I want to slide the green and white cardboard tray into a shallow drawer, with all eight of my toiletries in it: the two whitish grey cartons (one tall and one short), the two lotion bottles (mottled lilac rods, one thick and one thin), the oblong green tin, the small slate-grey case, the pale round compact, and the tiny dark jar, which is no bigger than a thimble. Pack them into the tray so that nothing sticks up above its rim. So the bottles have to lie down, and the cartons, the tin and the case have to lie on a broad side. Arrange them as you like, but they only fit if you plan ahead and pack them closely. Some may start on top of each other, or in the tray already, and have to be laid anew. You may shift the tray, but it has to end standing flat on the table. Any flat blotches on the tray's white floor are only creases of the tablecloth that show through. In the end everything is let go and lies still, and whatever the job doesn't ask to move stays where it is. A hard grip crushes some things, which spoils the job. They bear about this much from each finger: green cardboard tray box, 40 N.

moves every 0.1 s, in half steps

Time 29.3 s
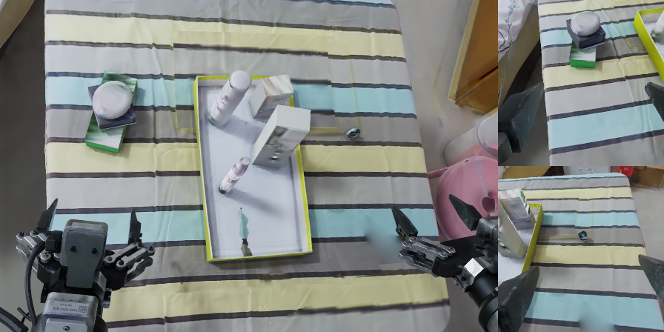C569 R599680297483558579598500521089e662596173 L491683292506559580600502491089e476605148

R492502507488496497476 L511504505504512499460
R484504515479490495476 L525508509507526497460
R478490534477488493483 L525516509508532500461
R478490536475486492495 L526514514511534498479
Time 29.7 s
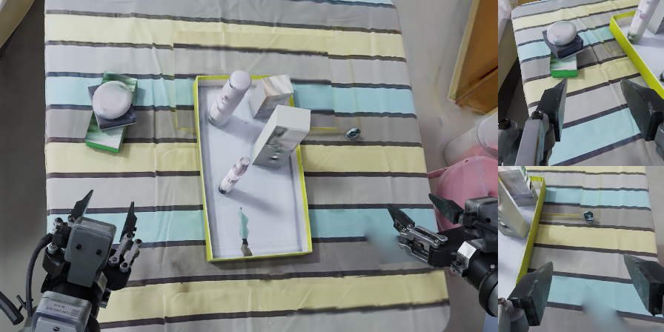C569 R596683297481573565596500527066e665600181 L497683294523554581596501472046e468605151

R475486542475486492500 L528518512509536498491
R477490542475486491500e547528641 L526516512507534497500
R472488545475486491500e592478717 L528516512507534495500
R481492541475480484500 L530516513510536494500
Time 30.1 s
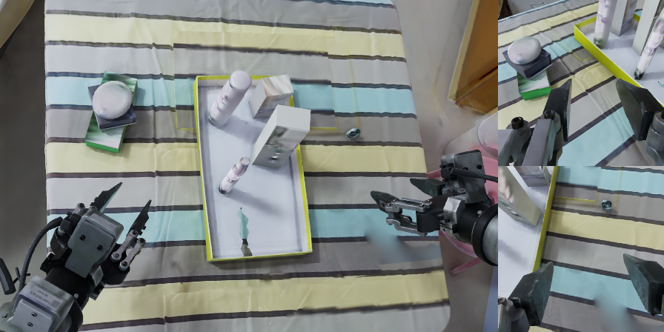C569 R590683302480587545594504535065e673602210 L504685296545547575585501448041e457608160

R486494544476480480500 L528518514507536495500
R486496544478482481500e518426719 L526518514507534495500
R489496543477484483500e496420698 L527514516508534493500
R493496543478486481500e481414682 L526518512506536493500
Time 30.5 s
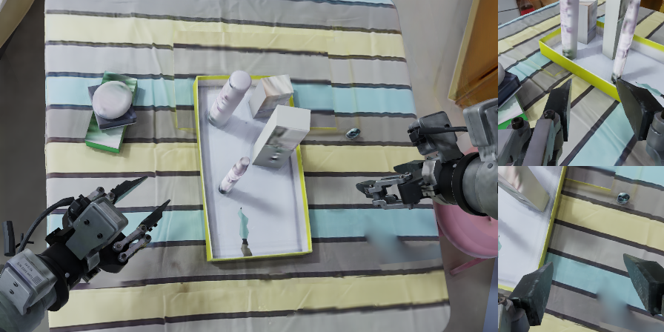C569 R585684305484595525590503544065e677592246 L511688298566540563569500427041e449613173

R504494540489490485500e482432621 L525516516506536493500
R507492532500494492500e491454561 L525518518506534493500
R506498511 L527518516506534493500
L525518516504534493500
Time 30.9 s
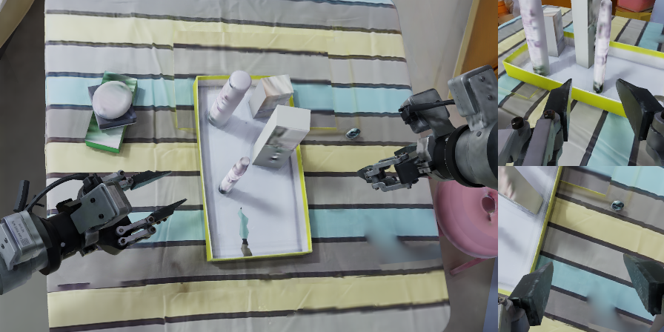C569 R586683309488597522588500548065e675583260 L518690300583534544547500412041e447619188

L512512513503518497500
Re500472520 L511510515503514497500
Re498464526 L520510504501520494500
R505498505 L515506514501520494500
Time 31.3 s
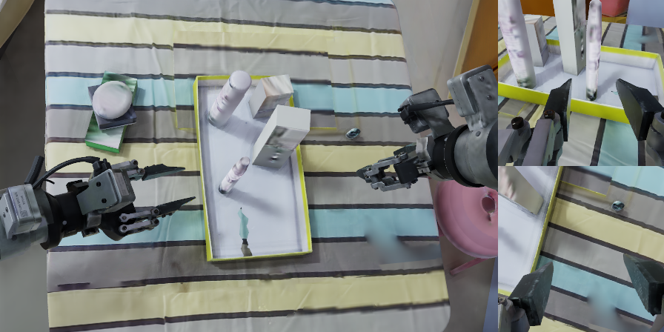C569 R585683309488597522588500548065e675580263 L521692301590530532534500406041e447623199

L508508510501514496500
L508506510501510496500
Re497468522 L511506506501512496500
Re496464526 L513506507501514496500
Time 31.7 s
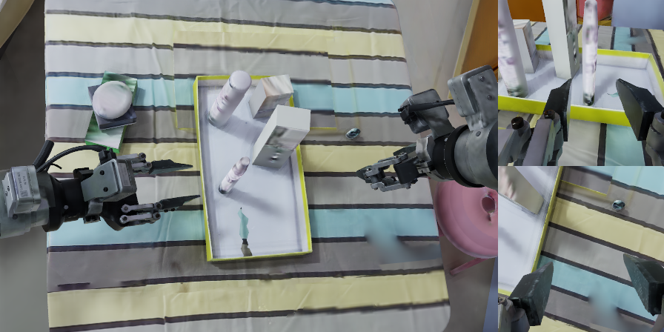C569 R586683309488597522588500547065e675578264 L524693302593527523524500403041e449626207

R503498503 L512506509501514496500
L507504508500508498500
L501502506
Re497480514
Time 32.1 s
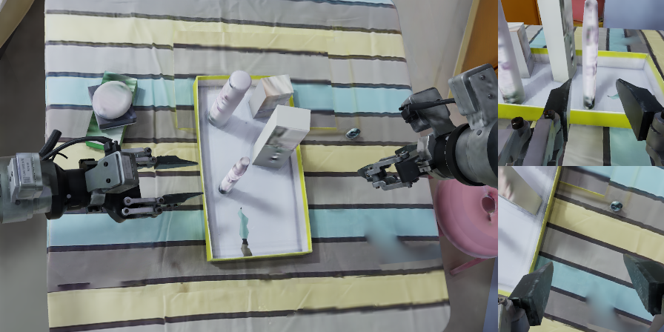C569 R586683310488597522588500547065e675576266 L525693303595525519520501402041e450627212

Re497482512
hold
hold
hold
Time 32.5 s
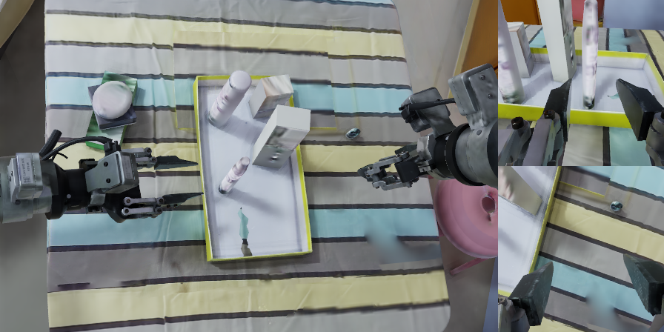C569 R586683310488597522588500547065e674575267 L525693303595525519519500402041e451627212

L525508506
L553516512
L565516510
L555514510
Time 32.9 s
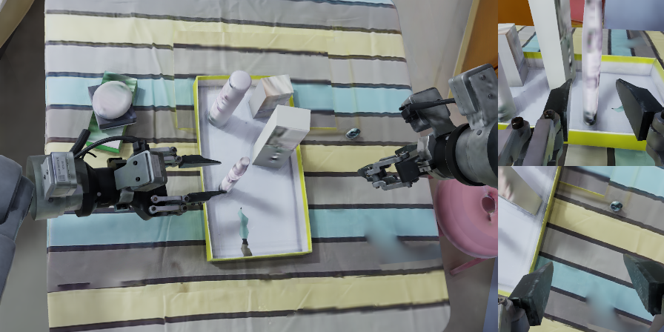C569 R586683310488597522588500547065e674574267 L534696305595525519519501402041e455630214

L535510508
L521506505
L507506504498500502460
L503502503498500500460
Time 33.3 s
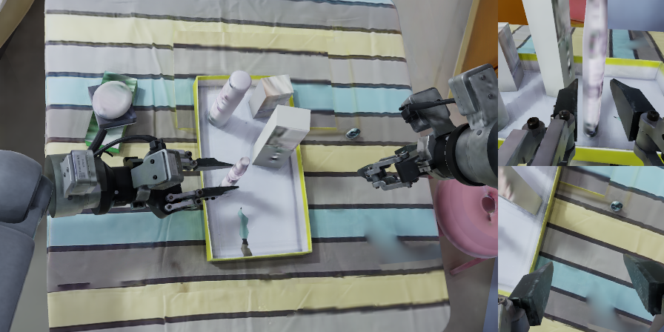C569 R586683310488597522588500547065e674574267 L538697306595526518519500402021e457631215

L502500502500500500471
L500500500500500500490
L500500500500500500490
L500500500500500500490
L502480498501504506490
L505460497499508512490
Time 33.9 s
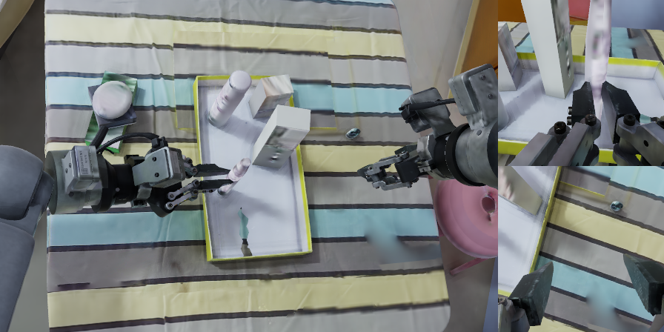C569 R586683310488597522588500547065e674574267 L538696306594529517518499402011e456630216

L507464497504516521490
L511482494506524528490
L513486497508526528490
L513488497510526529490
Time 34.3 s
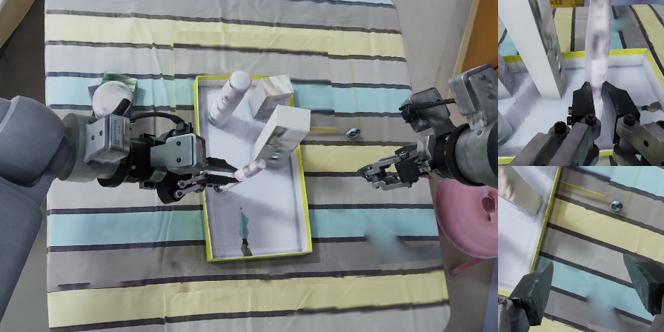C569 R586683310488597522588500547065e674574267 L539693305588548503502504400011e451627220

L513490495512526527490
L513488497515526526490
L511490496517526524490
L509492496517526524490
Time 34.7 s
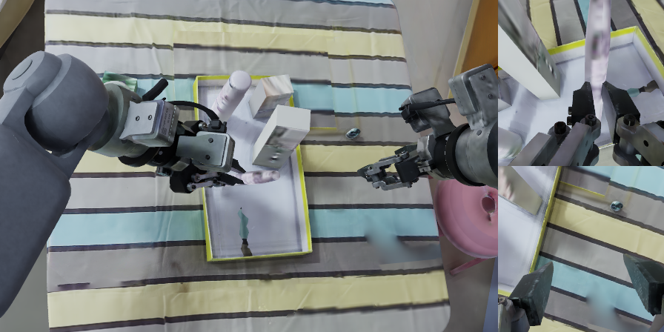C569 R586683310488597522588500547065e674574267 L541693304576564494481513403011e449625227

L508494493518526522490e483482539
L507494495518528522490e483480541
L503498495518528522490
L507496495518530520490
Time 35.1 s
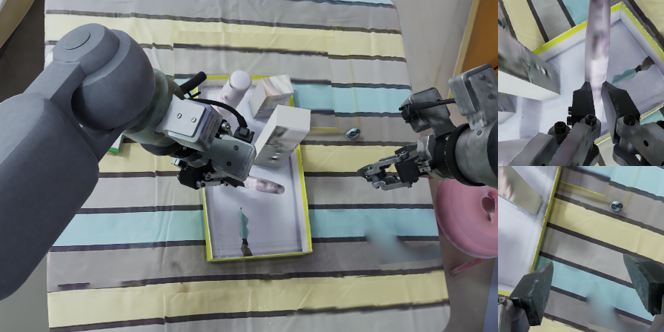C569 R586683310488597522588500547065e674574267 L541693303563577489460520410011e447622235

L506498493518530520490
L505498495519530518490e491478543
L503500495519530518490e488474545
L495504497518530520490
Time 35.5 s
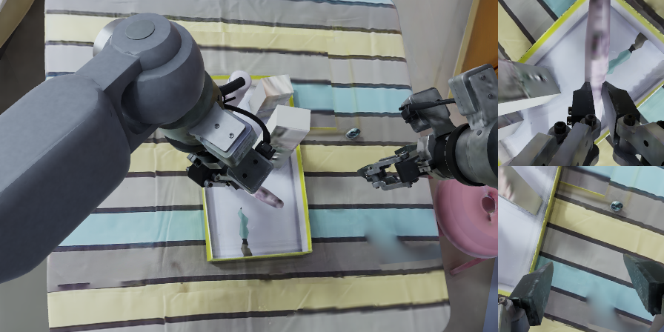C569 R586683310488597522588500547065e674574267 L541694302548587488439523424011e446619243

L497502493518530520490
L499502494518530520490
L502502492516530520490e499476543
L499504494518530520490e496472546
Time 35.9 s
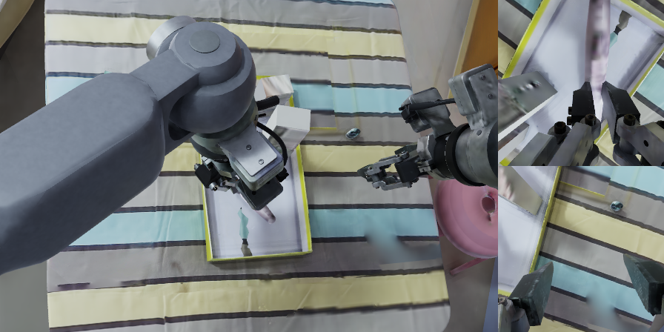C569 R586683310488597522588500547065e674574267 L540695301531595491421521442011e447616250

L493508496520530521490
L492508490518528520490
L494508490518528520490
L496508491518528520490e504476538
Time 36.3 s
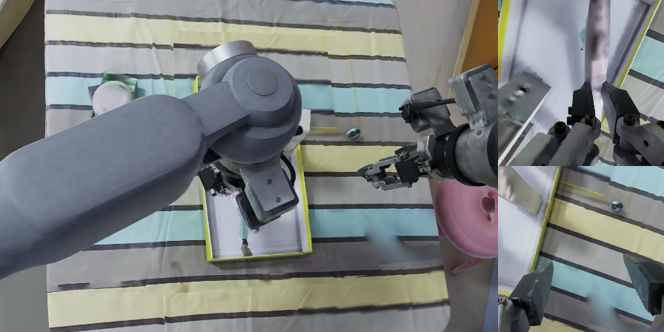C569 R586683310488597522588500547065e674574267 L537698300515599501409514461011e448614255

L496508491520528519490e501472541
L493508496524528520490
L494510490522526519490
L497510487523526517490
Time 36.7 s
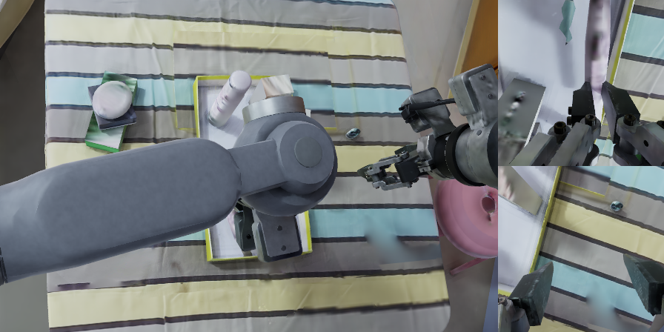C569 R586683310488597522588500547065e674574267 L535700301501599517402505481011e449611261

L498510489516518510490e502486519
L501512488507510504490e499482522
L498512500507508504490
L498514498507508506490
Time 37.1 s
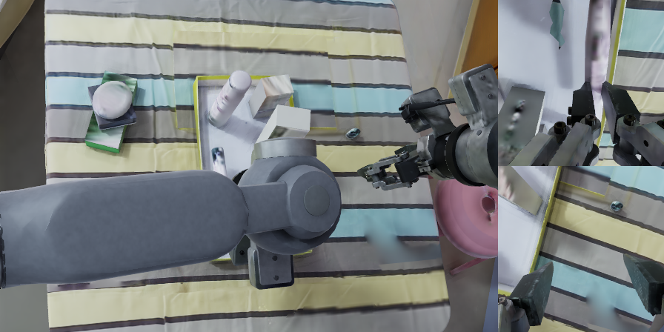C569 R586683310488597522588500547065e674574267 L535702299499597524401502489011e449609263

L499516496505506505490
L497510495
L497506495e499490512
Le499488512
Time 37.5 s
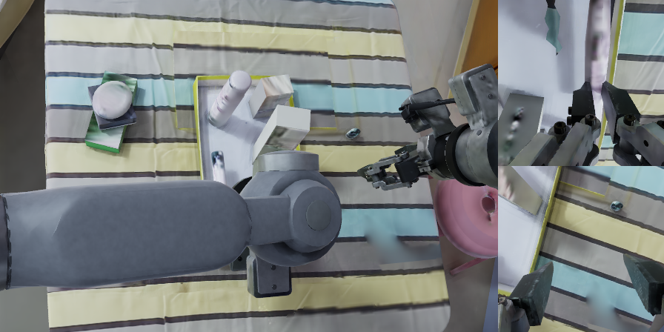C569 R586683310488597522588500547065e674574267 L534704299498597526400500491011e450609264

hold
hold
hold
L502506500
L502512500
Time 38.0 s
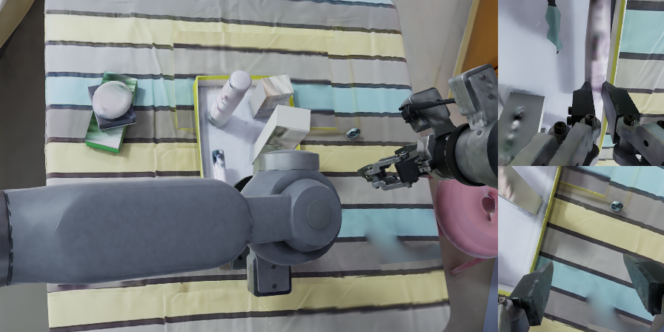C569 R586683310488597522588500547065e674574267 L535704299498597526400500491011e450608265

L500512498
L501514496
L500516498e502492511
L498514498e501488515
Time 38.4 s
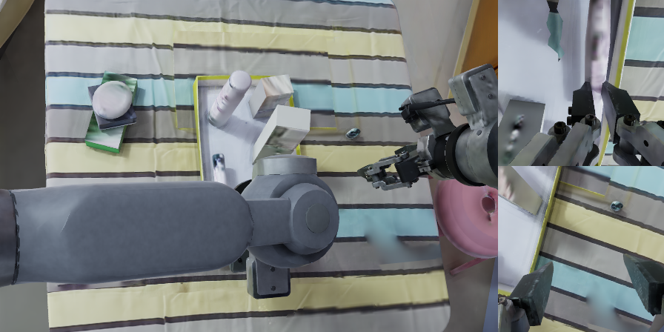C569 R586683310488597522588500547065e674574267 L535707299498597526400500491011e451608265

L496512501
L500514502
L498512500
L498514498
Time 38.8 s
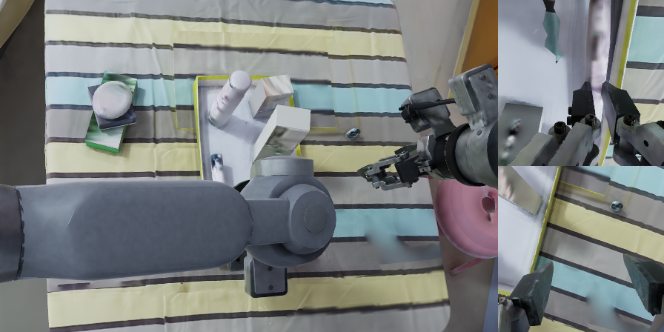C569 R586683310488597522588500547065e674574267 L535709299498597526400500491011e452608266

L498516498
L498514498e500492508
L498514498e500492510
L498512502
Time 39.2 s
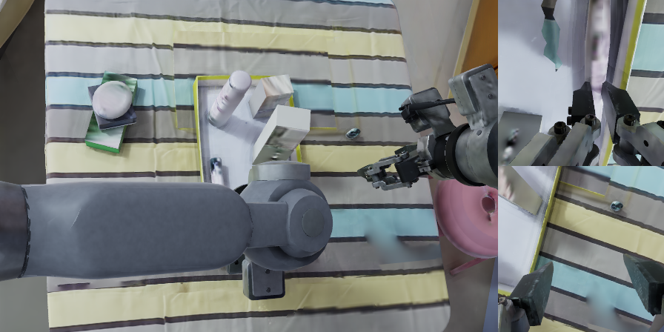C569 R586683310488597522588500547065e674574267 L535712299498597526400500491011e453608267

L498512502
L498512502
L498512500
L498510498
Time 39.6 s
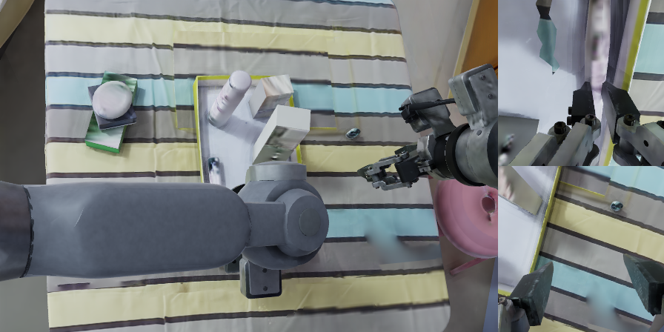C569 R586683310488597522588500547065e674574267 L535714299498597526400500491011e453608267

L500504498
hold
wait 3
L500502498500502498514
L500502498500502498512
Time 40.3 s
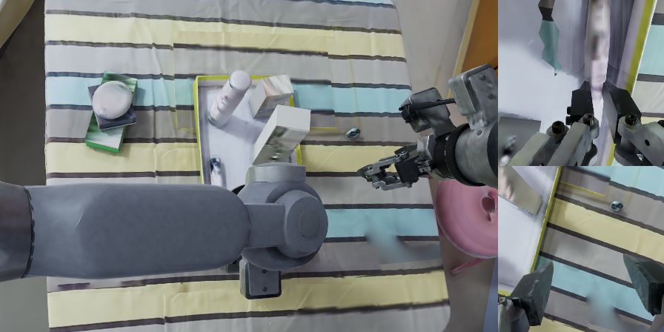C569 R586683310488597522588500547065e674574267 L535714299499596526400501492016e453608267

L498500498500500500509
Re499490506
Re498486510 L500472498
L502444498
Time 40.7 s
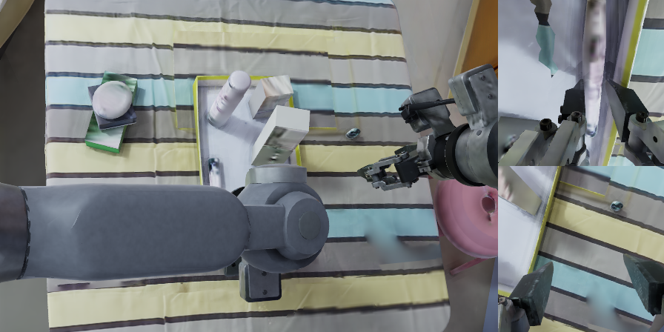C569 R586683310488597522588500547065e674573268 L534711298497597525400500491021e452607267

L499426506500498498500
L490424508498496498500
Re495478515 L490440508
Re494474519 L489458512493486496500e486466517
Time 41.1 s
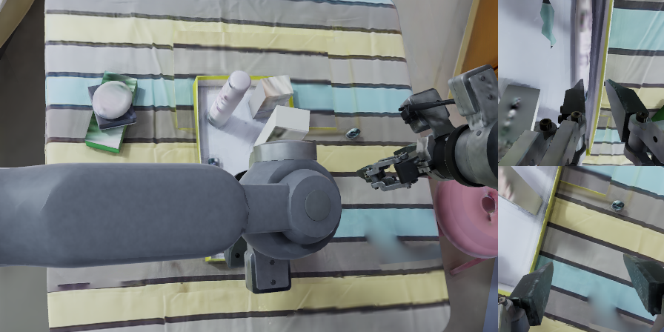C569 R586683309488597522588500547065e674571269 L532699298497597522401500487021e448602268

L481472510483474494500e488466518
L474478525482468496532
L474484525481466494532
Re495478515 L476486524481466492523
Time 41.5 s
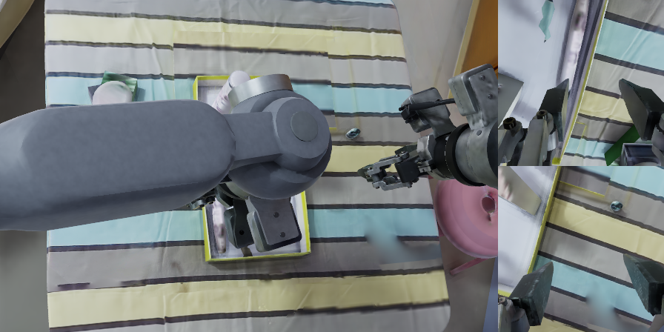C569 R586683309488597522588500547065e673570270 L528695299499600506406501466049e445598270

Re492474517 L474488525483466492507e483472504
L476488524483466492500e480468506
L472488527486468491500
R485504501511508506500 L472488525484466488500
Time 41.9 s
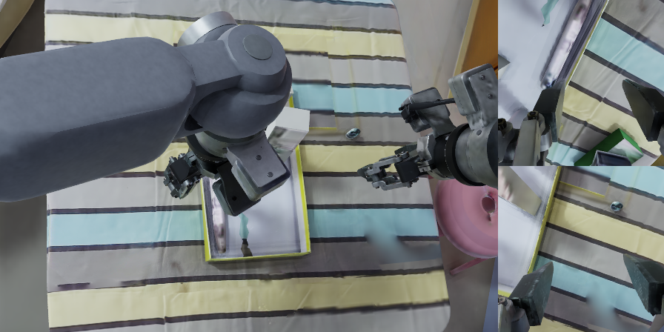C569 R585683311487596525589500546065e672569272 L524693301506600492417500444052e441594269

R471506502520514511500 L475488521484466488500
R464510488524516511500e489528506 L477490520485466486500e473482484
R457512489526518512500 L476490517485466484500e471478483
R454514484526516512500 L470490524489466485500
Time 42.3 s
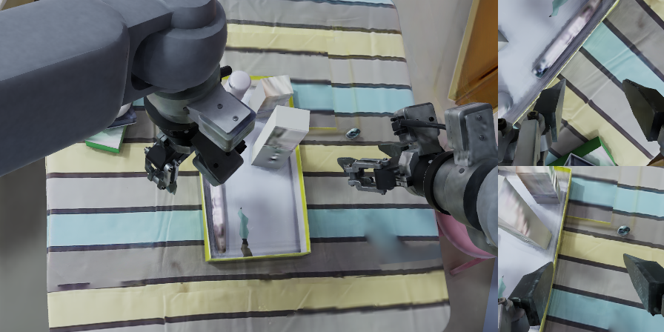C569 R578683313484587546594499534065e669575273 L519691303520596482433500426052e436591265

R456514486526516512500 L473490523489466485500
R456516484527518510500 L476490517487468483500
R456518486527518508500 L476490517490466481500
R454520486527516506500 L473492519492466482500
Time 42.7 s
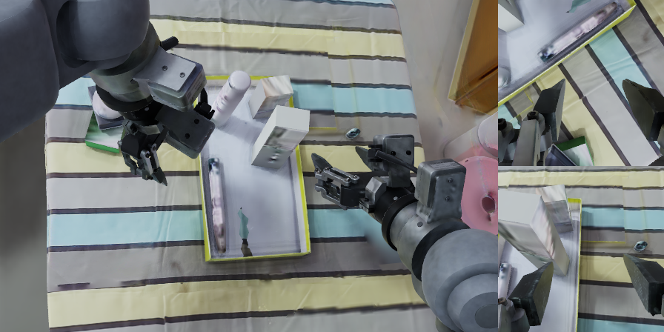C569 R569684313487573567598500520065e660590275 L515688306537591481452501412052e430590257

R455520488527518506500e432596493 L474492517492466482500
R455520488528518504500e429602478 L474492517492466480500
R459520491528518504500 L474492517494468480500
R471518492516510503500 L481496512496480489500
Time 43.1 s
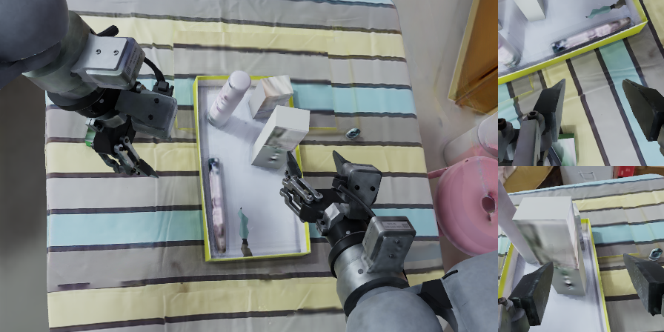C569 R561686312494557582600500507065e647609271 L511687308552584485473500404052e425590249

R477516495512508501500e485574419 L486496509498484491500
R479506504518510500500e489590383 L490492510499480487500
R484522488512514501500 L479496510498480489500
R486518491508510500500 L486498507500486492500
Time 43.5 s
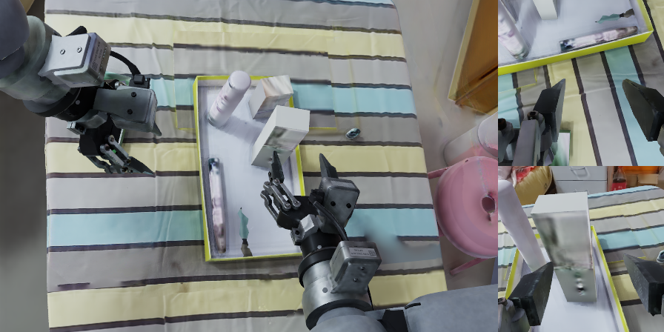C569 R557686313500547588600500500065e643623254 L509685309560579491485500401052e423589244

R484508499510506500500e477536448 L492498508499488494500
R484506499510504500500e477532448 L490496508499488494500
R485512495508506500500 L488496510500488492500
R482508498510506500500 L488498508500488492500
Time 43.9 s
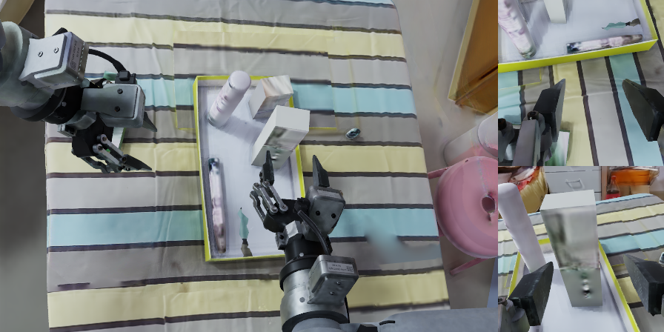C569 R555687313505540591600500495065e638629245 L508684310566575495492500400052e421589241

R480504500510504500500e467526456 L488498508501488494500
R486506499e482516469 L492498507501492496500
R493508496 L497498503
R493500503 L501498504
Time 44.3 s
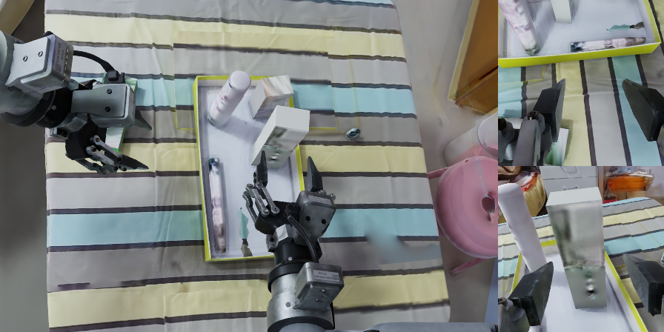C569 R554687313507538592600500493065e635632240 L507684310567574498497500400052e421588239

R491498502 L499500504
R491500502 L499500504
R494500501
R496500499
hold
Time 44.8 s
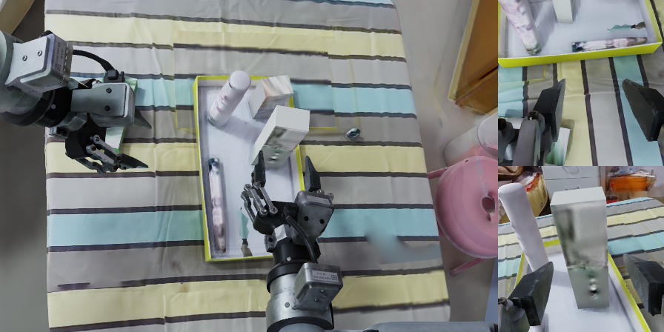C569 R553688313506537593600500493065e634632240 L507684311568574498497500400052e421588239

hold
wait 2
R498508508508502500500
R497516516516504500500
R499532522515504497500e468520458
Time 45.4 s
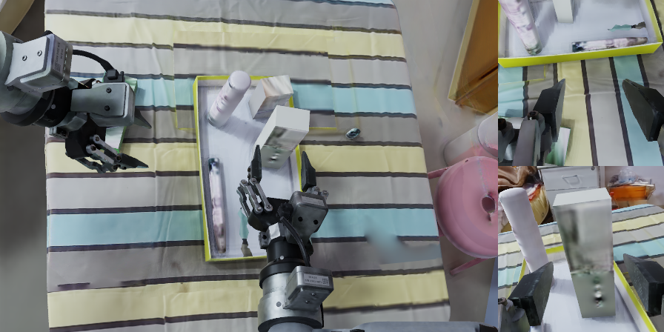C569 R552689315507530595600501493065e631634239 L507684311568574498497500400052e421588239

R503544525509502496500e470520448
R515540518
R512524513
R503510507500500500462e493506474
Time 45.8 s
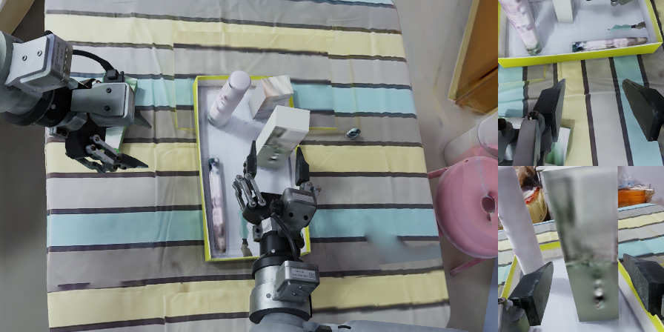C569 R552695319508527596600500492060e627636234 L507684311568574498497500400052e421588239

R502502502500500500462e497504475
R507504495498502500472
R503504497500502500483
R503504497500502500484
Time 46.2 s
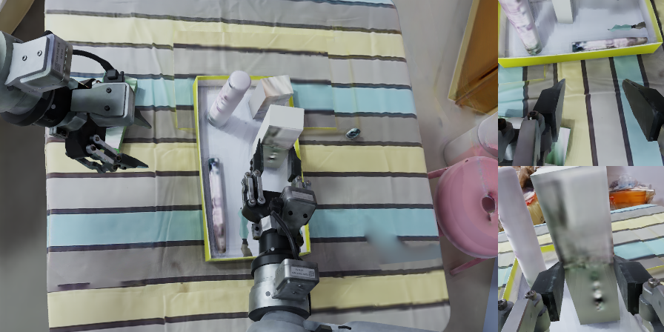C569 R552695319508527596600500492044e627636231 L507684311568574498497500400052e421588239

R502504498498500500484
R503484497492498500490
R504466493485498501490
R502470492476496505490e538490465
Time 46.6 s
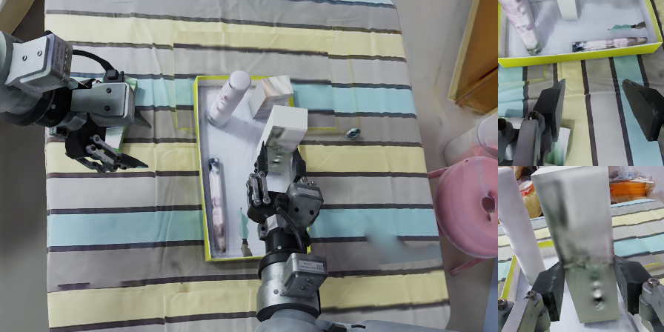C569 R553693318506536593600499494044e631635230 L507684311568574498497500400052e421588239

R500482492468494507490e538490459
R510492490463496508490
R506490493466494507490
R503486497468494507490
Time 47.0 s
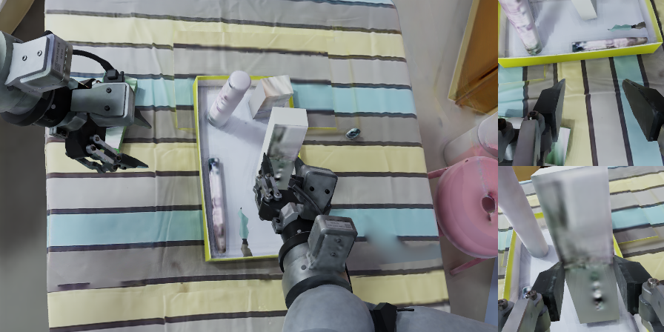C569 R554694313501561579600501498044e638633226 L507684311568574498497500400052e421588239

R502484498468494507490e513496488
R502486500468494505490e501500486
R505490497466498505490
R504490499467498503490
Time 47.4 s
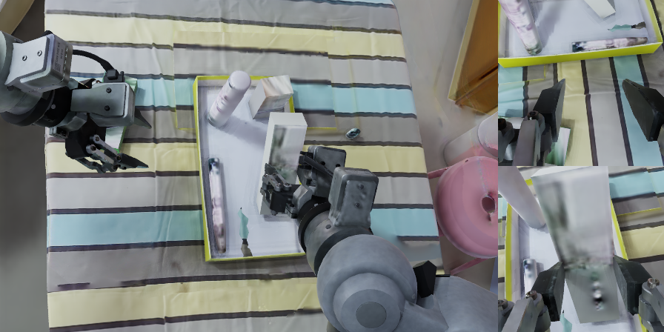C569 R555695310496581559600503502044e639632226 L507684311568574498497500400052e421588239

R503484505467498503490
R503486505467498503490
R503486507469498501490
R503490505467500499490e485496566
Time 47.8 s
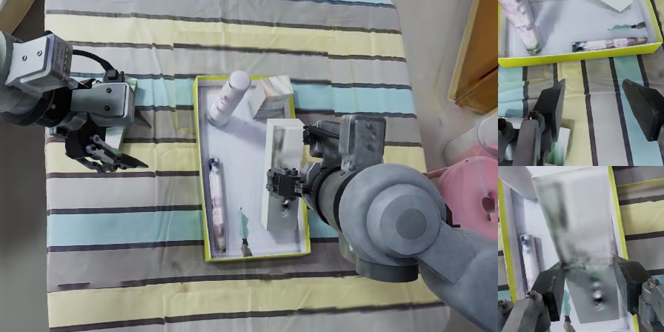C569 R555695306493594533600505504044e636632233 L507684311568574498497500400052e421588239

R503494505466500499490e492488584
R510492512468496495490
R510494510469498493490
R524494520472496488490e533398667
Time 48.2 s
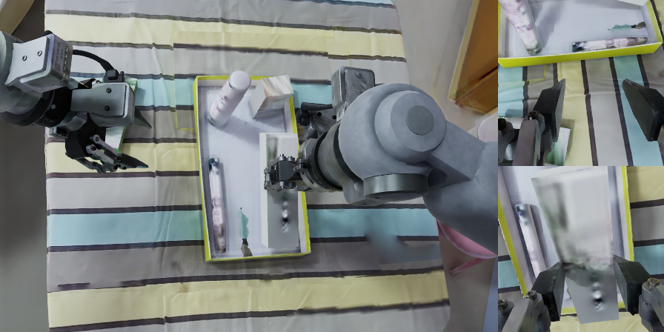C569 R554695302494600505600506504044e639622258 L507684311568574498497500400052e421588239

R521496517470494489490e507412628
R519498514470494489490
R516500512470496489490
R506506510479496493490e478448565
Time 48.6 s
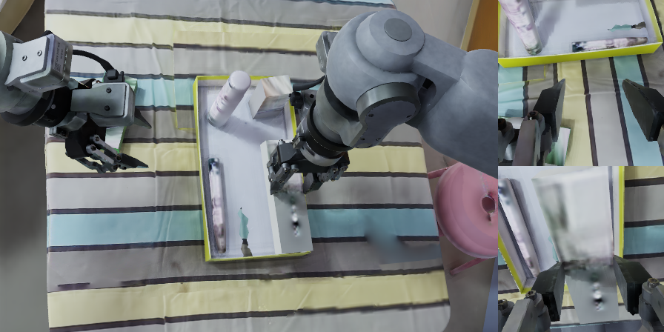C569 R556695301499598480600502507044e638610278 L507684311568574498497500400052e421588239

R507510516491498494490e484460546
R507512508493498494490
R503512503491498496490
R502510502492500498490e488472528
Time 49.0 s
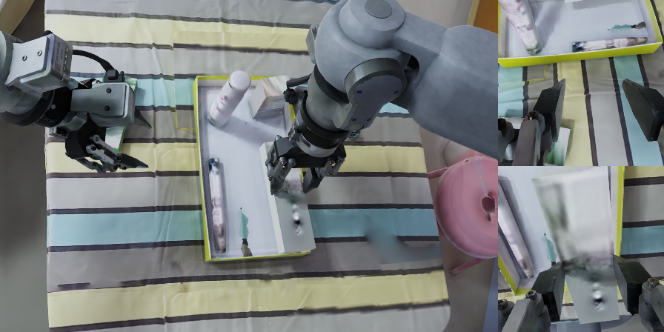C569 R557698300501596472600501508044e635605283 L507684311568574498497500400052e421588239

R501506506e496472526
R508500512
R503498507
R501498506
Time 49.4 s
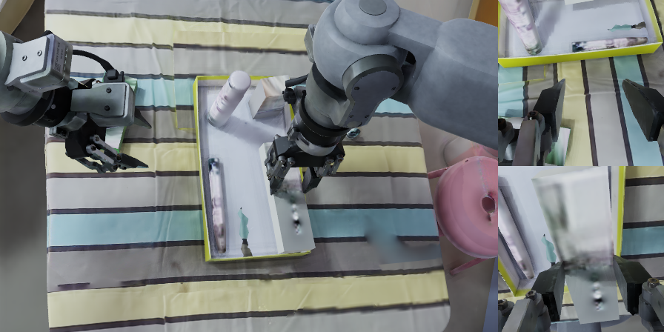C569 R557698301502596472600500508044e635602286 L507684311568574498497500400052e421588239

R501498506
R501498504
hold
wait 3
R501502504504506499490
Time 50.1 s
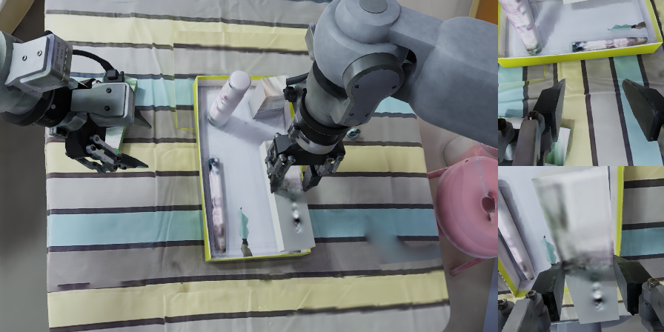C569 R557698302502596473600500507044e635602286 L507684311568574498497500400052e421588239

R500506508508512500490
R498510502506508501490e510480510
R498512498e502474519
R505510503
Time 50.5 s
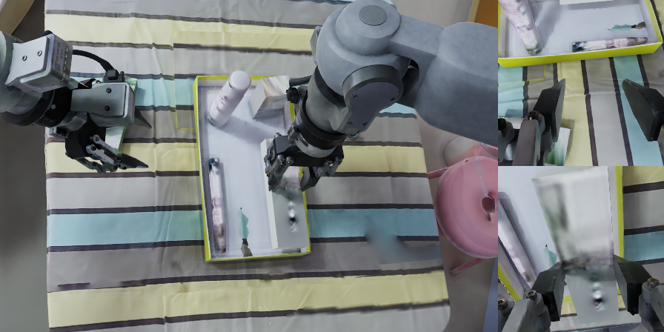C569 R557700303500597476600500502044e636599287 L507684311568574498497500400052e421588239

R503512503
R500514500
R498512498e494488511
R497514495e493486513
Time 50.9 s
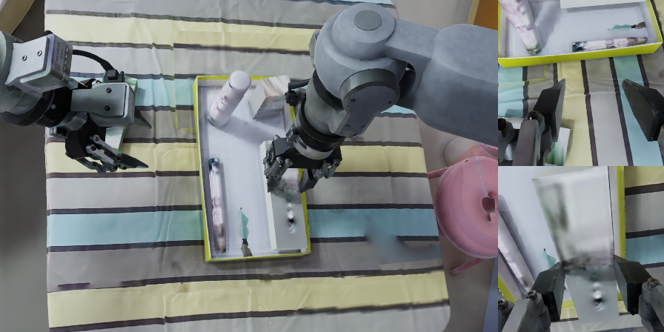C569 R557703303500597476600500502044e635598288 L507684311568574498497500400052e421588239

R502514502
R500512500
R500512500
R498516498
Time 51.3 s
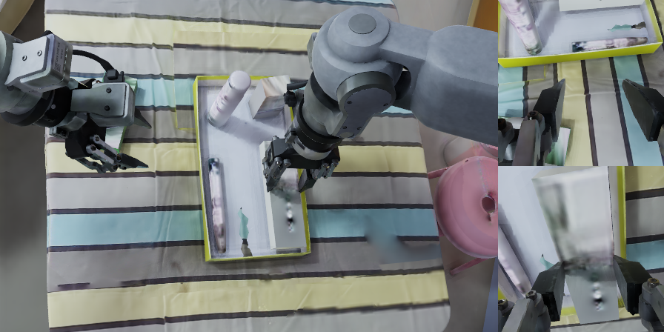C569 R557705303501597477600500502044e635598289 L507684311568574498497500400052e421588239

R498514498
R499514496
R498516498e493496505
R498514498e492496507
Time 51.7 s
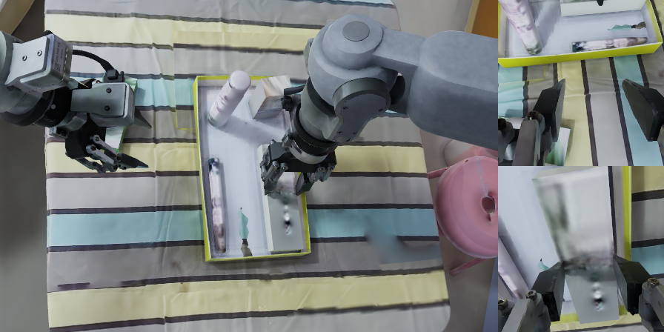C569 R558708303501597476600500502044e634598289 L507684311568574498497500400052e421588239

R500510500
R498510500
R498508500
R498504498
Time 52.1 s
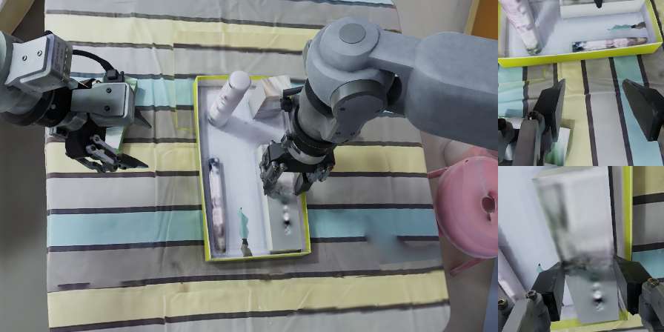C569 R558709303501597476600500502044e633598289 L507684311568574498497500400052e421588239

R498502498
hold
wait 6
R498500500500500500514
hold
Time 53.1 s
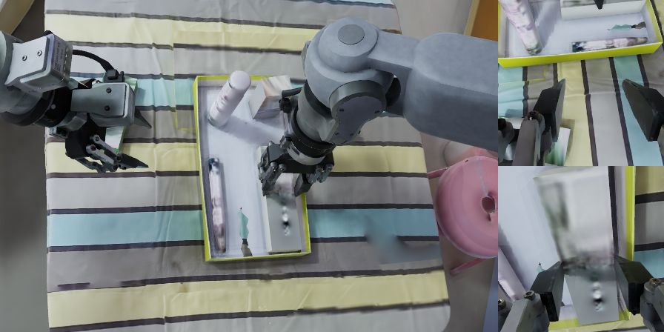C569 R557709303501597476600500502049e633598289 L507684311568574498497500400052e421588239

hold
R502500500500500500494
R502500500500500500492
R502500500500500500494
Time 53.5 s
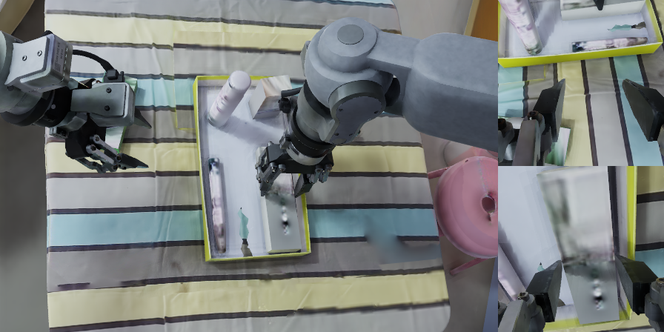C569 R557709303501597476600500502049e633598289 L507684311568574498497500400052e421588239

hold
hold
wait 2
R499478504504500501500
R498456508506500499500
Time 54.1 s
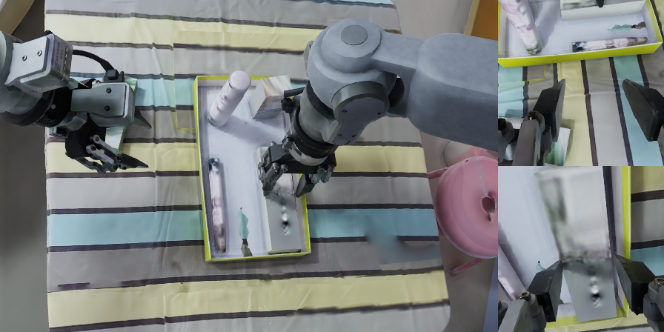C569 R558707303501597477600499502049e634597289 L507684311568574498497500400052e421588239

R495454521520496502500
R493462531532494503500
R495472521534492503516
R492478519534492503516
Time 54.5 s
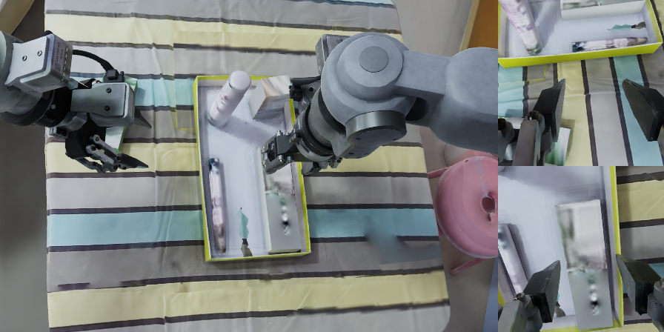C569 R557701310500600501600500506057e640594289 L507684311568574498497500400052e421588239

R495484515534492503511
R495488513534492503500
R498492510532492505500
R496492509532490505500
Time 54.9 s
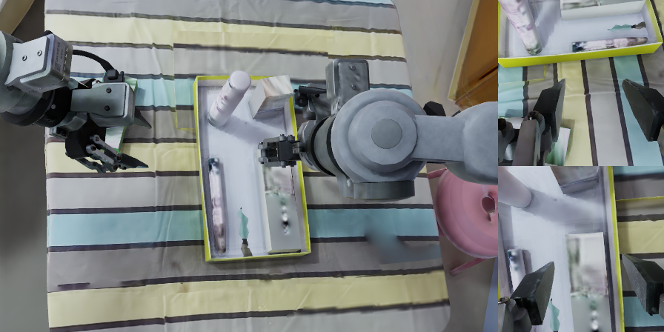C569 R557698316497596528599500511063e644594286 L507684311568574498497500400052e421588239

R499492512532492505500
R496492509532492505500
R500494510532492505500
R498494508532492505500
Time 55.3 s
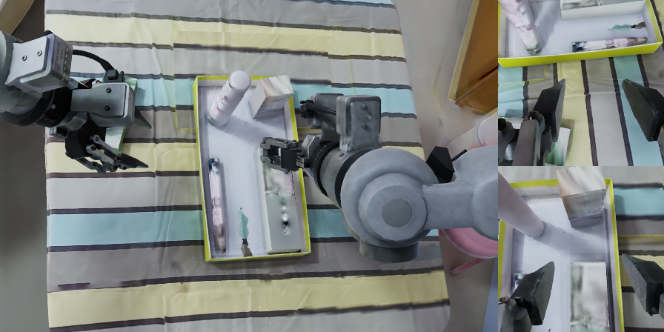C569 R556695322491585551599500517063e646596284 L507684311568574498497500400052e421588239

R502496511532492505500
R500496508529492506500
R502502500516496503500
R502504500514498503500
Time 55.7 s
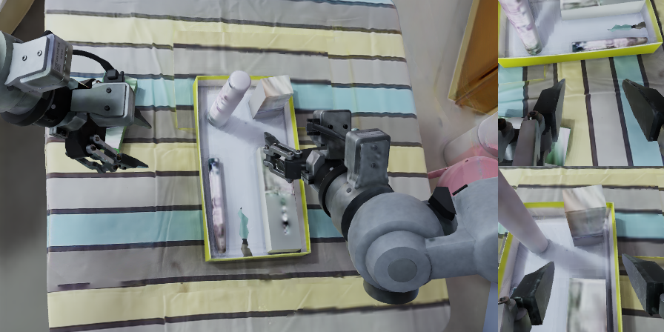C569 R556693324485574566598500522063e648598281 L507684311568574498497500400052e421588239

R499494514520496504500
R503502507518496504500
R503502505512498503500
R505504505512498503500
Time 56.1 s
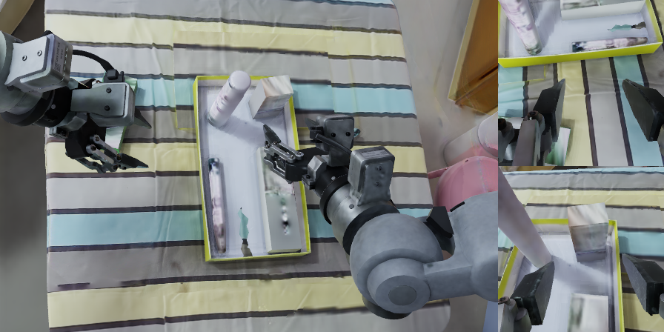C569 R555692327481565574597500524063e648599280 L507684311568574498497500400052e421588239

R501496513518498504500
R504502509518498504500
R503504503508498502500e503514486
R502506498e504508491
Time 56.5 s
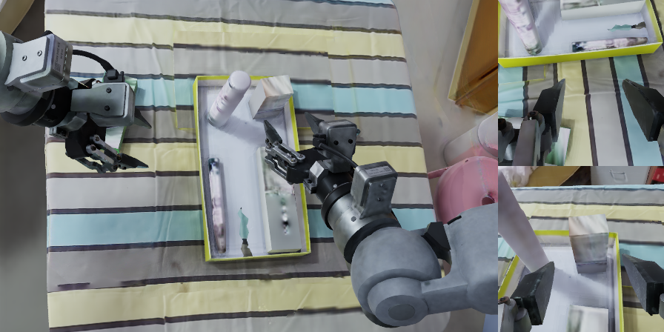C569 R556692328479557579596500526063e648601278 L507684311568574498497500400052e421588239

hold
hold
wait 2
R494518519
R490536539
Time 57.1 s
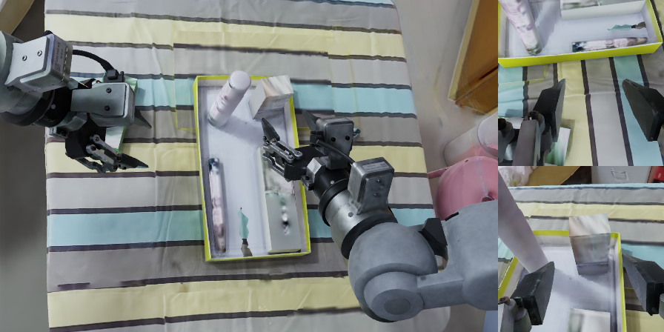C569 R554694330478558579596500527063e647602278 L507684311568574498497500400052e421588239

R492540547
R493534541
R496522526
R499514516
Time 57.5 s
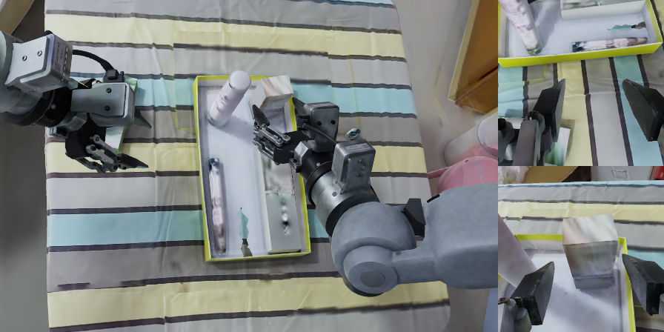C569 R553700337479557579596500526063e643604279 L507684311568574498497500400052e421588239

R497514512
R498508508500502500463e495510493
R499502504500502500463
R500500500500502500473
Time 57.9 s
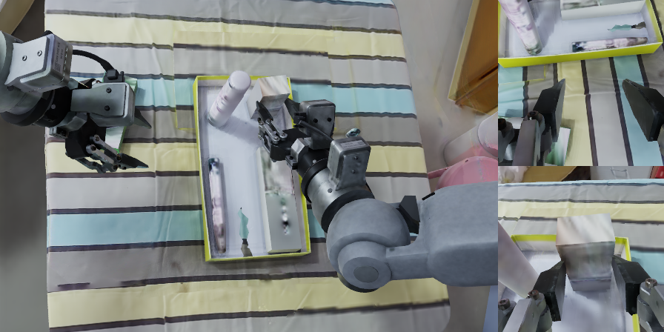C569 R553701338479557579597500526042e643605278 L507684311568574498497500400052e421588239

R502500500500500500485
R500500500500500500485
R502500500500500500485
R502478500498494500490
R500458500496486499490
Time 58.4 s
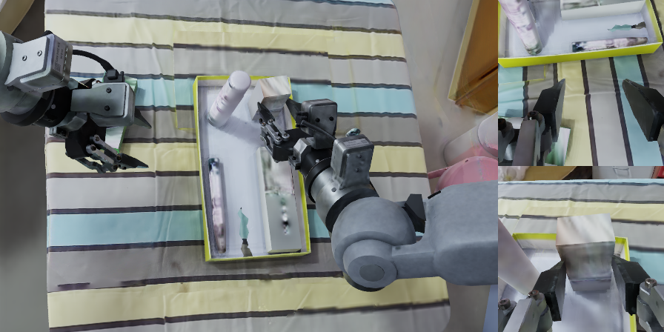C569 R553699338477559578596500529042e645603279 L507684311568574498497500400052e421588239

R500458502494474501490
R500474500492466500490
R511488505497480497490
R507492506
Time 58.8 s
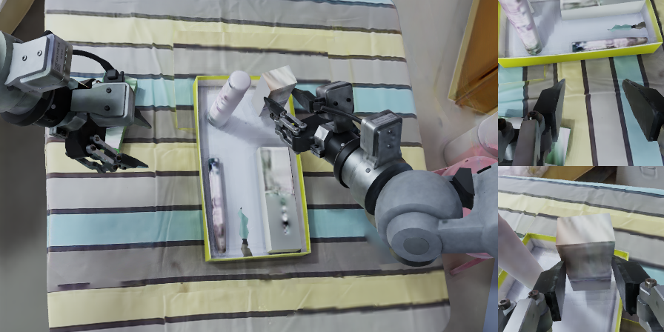C569 R554695338465562571590500544042e653594280 L507684311568574498497500400052e421588239

R495496497
R495498497
R496498499
R496498499
R496498499
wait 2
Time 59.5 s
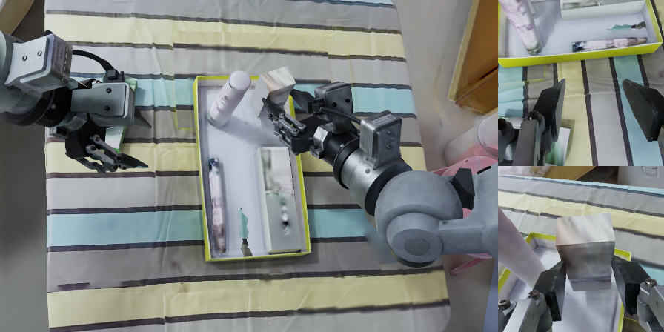C569 R553695338465562570590501544042e653593280 L507684311568574498497500400052e421588239

R500494498496484499490
R501490496490468498490
R515486507491466494490
R514484509493468494490
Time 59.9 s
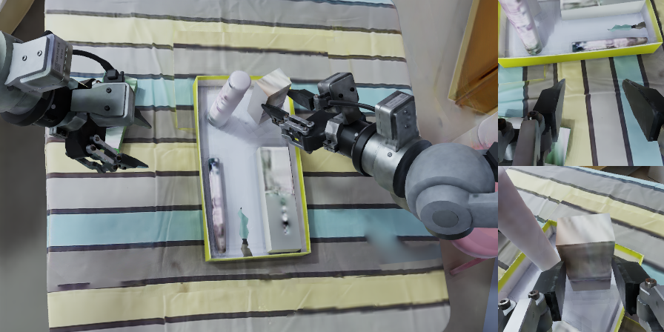C569 R551694335451567556577503564042e658586281 L507684311568574498497500400052e421588239

R510486508493466494490
R514488511493466492490
R515488514494466490490e514464503
R514488511494466490490e507468506
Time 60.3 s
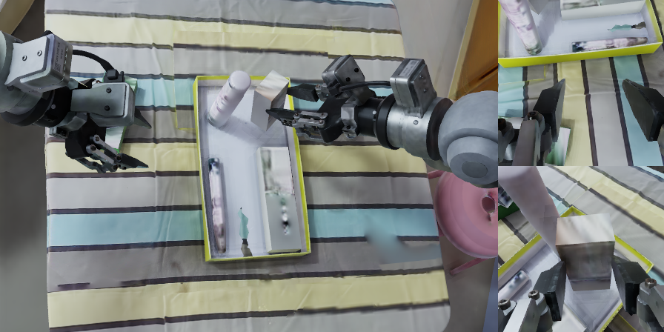C569 R552692334442573536557505582042e661577282 L507684311568574498497500400052e421588239

R515488516494468490490
R513488515495466487490
R512492513497466485490
R508492512497468485490
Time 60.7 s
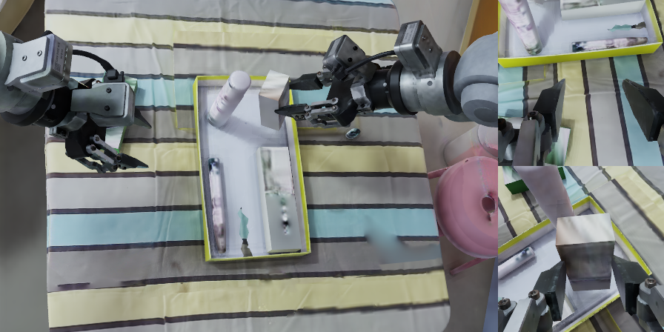C569 R553690334441579517534505594042e658570287 L507684311568574498497500400052e421588239

R510496508498468481490
R510494510500466480490
R508494508502468480490e467478528
R508498508502468480490e466482525
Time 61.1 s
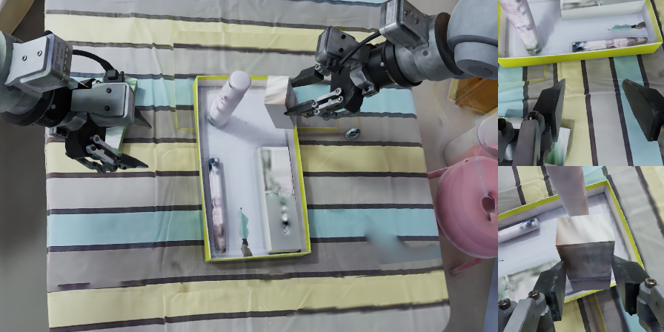C569 R556690333451587502510503599042e651565293 L507684311568574498497500400052e421588239

R505498505504470480490
R506498510507470479490
R507500504507468479490
R509500506511470480490
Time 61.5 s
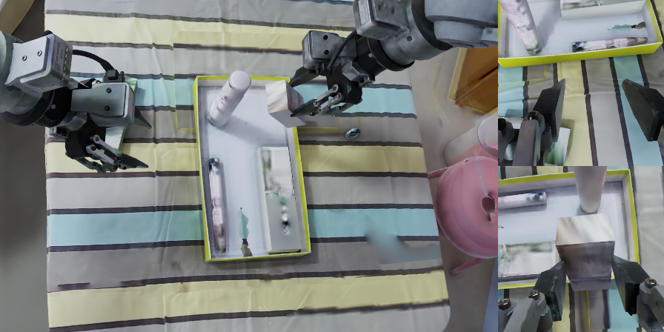C569 R557690333465594497487498599042e642560299 L507684311568574498497500400052e421588239

R509502504513470480490
R509502498513470478490
R505502495513470480490
R503502495514468481490
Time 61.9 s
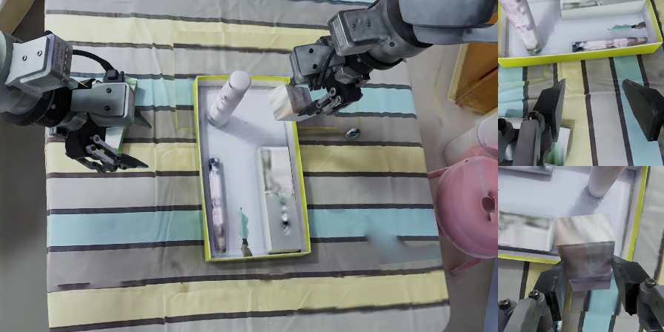C569 R559690334480598501464492593042e634555303 L507684311568574498497500400052e421588239

R507504495516468481490
R503504495516468483490
R505504495516470485490
R505504495516470485490
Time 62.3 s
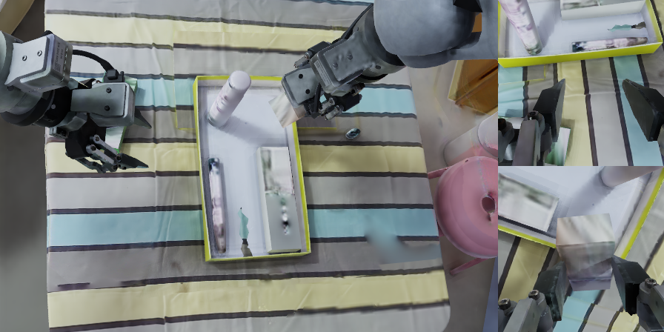C569 R560691334491599510443487581042e627550305 L507684311568574498497500400052e421588239

R505504495516468485490
R501504494518466485490
R501504494517468487490
R500506492515468487490e472496504
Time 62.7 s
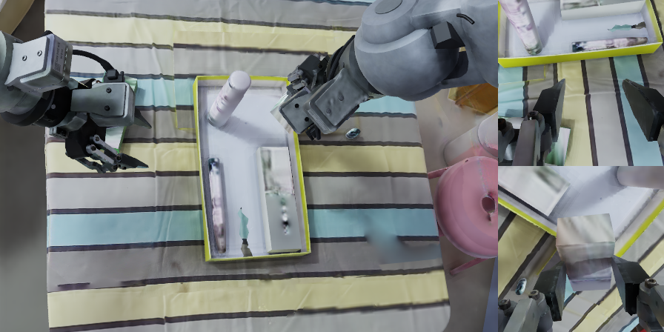C569 R561692334498598521424484563042e619547307 L507684311568574498497500400052e421588239

R501506496517468487490e474500505
R498508491515468487490
R496508489515466487490
R495506495517466487490e472504504
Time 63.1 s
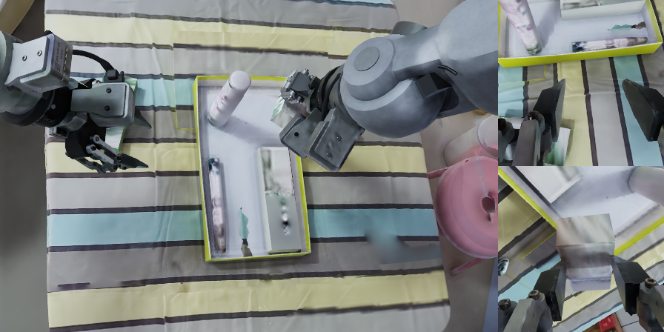C569 R560692334500594534410485540042e612546308 L507684311568574498497500400052e421588239

R495508495515468487490e477512503
R492512490513470487490
R488510491514468485490
R487510493516468485490e467520503
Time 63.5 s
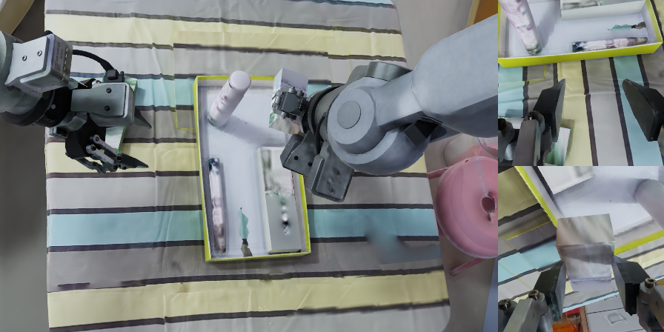C569 R558694334500589545402491516042e604548308 L507684311568574498497500400052e421588239

R487508495518468485490e479528502
R486512489515470487490
R488516489510478492490
R495518493507488495490e506532499
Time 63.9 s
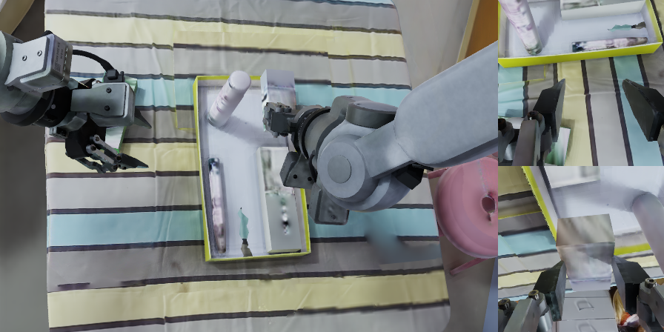C569 R555695333497584554400498496042e599552308 L507684311568574498497500400052e421588239

R500518498505492497490e525540499
R501520496502496498490
R498514500504496499490
R500508500e513522499
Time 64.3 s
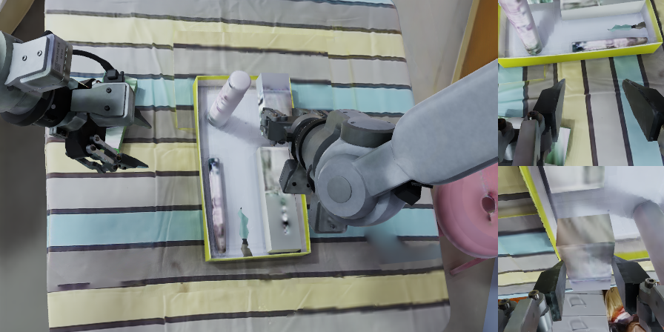C569 R554698333495582557400500492042e601557308 L507684311568574498497500400052e421588239

R502506500e518516500
R502504500
hold
hold
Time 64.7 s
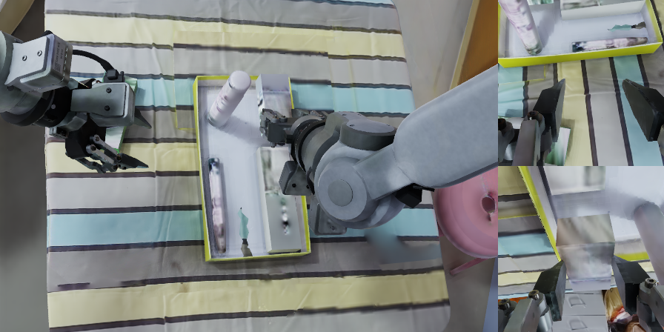C569 R554698333495582557400500492042e603559308 L507684311568574498497500400052e421588239

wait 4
R502506498
R504512499
R504514499e529530496
R504514499e540536494
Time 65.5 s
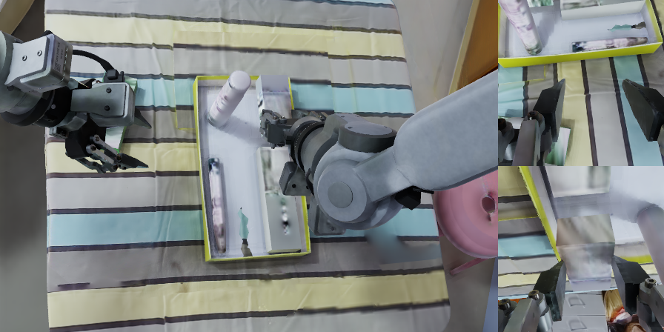C569 R555700333496582557400500492042e605562308 L507684311568574498497500400052e421588239

R503516497
R498514498
R498512500e528532492
R498514500e537540490
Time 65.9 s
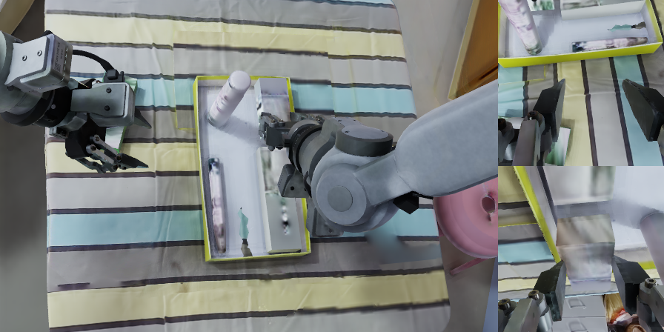C569 R555703333495582557400500492042e610568307 L507684311568574498497500400052e421588239

R503516497
R498514498
R498512502e525534489
R496512501e534540485
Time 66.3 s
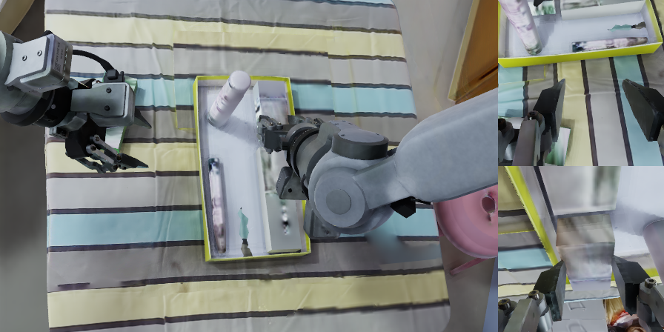C569 R555705333495582557400500491042e615573305 L507684311568574498497500400052e421588239

R501516496
R498514498
R498512500e524534485
R496512501e531540482
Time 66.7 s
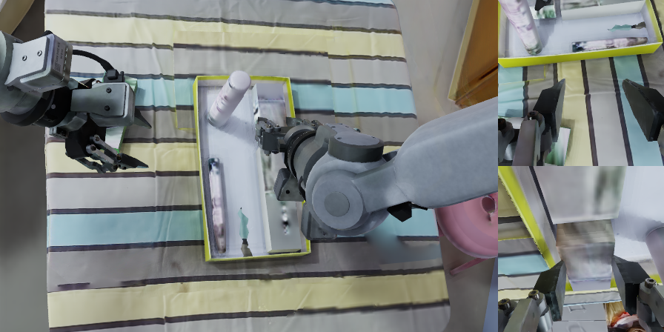C569 R555708333495582557400500491042e619579303 L507684311568574498497500400052e421588239

R503516497
R498508498
Re505510495
Re505508495
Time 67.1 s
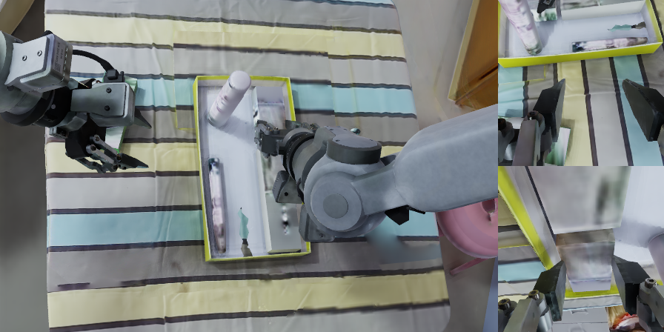C569 R555709332496582557400500492042e621582302 L507684311568574498497500400052e421588239

hold
hold
hold
R500500500500502500514
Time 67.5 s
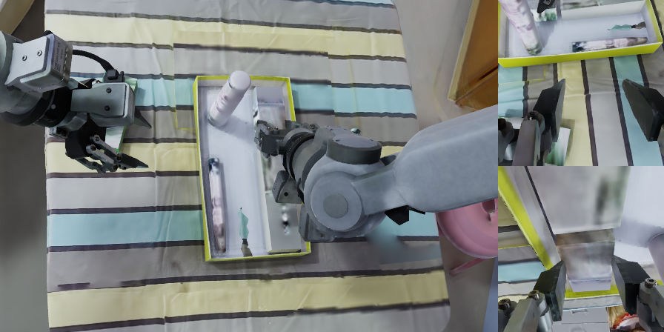C569 R555709332496582557400500493043e621582301 L507684311568574498497500400052e421588239

R500500500500502500506
hold
hold
hold
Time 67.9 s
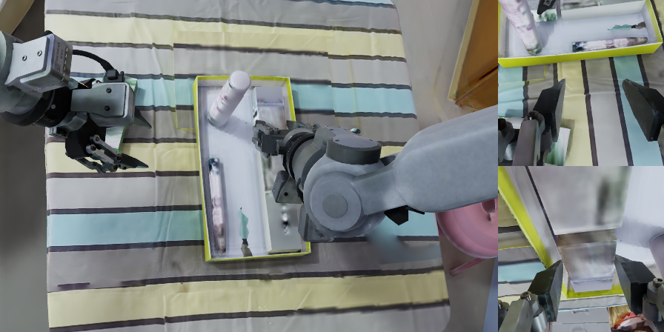C569 R555709332496582557400500493048e622582301 L507684311568574498497500400052e421588239

hold
R506476501498502500500
R512452501496504499500
R530450504488516499500
R546462504482526500500e563486485
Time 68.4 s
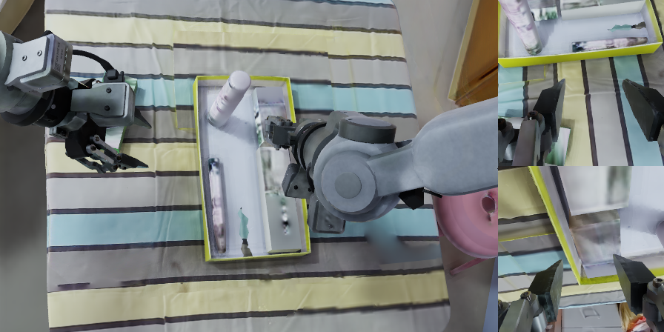C569 R560703332502586551400501501048e626577302 L507684311568574498497500400052e421588239

R541474507483530502487e557502482
R533488501480534506487
R525494499480532506491
R529492508485534505500
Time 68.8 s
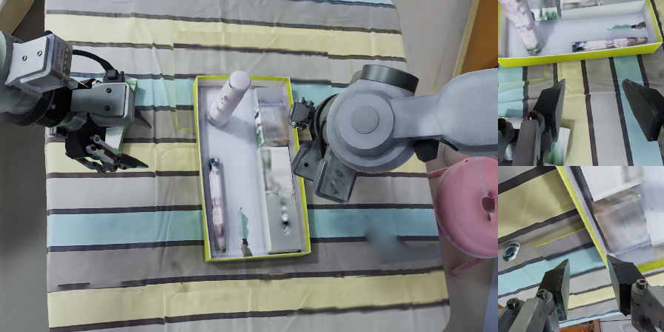C569 R567700331510593537403500525036e634578299 L507684311568574498497500400052e421588239

R528494504485534505500
R528494504482534506500
R529492506484532509500 L508502508499492494500
R531492509486532509500 L517506514499482485500
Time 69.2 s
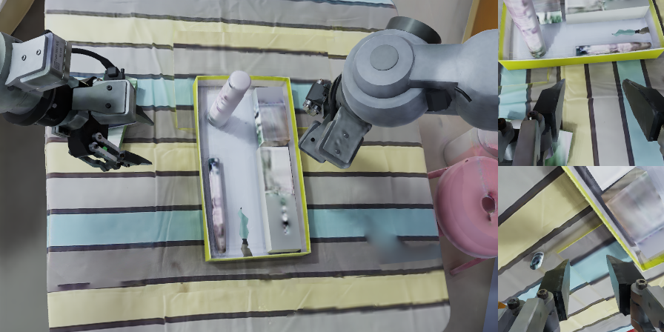C569 R572699331512597522412500547035e639578297 L508684312570571501501501400052e421589238

R532494503484534509500 L521514515500474480500
R530494504484534509500 L521516515501472478500
R529494506487534512500 L522516513503472478500
R532496505487534512500e539514472 L523514517503472478500
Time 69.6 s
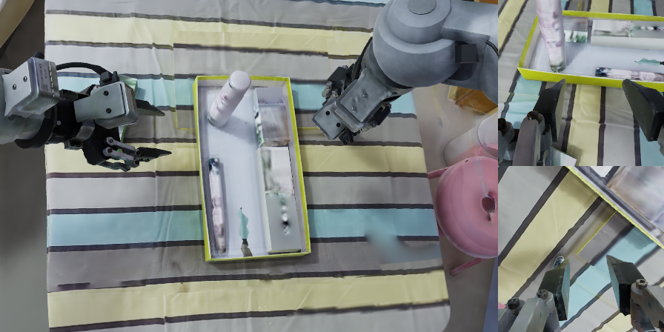C569 R578698331508599508426501567035e645579293 L513686317579558518522501402052e422593234

R532496503487534513500 L526516514503472478500
R530496502488534516500 L523516515505472479500
R532496505489532514500 L524516513507472479500
R532496503489532514500 L523516515509472479500
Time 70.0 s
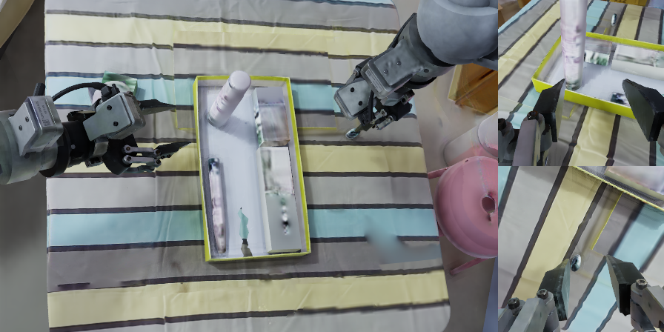C569 R583697330498600497444501583035e653581287 L519688321582544538542501409052e424599229

R530494504492534517500 L524516513509472477500
R532496505493532515500 L522516513508474481500
R524498501496520509500 L511514505505484489500
R520498502498518510500 L509508506504486491500e519528478
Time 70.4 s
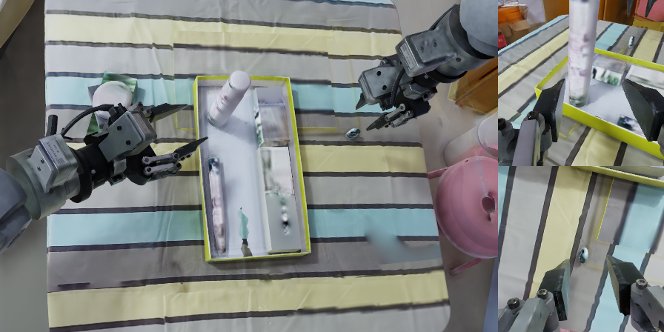C569 R588696331487599494461500592035e659582282 L523690324579531553555500417052e428606226

R516496500495520511500 L506506511506484491500e522530476
R520498500496520509500 L513508505506486491500
R514498503499512506500 L505508503503492495500
R514500501499512506500 L500504502
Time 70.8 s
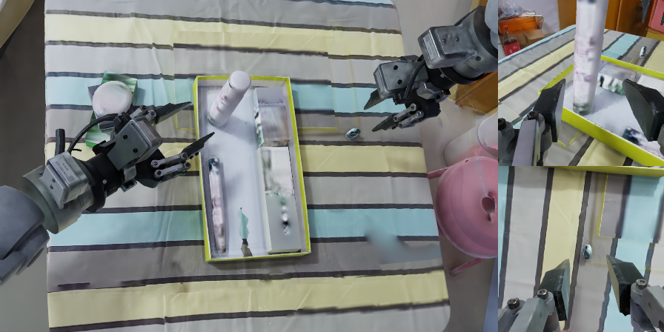C569 R590696331480598493471501596035e663582278 L525691325576525559561500421052e432611223

R514498501498516508500 L496502501
R520498500498518510500
R516498501499512506500
R510500500 Le505506489
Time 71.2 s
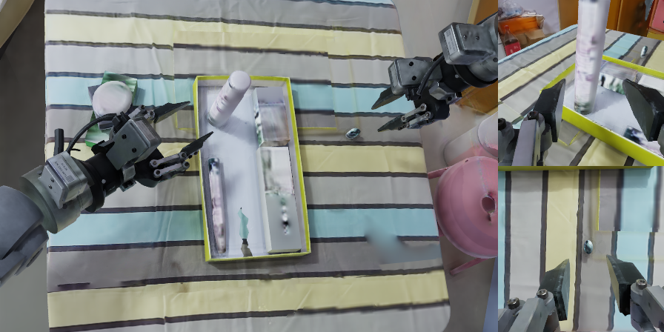C569 R593695331475597494480501598035e666582274 L524691325576525560562500421052e432611223

Le505506489
hold
hold
hold
hold
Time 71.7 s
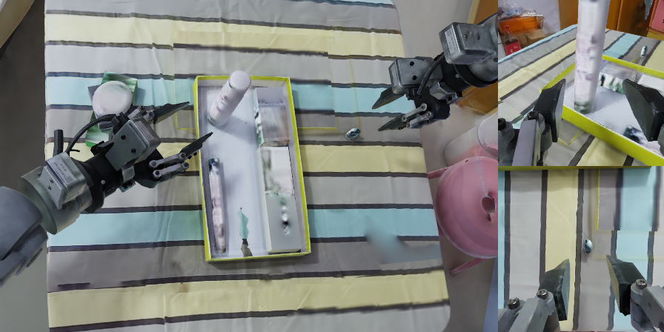C569 R593695331475597494481501598035e666582274 L524691325576525560562500421052e432611222

hold
hold
hold
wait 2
L523508517
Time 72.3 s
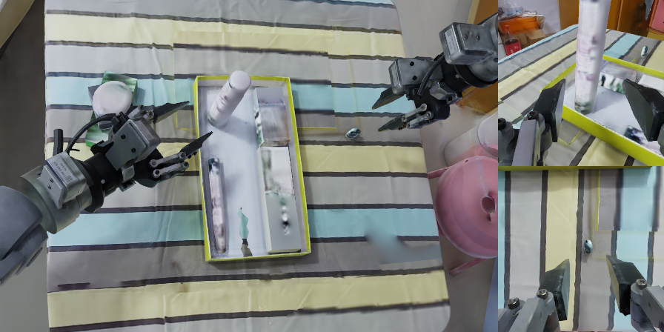C569 R593695331475597494481501598035e666582274 L525692325576526560562500421052e433612222

L544514534
L552510542
L540514540
L525512528
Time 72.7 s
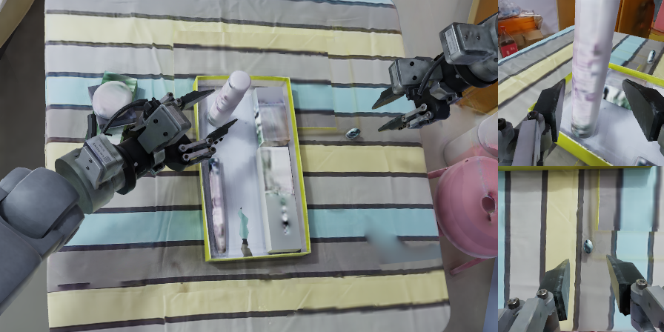C569 R593695331475597494481501598035e666582274 L535694332576525559561500421052e439618227

L515506518
L504504509500500502461
L503500505500500502461e505506495
L499498504500500500471e504506493
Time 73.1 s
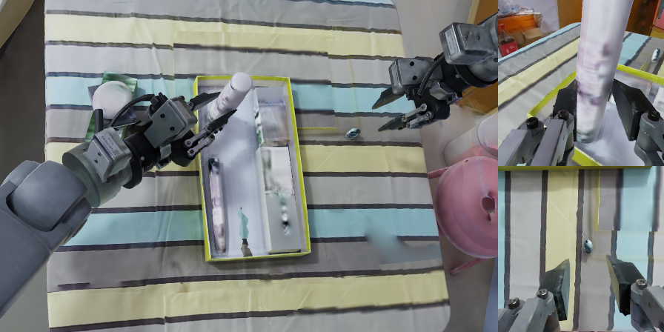C569 R593695331475597494481501598035e666582274 L536696334576526559561500421031e441619228

L502496502500498498484
L500496502500498500484
L500496502500500500484
L504476499500508502490
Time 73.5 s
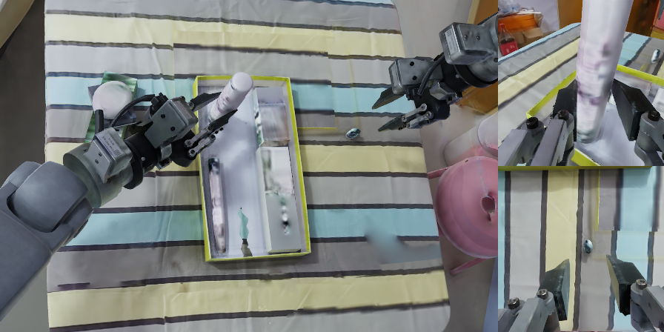C569 R593695331475597494481501598035e666582274 L536695333577527558561499421031e441619228

L506460499497512505490
L509466504495522511490
L519484498492532517490
L514496501494532519490
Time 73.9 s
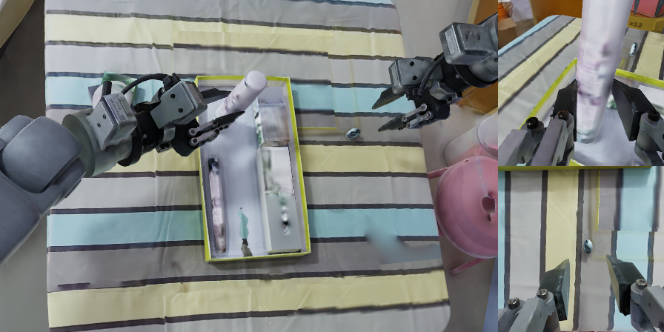C569 R593695331475597494481501598035e666582274 L538691332583537542545500411031e438614234

L509500504496532520490
L510504502495532521490
L511502505495532521490
L512500503497532522490
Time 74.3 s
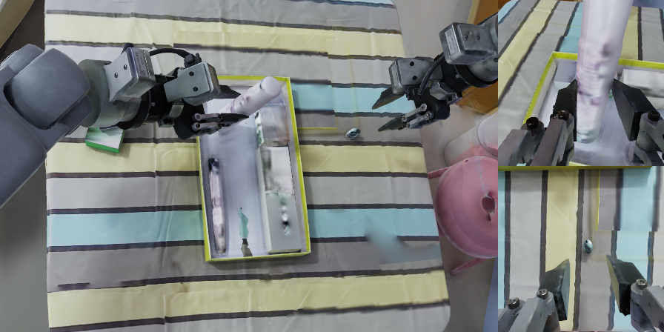C569 R593695331475597494481501598035e666582274 L541693331584551520522501402031e439611246

L510502502499530522490
L510502502502530521490
L510504502502532521490
L507504504504532521490
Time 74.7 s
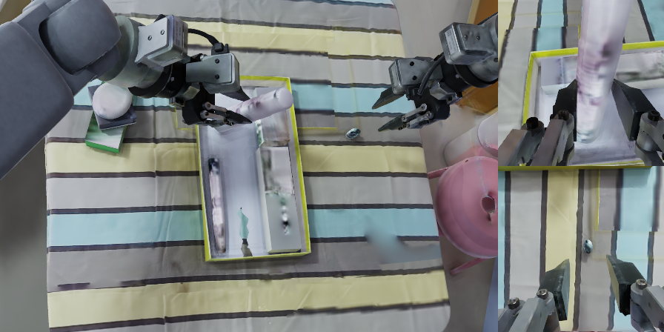C569 R593695331475597494481501598035e666582274 L543694329577564500498504400031e444608258

L507502506506532522490
L505504503505530524490
L506502501506530522490e535488547
L504502501507532522490e534490542
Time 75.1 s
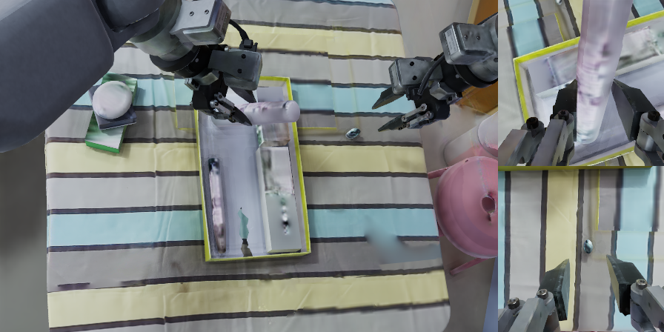C569 R593695331475597494481501598035e666582274 L544695328563576486473505404031e450604269

L503502503510530521490
L505500503510530521490
L502504498510530521490
L504502501512532519490
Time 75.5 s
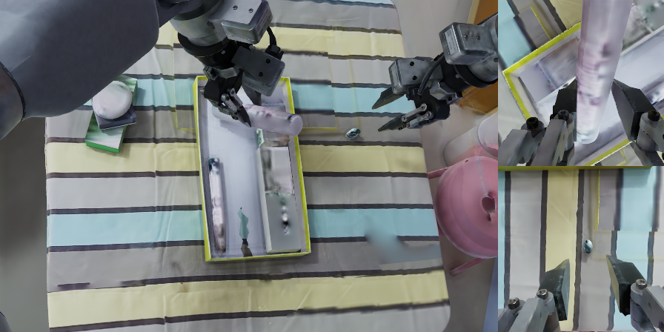C569 R593695331475597494481501598035e666582274 L545696328547586479451506413031e457601276

L500502500514532521490
L502502500514530521490
L505500497514530519490
L503500497517532518490
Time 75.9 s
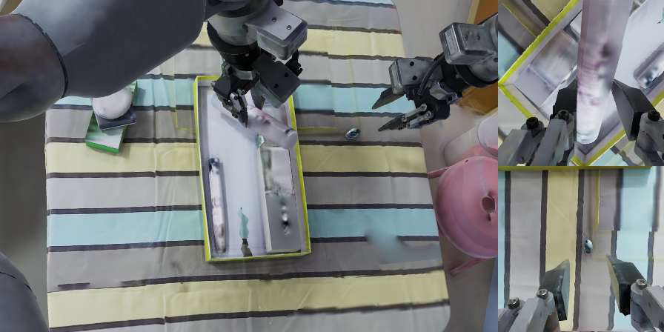C569 R593695331475597494481501598035e666582274 L544697328529594480432505427031e462597282

L500500498517532516490
L501500496517530516490
L501500496519530516490
L503500495521532517490e510474521
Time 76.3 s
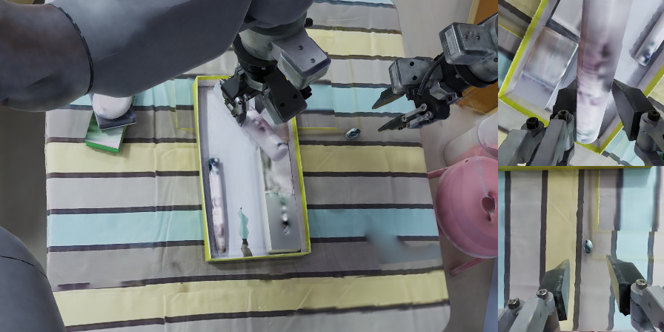C569 R593695331475597494481501598035e666582274 L543698328513598488417504445031e465594286

L503500495521530515490e510474519
L503500497522530513490
L501502494522530513490
L503500495522532511490
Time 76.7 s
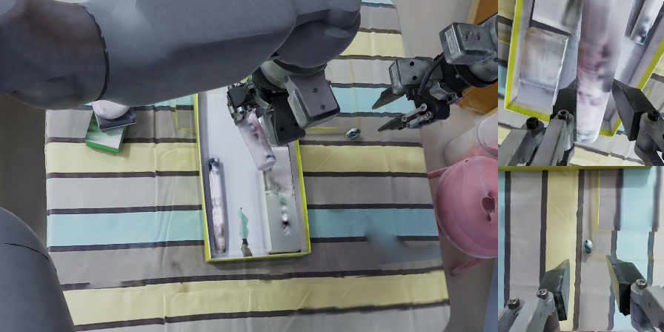C569 R593695331475597494481501598035e666582274 L542698328501600503406502465031e466590288

L506500493523532509490
L503500495523530507490
L502502492523530507490
L499506494518520504490
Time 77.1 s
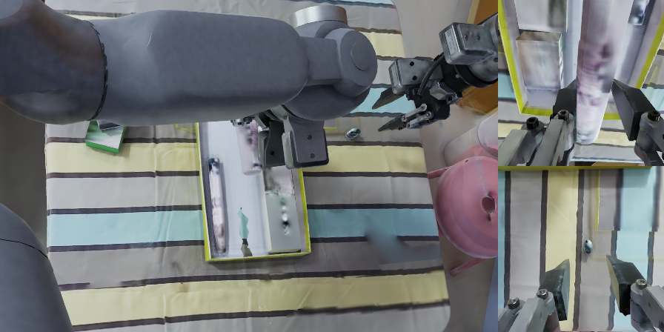C569 R593695331475597494481501598035e666582274 L542699328498598520401501485031e465588289

L504510491510512500490
L501514496508508502490
L501516494506508501490
L503512495504506499490
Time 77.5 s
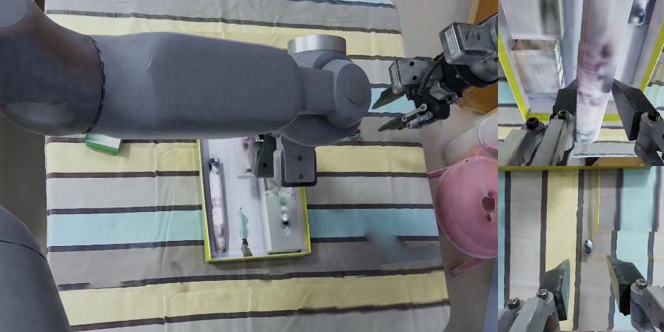C569 R593695331475597494481501598035e666582274 L542701327498597526400500492031e465589288

L503504497e495512493
Le497510493
L504500499
L504498499
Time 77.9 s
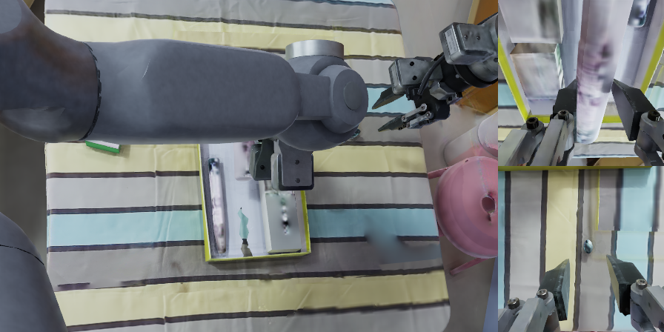C569 R593695331475597494481501598035e666582274 L542702327498597526400500493031e464590288

hold
hold
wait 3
L502506500
L504512501502498500490
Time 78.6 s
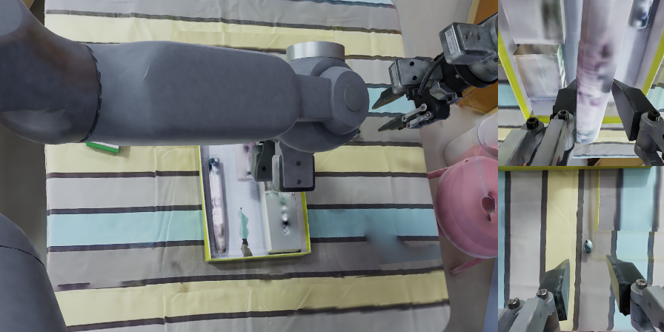C569 R593695331475597494481501598035e666582274 L543702327499596527400501492031e464590287

L503512503
L502514500
L500516502
L500514500502498502490
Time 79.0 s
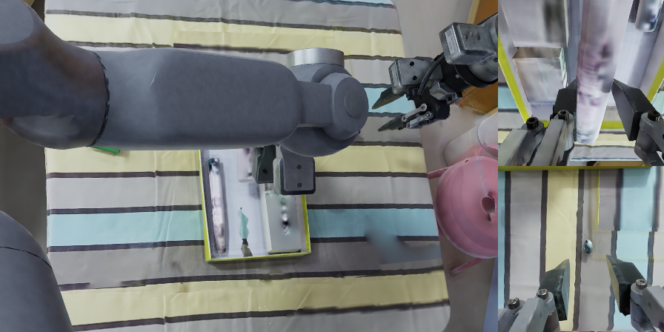C569 R593695331475597494481501598035e666582274 L543704327498596527400501491031e466592287

L500514500
L500514500e502518490
L498514502e498516489
L498514500
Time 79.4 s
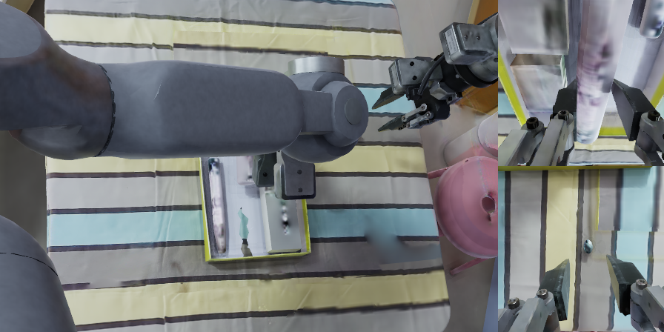C569 R593695331475597494481501598035e666582274 L543707327498596528400500491031e467595286

L498514502
L500512502
L503512503
L505514503
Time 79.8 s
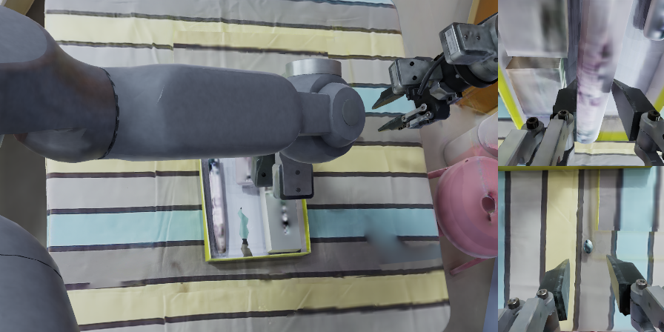C569 R593695331475597494481501598035e666582274 L544709327498596528400500491031e468596286

L505512503
L503510503
L507510506e506516491
L507510504e504518491
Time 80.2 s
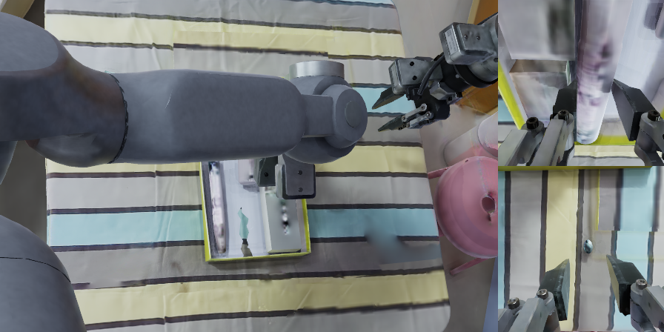C569 R593695331475597494481501598035e666582274 L545711328498596528400500491031e469598285

L506510501
L505510503
L503508503
L500500500
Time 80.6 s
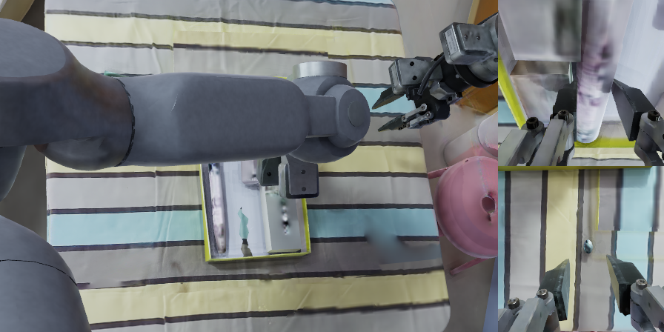C569 R593695331475597494481501598035e666582274 L546712329498596528400500491031e470599285

L500500500
hold
hold
L500500500500500500514
L500500500500500500505
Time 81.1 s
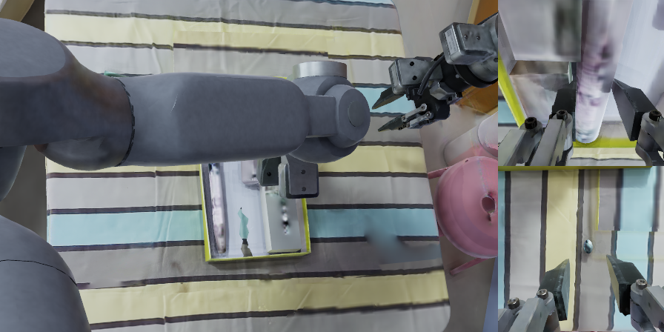C569 R593695331475597494481501598035e666582274 L546712329498596528400500491035e470599285

hold
hold
hold
hold
L500478500
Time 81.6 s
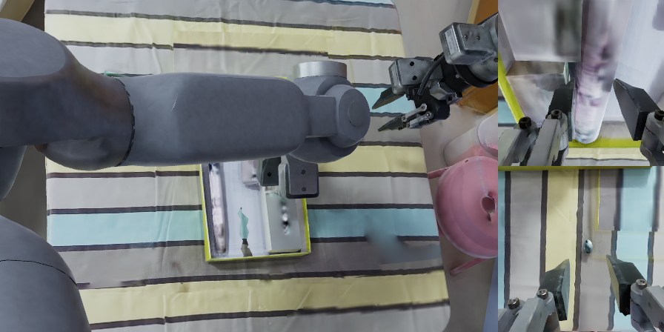C569 R593695331475597494481501598035e666582274 L546711328497596528400500491036e470598285

L500454500
L485436505498506500500
L470430506496510499500
L446448511494514499540
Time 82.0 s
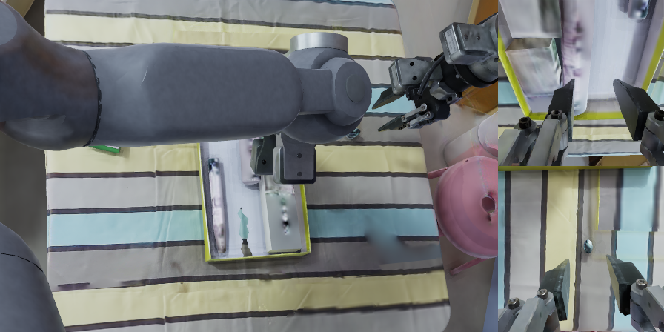C569 R593695331475597494481501598035e666582274 L541700329499597525400500496041e463592286

L441466508492520498540e436466484
L435478506492518500533e441472481
L439478507492518500515
L437476509492520500505
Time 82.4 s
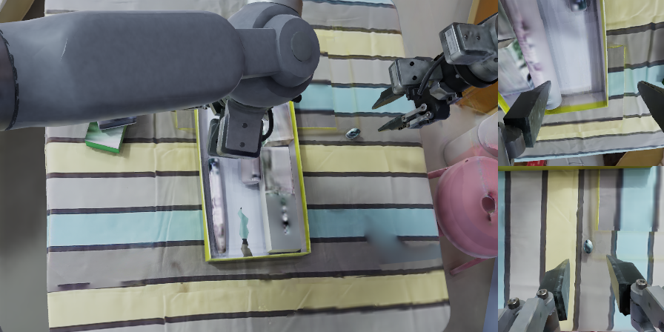C569 R593695331475597494481501598035e666582274 L528696329502598518401500511078e451585283

L434480510492518500500
L435480508491518502500
L430480509491520504500
L430480513493518503500
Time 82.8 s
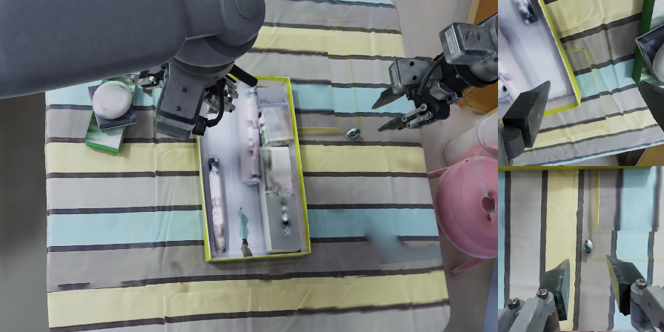C569 R593695331475597494481501598035e666582274 L516692330504599510403501526078e444577280

L430480513493516503500e478440499
L435482508493516505500e486436507
L438482513494516507500
L451490510495510503500
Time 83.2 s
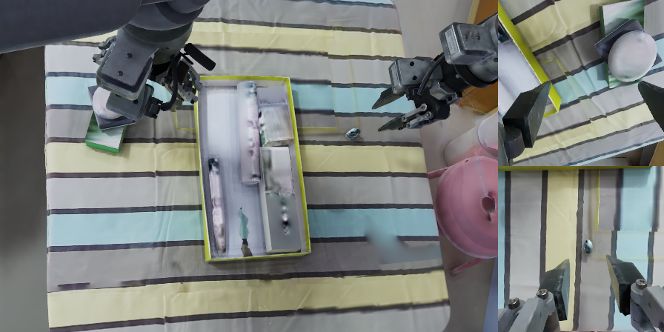C569 R593695331475597494481501598035e666582274 L505688331504600504407502536078e441565281

L459490511499508504500
L464492506499508506500e517440518
L472492504497508503500e519446518
L474492507497506503500
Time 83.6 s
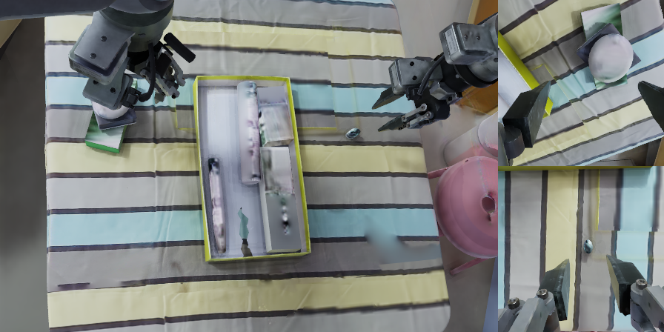C569 R593695331475597494481501598035e666582274 L499687332502600502409501542078e443555284

L474496507499504504500
L483496504500504502500
L483496502500504502500e518462512
L480494506500504502500e523460515
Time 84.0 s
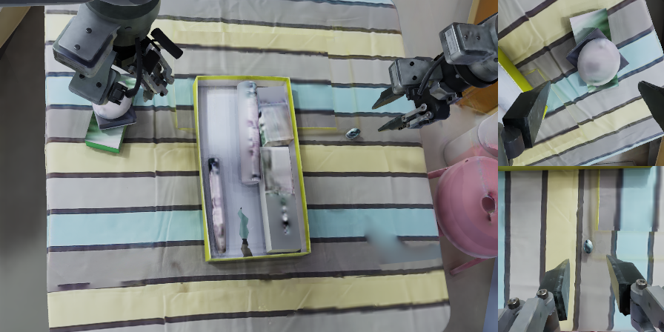C569 R593695331475597494481501598035e666582274 L496686332502600500410501544078e445550285

L483496504
L487498505
L497500503e509490506
Le509490506
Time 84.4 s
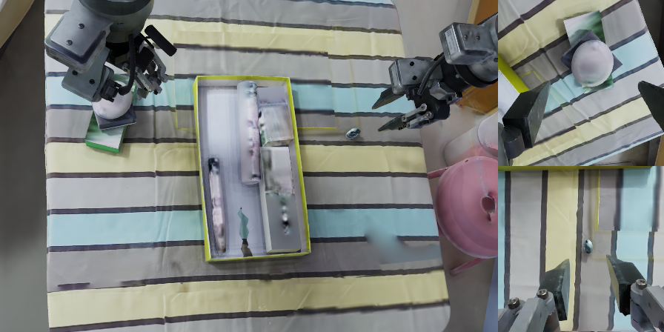C569 R593695331475597494481501598035e666582274 L495686332501600500411501545078e447547287

hold
hold
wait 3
L498530500
L500558502500502500500
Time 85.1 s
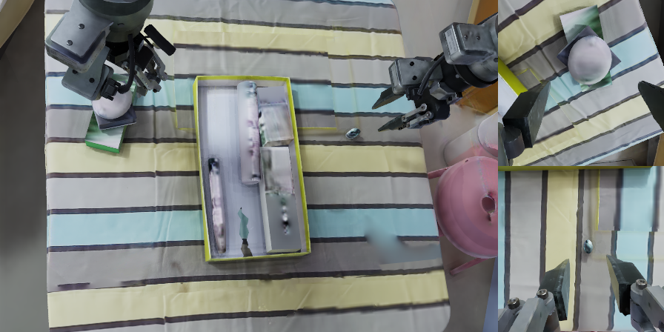C569 R593695331475597494481501598035e666582274 L494689333501600501411500545078e448548288

L499568494e541526527
L498562498e547516529
L494542501
L492528498
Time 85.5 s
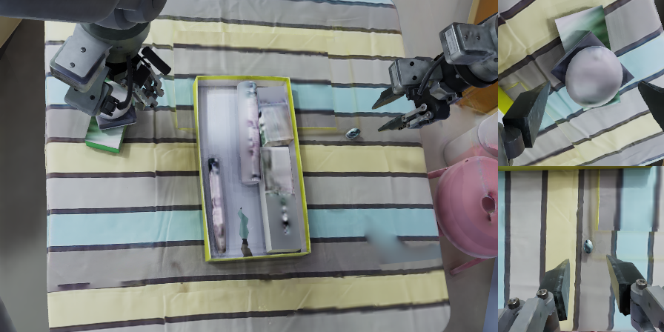C569 R593695331475597494481501598035e666582274 L494699333501600501411500545078e455552292

L498514498500500500462e520498511
L500506498498500500462e518492510
L498498500500502502471
L497498503500500502484
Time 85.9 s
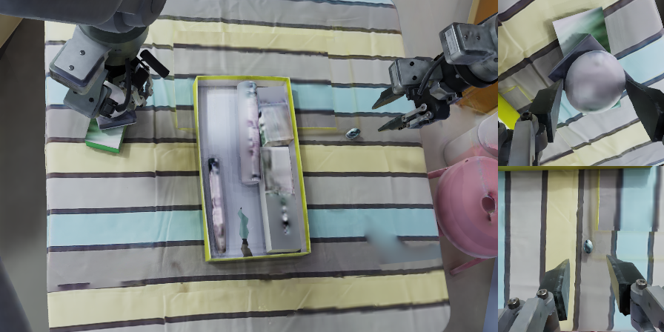C569 R593695331475597494481501598035e666582274 L494701333500600500411500546057e457552293

L502500498500500500484
L502500500500500500484
L506472493
L510446490500504500490
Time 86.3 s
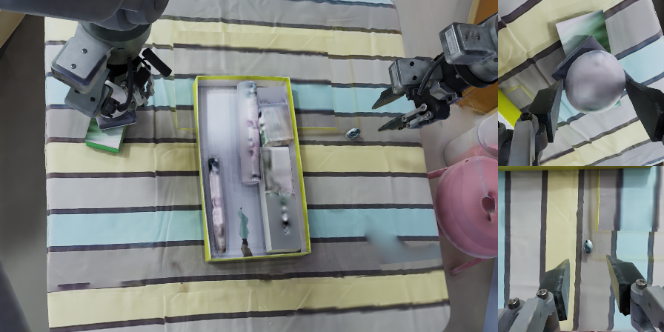C569 R593695331475597494481501598035e666582274 L494697332500600500411500546057e458550293

L535458481500512498490
L557486465500518498490e541466517
L563500456498520500490e554474524
L556502457500520502490
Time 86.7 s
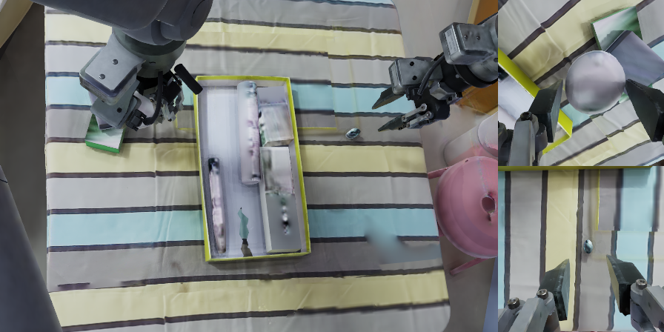C569 R593695331475597494481501598035e666582274 L505694326501600500417500556057e463544295

L554506461500520500490
L559508456498520500490
L563508456500518500490
L565510455500520500490
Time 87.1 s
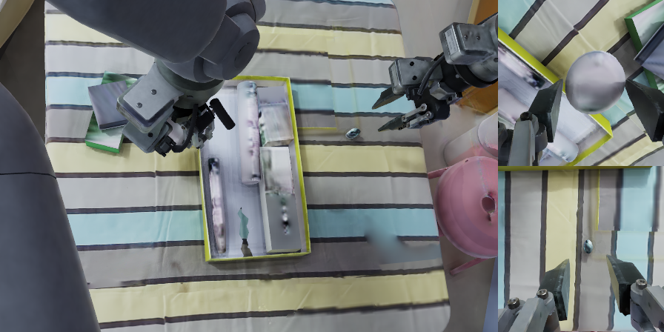C569 R593695331475597494481501598035e666582274 L516695319500600501425499567057e469544298

L563510454498520500490
L560510458498520500490
L562508458500520500490
L560508458500518498490e519528506
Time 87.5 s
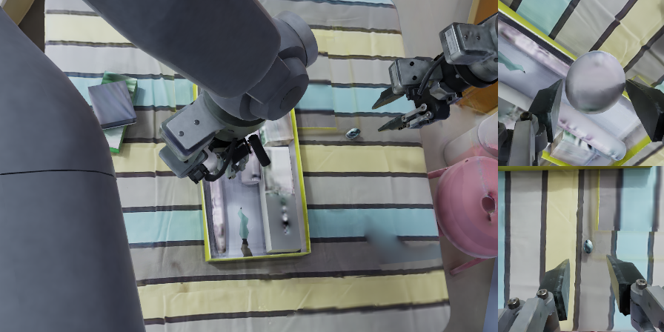C569 R593695331475597494481501598035e666582274 L528697311500600501435499576057e477547300

L561508456498518498490e513534505
L554510459498516500490
L550506466498514500490
L539506472498512500490
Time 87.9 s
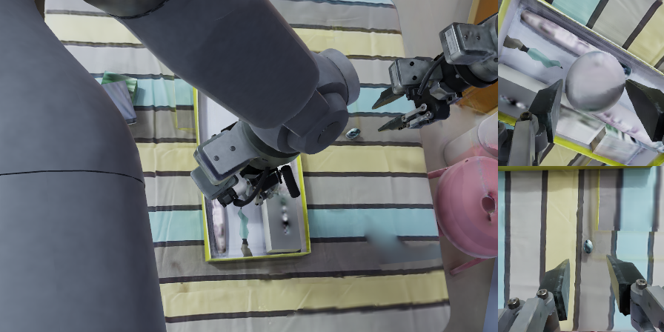C569 R593695331475597494481501598035e666582274 L538698304500600500444500583057e481551301

L524504483500508500490e498522500
L518508485500506500490e490530498
L518512485
L517512489500504498490
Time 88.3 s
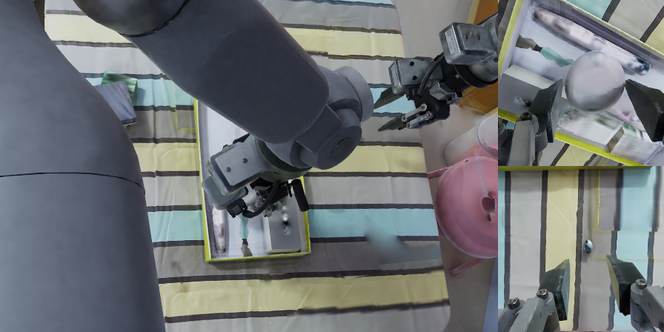C569 R593695331475597494481501598035e666582274 L541700301500600500447500585057e481555301

L513512495
L512510492500504500490
L512510492
L511510494500504500490e498522498
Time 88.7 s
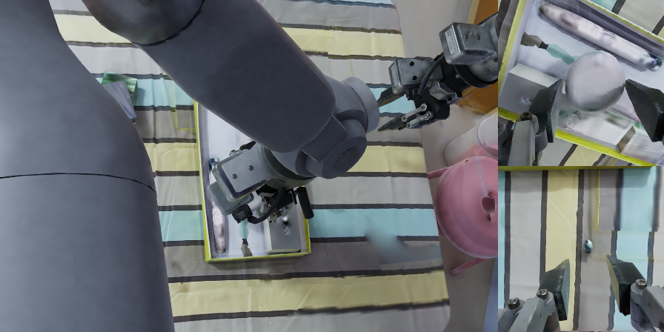C569 R593695331475597494481501598035e666582274 L543702300501600501450500586057e483557301

L509510496e495524497
L507506497
hold
hold
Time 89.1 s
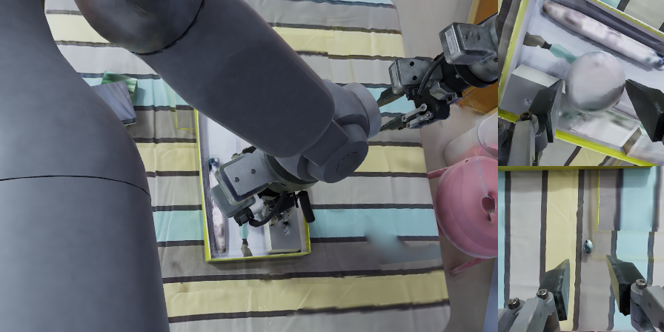C569 R593695331475597494481501598035e666582274 L544703299501600500450500587057e483560301

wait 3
L500506500
L498512500
L498512498
L499512496
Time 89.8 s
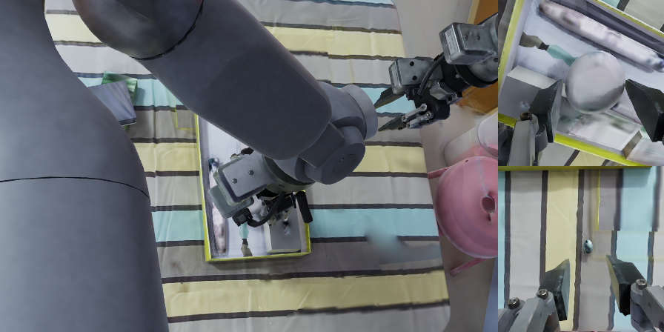C569 R593695331475597494481501598035e666582274 L544705300501600501450500587057e483561301

L501514496
L501512496
L500512498
L500514498e497520497
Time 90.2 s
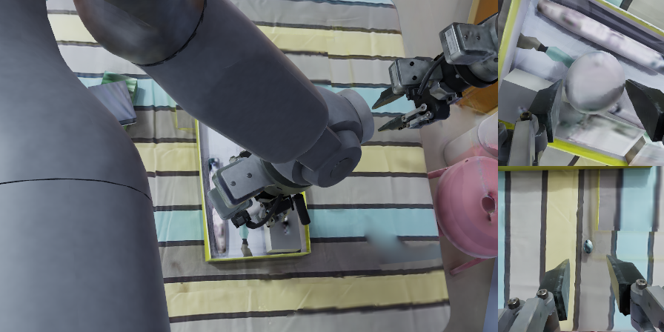C569 R593695331475597494481501598035e666582274 L544707300501600501450500587057e483563301

L500514498e495520497
L502512498
L502512500
L502512498
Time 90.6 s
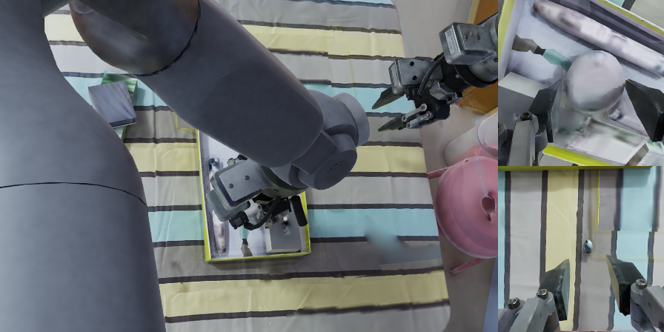C569 R593695331475597494481501598035e666582274 L544710300501600501450500587057e483566300

L500514498
L500514498
L500512498
L498510500
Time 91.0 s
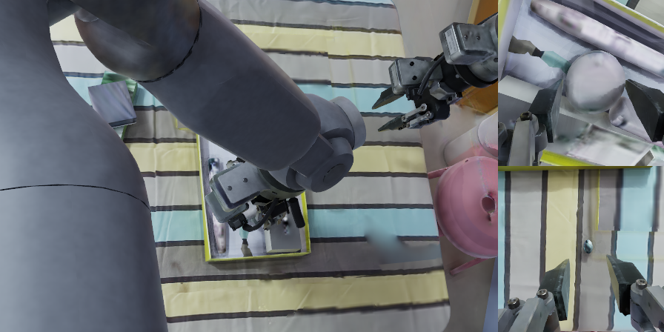C569 R593695331475597494481501598035e666582274 L544712300501600501450500587057e483568300

L493510505
L493506503
L491504504e488508497
L489502506e486506497
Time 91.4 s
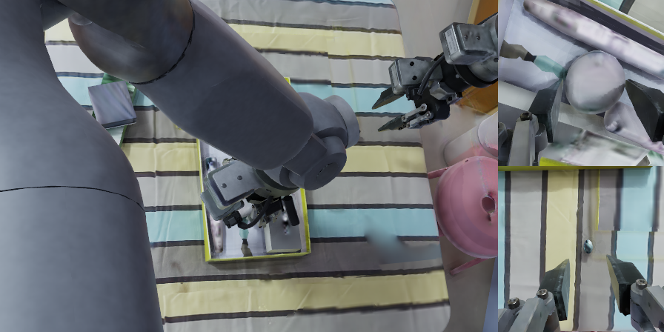C569 R593695331475597494481501598035e666582274 L542713301501600501450500587057e482569300

L491502504
L493504505
L490506506
L493504503
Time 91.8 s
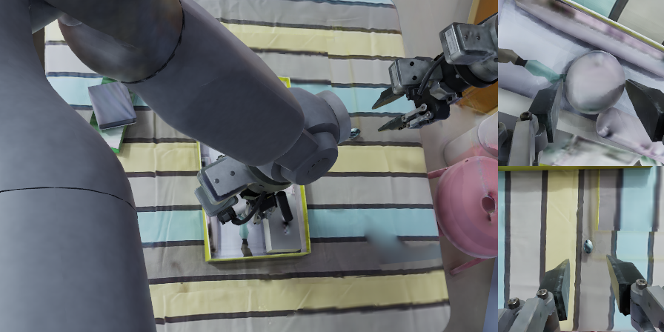C569 R593695331475597494481501598035e666582274 L541714302501600501450500587057e481569300

L498502500
hold
hold
L500502498500500500514
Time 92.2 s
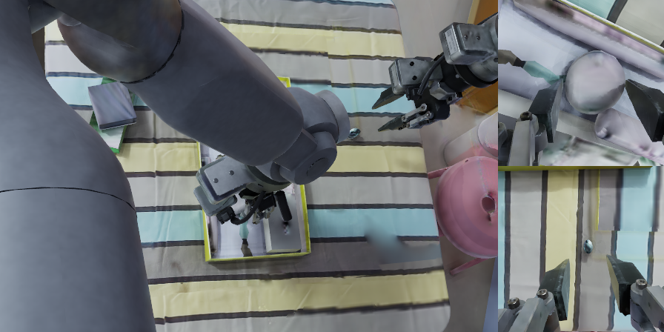C569 R593695331475597494481501598035e666582274 L541714302501600501450500587058e481569300

L500502498500500500505
hold
hold
hold
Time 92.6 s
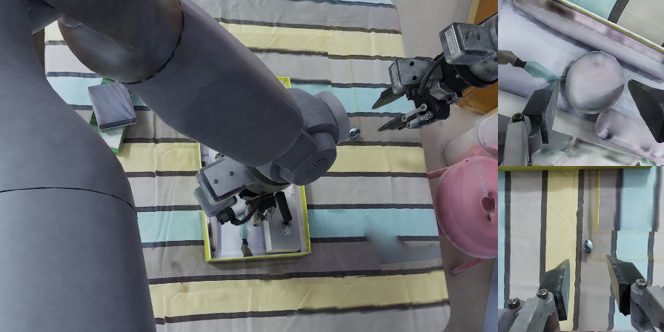C569 R593695331475597494481501598035e666582274 L541714302501600501450500587062e480569300

hold
L500474500
L498448500
L492430508
L485426513500504500500
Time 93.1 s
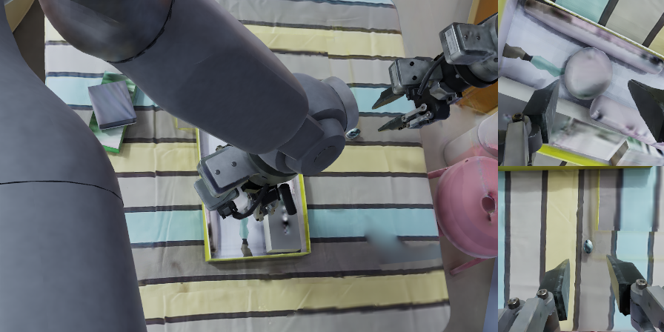C569 R593695331475597494481501598035e666582274 L539704303500600501450500587062e477562300

L464448525500506500520
L452470534500506500520
L436482539500506502515e486446497
L438482542500506500505e495442497
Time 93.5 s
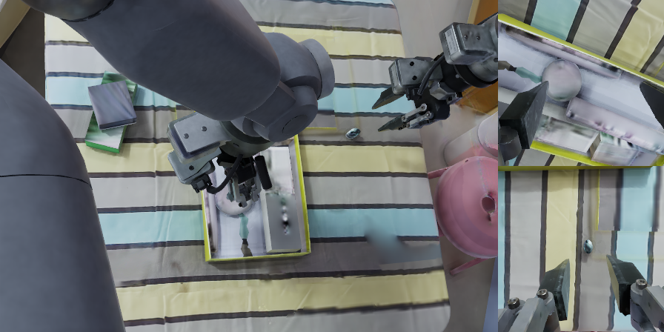C569 R593695331475597494481501598035e666582274 L530698308501600499455501589081e473552299

L434482551502508500500
L432484547502506502500
L435482545502506502500
L439482544502506500500
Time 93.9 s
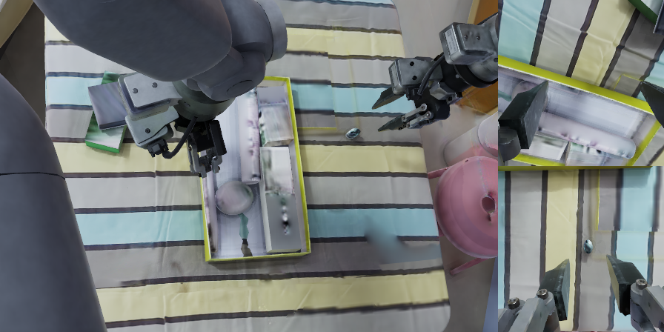C569 R593695331475597494481501598035e666582274 L517695317501600500460501592081e469545298

L437482546502504500500e495462493
L437484546500506500500e499464494
L437484546502508502500
L444484539
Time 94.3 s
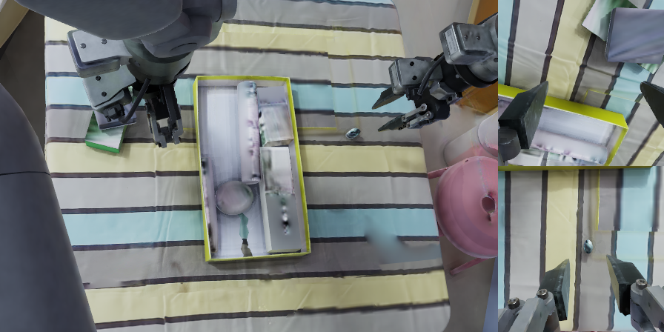C569 R593695331475597494481501598035e666582274 L505692325501600500464501593081e468539296

L459488528502502500500
L468490526500504500500
L473492521
L475492521
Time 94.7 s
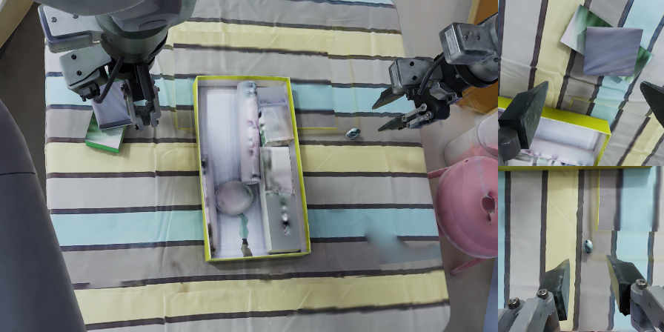C569 R593695331475597494481501598035e666582274 L499691329500600499466501594081e466537296

L481492514502502500500
L483494513
L485494511
L485494511
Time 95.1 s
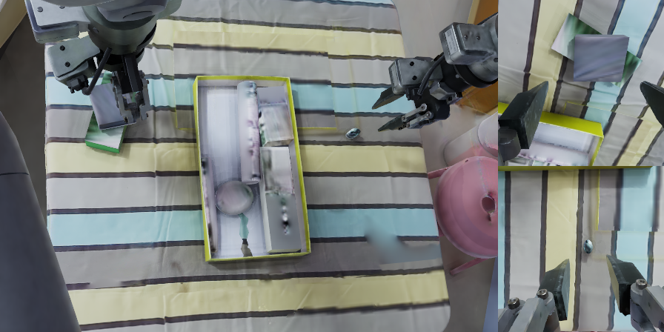C569 R593695331475597494481501598035e666582274 L496690331500600500467500594081e466537295

L485494511500502500500
L487494512
L490496508
L497496505
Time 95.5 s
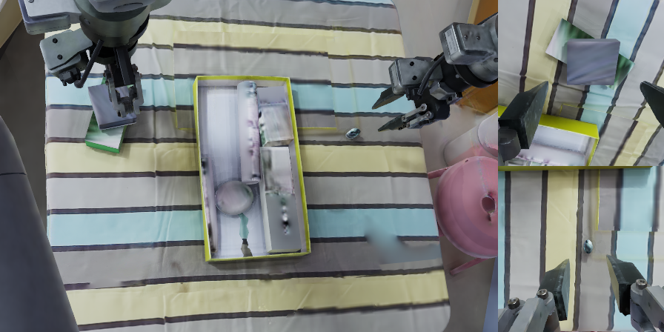C569 R593695331475597494481501598035e666582274 L495690332500600500468500595081e466536295

L498496502
hold
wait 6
L500530500
L500558500
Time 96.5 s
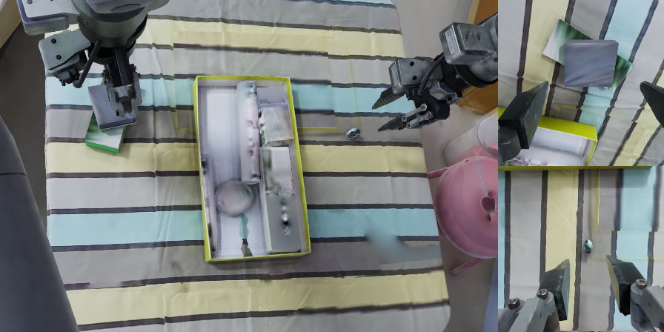C569 R593695331475597494481501598035e666582274 L494693332501600500468500595081e466539295

L500568498
L502562502
L501544506e494546501
L501528504e488534497
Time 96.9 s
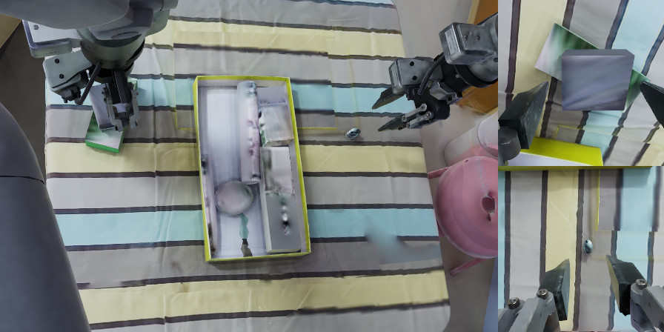C569 R593695331475597494481501598035e666582274 L494703332500600500468500595081e467548297

L503512503502500498462
L503504503500500500462
L502502500500500500471
L502502500500500500485
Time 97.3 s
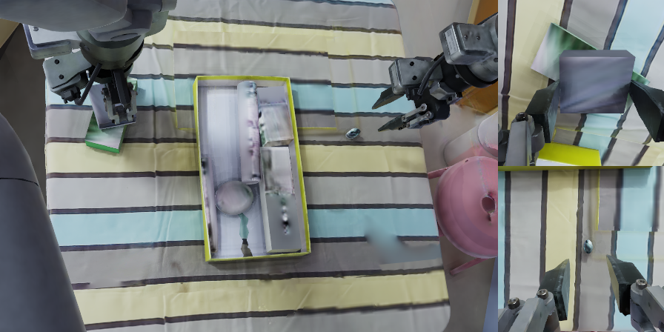C569 R593695331475597494481501598035e666582274 L494704333500600500468500595060e465549297

L504502499500500500485
L504502499500500500485
L507472495500496498490
L510442490500494498490
L527450479500480500490
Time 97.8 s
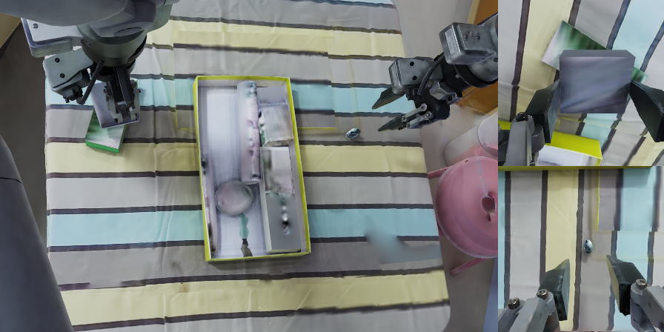C569 R593695331475597494481501598035e666582274 L495698331500600500463500593060e464545296

L547476465500468500490
L556494449498466498490
L554500450498466498490e505502503
L554500450498466500490e519500508
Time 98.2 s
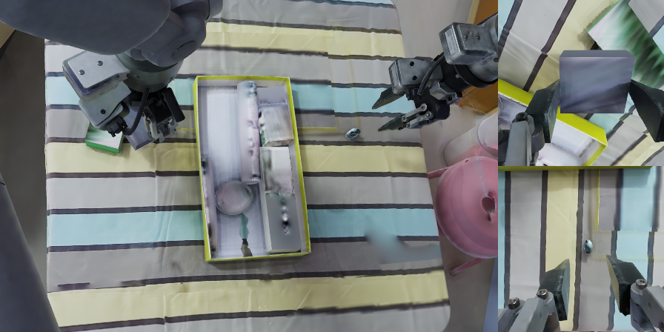C569 R593695331475597494481501598035e666582274 L505696323501600500439500580060e462546295

L549498453500468502490
L551498454500468500490
L554500448498466498490
L552500450498466498490e515510507
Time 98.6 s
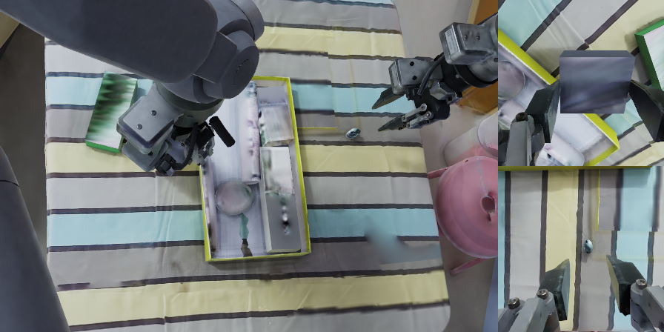C569 R593695331475597494481501598035e666582274 L515696314500600500421500561060e463548296

L551500452500466500490e515514507
L549500451500468500490
L554500448498468498490
L552500450498466500490
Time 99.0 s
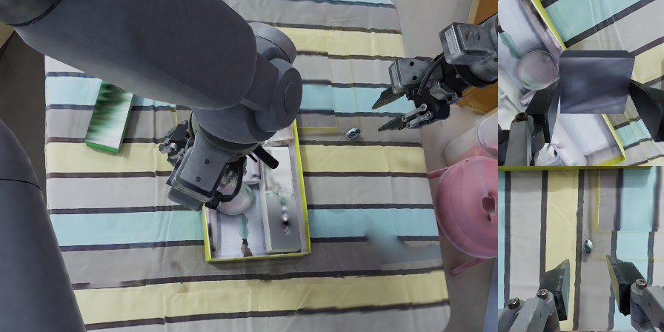C569 R593695331475597494481501598035e666582274 L525696305500600501407500537060e466553297

L554498450498466500490e498546500
L554498450498466498490e493554496
L554500450498466498490
L534500468498482500490
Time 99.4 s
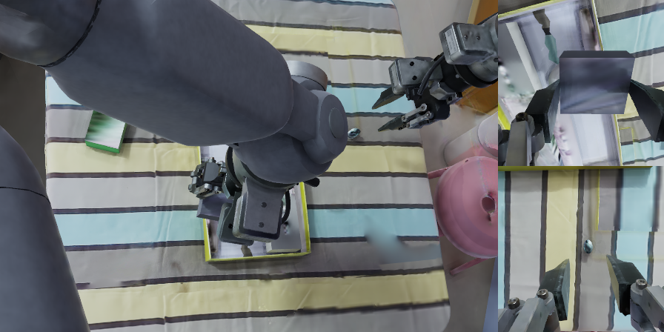C569 R593695331475597494481501598035e666582274 L534696296500600500401500514060e466561297

L530500474498486498490
L525500479500480500490e493540492
L529498471500482500490e494544490
L526500477500486498490
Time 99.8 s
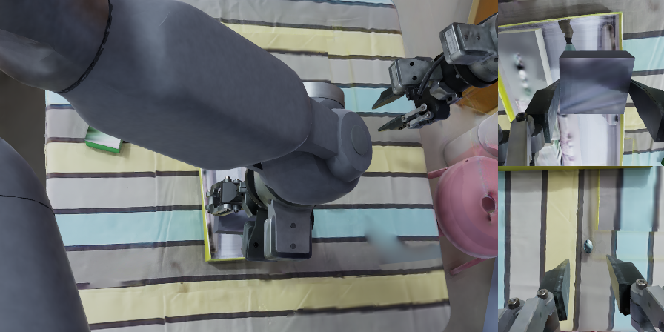C569 R593695331475597494481501598035e666582274 L539696292500600501400500502060e467567296

L518504481498490498490
L511510486498492500490
L510510492500494500490
L509510496500494500490e496532491
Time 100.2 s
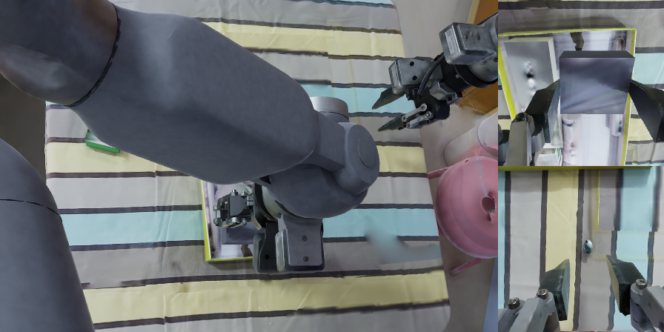C569 R593695331475597494481501598035e666582274 L542698289501600500400501496060e468571296

L507510495500494500490e492534488
L508512493500492500490
L507508495
L504502499
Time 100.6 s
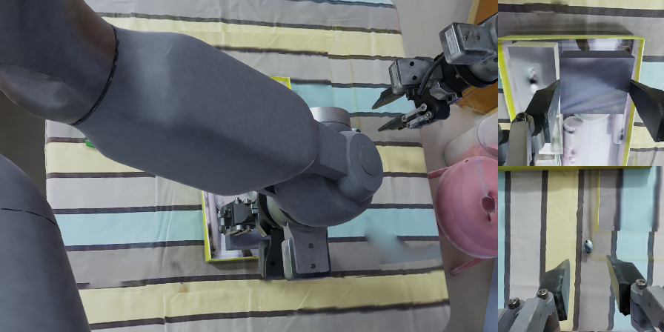C569 R593695331475597494481501598035e666582274 L543700287501600500400501493060e467576294

Le497508497
Le495508497
hold
hold
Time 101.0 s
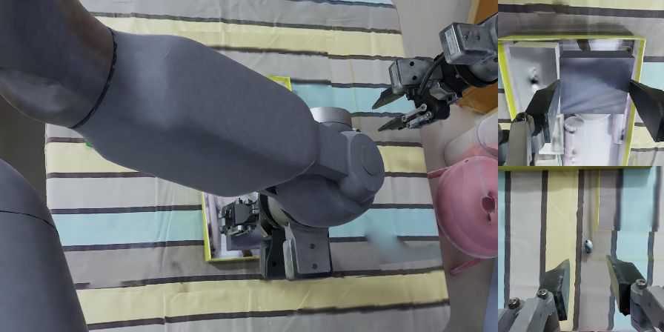C569 R593695331475597494481501598035e666582274 L543700287500600500400500493060e467577294

hold
L500506502
L500512502
L500514500
L500514498
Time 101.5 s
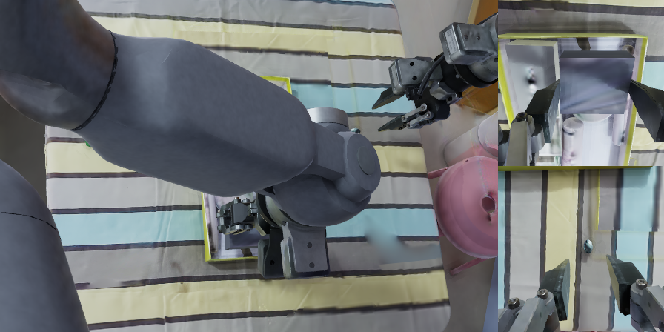C569 R593695331475597494481501598035e666582274 L543701288500600500400500492060e467578294

L500516498e494526489
L500514498e490528488
L501514496
L500514498
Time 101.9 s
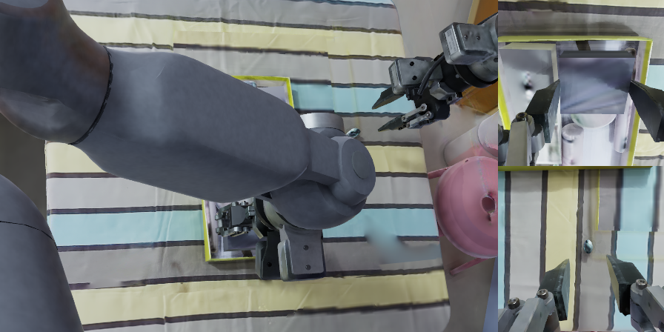C569 R593695331475597494481501598035e666582274 L543704288500600500400500492060e466582292

L500512498
L501514496
L502514498e496522489
L501514496e494524489
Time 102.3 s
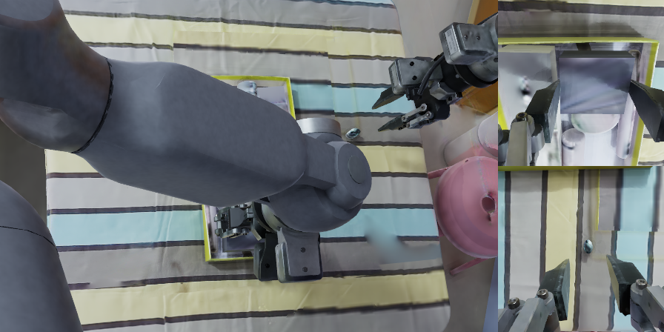C569 R593695331475597494481501598035e666582274 L543707288500600500400500493060e466584291

L501514496
L500514500
L500512500
L500512498
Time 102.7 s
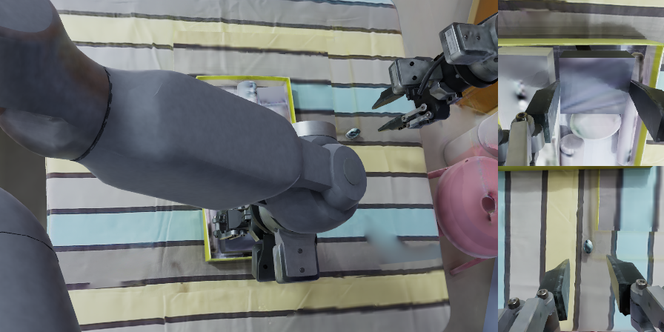C569 R593695331475597494481501598035e666582274 L543709288500600500400500492060e466586290

L500514498e496520489
L500510498e494518489
L500504498
hold
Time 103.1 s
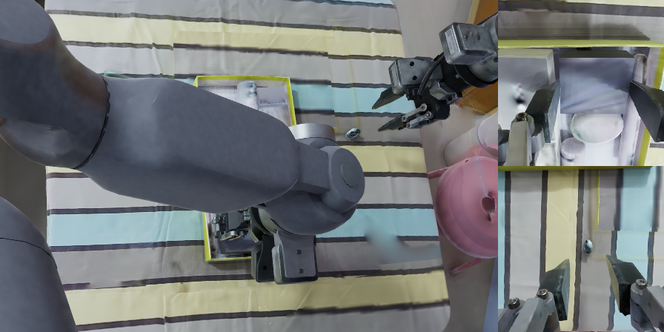C569 R593695331475597494481501598035e666582274 L543710288500600500400500493060e466588289

hold
L498502498500500500514
L498502498500500500505
hold
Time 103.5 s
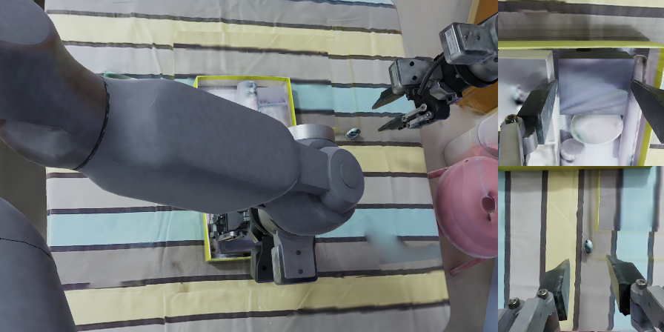C569 R593695331475597494481501598035e666582274 L543711287500600500400500493066e466588289

hold
hold
hold
L500472500
L500444500
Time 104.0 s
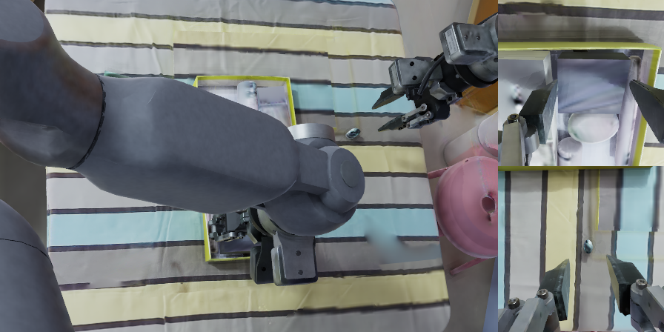C569 R593695331475597494481501598035e666582274 L543708287500600500400500492065e464587289

L485444523500504498511
L465462539500506498511
L453472545500506500508e457470491
L455480546500508500500
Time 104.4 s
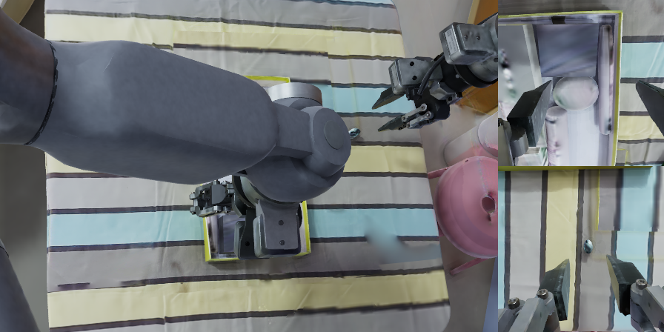C569 R593695331475597494481501598035e666582274 L536701294501600499400501497075e457580288

L452488551502508500500
L445494556502506500500
L461496539
L461496539502504502500
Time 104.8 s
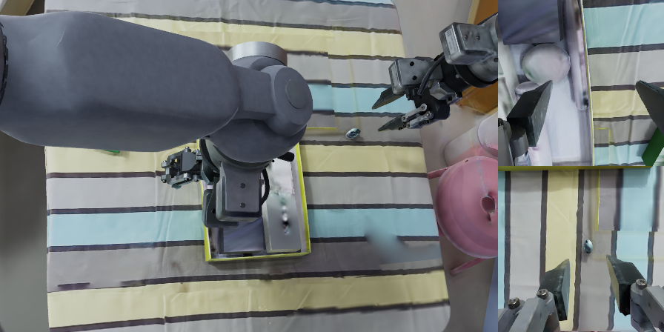C569 R593695331475597494481501598035e666582274 L527699302501600500400501502075e451576286

L456494544500508500500
L438494558502506502500
L458496542
L463496539502506500500e482494490
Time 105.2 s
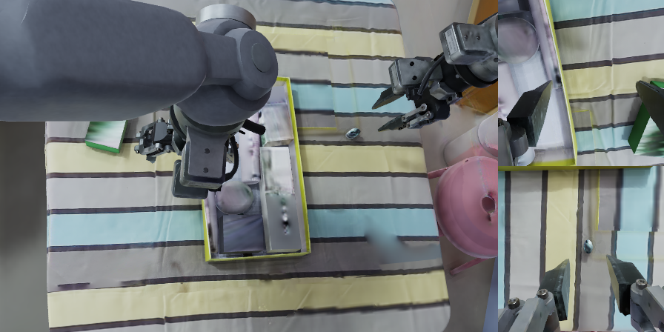C569 R593695331475597494481501598035e666582274 L518699310500600500400500507075e448572285

L454494543500508500500e478490487
L443494555502506500500
L464494541
L461494539500504500500
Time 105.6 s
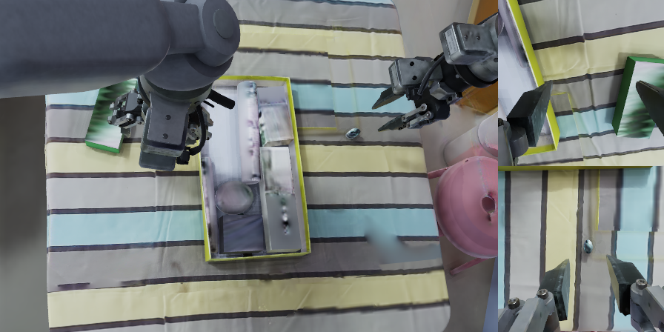C569 R593695331475597494481501598035e666582274 L510698318501600500401501512075e444570283

L454494543500506500500
L443494553502504502500
L458496540e504472509
L468496534502504502500e510468512
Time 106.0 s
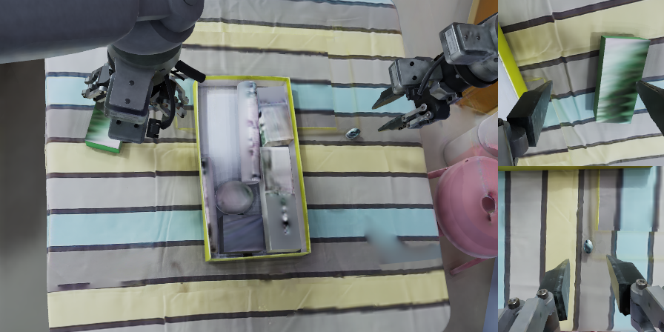C569 R593695331475597494481501598035e666582274 L501697326501600499401501516075e443567283

L471494529
L474496523502504500500
L482496519
L482496515e513470515
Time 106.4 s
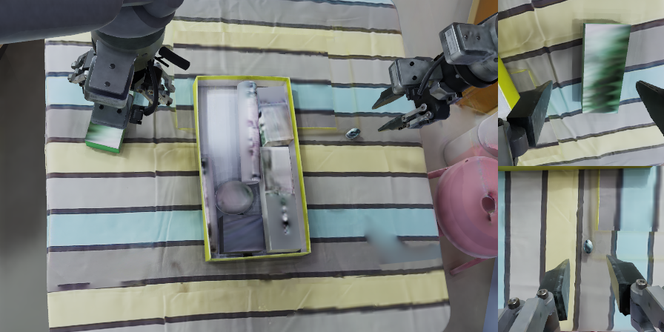C569 R593695331475597494481501598035e666582274 L497697329501600500402501518075e443564283

L486496515e520464521
L482496517502504502500
L484498515
L487498512
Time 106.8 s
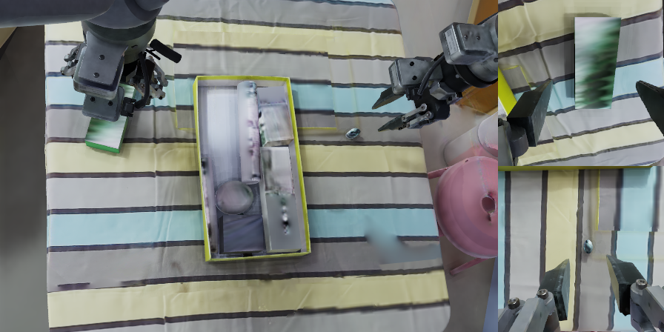C569 R593695331475597494481501598035e666582274 L495697332501600500402501519075e446560286

L492496510e519474516
L494496507e519474516
L494496507
L497498503
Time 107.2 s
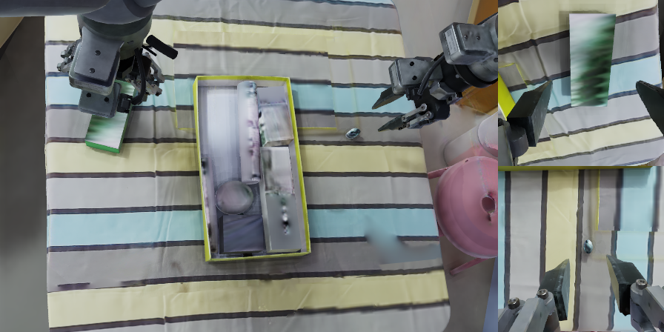C569 R593695331475597494481501598035e666582274 L494697332501600500402501519075e448557287

hold
hold
L502528502
L502556502
L497568493
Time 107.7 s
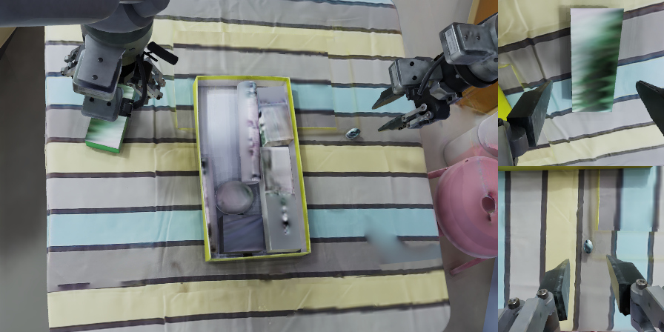C569 R593695331475597494481501598035e666582274 L495703333501600501402501520075e450561289

L495562495e535530518
L496544499e533514517
L494528499
L494514501500500502463
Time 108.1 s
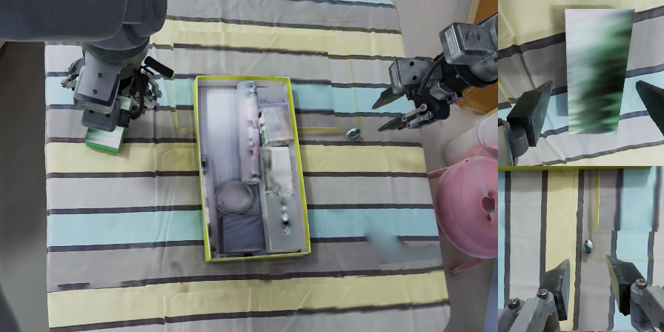C569 R593695331475597494481501598035e666582274 L494711333501600501402500519071e455564291

L498506498498500502463
L500502498500500500472
L500502498500500500484
L499502496498500500484
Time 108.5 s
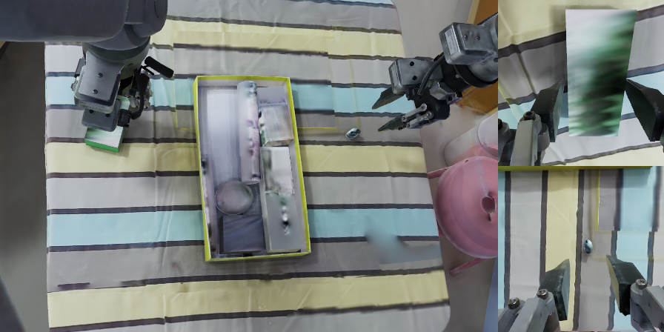C569 R593695331475597494481501598035e666582274 L494711333500600500402500519055e455564291

L499502496498500500484
L507472497
L513442497500498500490
L544444504502494500490
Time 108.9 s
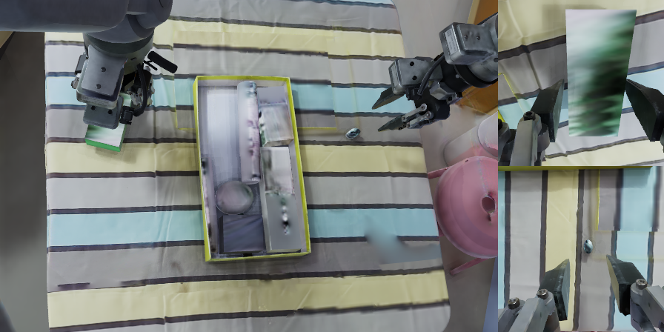C569 R593695331475597494481501598035e666582274 L495705333499600500401499517055e455561291

L569464505500490498490e533476519
L580478499498490498490e542486523
L567480504502488500490
L571482503502488500490
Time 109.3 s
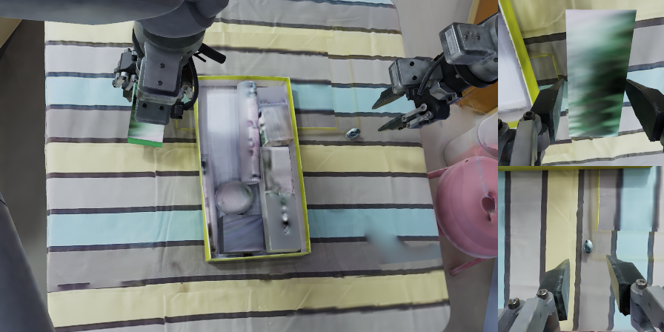C569 R593695331475597494481501598035e666582274 L509701333500600500400500507055e461559295

L578484501500490500490
L578486501500490498490
L565488502500488498490
L553490503500490500490e514522503
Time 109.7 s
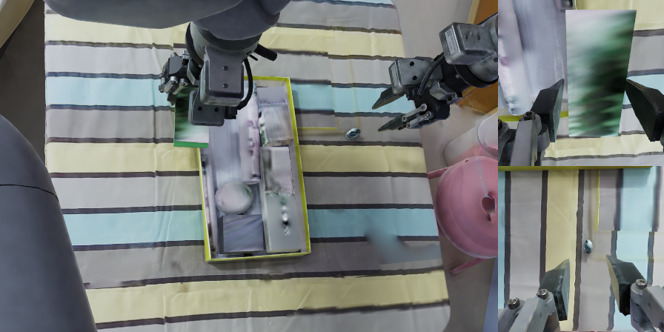C569 R593695331475597494481501598035e666582274 L523698332500600500400500499055e468560297

L542492503500494500490e506526499
L533494501500494498490
L526500504
L522504503500496498490
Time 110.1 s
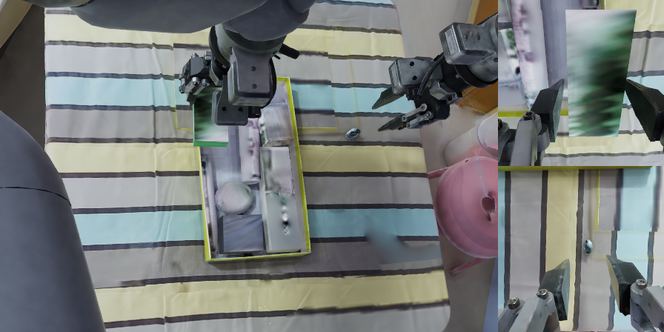C569 R593695331475597494481501598035e666582274 L529698332500600500400500496055e470564298

L520506500e503526497
L516506503e499528496
L518506502500496500490
L514504503
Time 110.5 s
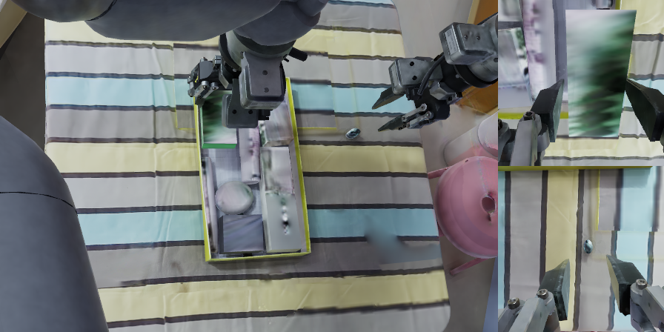C569 R593695331475597494481501598035e666582274 L532699333500600500400500494055e470568297

L518504502500498498490
L512502503e497522495
L508500502e495518495
L504500501
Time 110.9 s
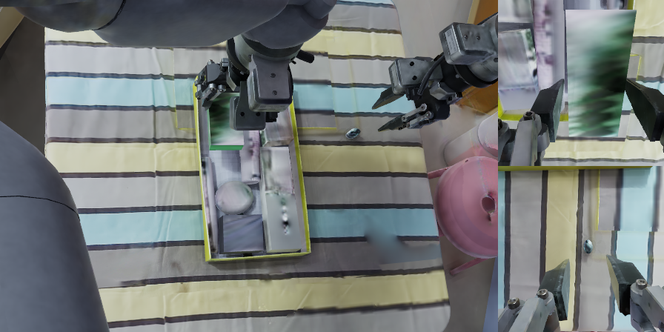C569 R593695331475597494481501598035e666582274 L535700332500600500400500493055e471570297

hold
hold
L500504502
L500512502
L500512500
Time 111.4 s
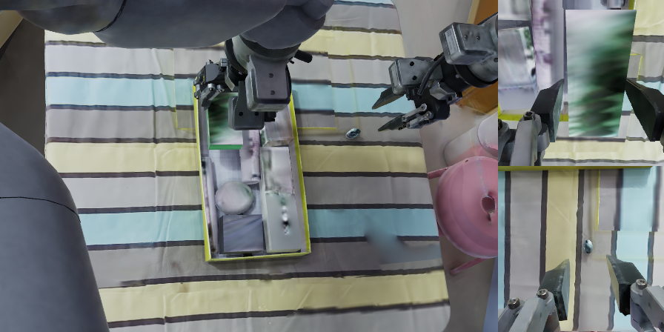C569 R593695331475597494481501598035e666582274 L534701333501600500400501493055e471571297

L500514500
L500514500e497526493
L500514498e496528491
L502512500
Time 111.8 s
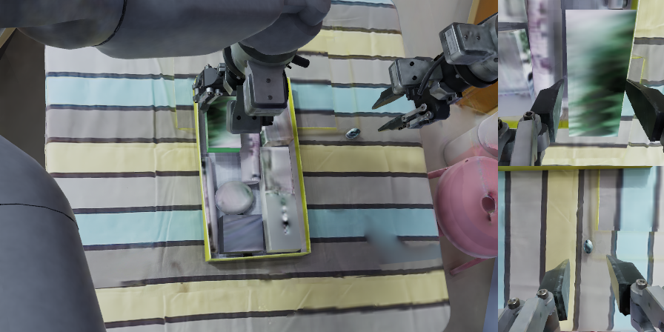C569 R593695331475597494481501598035e666582274 L534704333500600500400500493055e470575296

L501512504
L503512507
L503512503
L502514502e500526492
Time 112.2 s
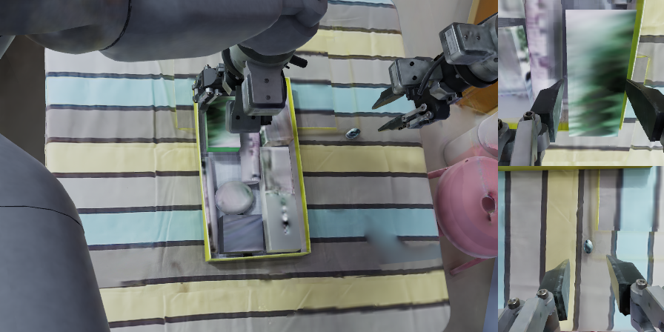C569 R593695331475597494481501598035e666582274 L534706334500600501400500493055e471577295

L500514500e498528491
L502514498
L502512500
L504512501
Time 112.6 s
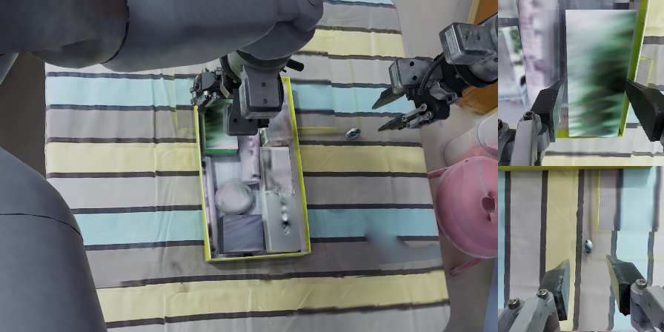C569 R593695331475597494481501598035e666582274 L534709333500600500400500493055e471581294

L504512499
L500512500
L500508500e499518494
Le499516494
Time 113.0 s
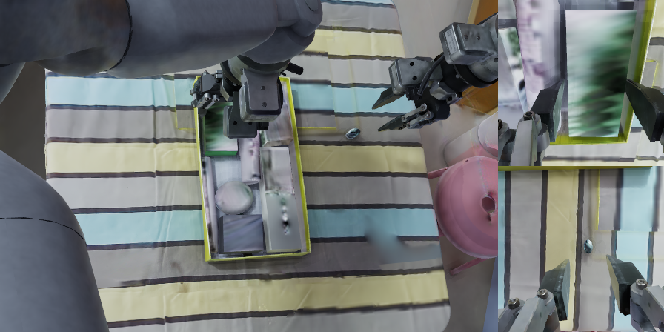C569 R593695331475597494481501598035e666582274 L535710333500600501400500493055e472583294

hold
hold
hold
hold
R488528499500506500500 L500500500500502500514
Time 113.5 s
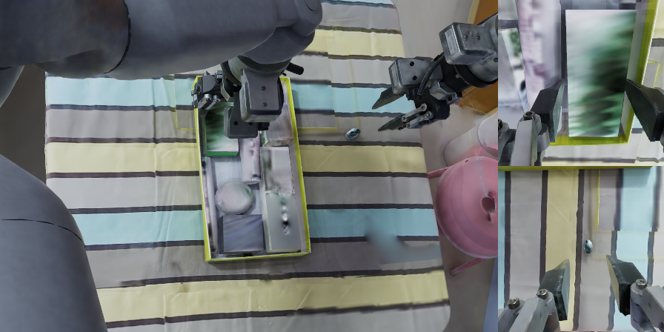C569 R592696331475597495482500598035e666583274 L535710333501600500400501493055e472583293

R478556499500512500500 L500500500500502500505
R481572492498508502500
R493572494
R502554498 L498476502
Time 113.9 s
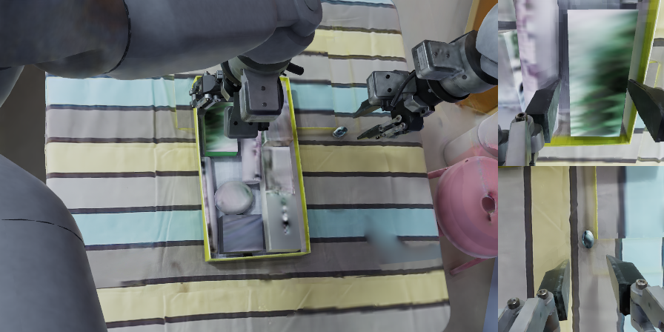C569 R590708331474596496486500599035e662589275 L535710333501600500400501494060e471583293

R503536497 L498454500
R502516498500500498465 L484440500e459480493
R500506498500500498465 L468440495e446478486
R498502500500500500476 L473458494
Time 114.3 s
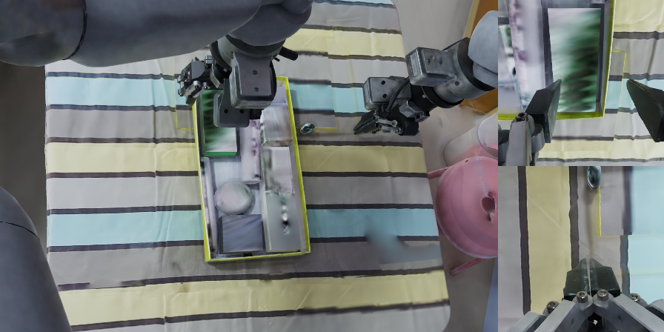C569 R590711331475597496486501599003e660590275 L529700333500600501400500493060e463578292

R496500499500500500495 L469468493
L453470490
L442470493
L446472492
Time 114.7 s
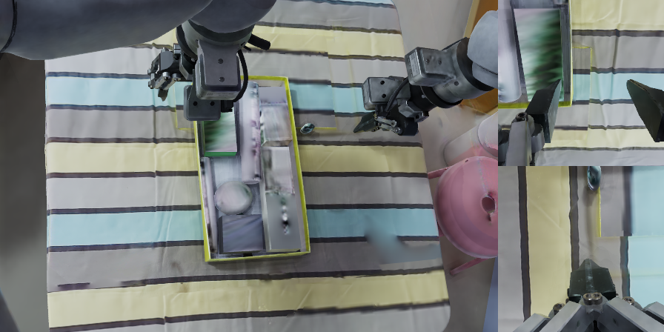C569 R590711331475597496486501599000e660590275 L518694332500600500400500493060e453573288

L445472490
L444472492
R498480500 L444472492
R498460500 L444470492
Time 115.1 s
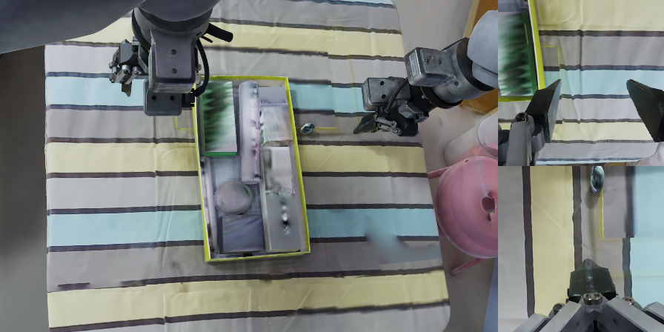C569 R590710330475597495486501599000e661590275 L505689331500600500400500494060e443568283

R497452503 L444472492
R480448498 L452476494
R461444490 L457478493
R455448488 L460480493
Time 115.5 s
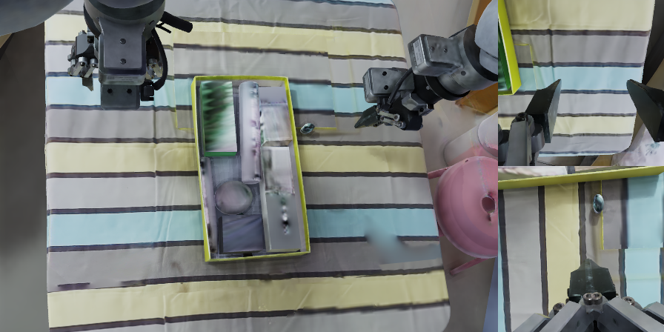C569 R585700329475597496487501599000e662586276 L494684330500600500400500493060e436564277

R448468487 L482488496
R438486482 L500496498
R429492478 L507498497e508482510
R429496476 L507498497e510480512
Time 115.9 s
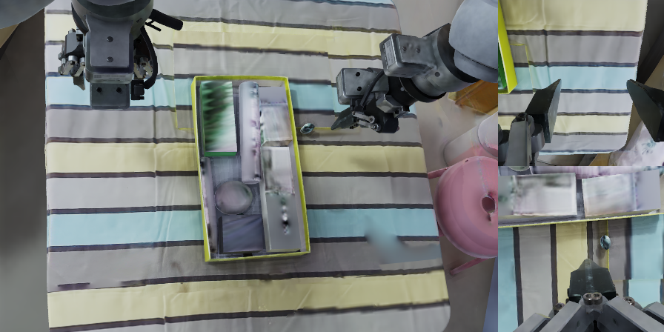C569 R573697325475597496487500599000e659588278 L493683330500600500400501494060e435562276

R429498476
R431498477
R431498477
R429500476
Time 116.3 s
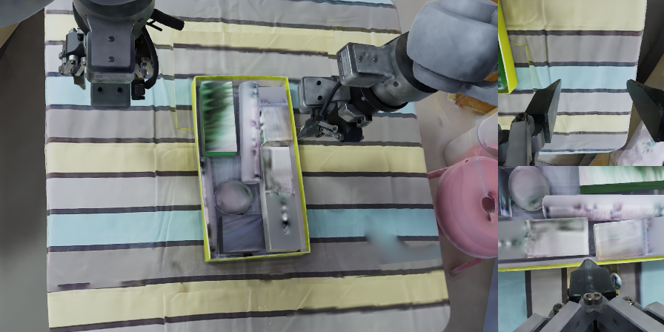C569 R560697321475597496487500599000e653591282 L493683329500600500400500494060e435561277

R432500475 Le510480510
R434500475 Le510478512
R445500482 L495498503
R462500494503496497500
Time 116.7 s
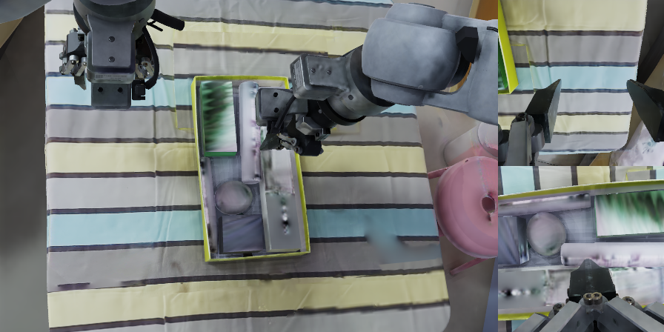C569 R546697316473596495487501599000e644586291 L493683329500600500400500494060e436558278

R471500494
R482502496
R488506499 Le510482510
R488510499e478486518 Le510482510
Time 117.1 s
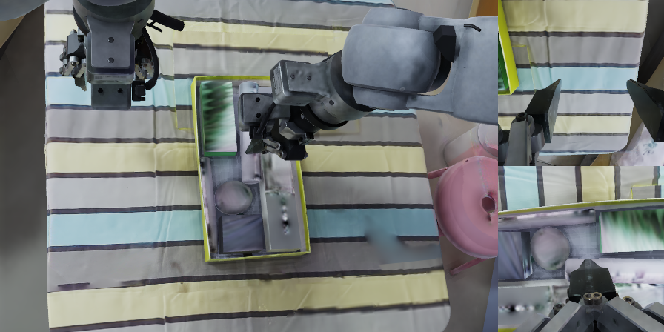C569 R541698314474596495487501599000e639583295 L493683329501600500400501494060e437557278

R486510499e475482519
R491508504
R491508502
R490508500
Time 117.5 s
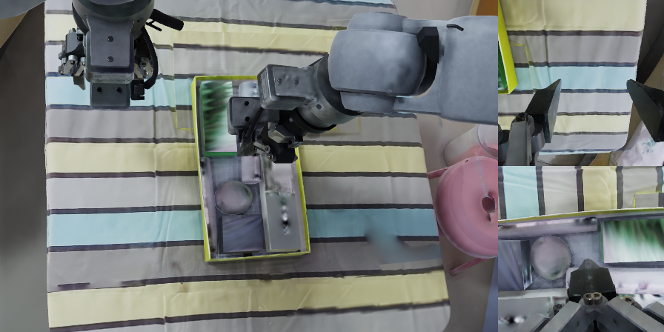C569 R539699314474597496486501599000e635581297 L493683329500600500400501494060e437556279

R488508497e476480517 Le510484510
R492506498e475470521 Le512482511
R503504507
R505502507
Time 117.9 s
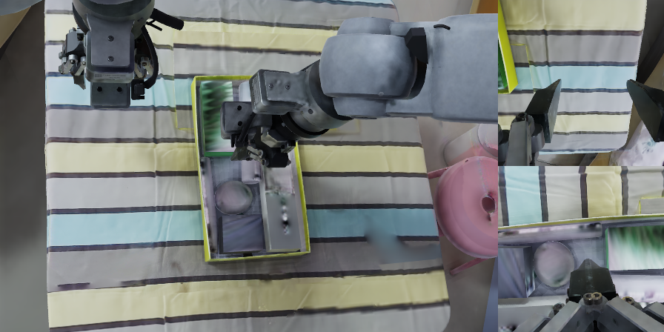C569 R537700313474597495486501599000e632578300 L493683330500600500400501494060e438554280

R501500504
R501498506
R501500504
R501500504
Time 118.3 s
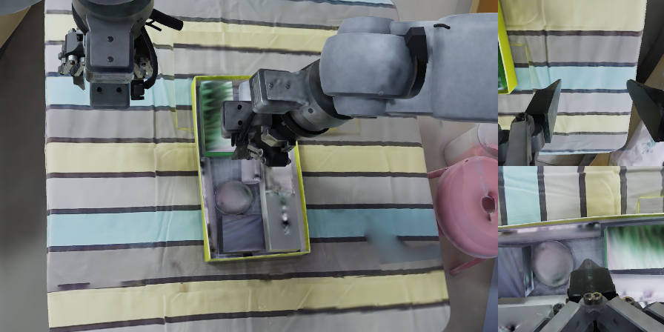C569 R537700313474597496486501599000e632578300 L493683329500600500400501494060e438554280

hold
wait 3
R526498514500500500535
R553494530500500500535
R549496529502500498528
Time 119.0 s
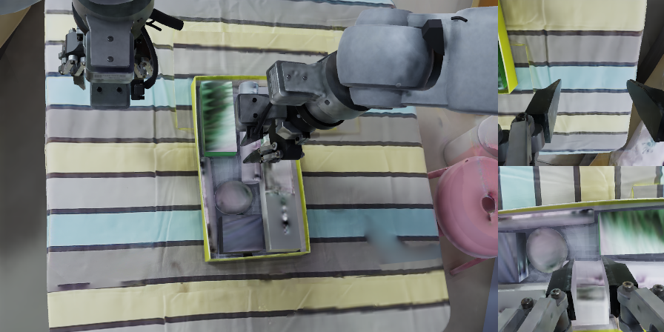C569 R543700316474596496486501599029e635575299 L493683329501600500400501494060e438554280

R549496529502500498510e513460505
R553494528e516454503
R571494542
R571494542
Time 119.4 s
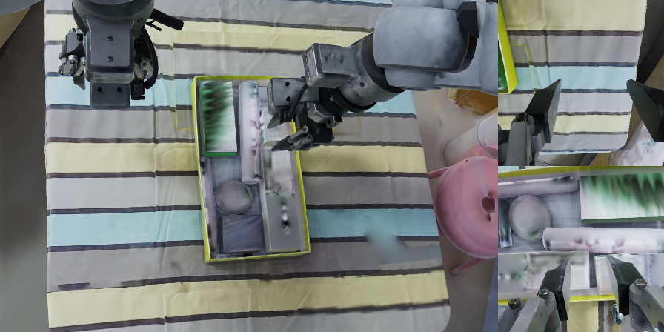C569 R553698322474596495485501599034e639569299 L493683329501600500400501494060e438554280

R564494534
R556496533
R542496523
R535498520e506480499
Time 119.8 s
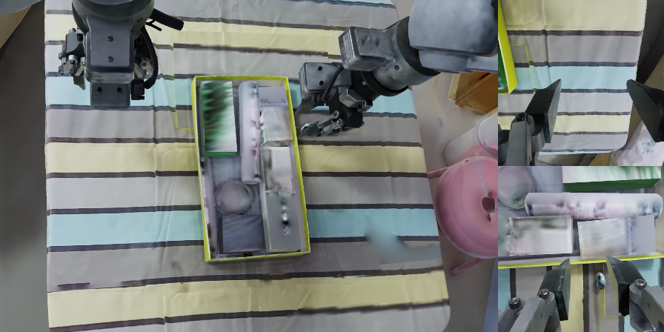C569 R563697327474596496486501599034e644565297 L493683329501600500400501494060e438554280

R529498517e504480501
R527498516
R520498511
R518498510
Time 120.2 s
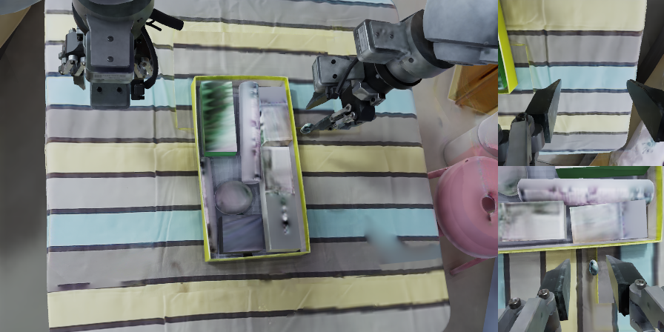C569 R567697330474596496486501599034e645563297 L493683329501600500400501494060e438554280

R516500510
R516500510
R517500508
R515498507
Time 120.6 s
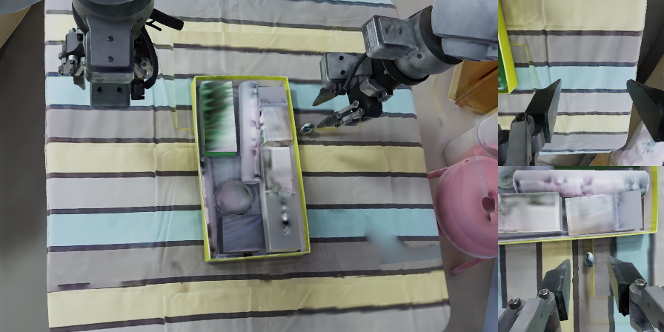C569 R569697331474596496486501599034e645563297 L493683329501600500400501494060e438554280

R509500504
R504500501
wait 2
R504530501
R502558500
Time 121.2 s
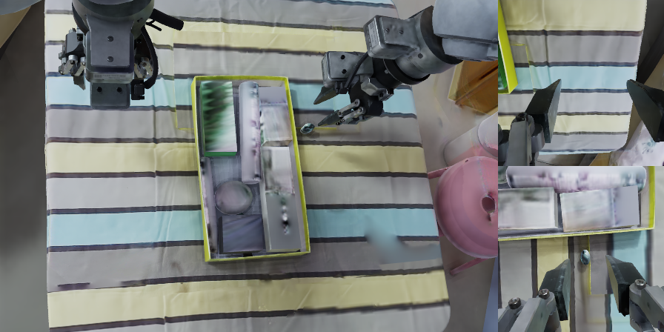C569 R570700332474596496486500599034e645564297 L493683329501600500400501494060e438554280

R503570497
R501564496
R502546498
R501530496
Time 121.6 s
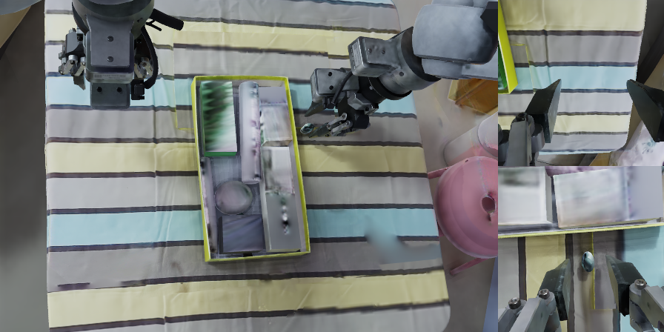C569 R570711332474597496486500599034e641571298 L493683329501600500400501494060e438554280

R500514500500500500466
R498506500500500500465
R498502500500500500477
R498502498500500500488
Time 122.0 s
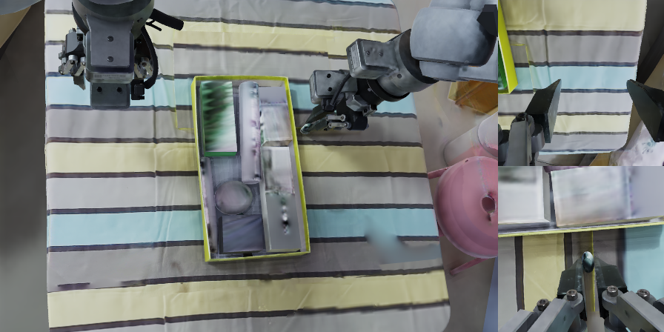C569 R570712332474597496486500599013e641571298 L493683329501600500400501494060e438554280

R498500500500500500488
R498500500500500500488
R498468498
R498434498
R473418490e528462494
R449422481e515468497
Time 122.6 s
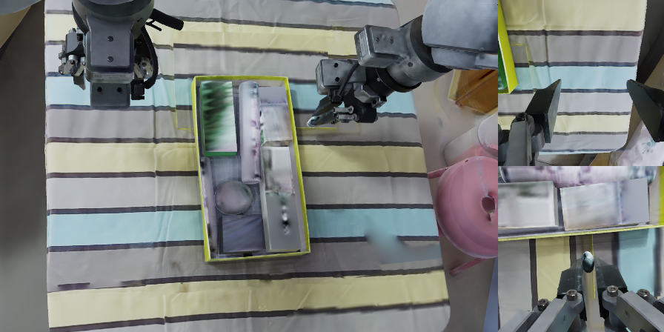C569 R568701330475597496487500599013e644566297 L493683329501600500400501494060e438554280

R430454464
R430482466
R429496458
R450498469
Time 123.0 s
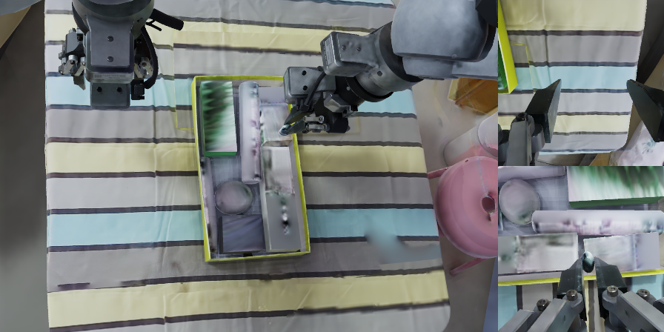C569 R556697324475597496486500599013e640566299 L493683329501600500400501494060e438554280

R450498469
R447500470e462498516
R439498462e455494521
R455498474
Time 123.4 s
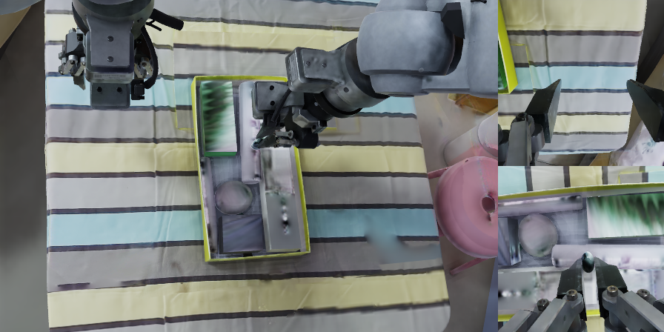C569 R545697318474597496486500599013e634567302 L493683329501600500400501494060e438554280

R475498484
R479504485
R479510485e466488513
R479510485e462482516
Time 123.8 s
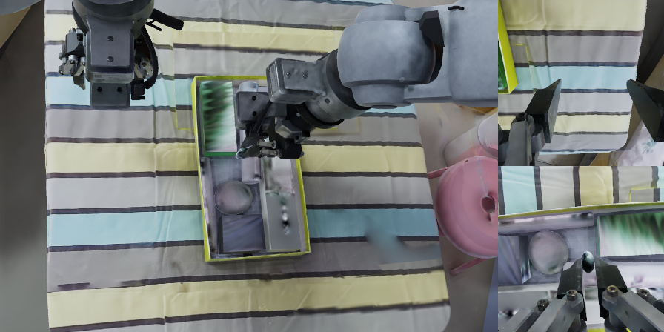C569 R540698315474596496486501599013e629567303 L493683329501600500400501494060e438554280

R490508498
R492508500
R489506495
R490506492e474486509
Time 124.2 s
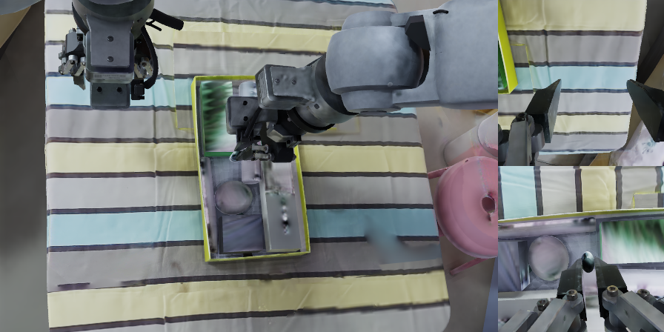C569 R538699314474596496486501599013e625566305 L493683329501600500400501494060e438554280

R487506493e469482510
R496504501
hold
hold
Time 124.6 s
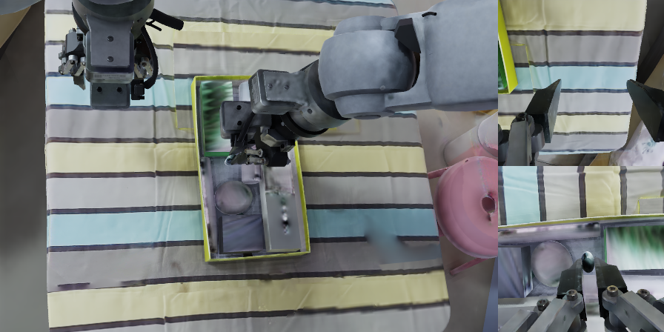C569 R537700313474597496486500599013e622564306 L493683329501600500400501494060e438554280

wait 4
R500506500
R500512500
R500514500
R500514498e483498504
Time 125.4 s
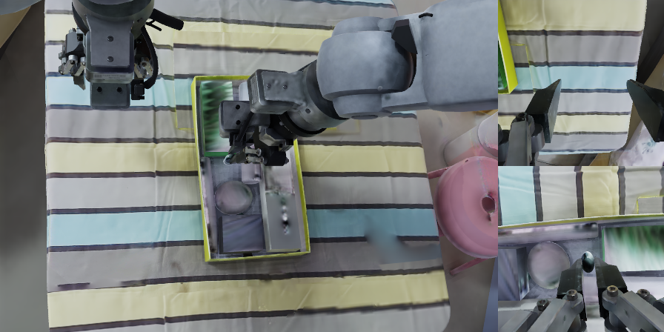C569 R537702314474596496486500599013e621565306 L493683329501600500400501494060e438554280

R500516498e481496504
R502514500
R502514500
R500514498
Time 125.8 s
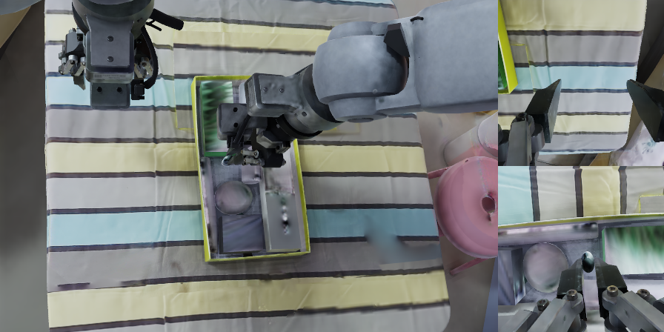C569 R537704314474597496486500599013e619565306 L493683329501600500400501494060e438554280

R501514496
R500514498
R500516498
R502514498
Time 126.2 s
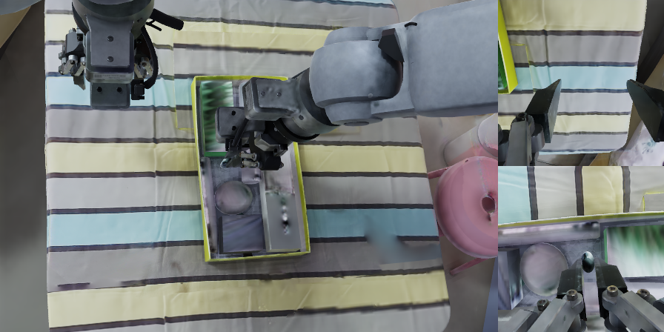C569 R537707314474597496486500599013e618567306 L493683329501600500400501494060e438554280

R502514498
R500516498
R501516496
R501514496
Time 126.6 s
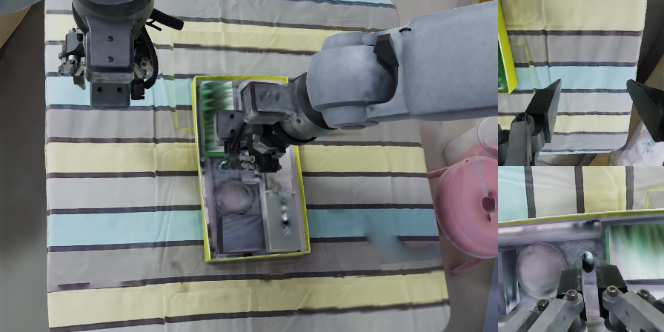C569 R537710314474597496486500599013e617569306 L493683329501600500400501494060e438554280

R500514498
R500510498
R502504498
hold
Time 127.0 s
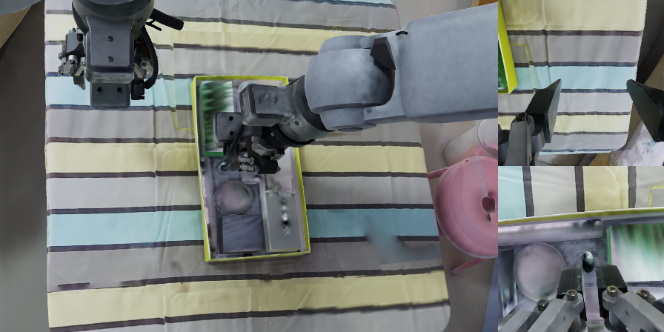C569 R537711314474597496486500599013e617570306 L493683329501600500400501494060e438554280

hold
R500502498500500500514
R500502498500500500508
R500500498500500500505
hold
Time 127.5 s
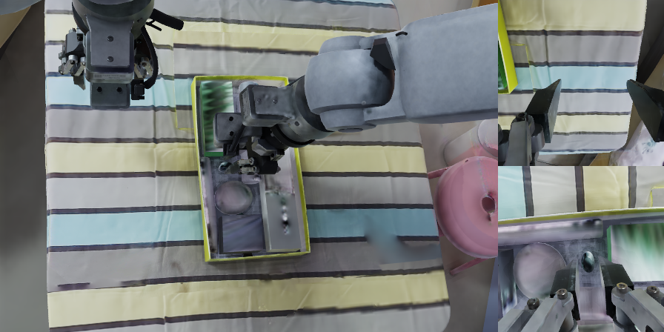C569 R537711314474597496486500599020e617569306 L493683329501600500400501494060e438554280

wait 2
R500474500
R500448500
R525432506
R554432504
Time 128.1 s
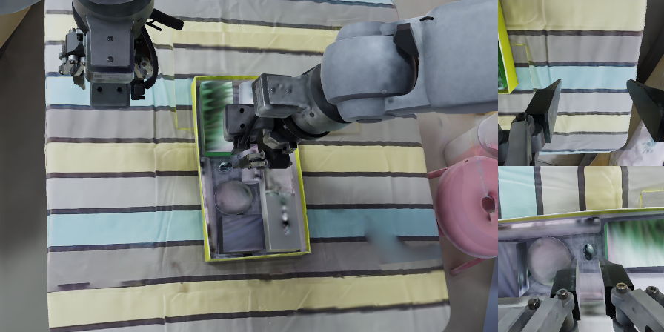C569 R540701314474597496486500599020e622563306 L493683329501600500400501494060e438554280

R574452506
R573470504
R571478501
R547486502e522468493
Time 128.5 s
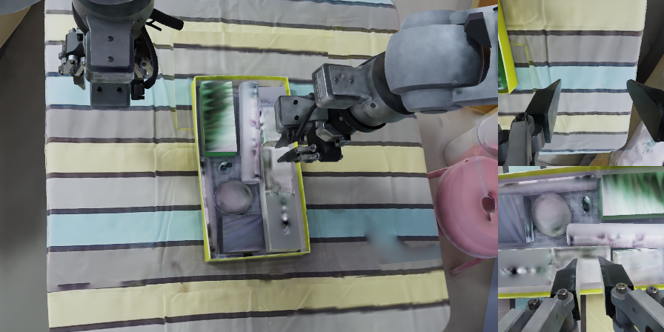C569 R554695315474597496486500599020e634554303 L493683329501600500400501494060e438554280

R547486502e522468493
R559482503
R575478504
R548486504
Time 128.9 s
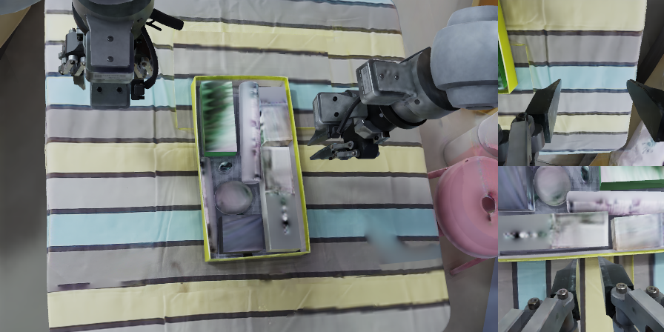C569 R566692315474597496486500599020e640548300 L493683329501600500400501494060e438554280

R547486502
R557482500
R572478506
R546486504
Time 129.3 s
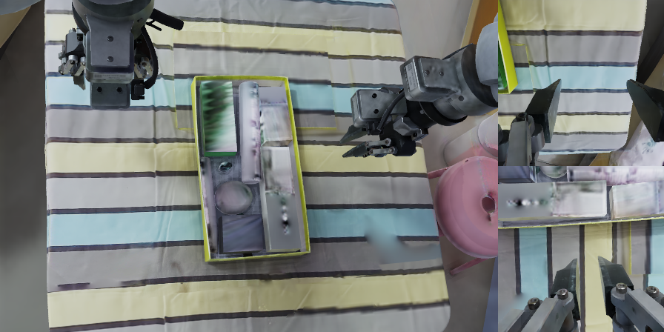C569 R577689316474597496486500599020e648544296 L493683329501600500400501494060e438554280

R547486502e538488476
R555482500
R562482505
R546484504
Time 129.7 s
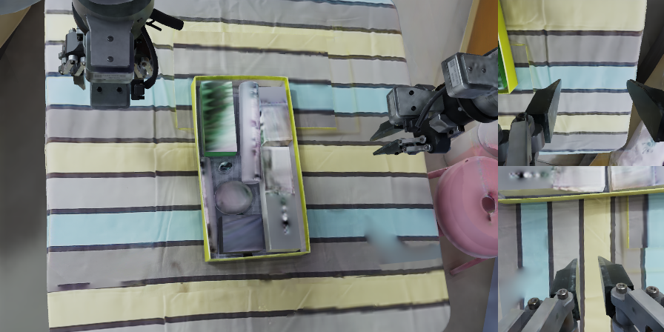C569 R587686316474597496486500599020e655541291 L493683329501600500400501494060e438554280

R536488502
R531490501
R528490502
R522492501e520500482
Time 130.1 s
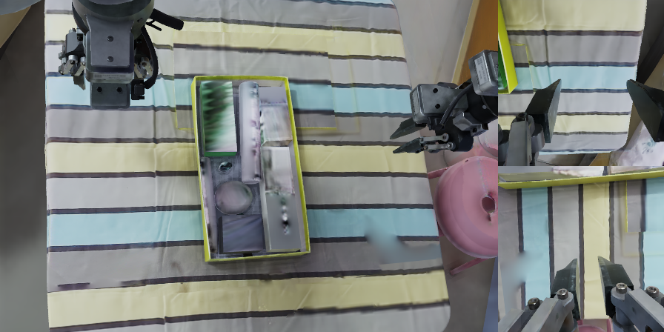C569 R593684317474597496486500599020e659539287 L493683329501600500400501494060e438554280

R516494500e518502485
R512494501
R512494501
R514496501
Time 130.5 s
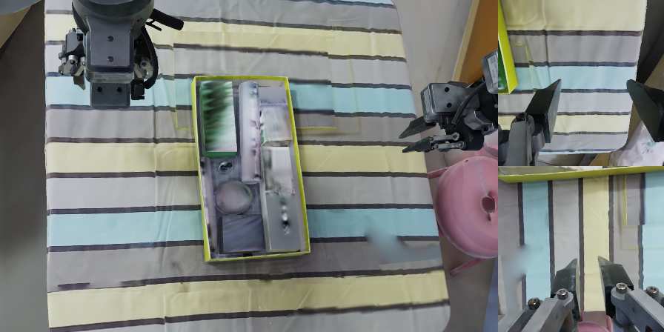C569 R596683317474597496486500599020e661539285 L493683329501600500400501494060e438554280

R516496501
R510496500
R504498501
hold
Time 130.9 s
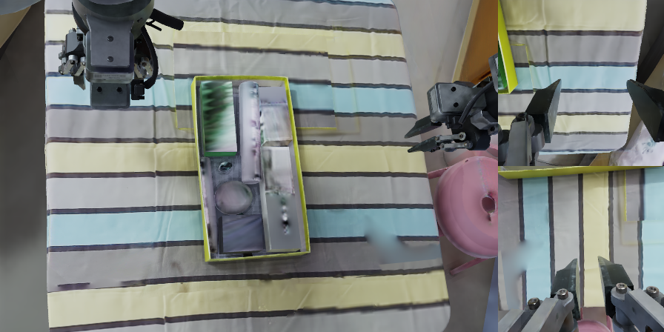C569 R598683317474597496486500599020e662538284 L493683329501600500400501494060e438554280

hold
hold
hold
hold
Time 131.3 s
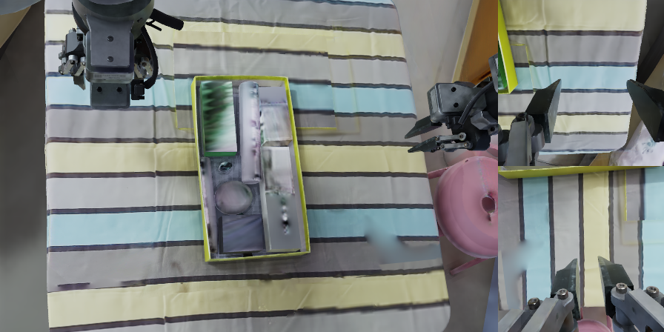C569 R598683317474597496486500599020e662538284 L493683329501600500400501494060e438554280

hold
hold
hold
hold
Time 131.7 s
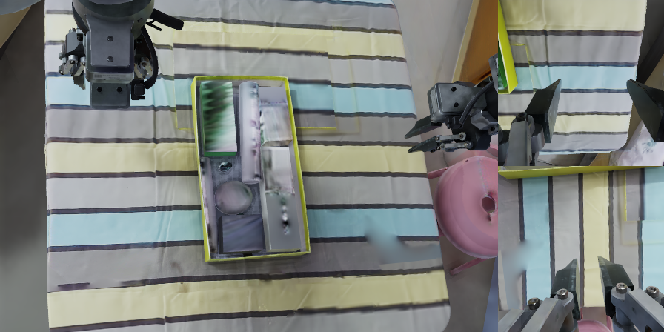C569 R598683317474597496486500599020e662538284 L493683329501600500400501494060e438554280

hold
hold
hold
hold
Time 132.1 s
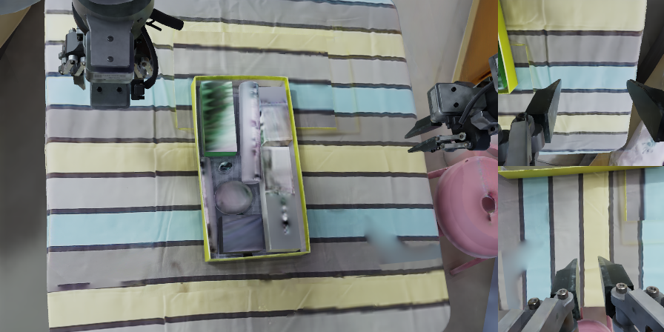C569 R598683317474597496486500599020e662538284 L493683329501600500400501494060e438554280

done
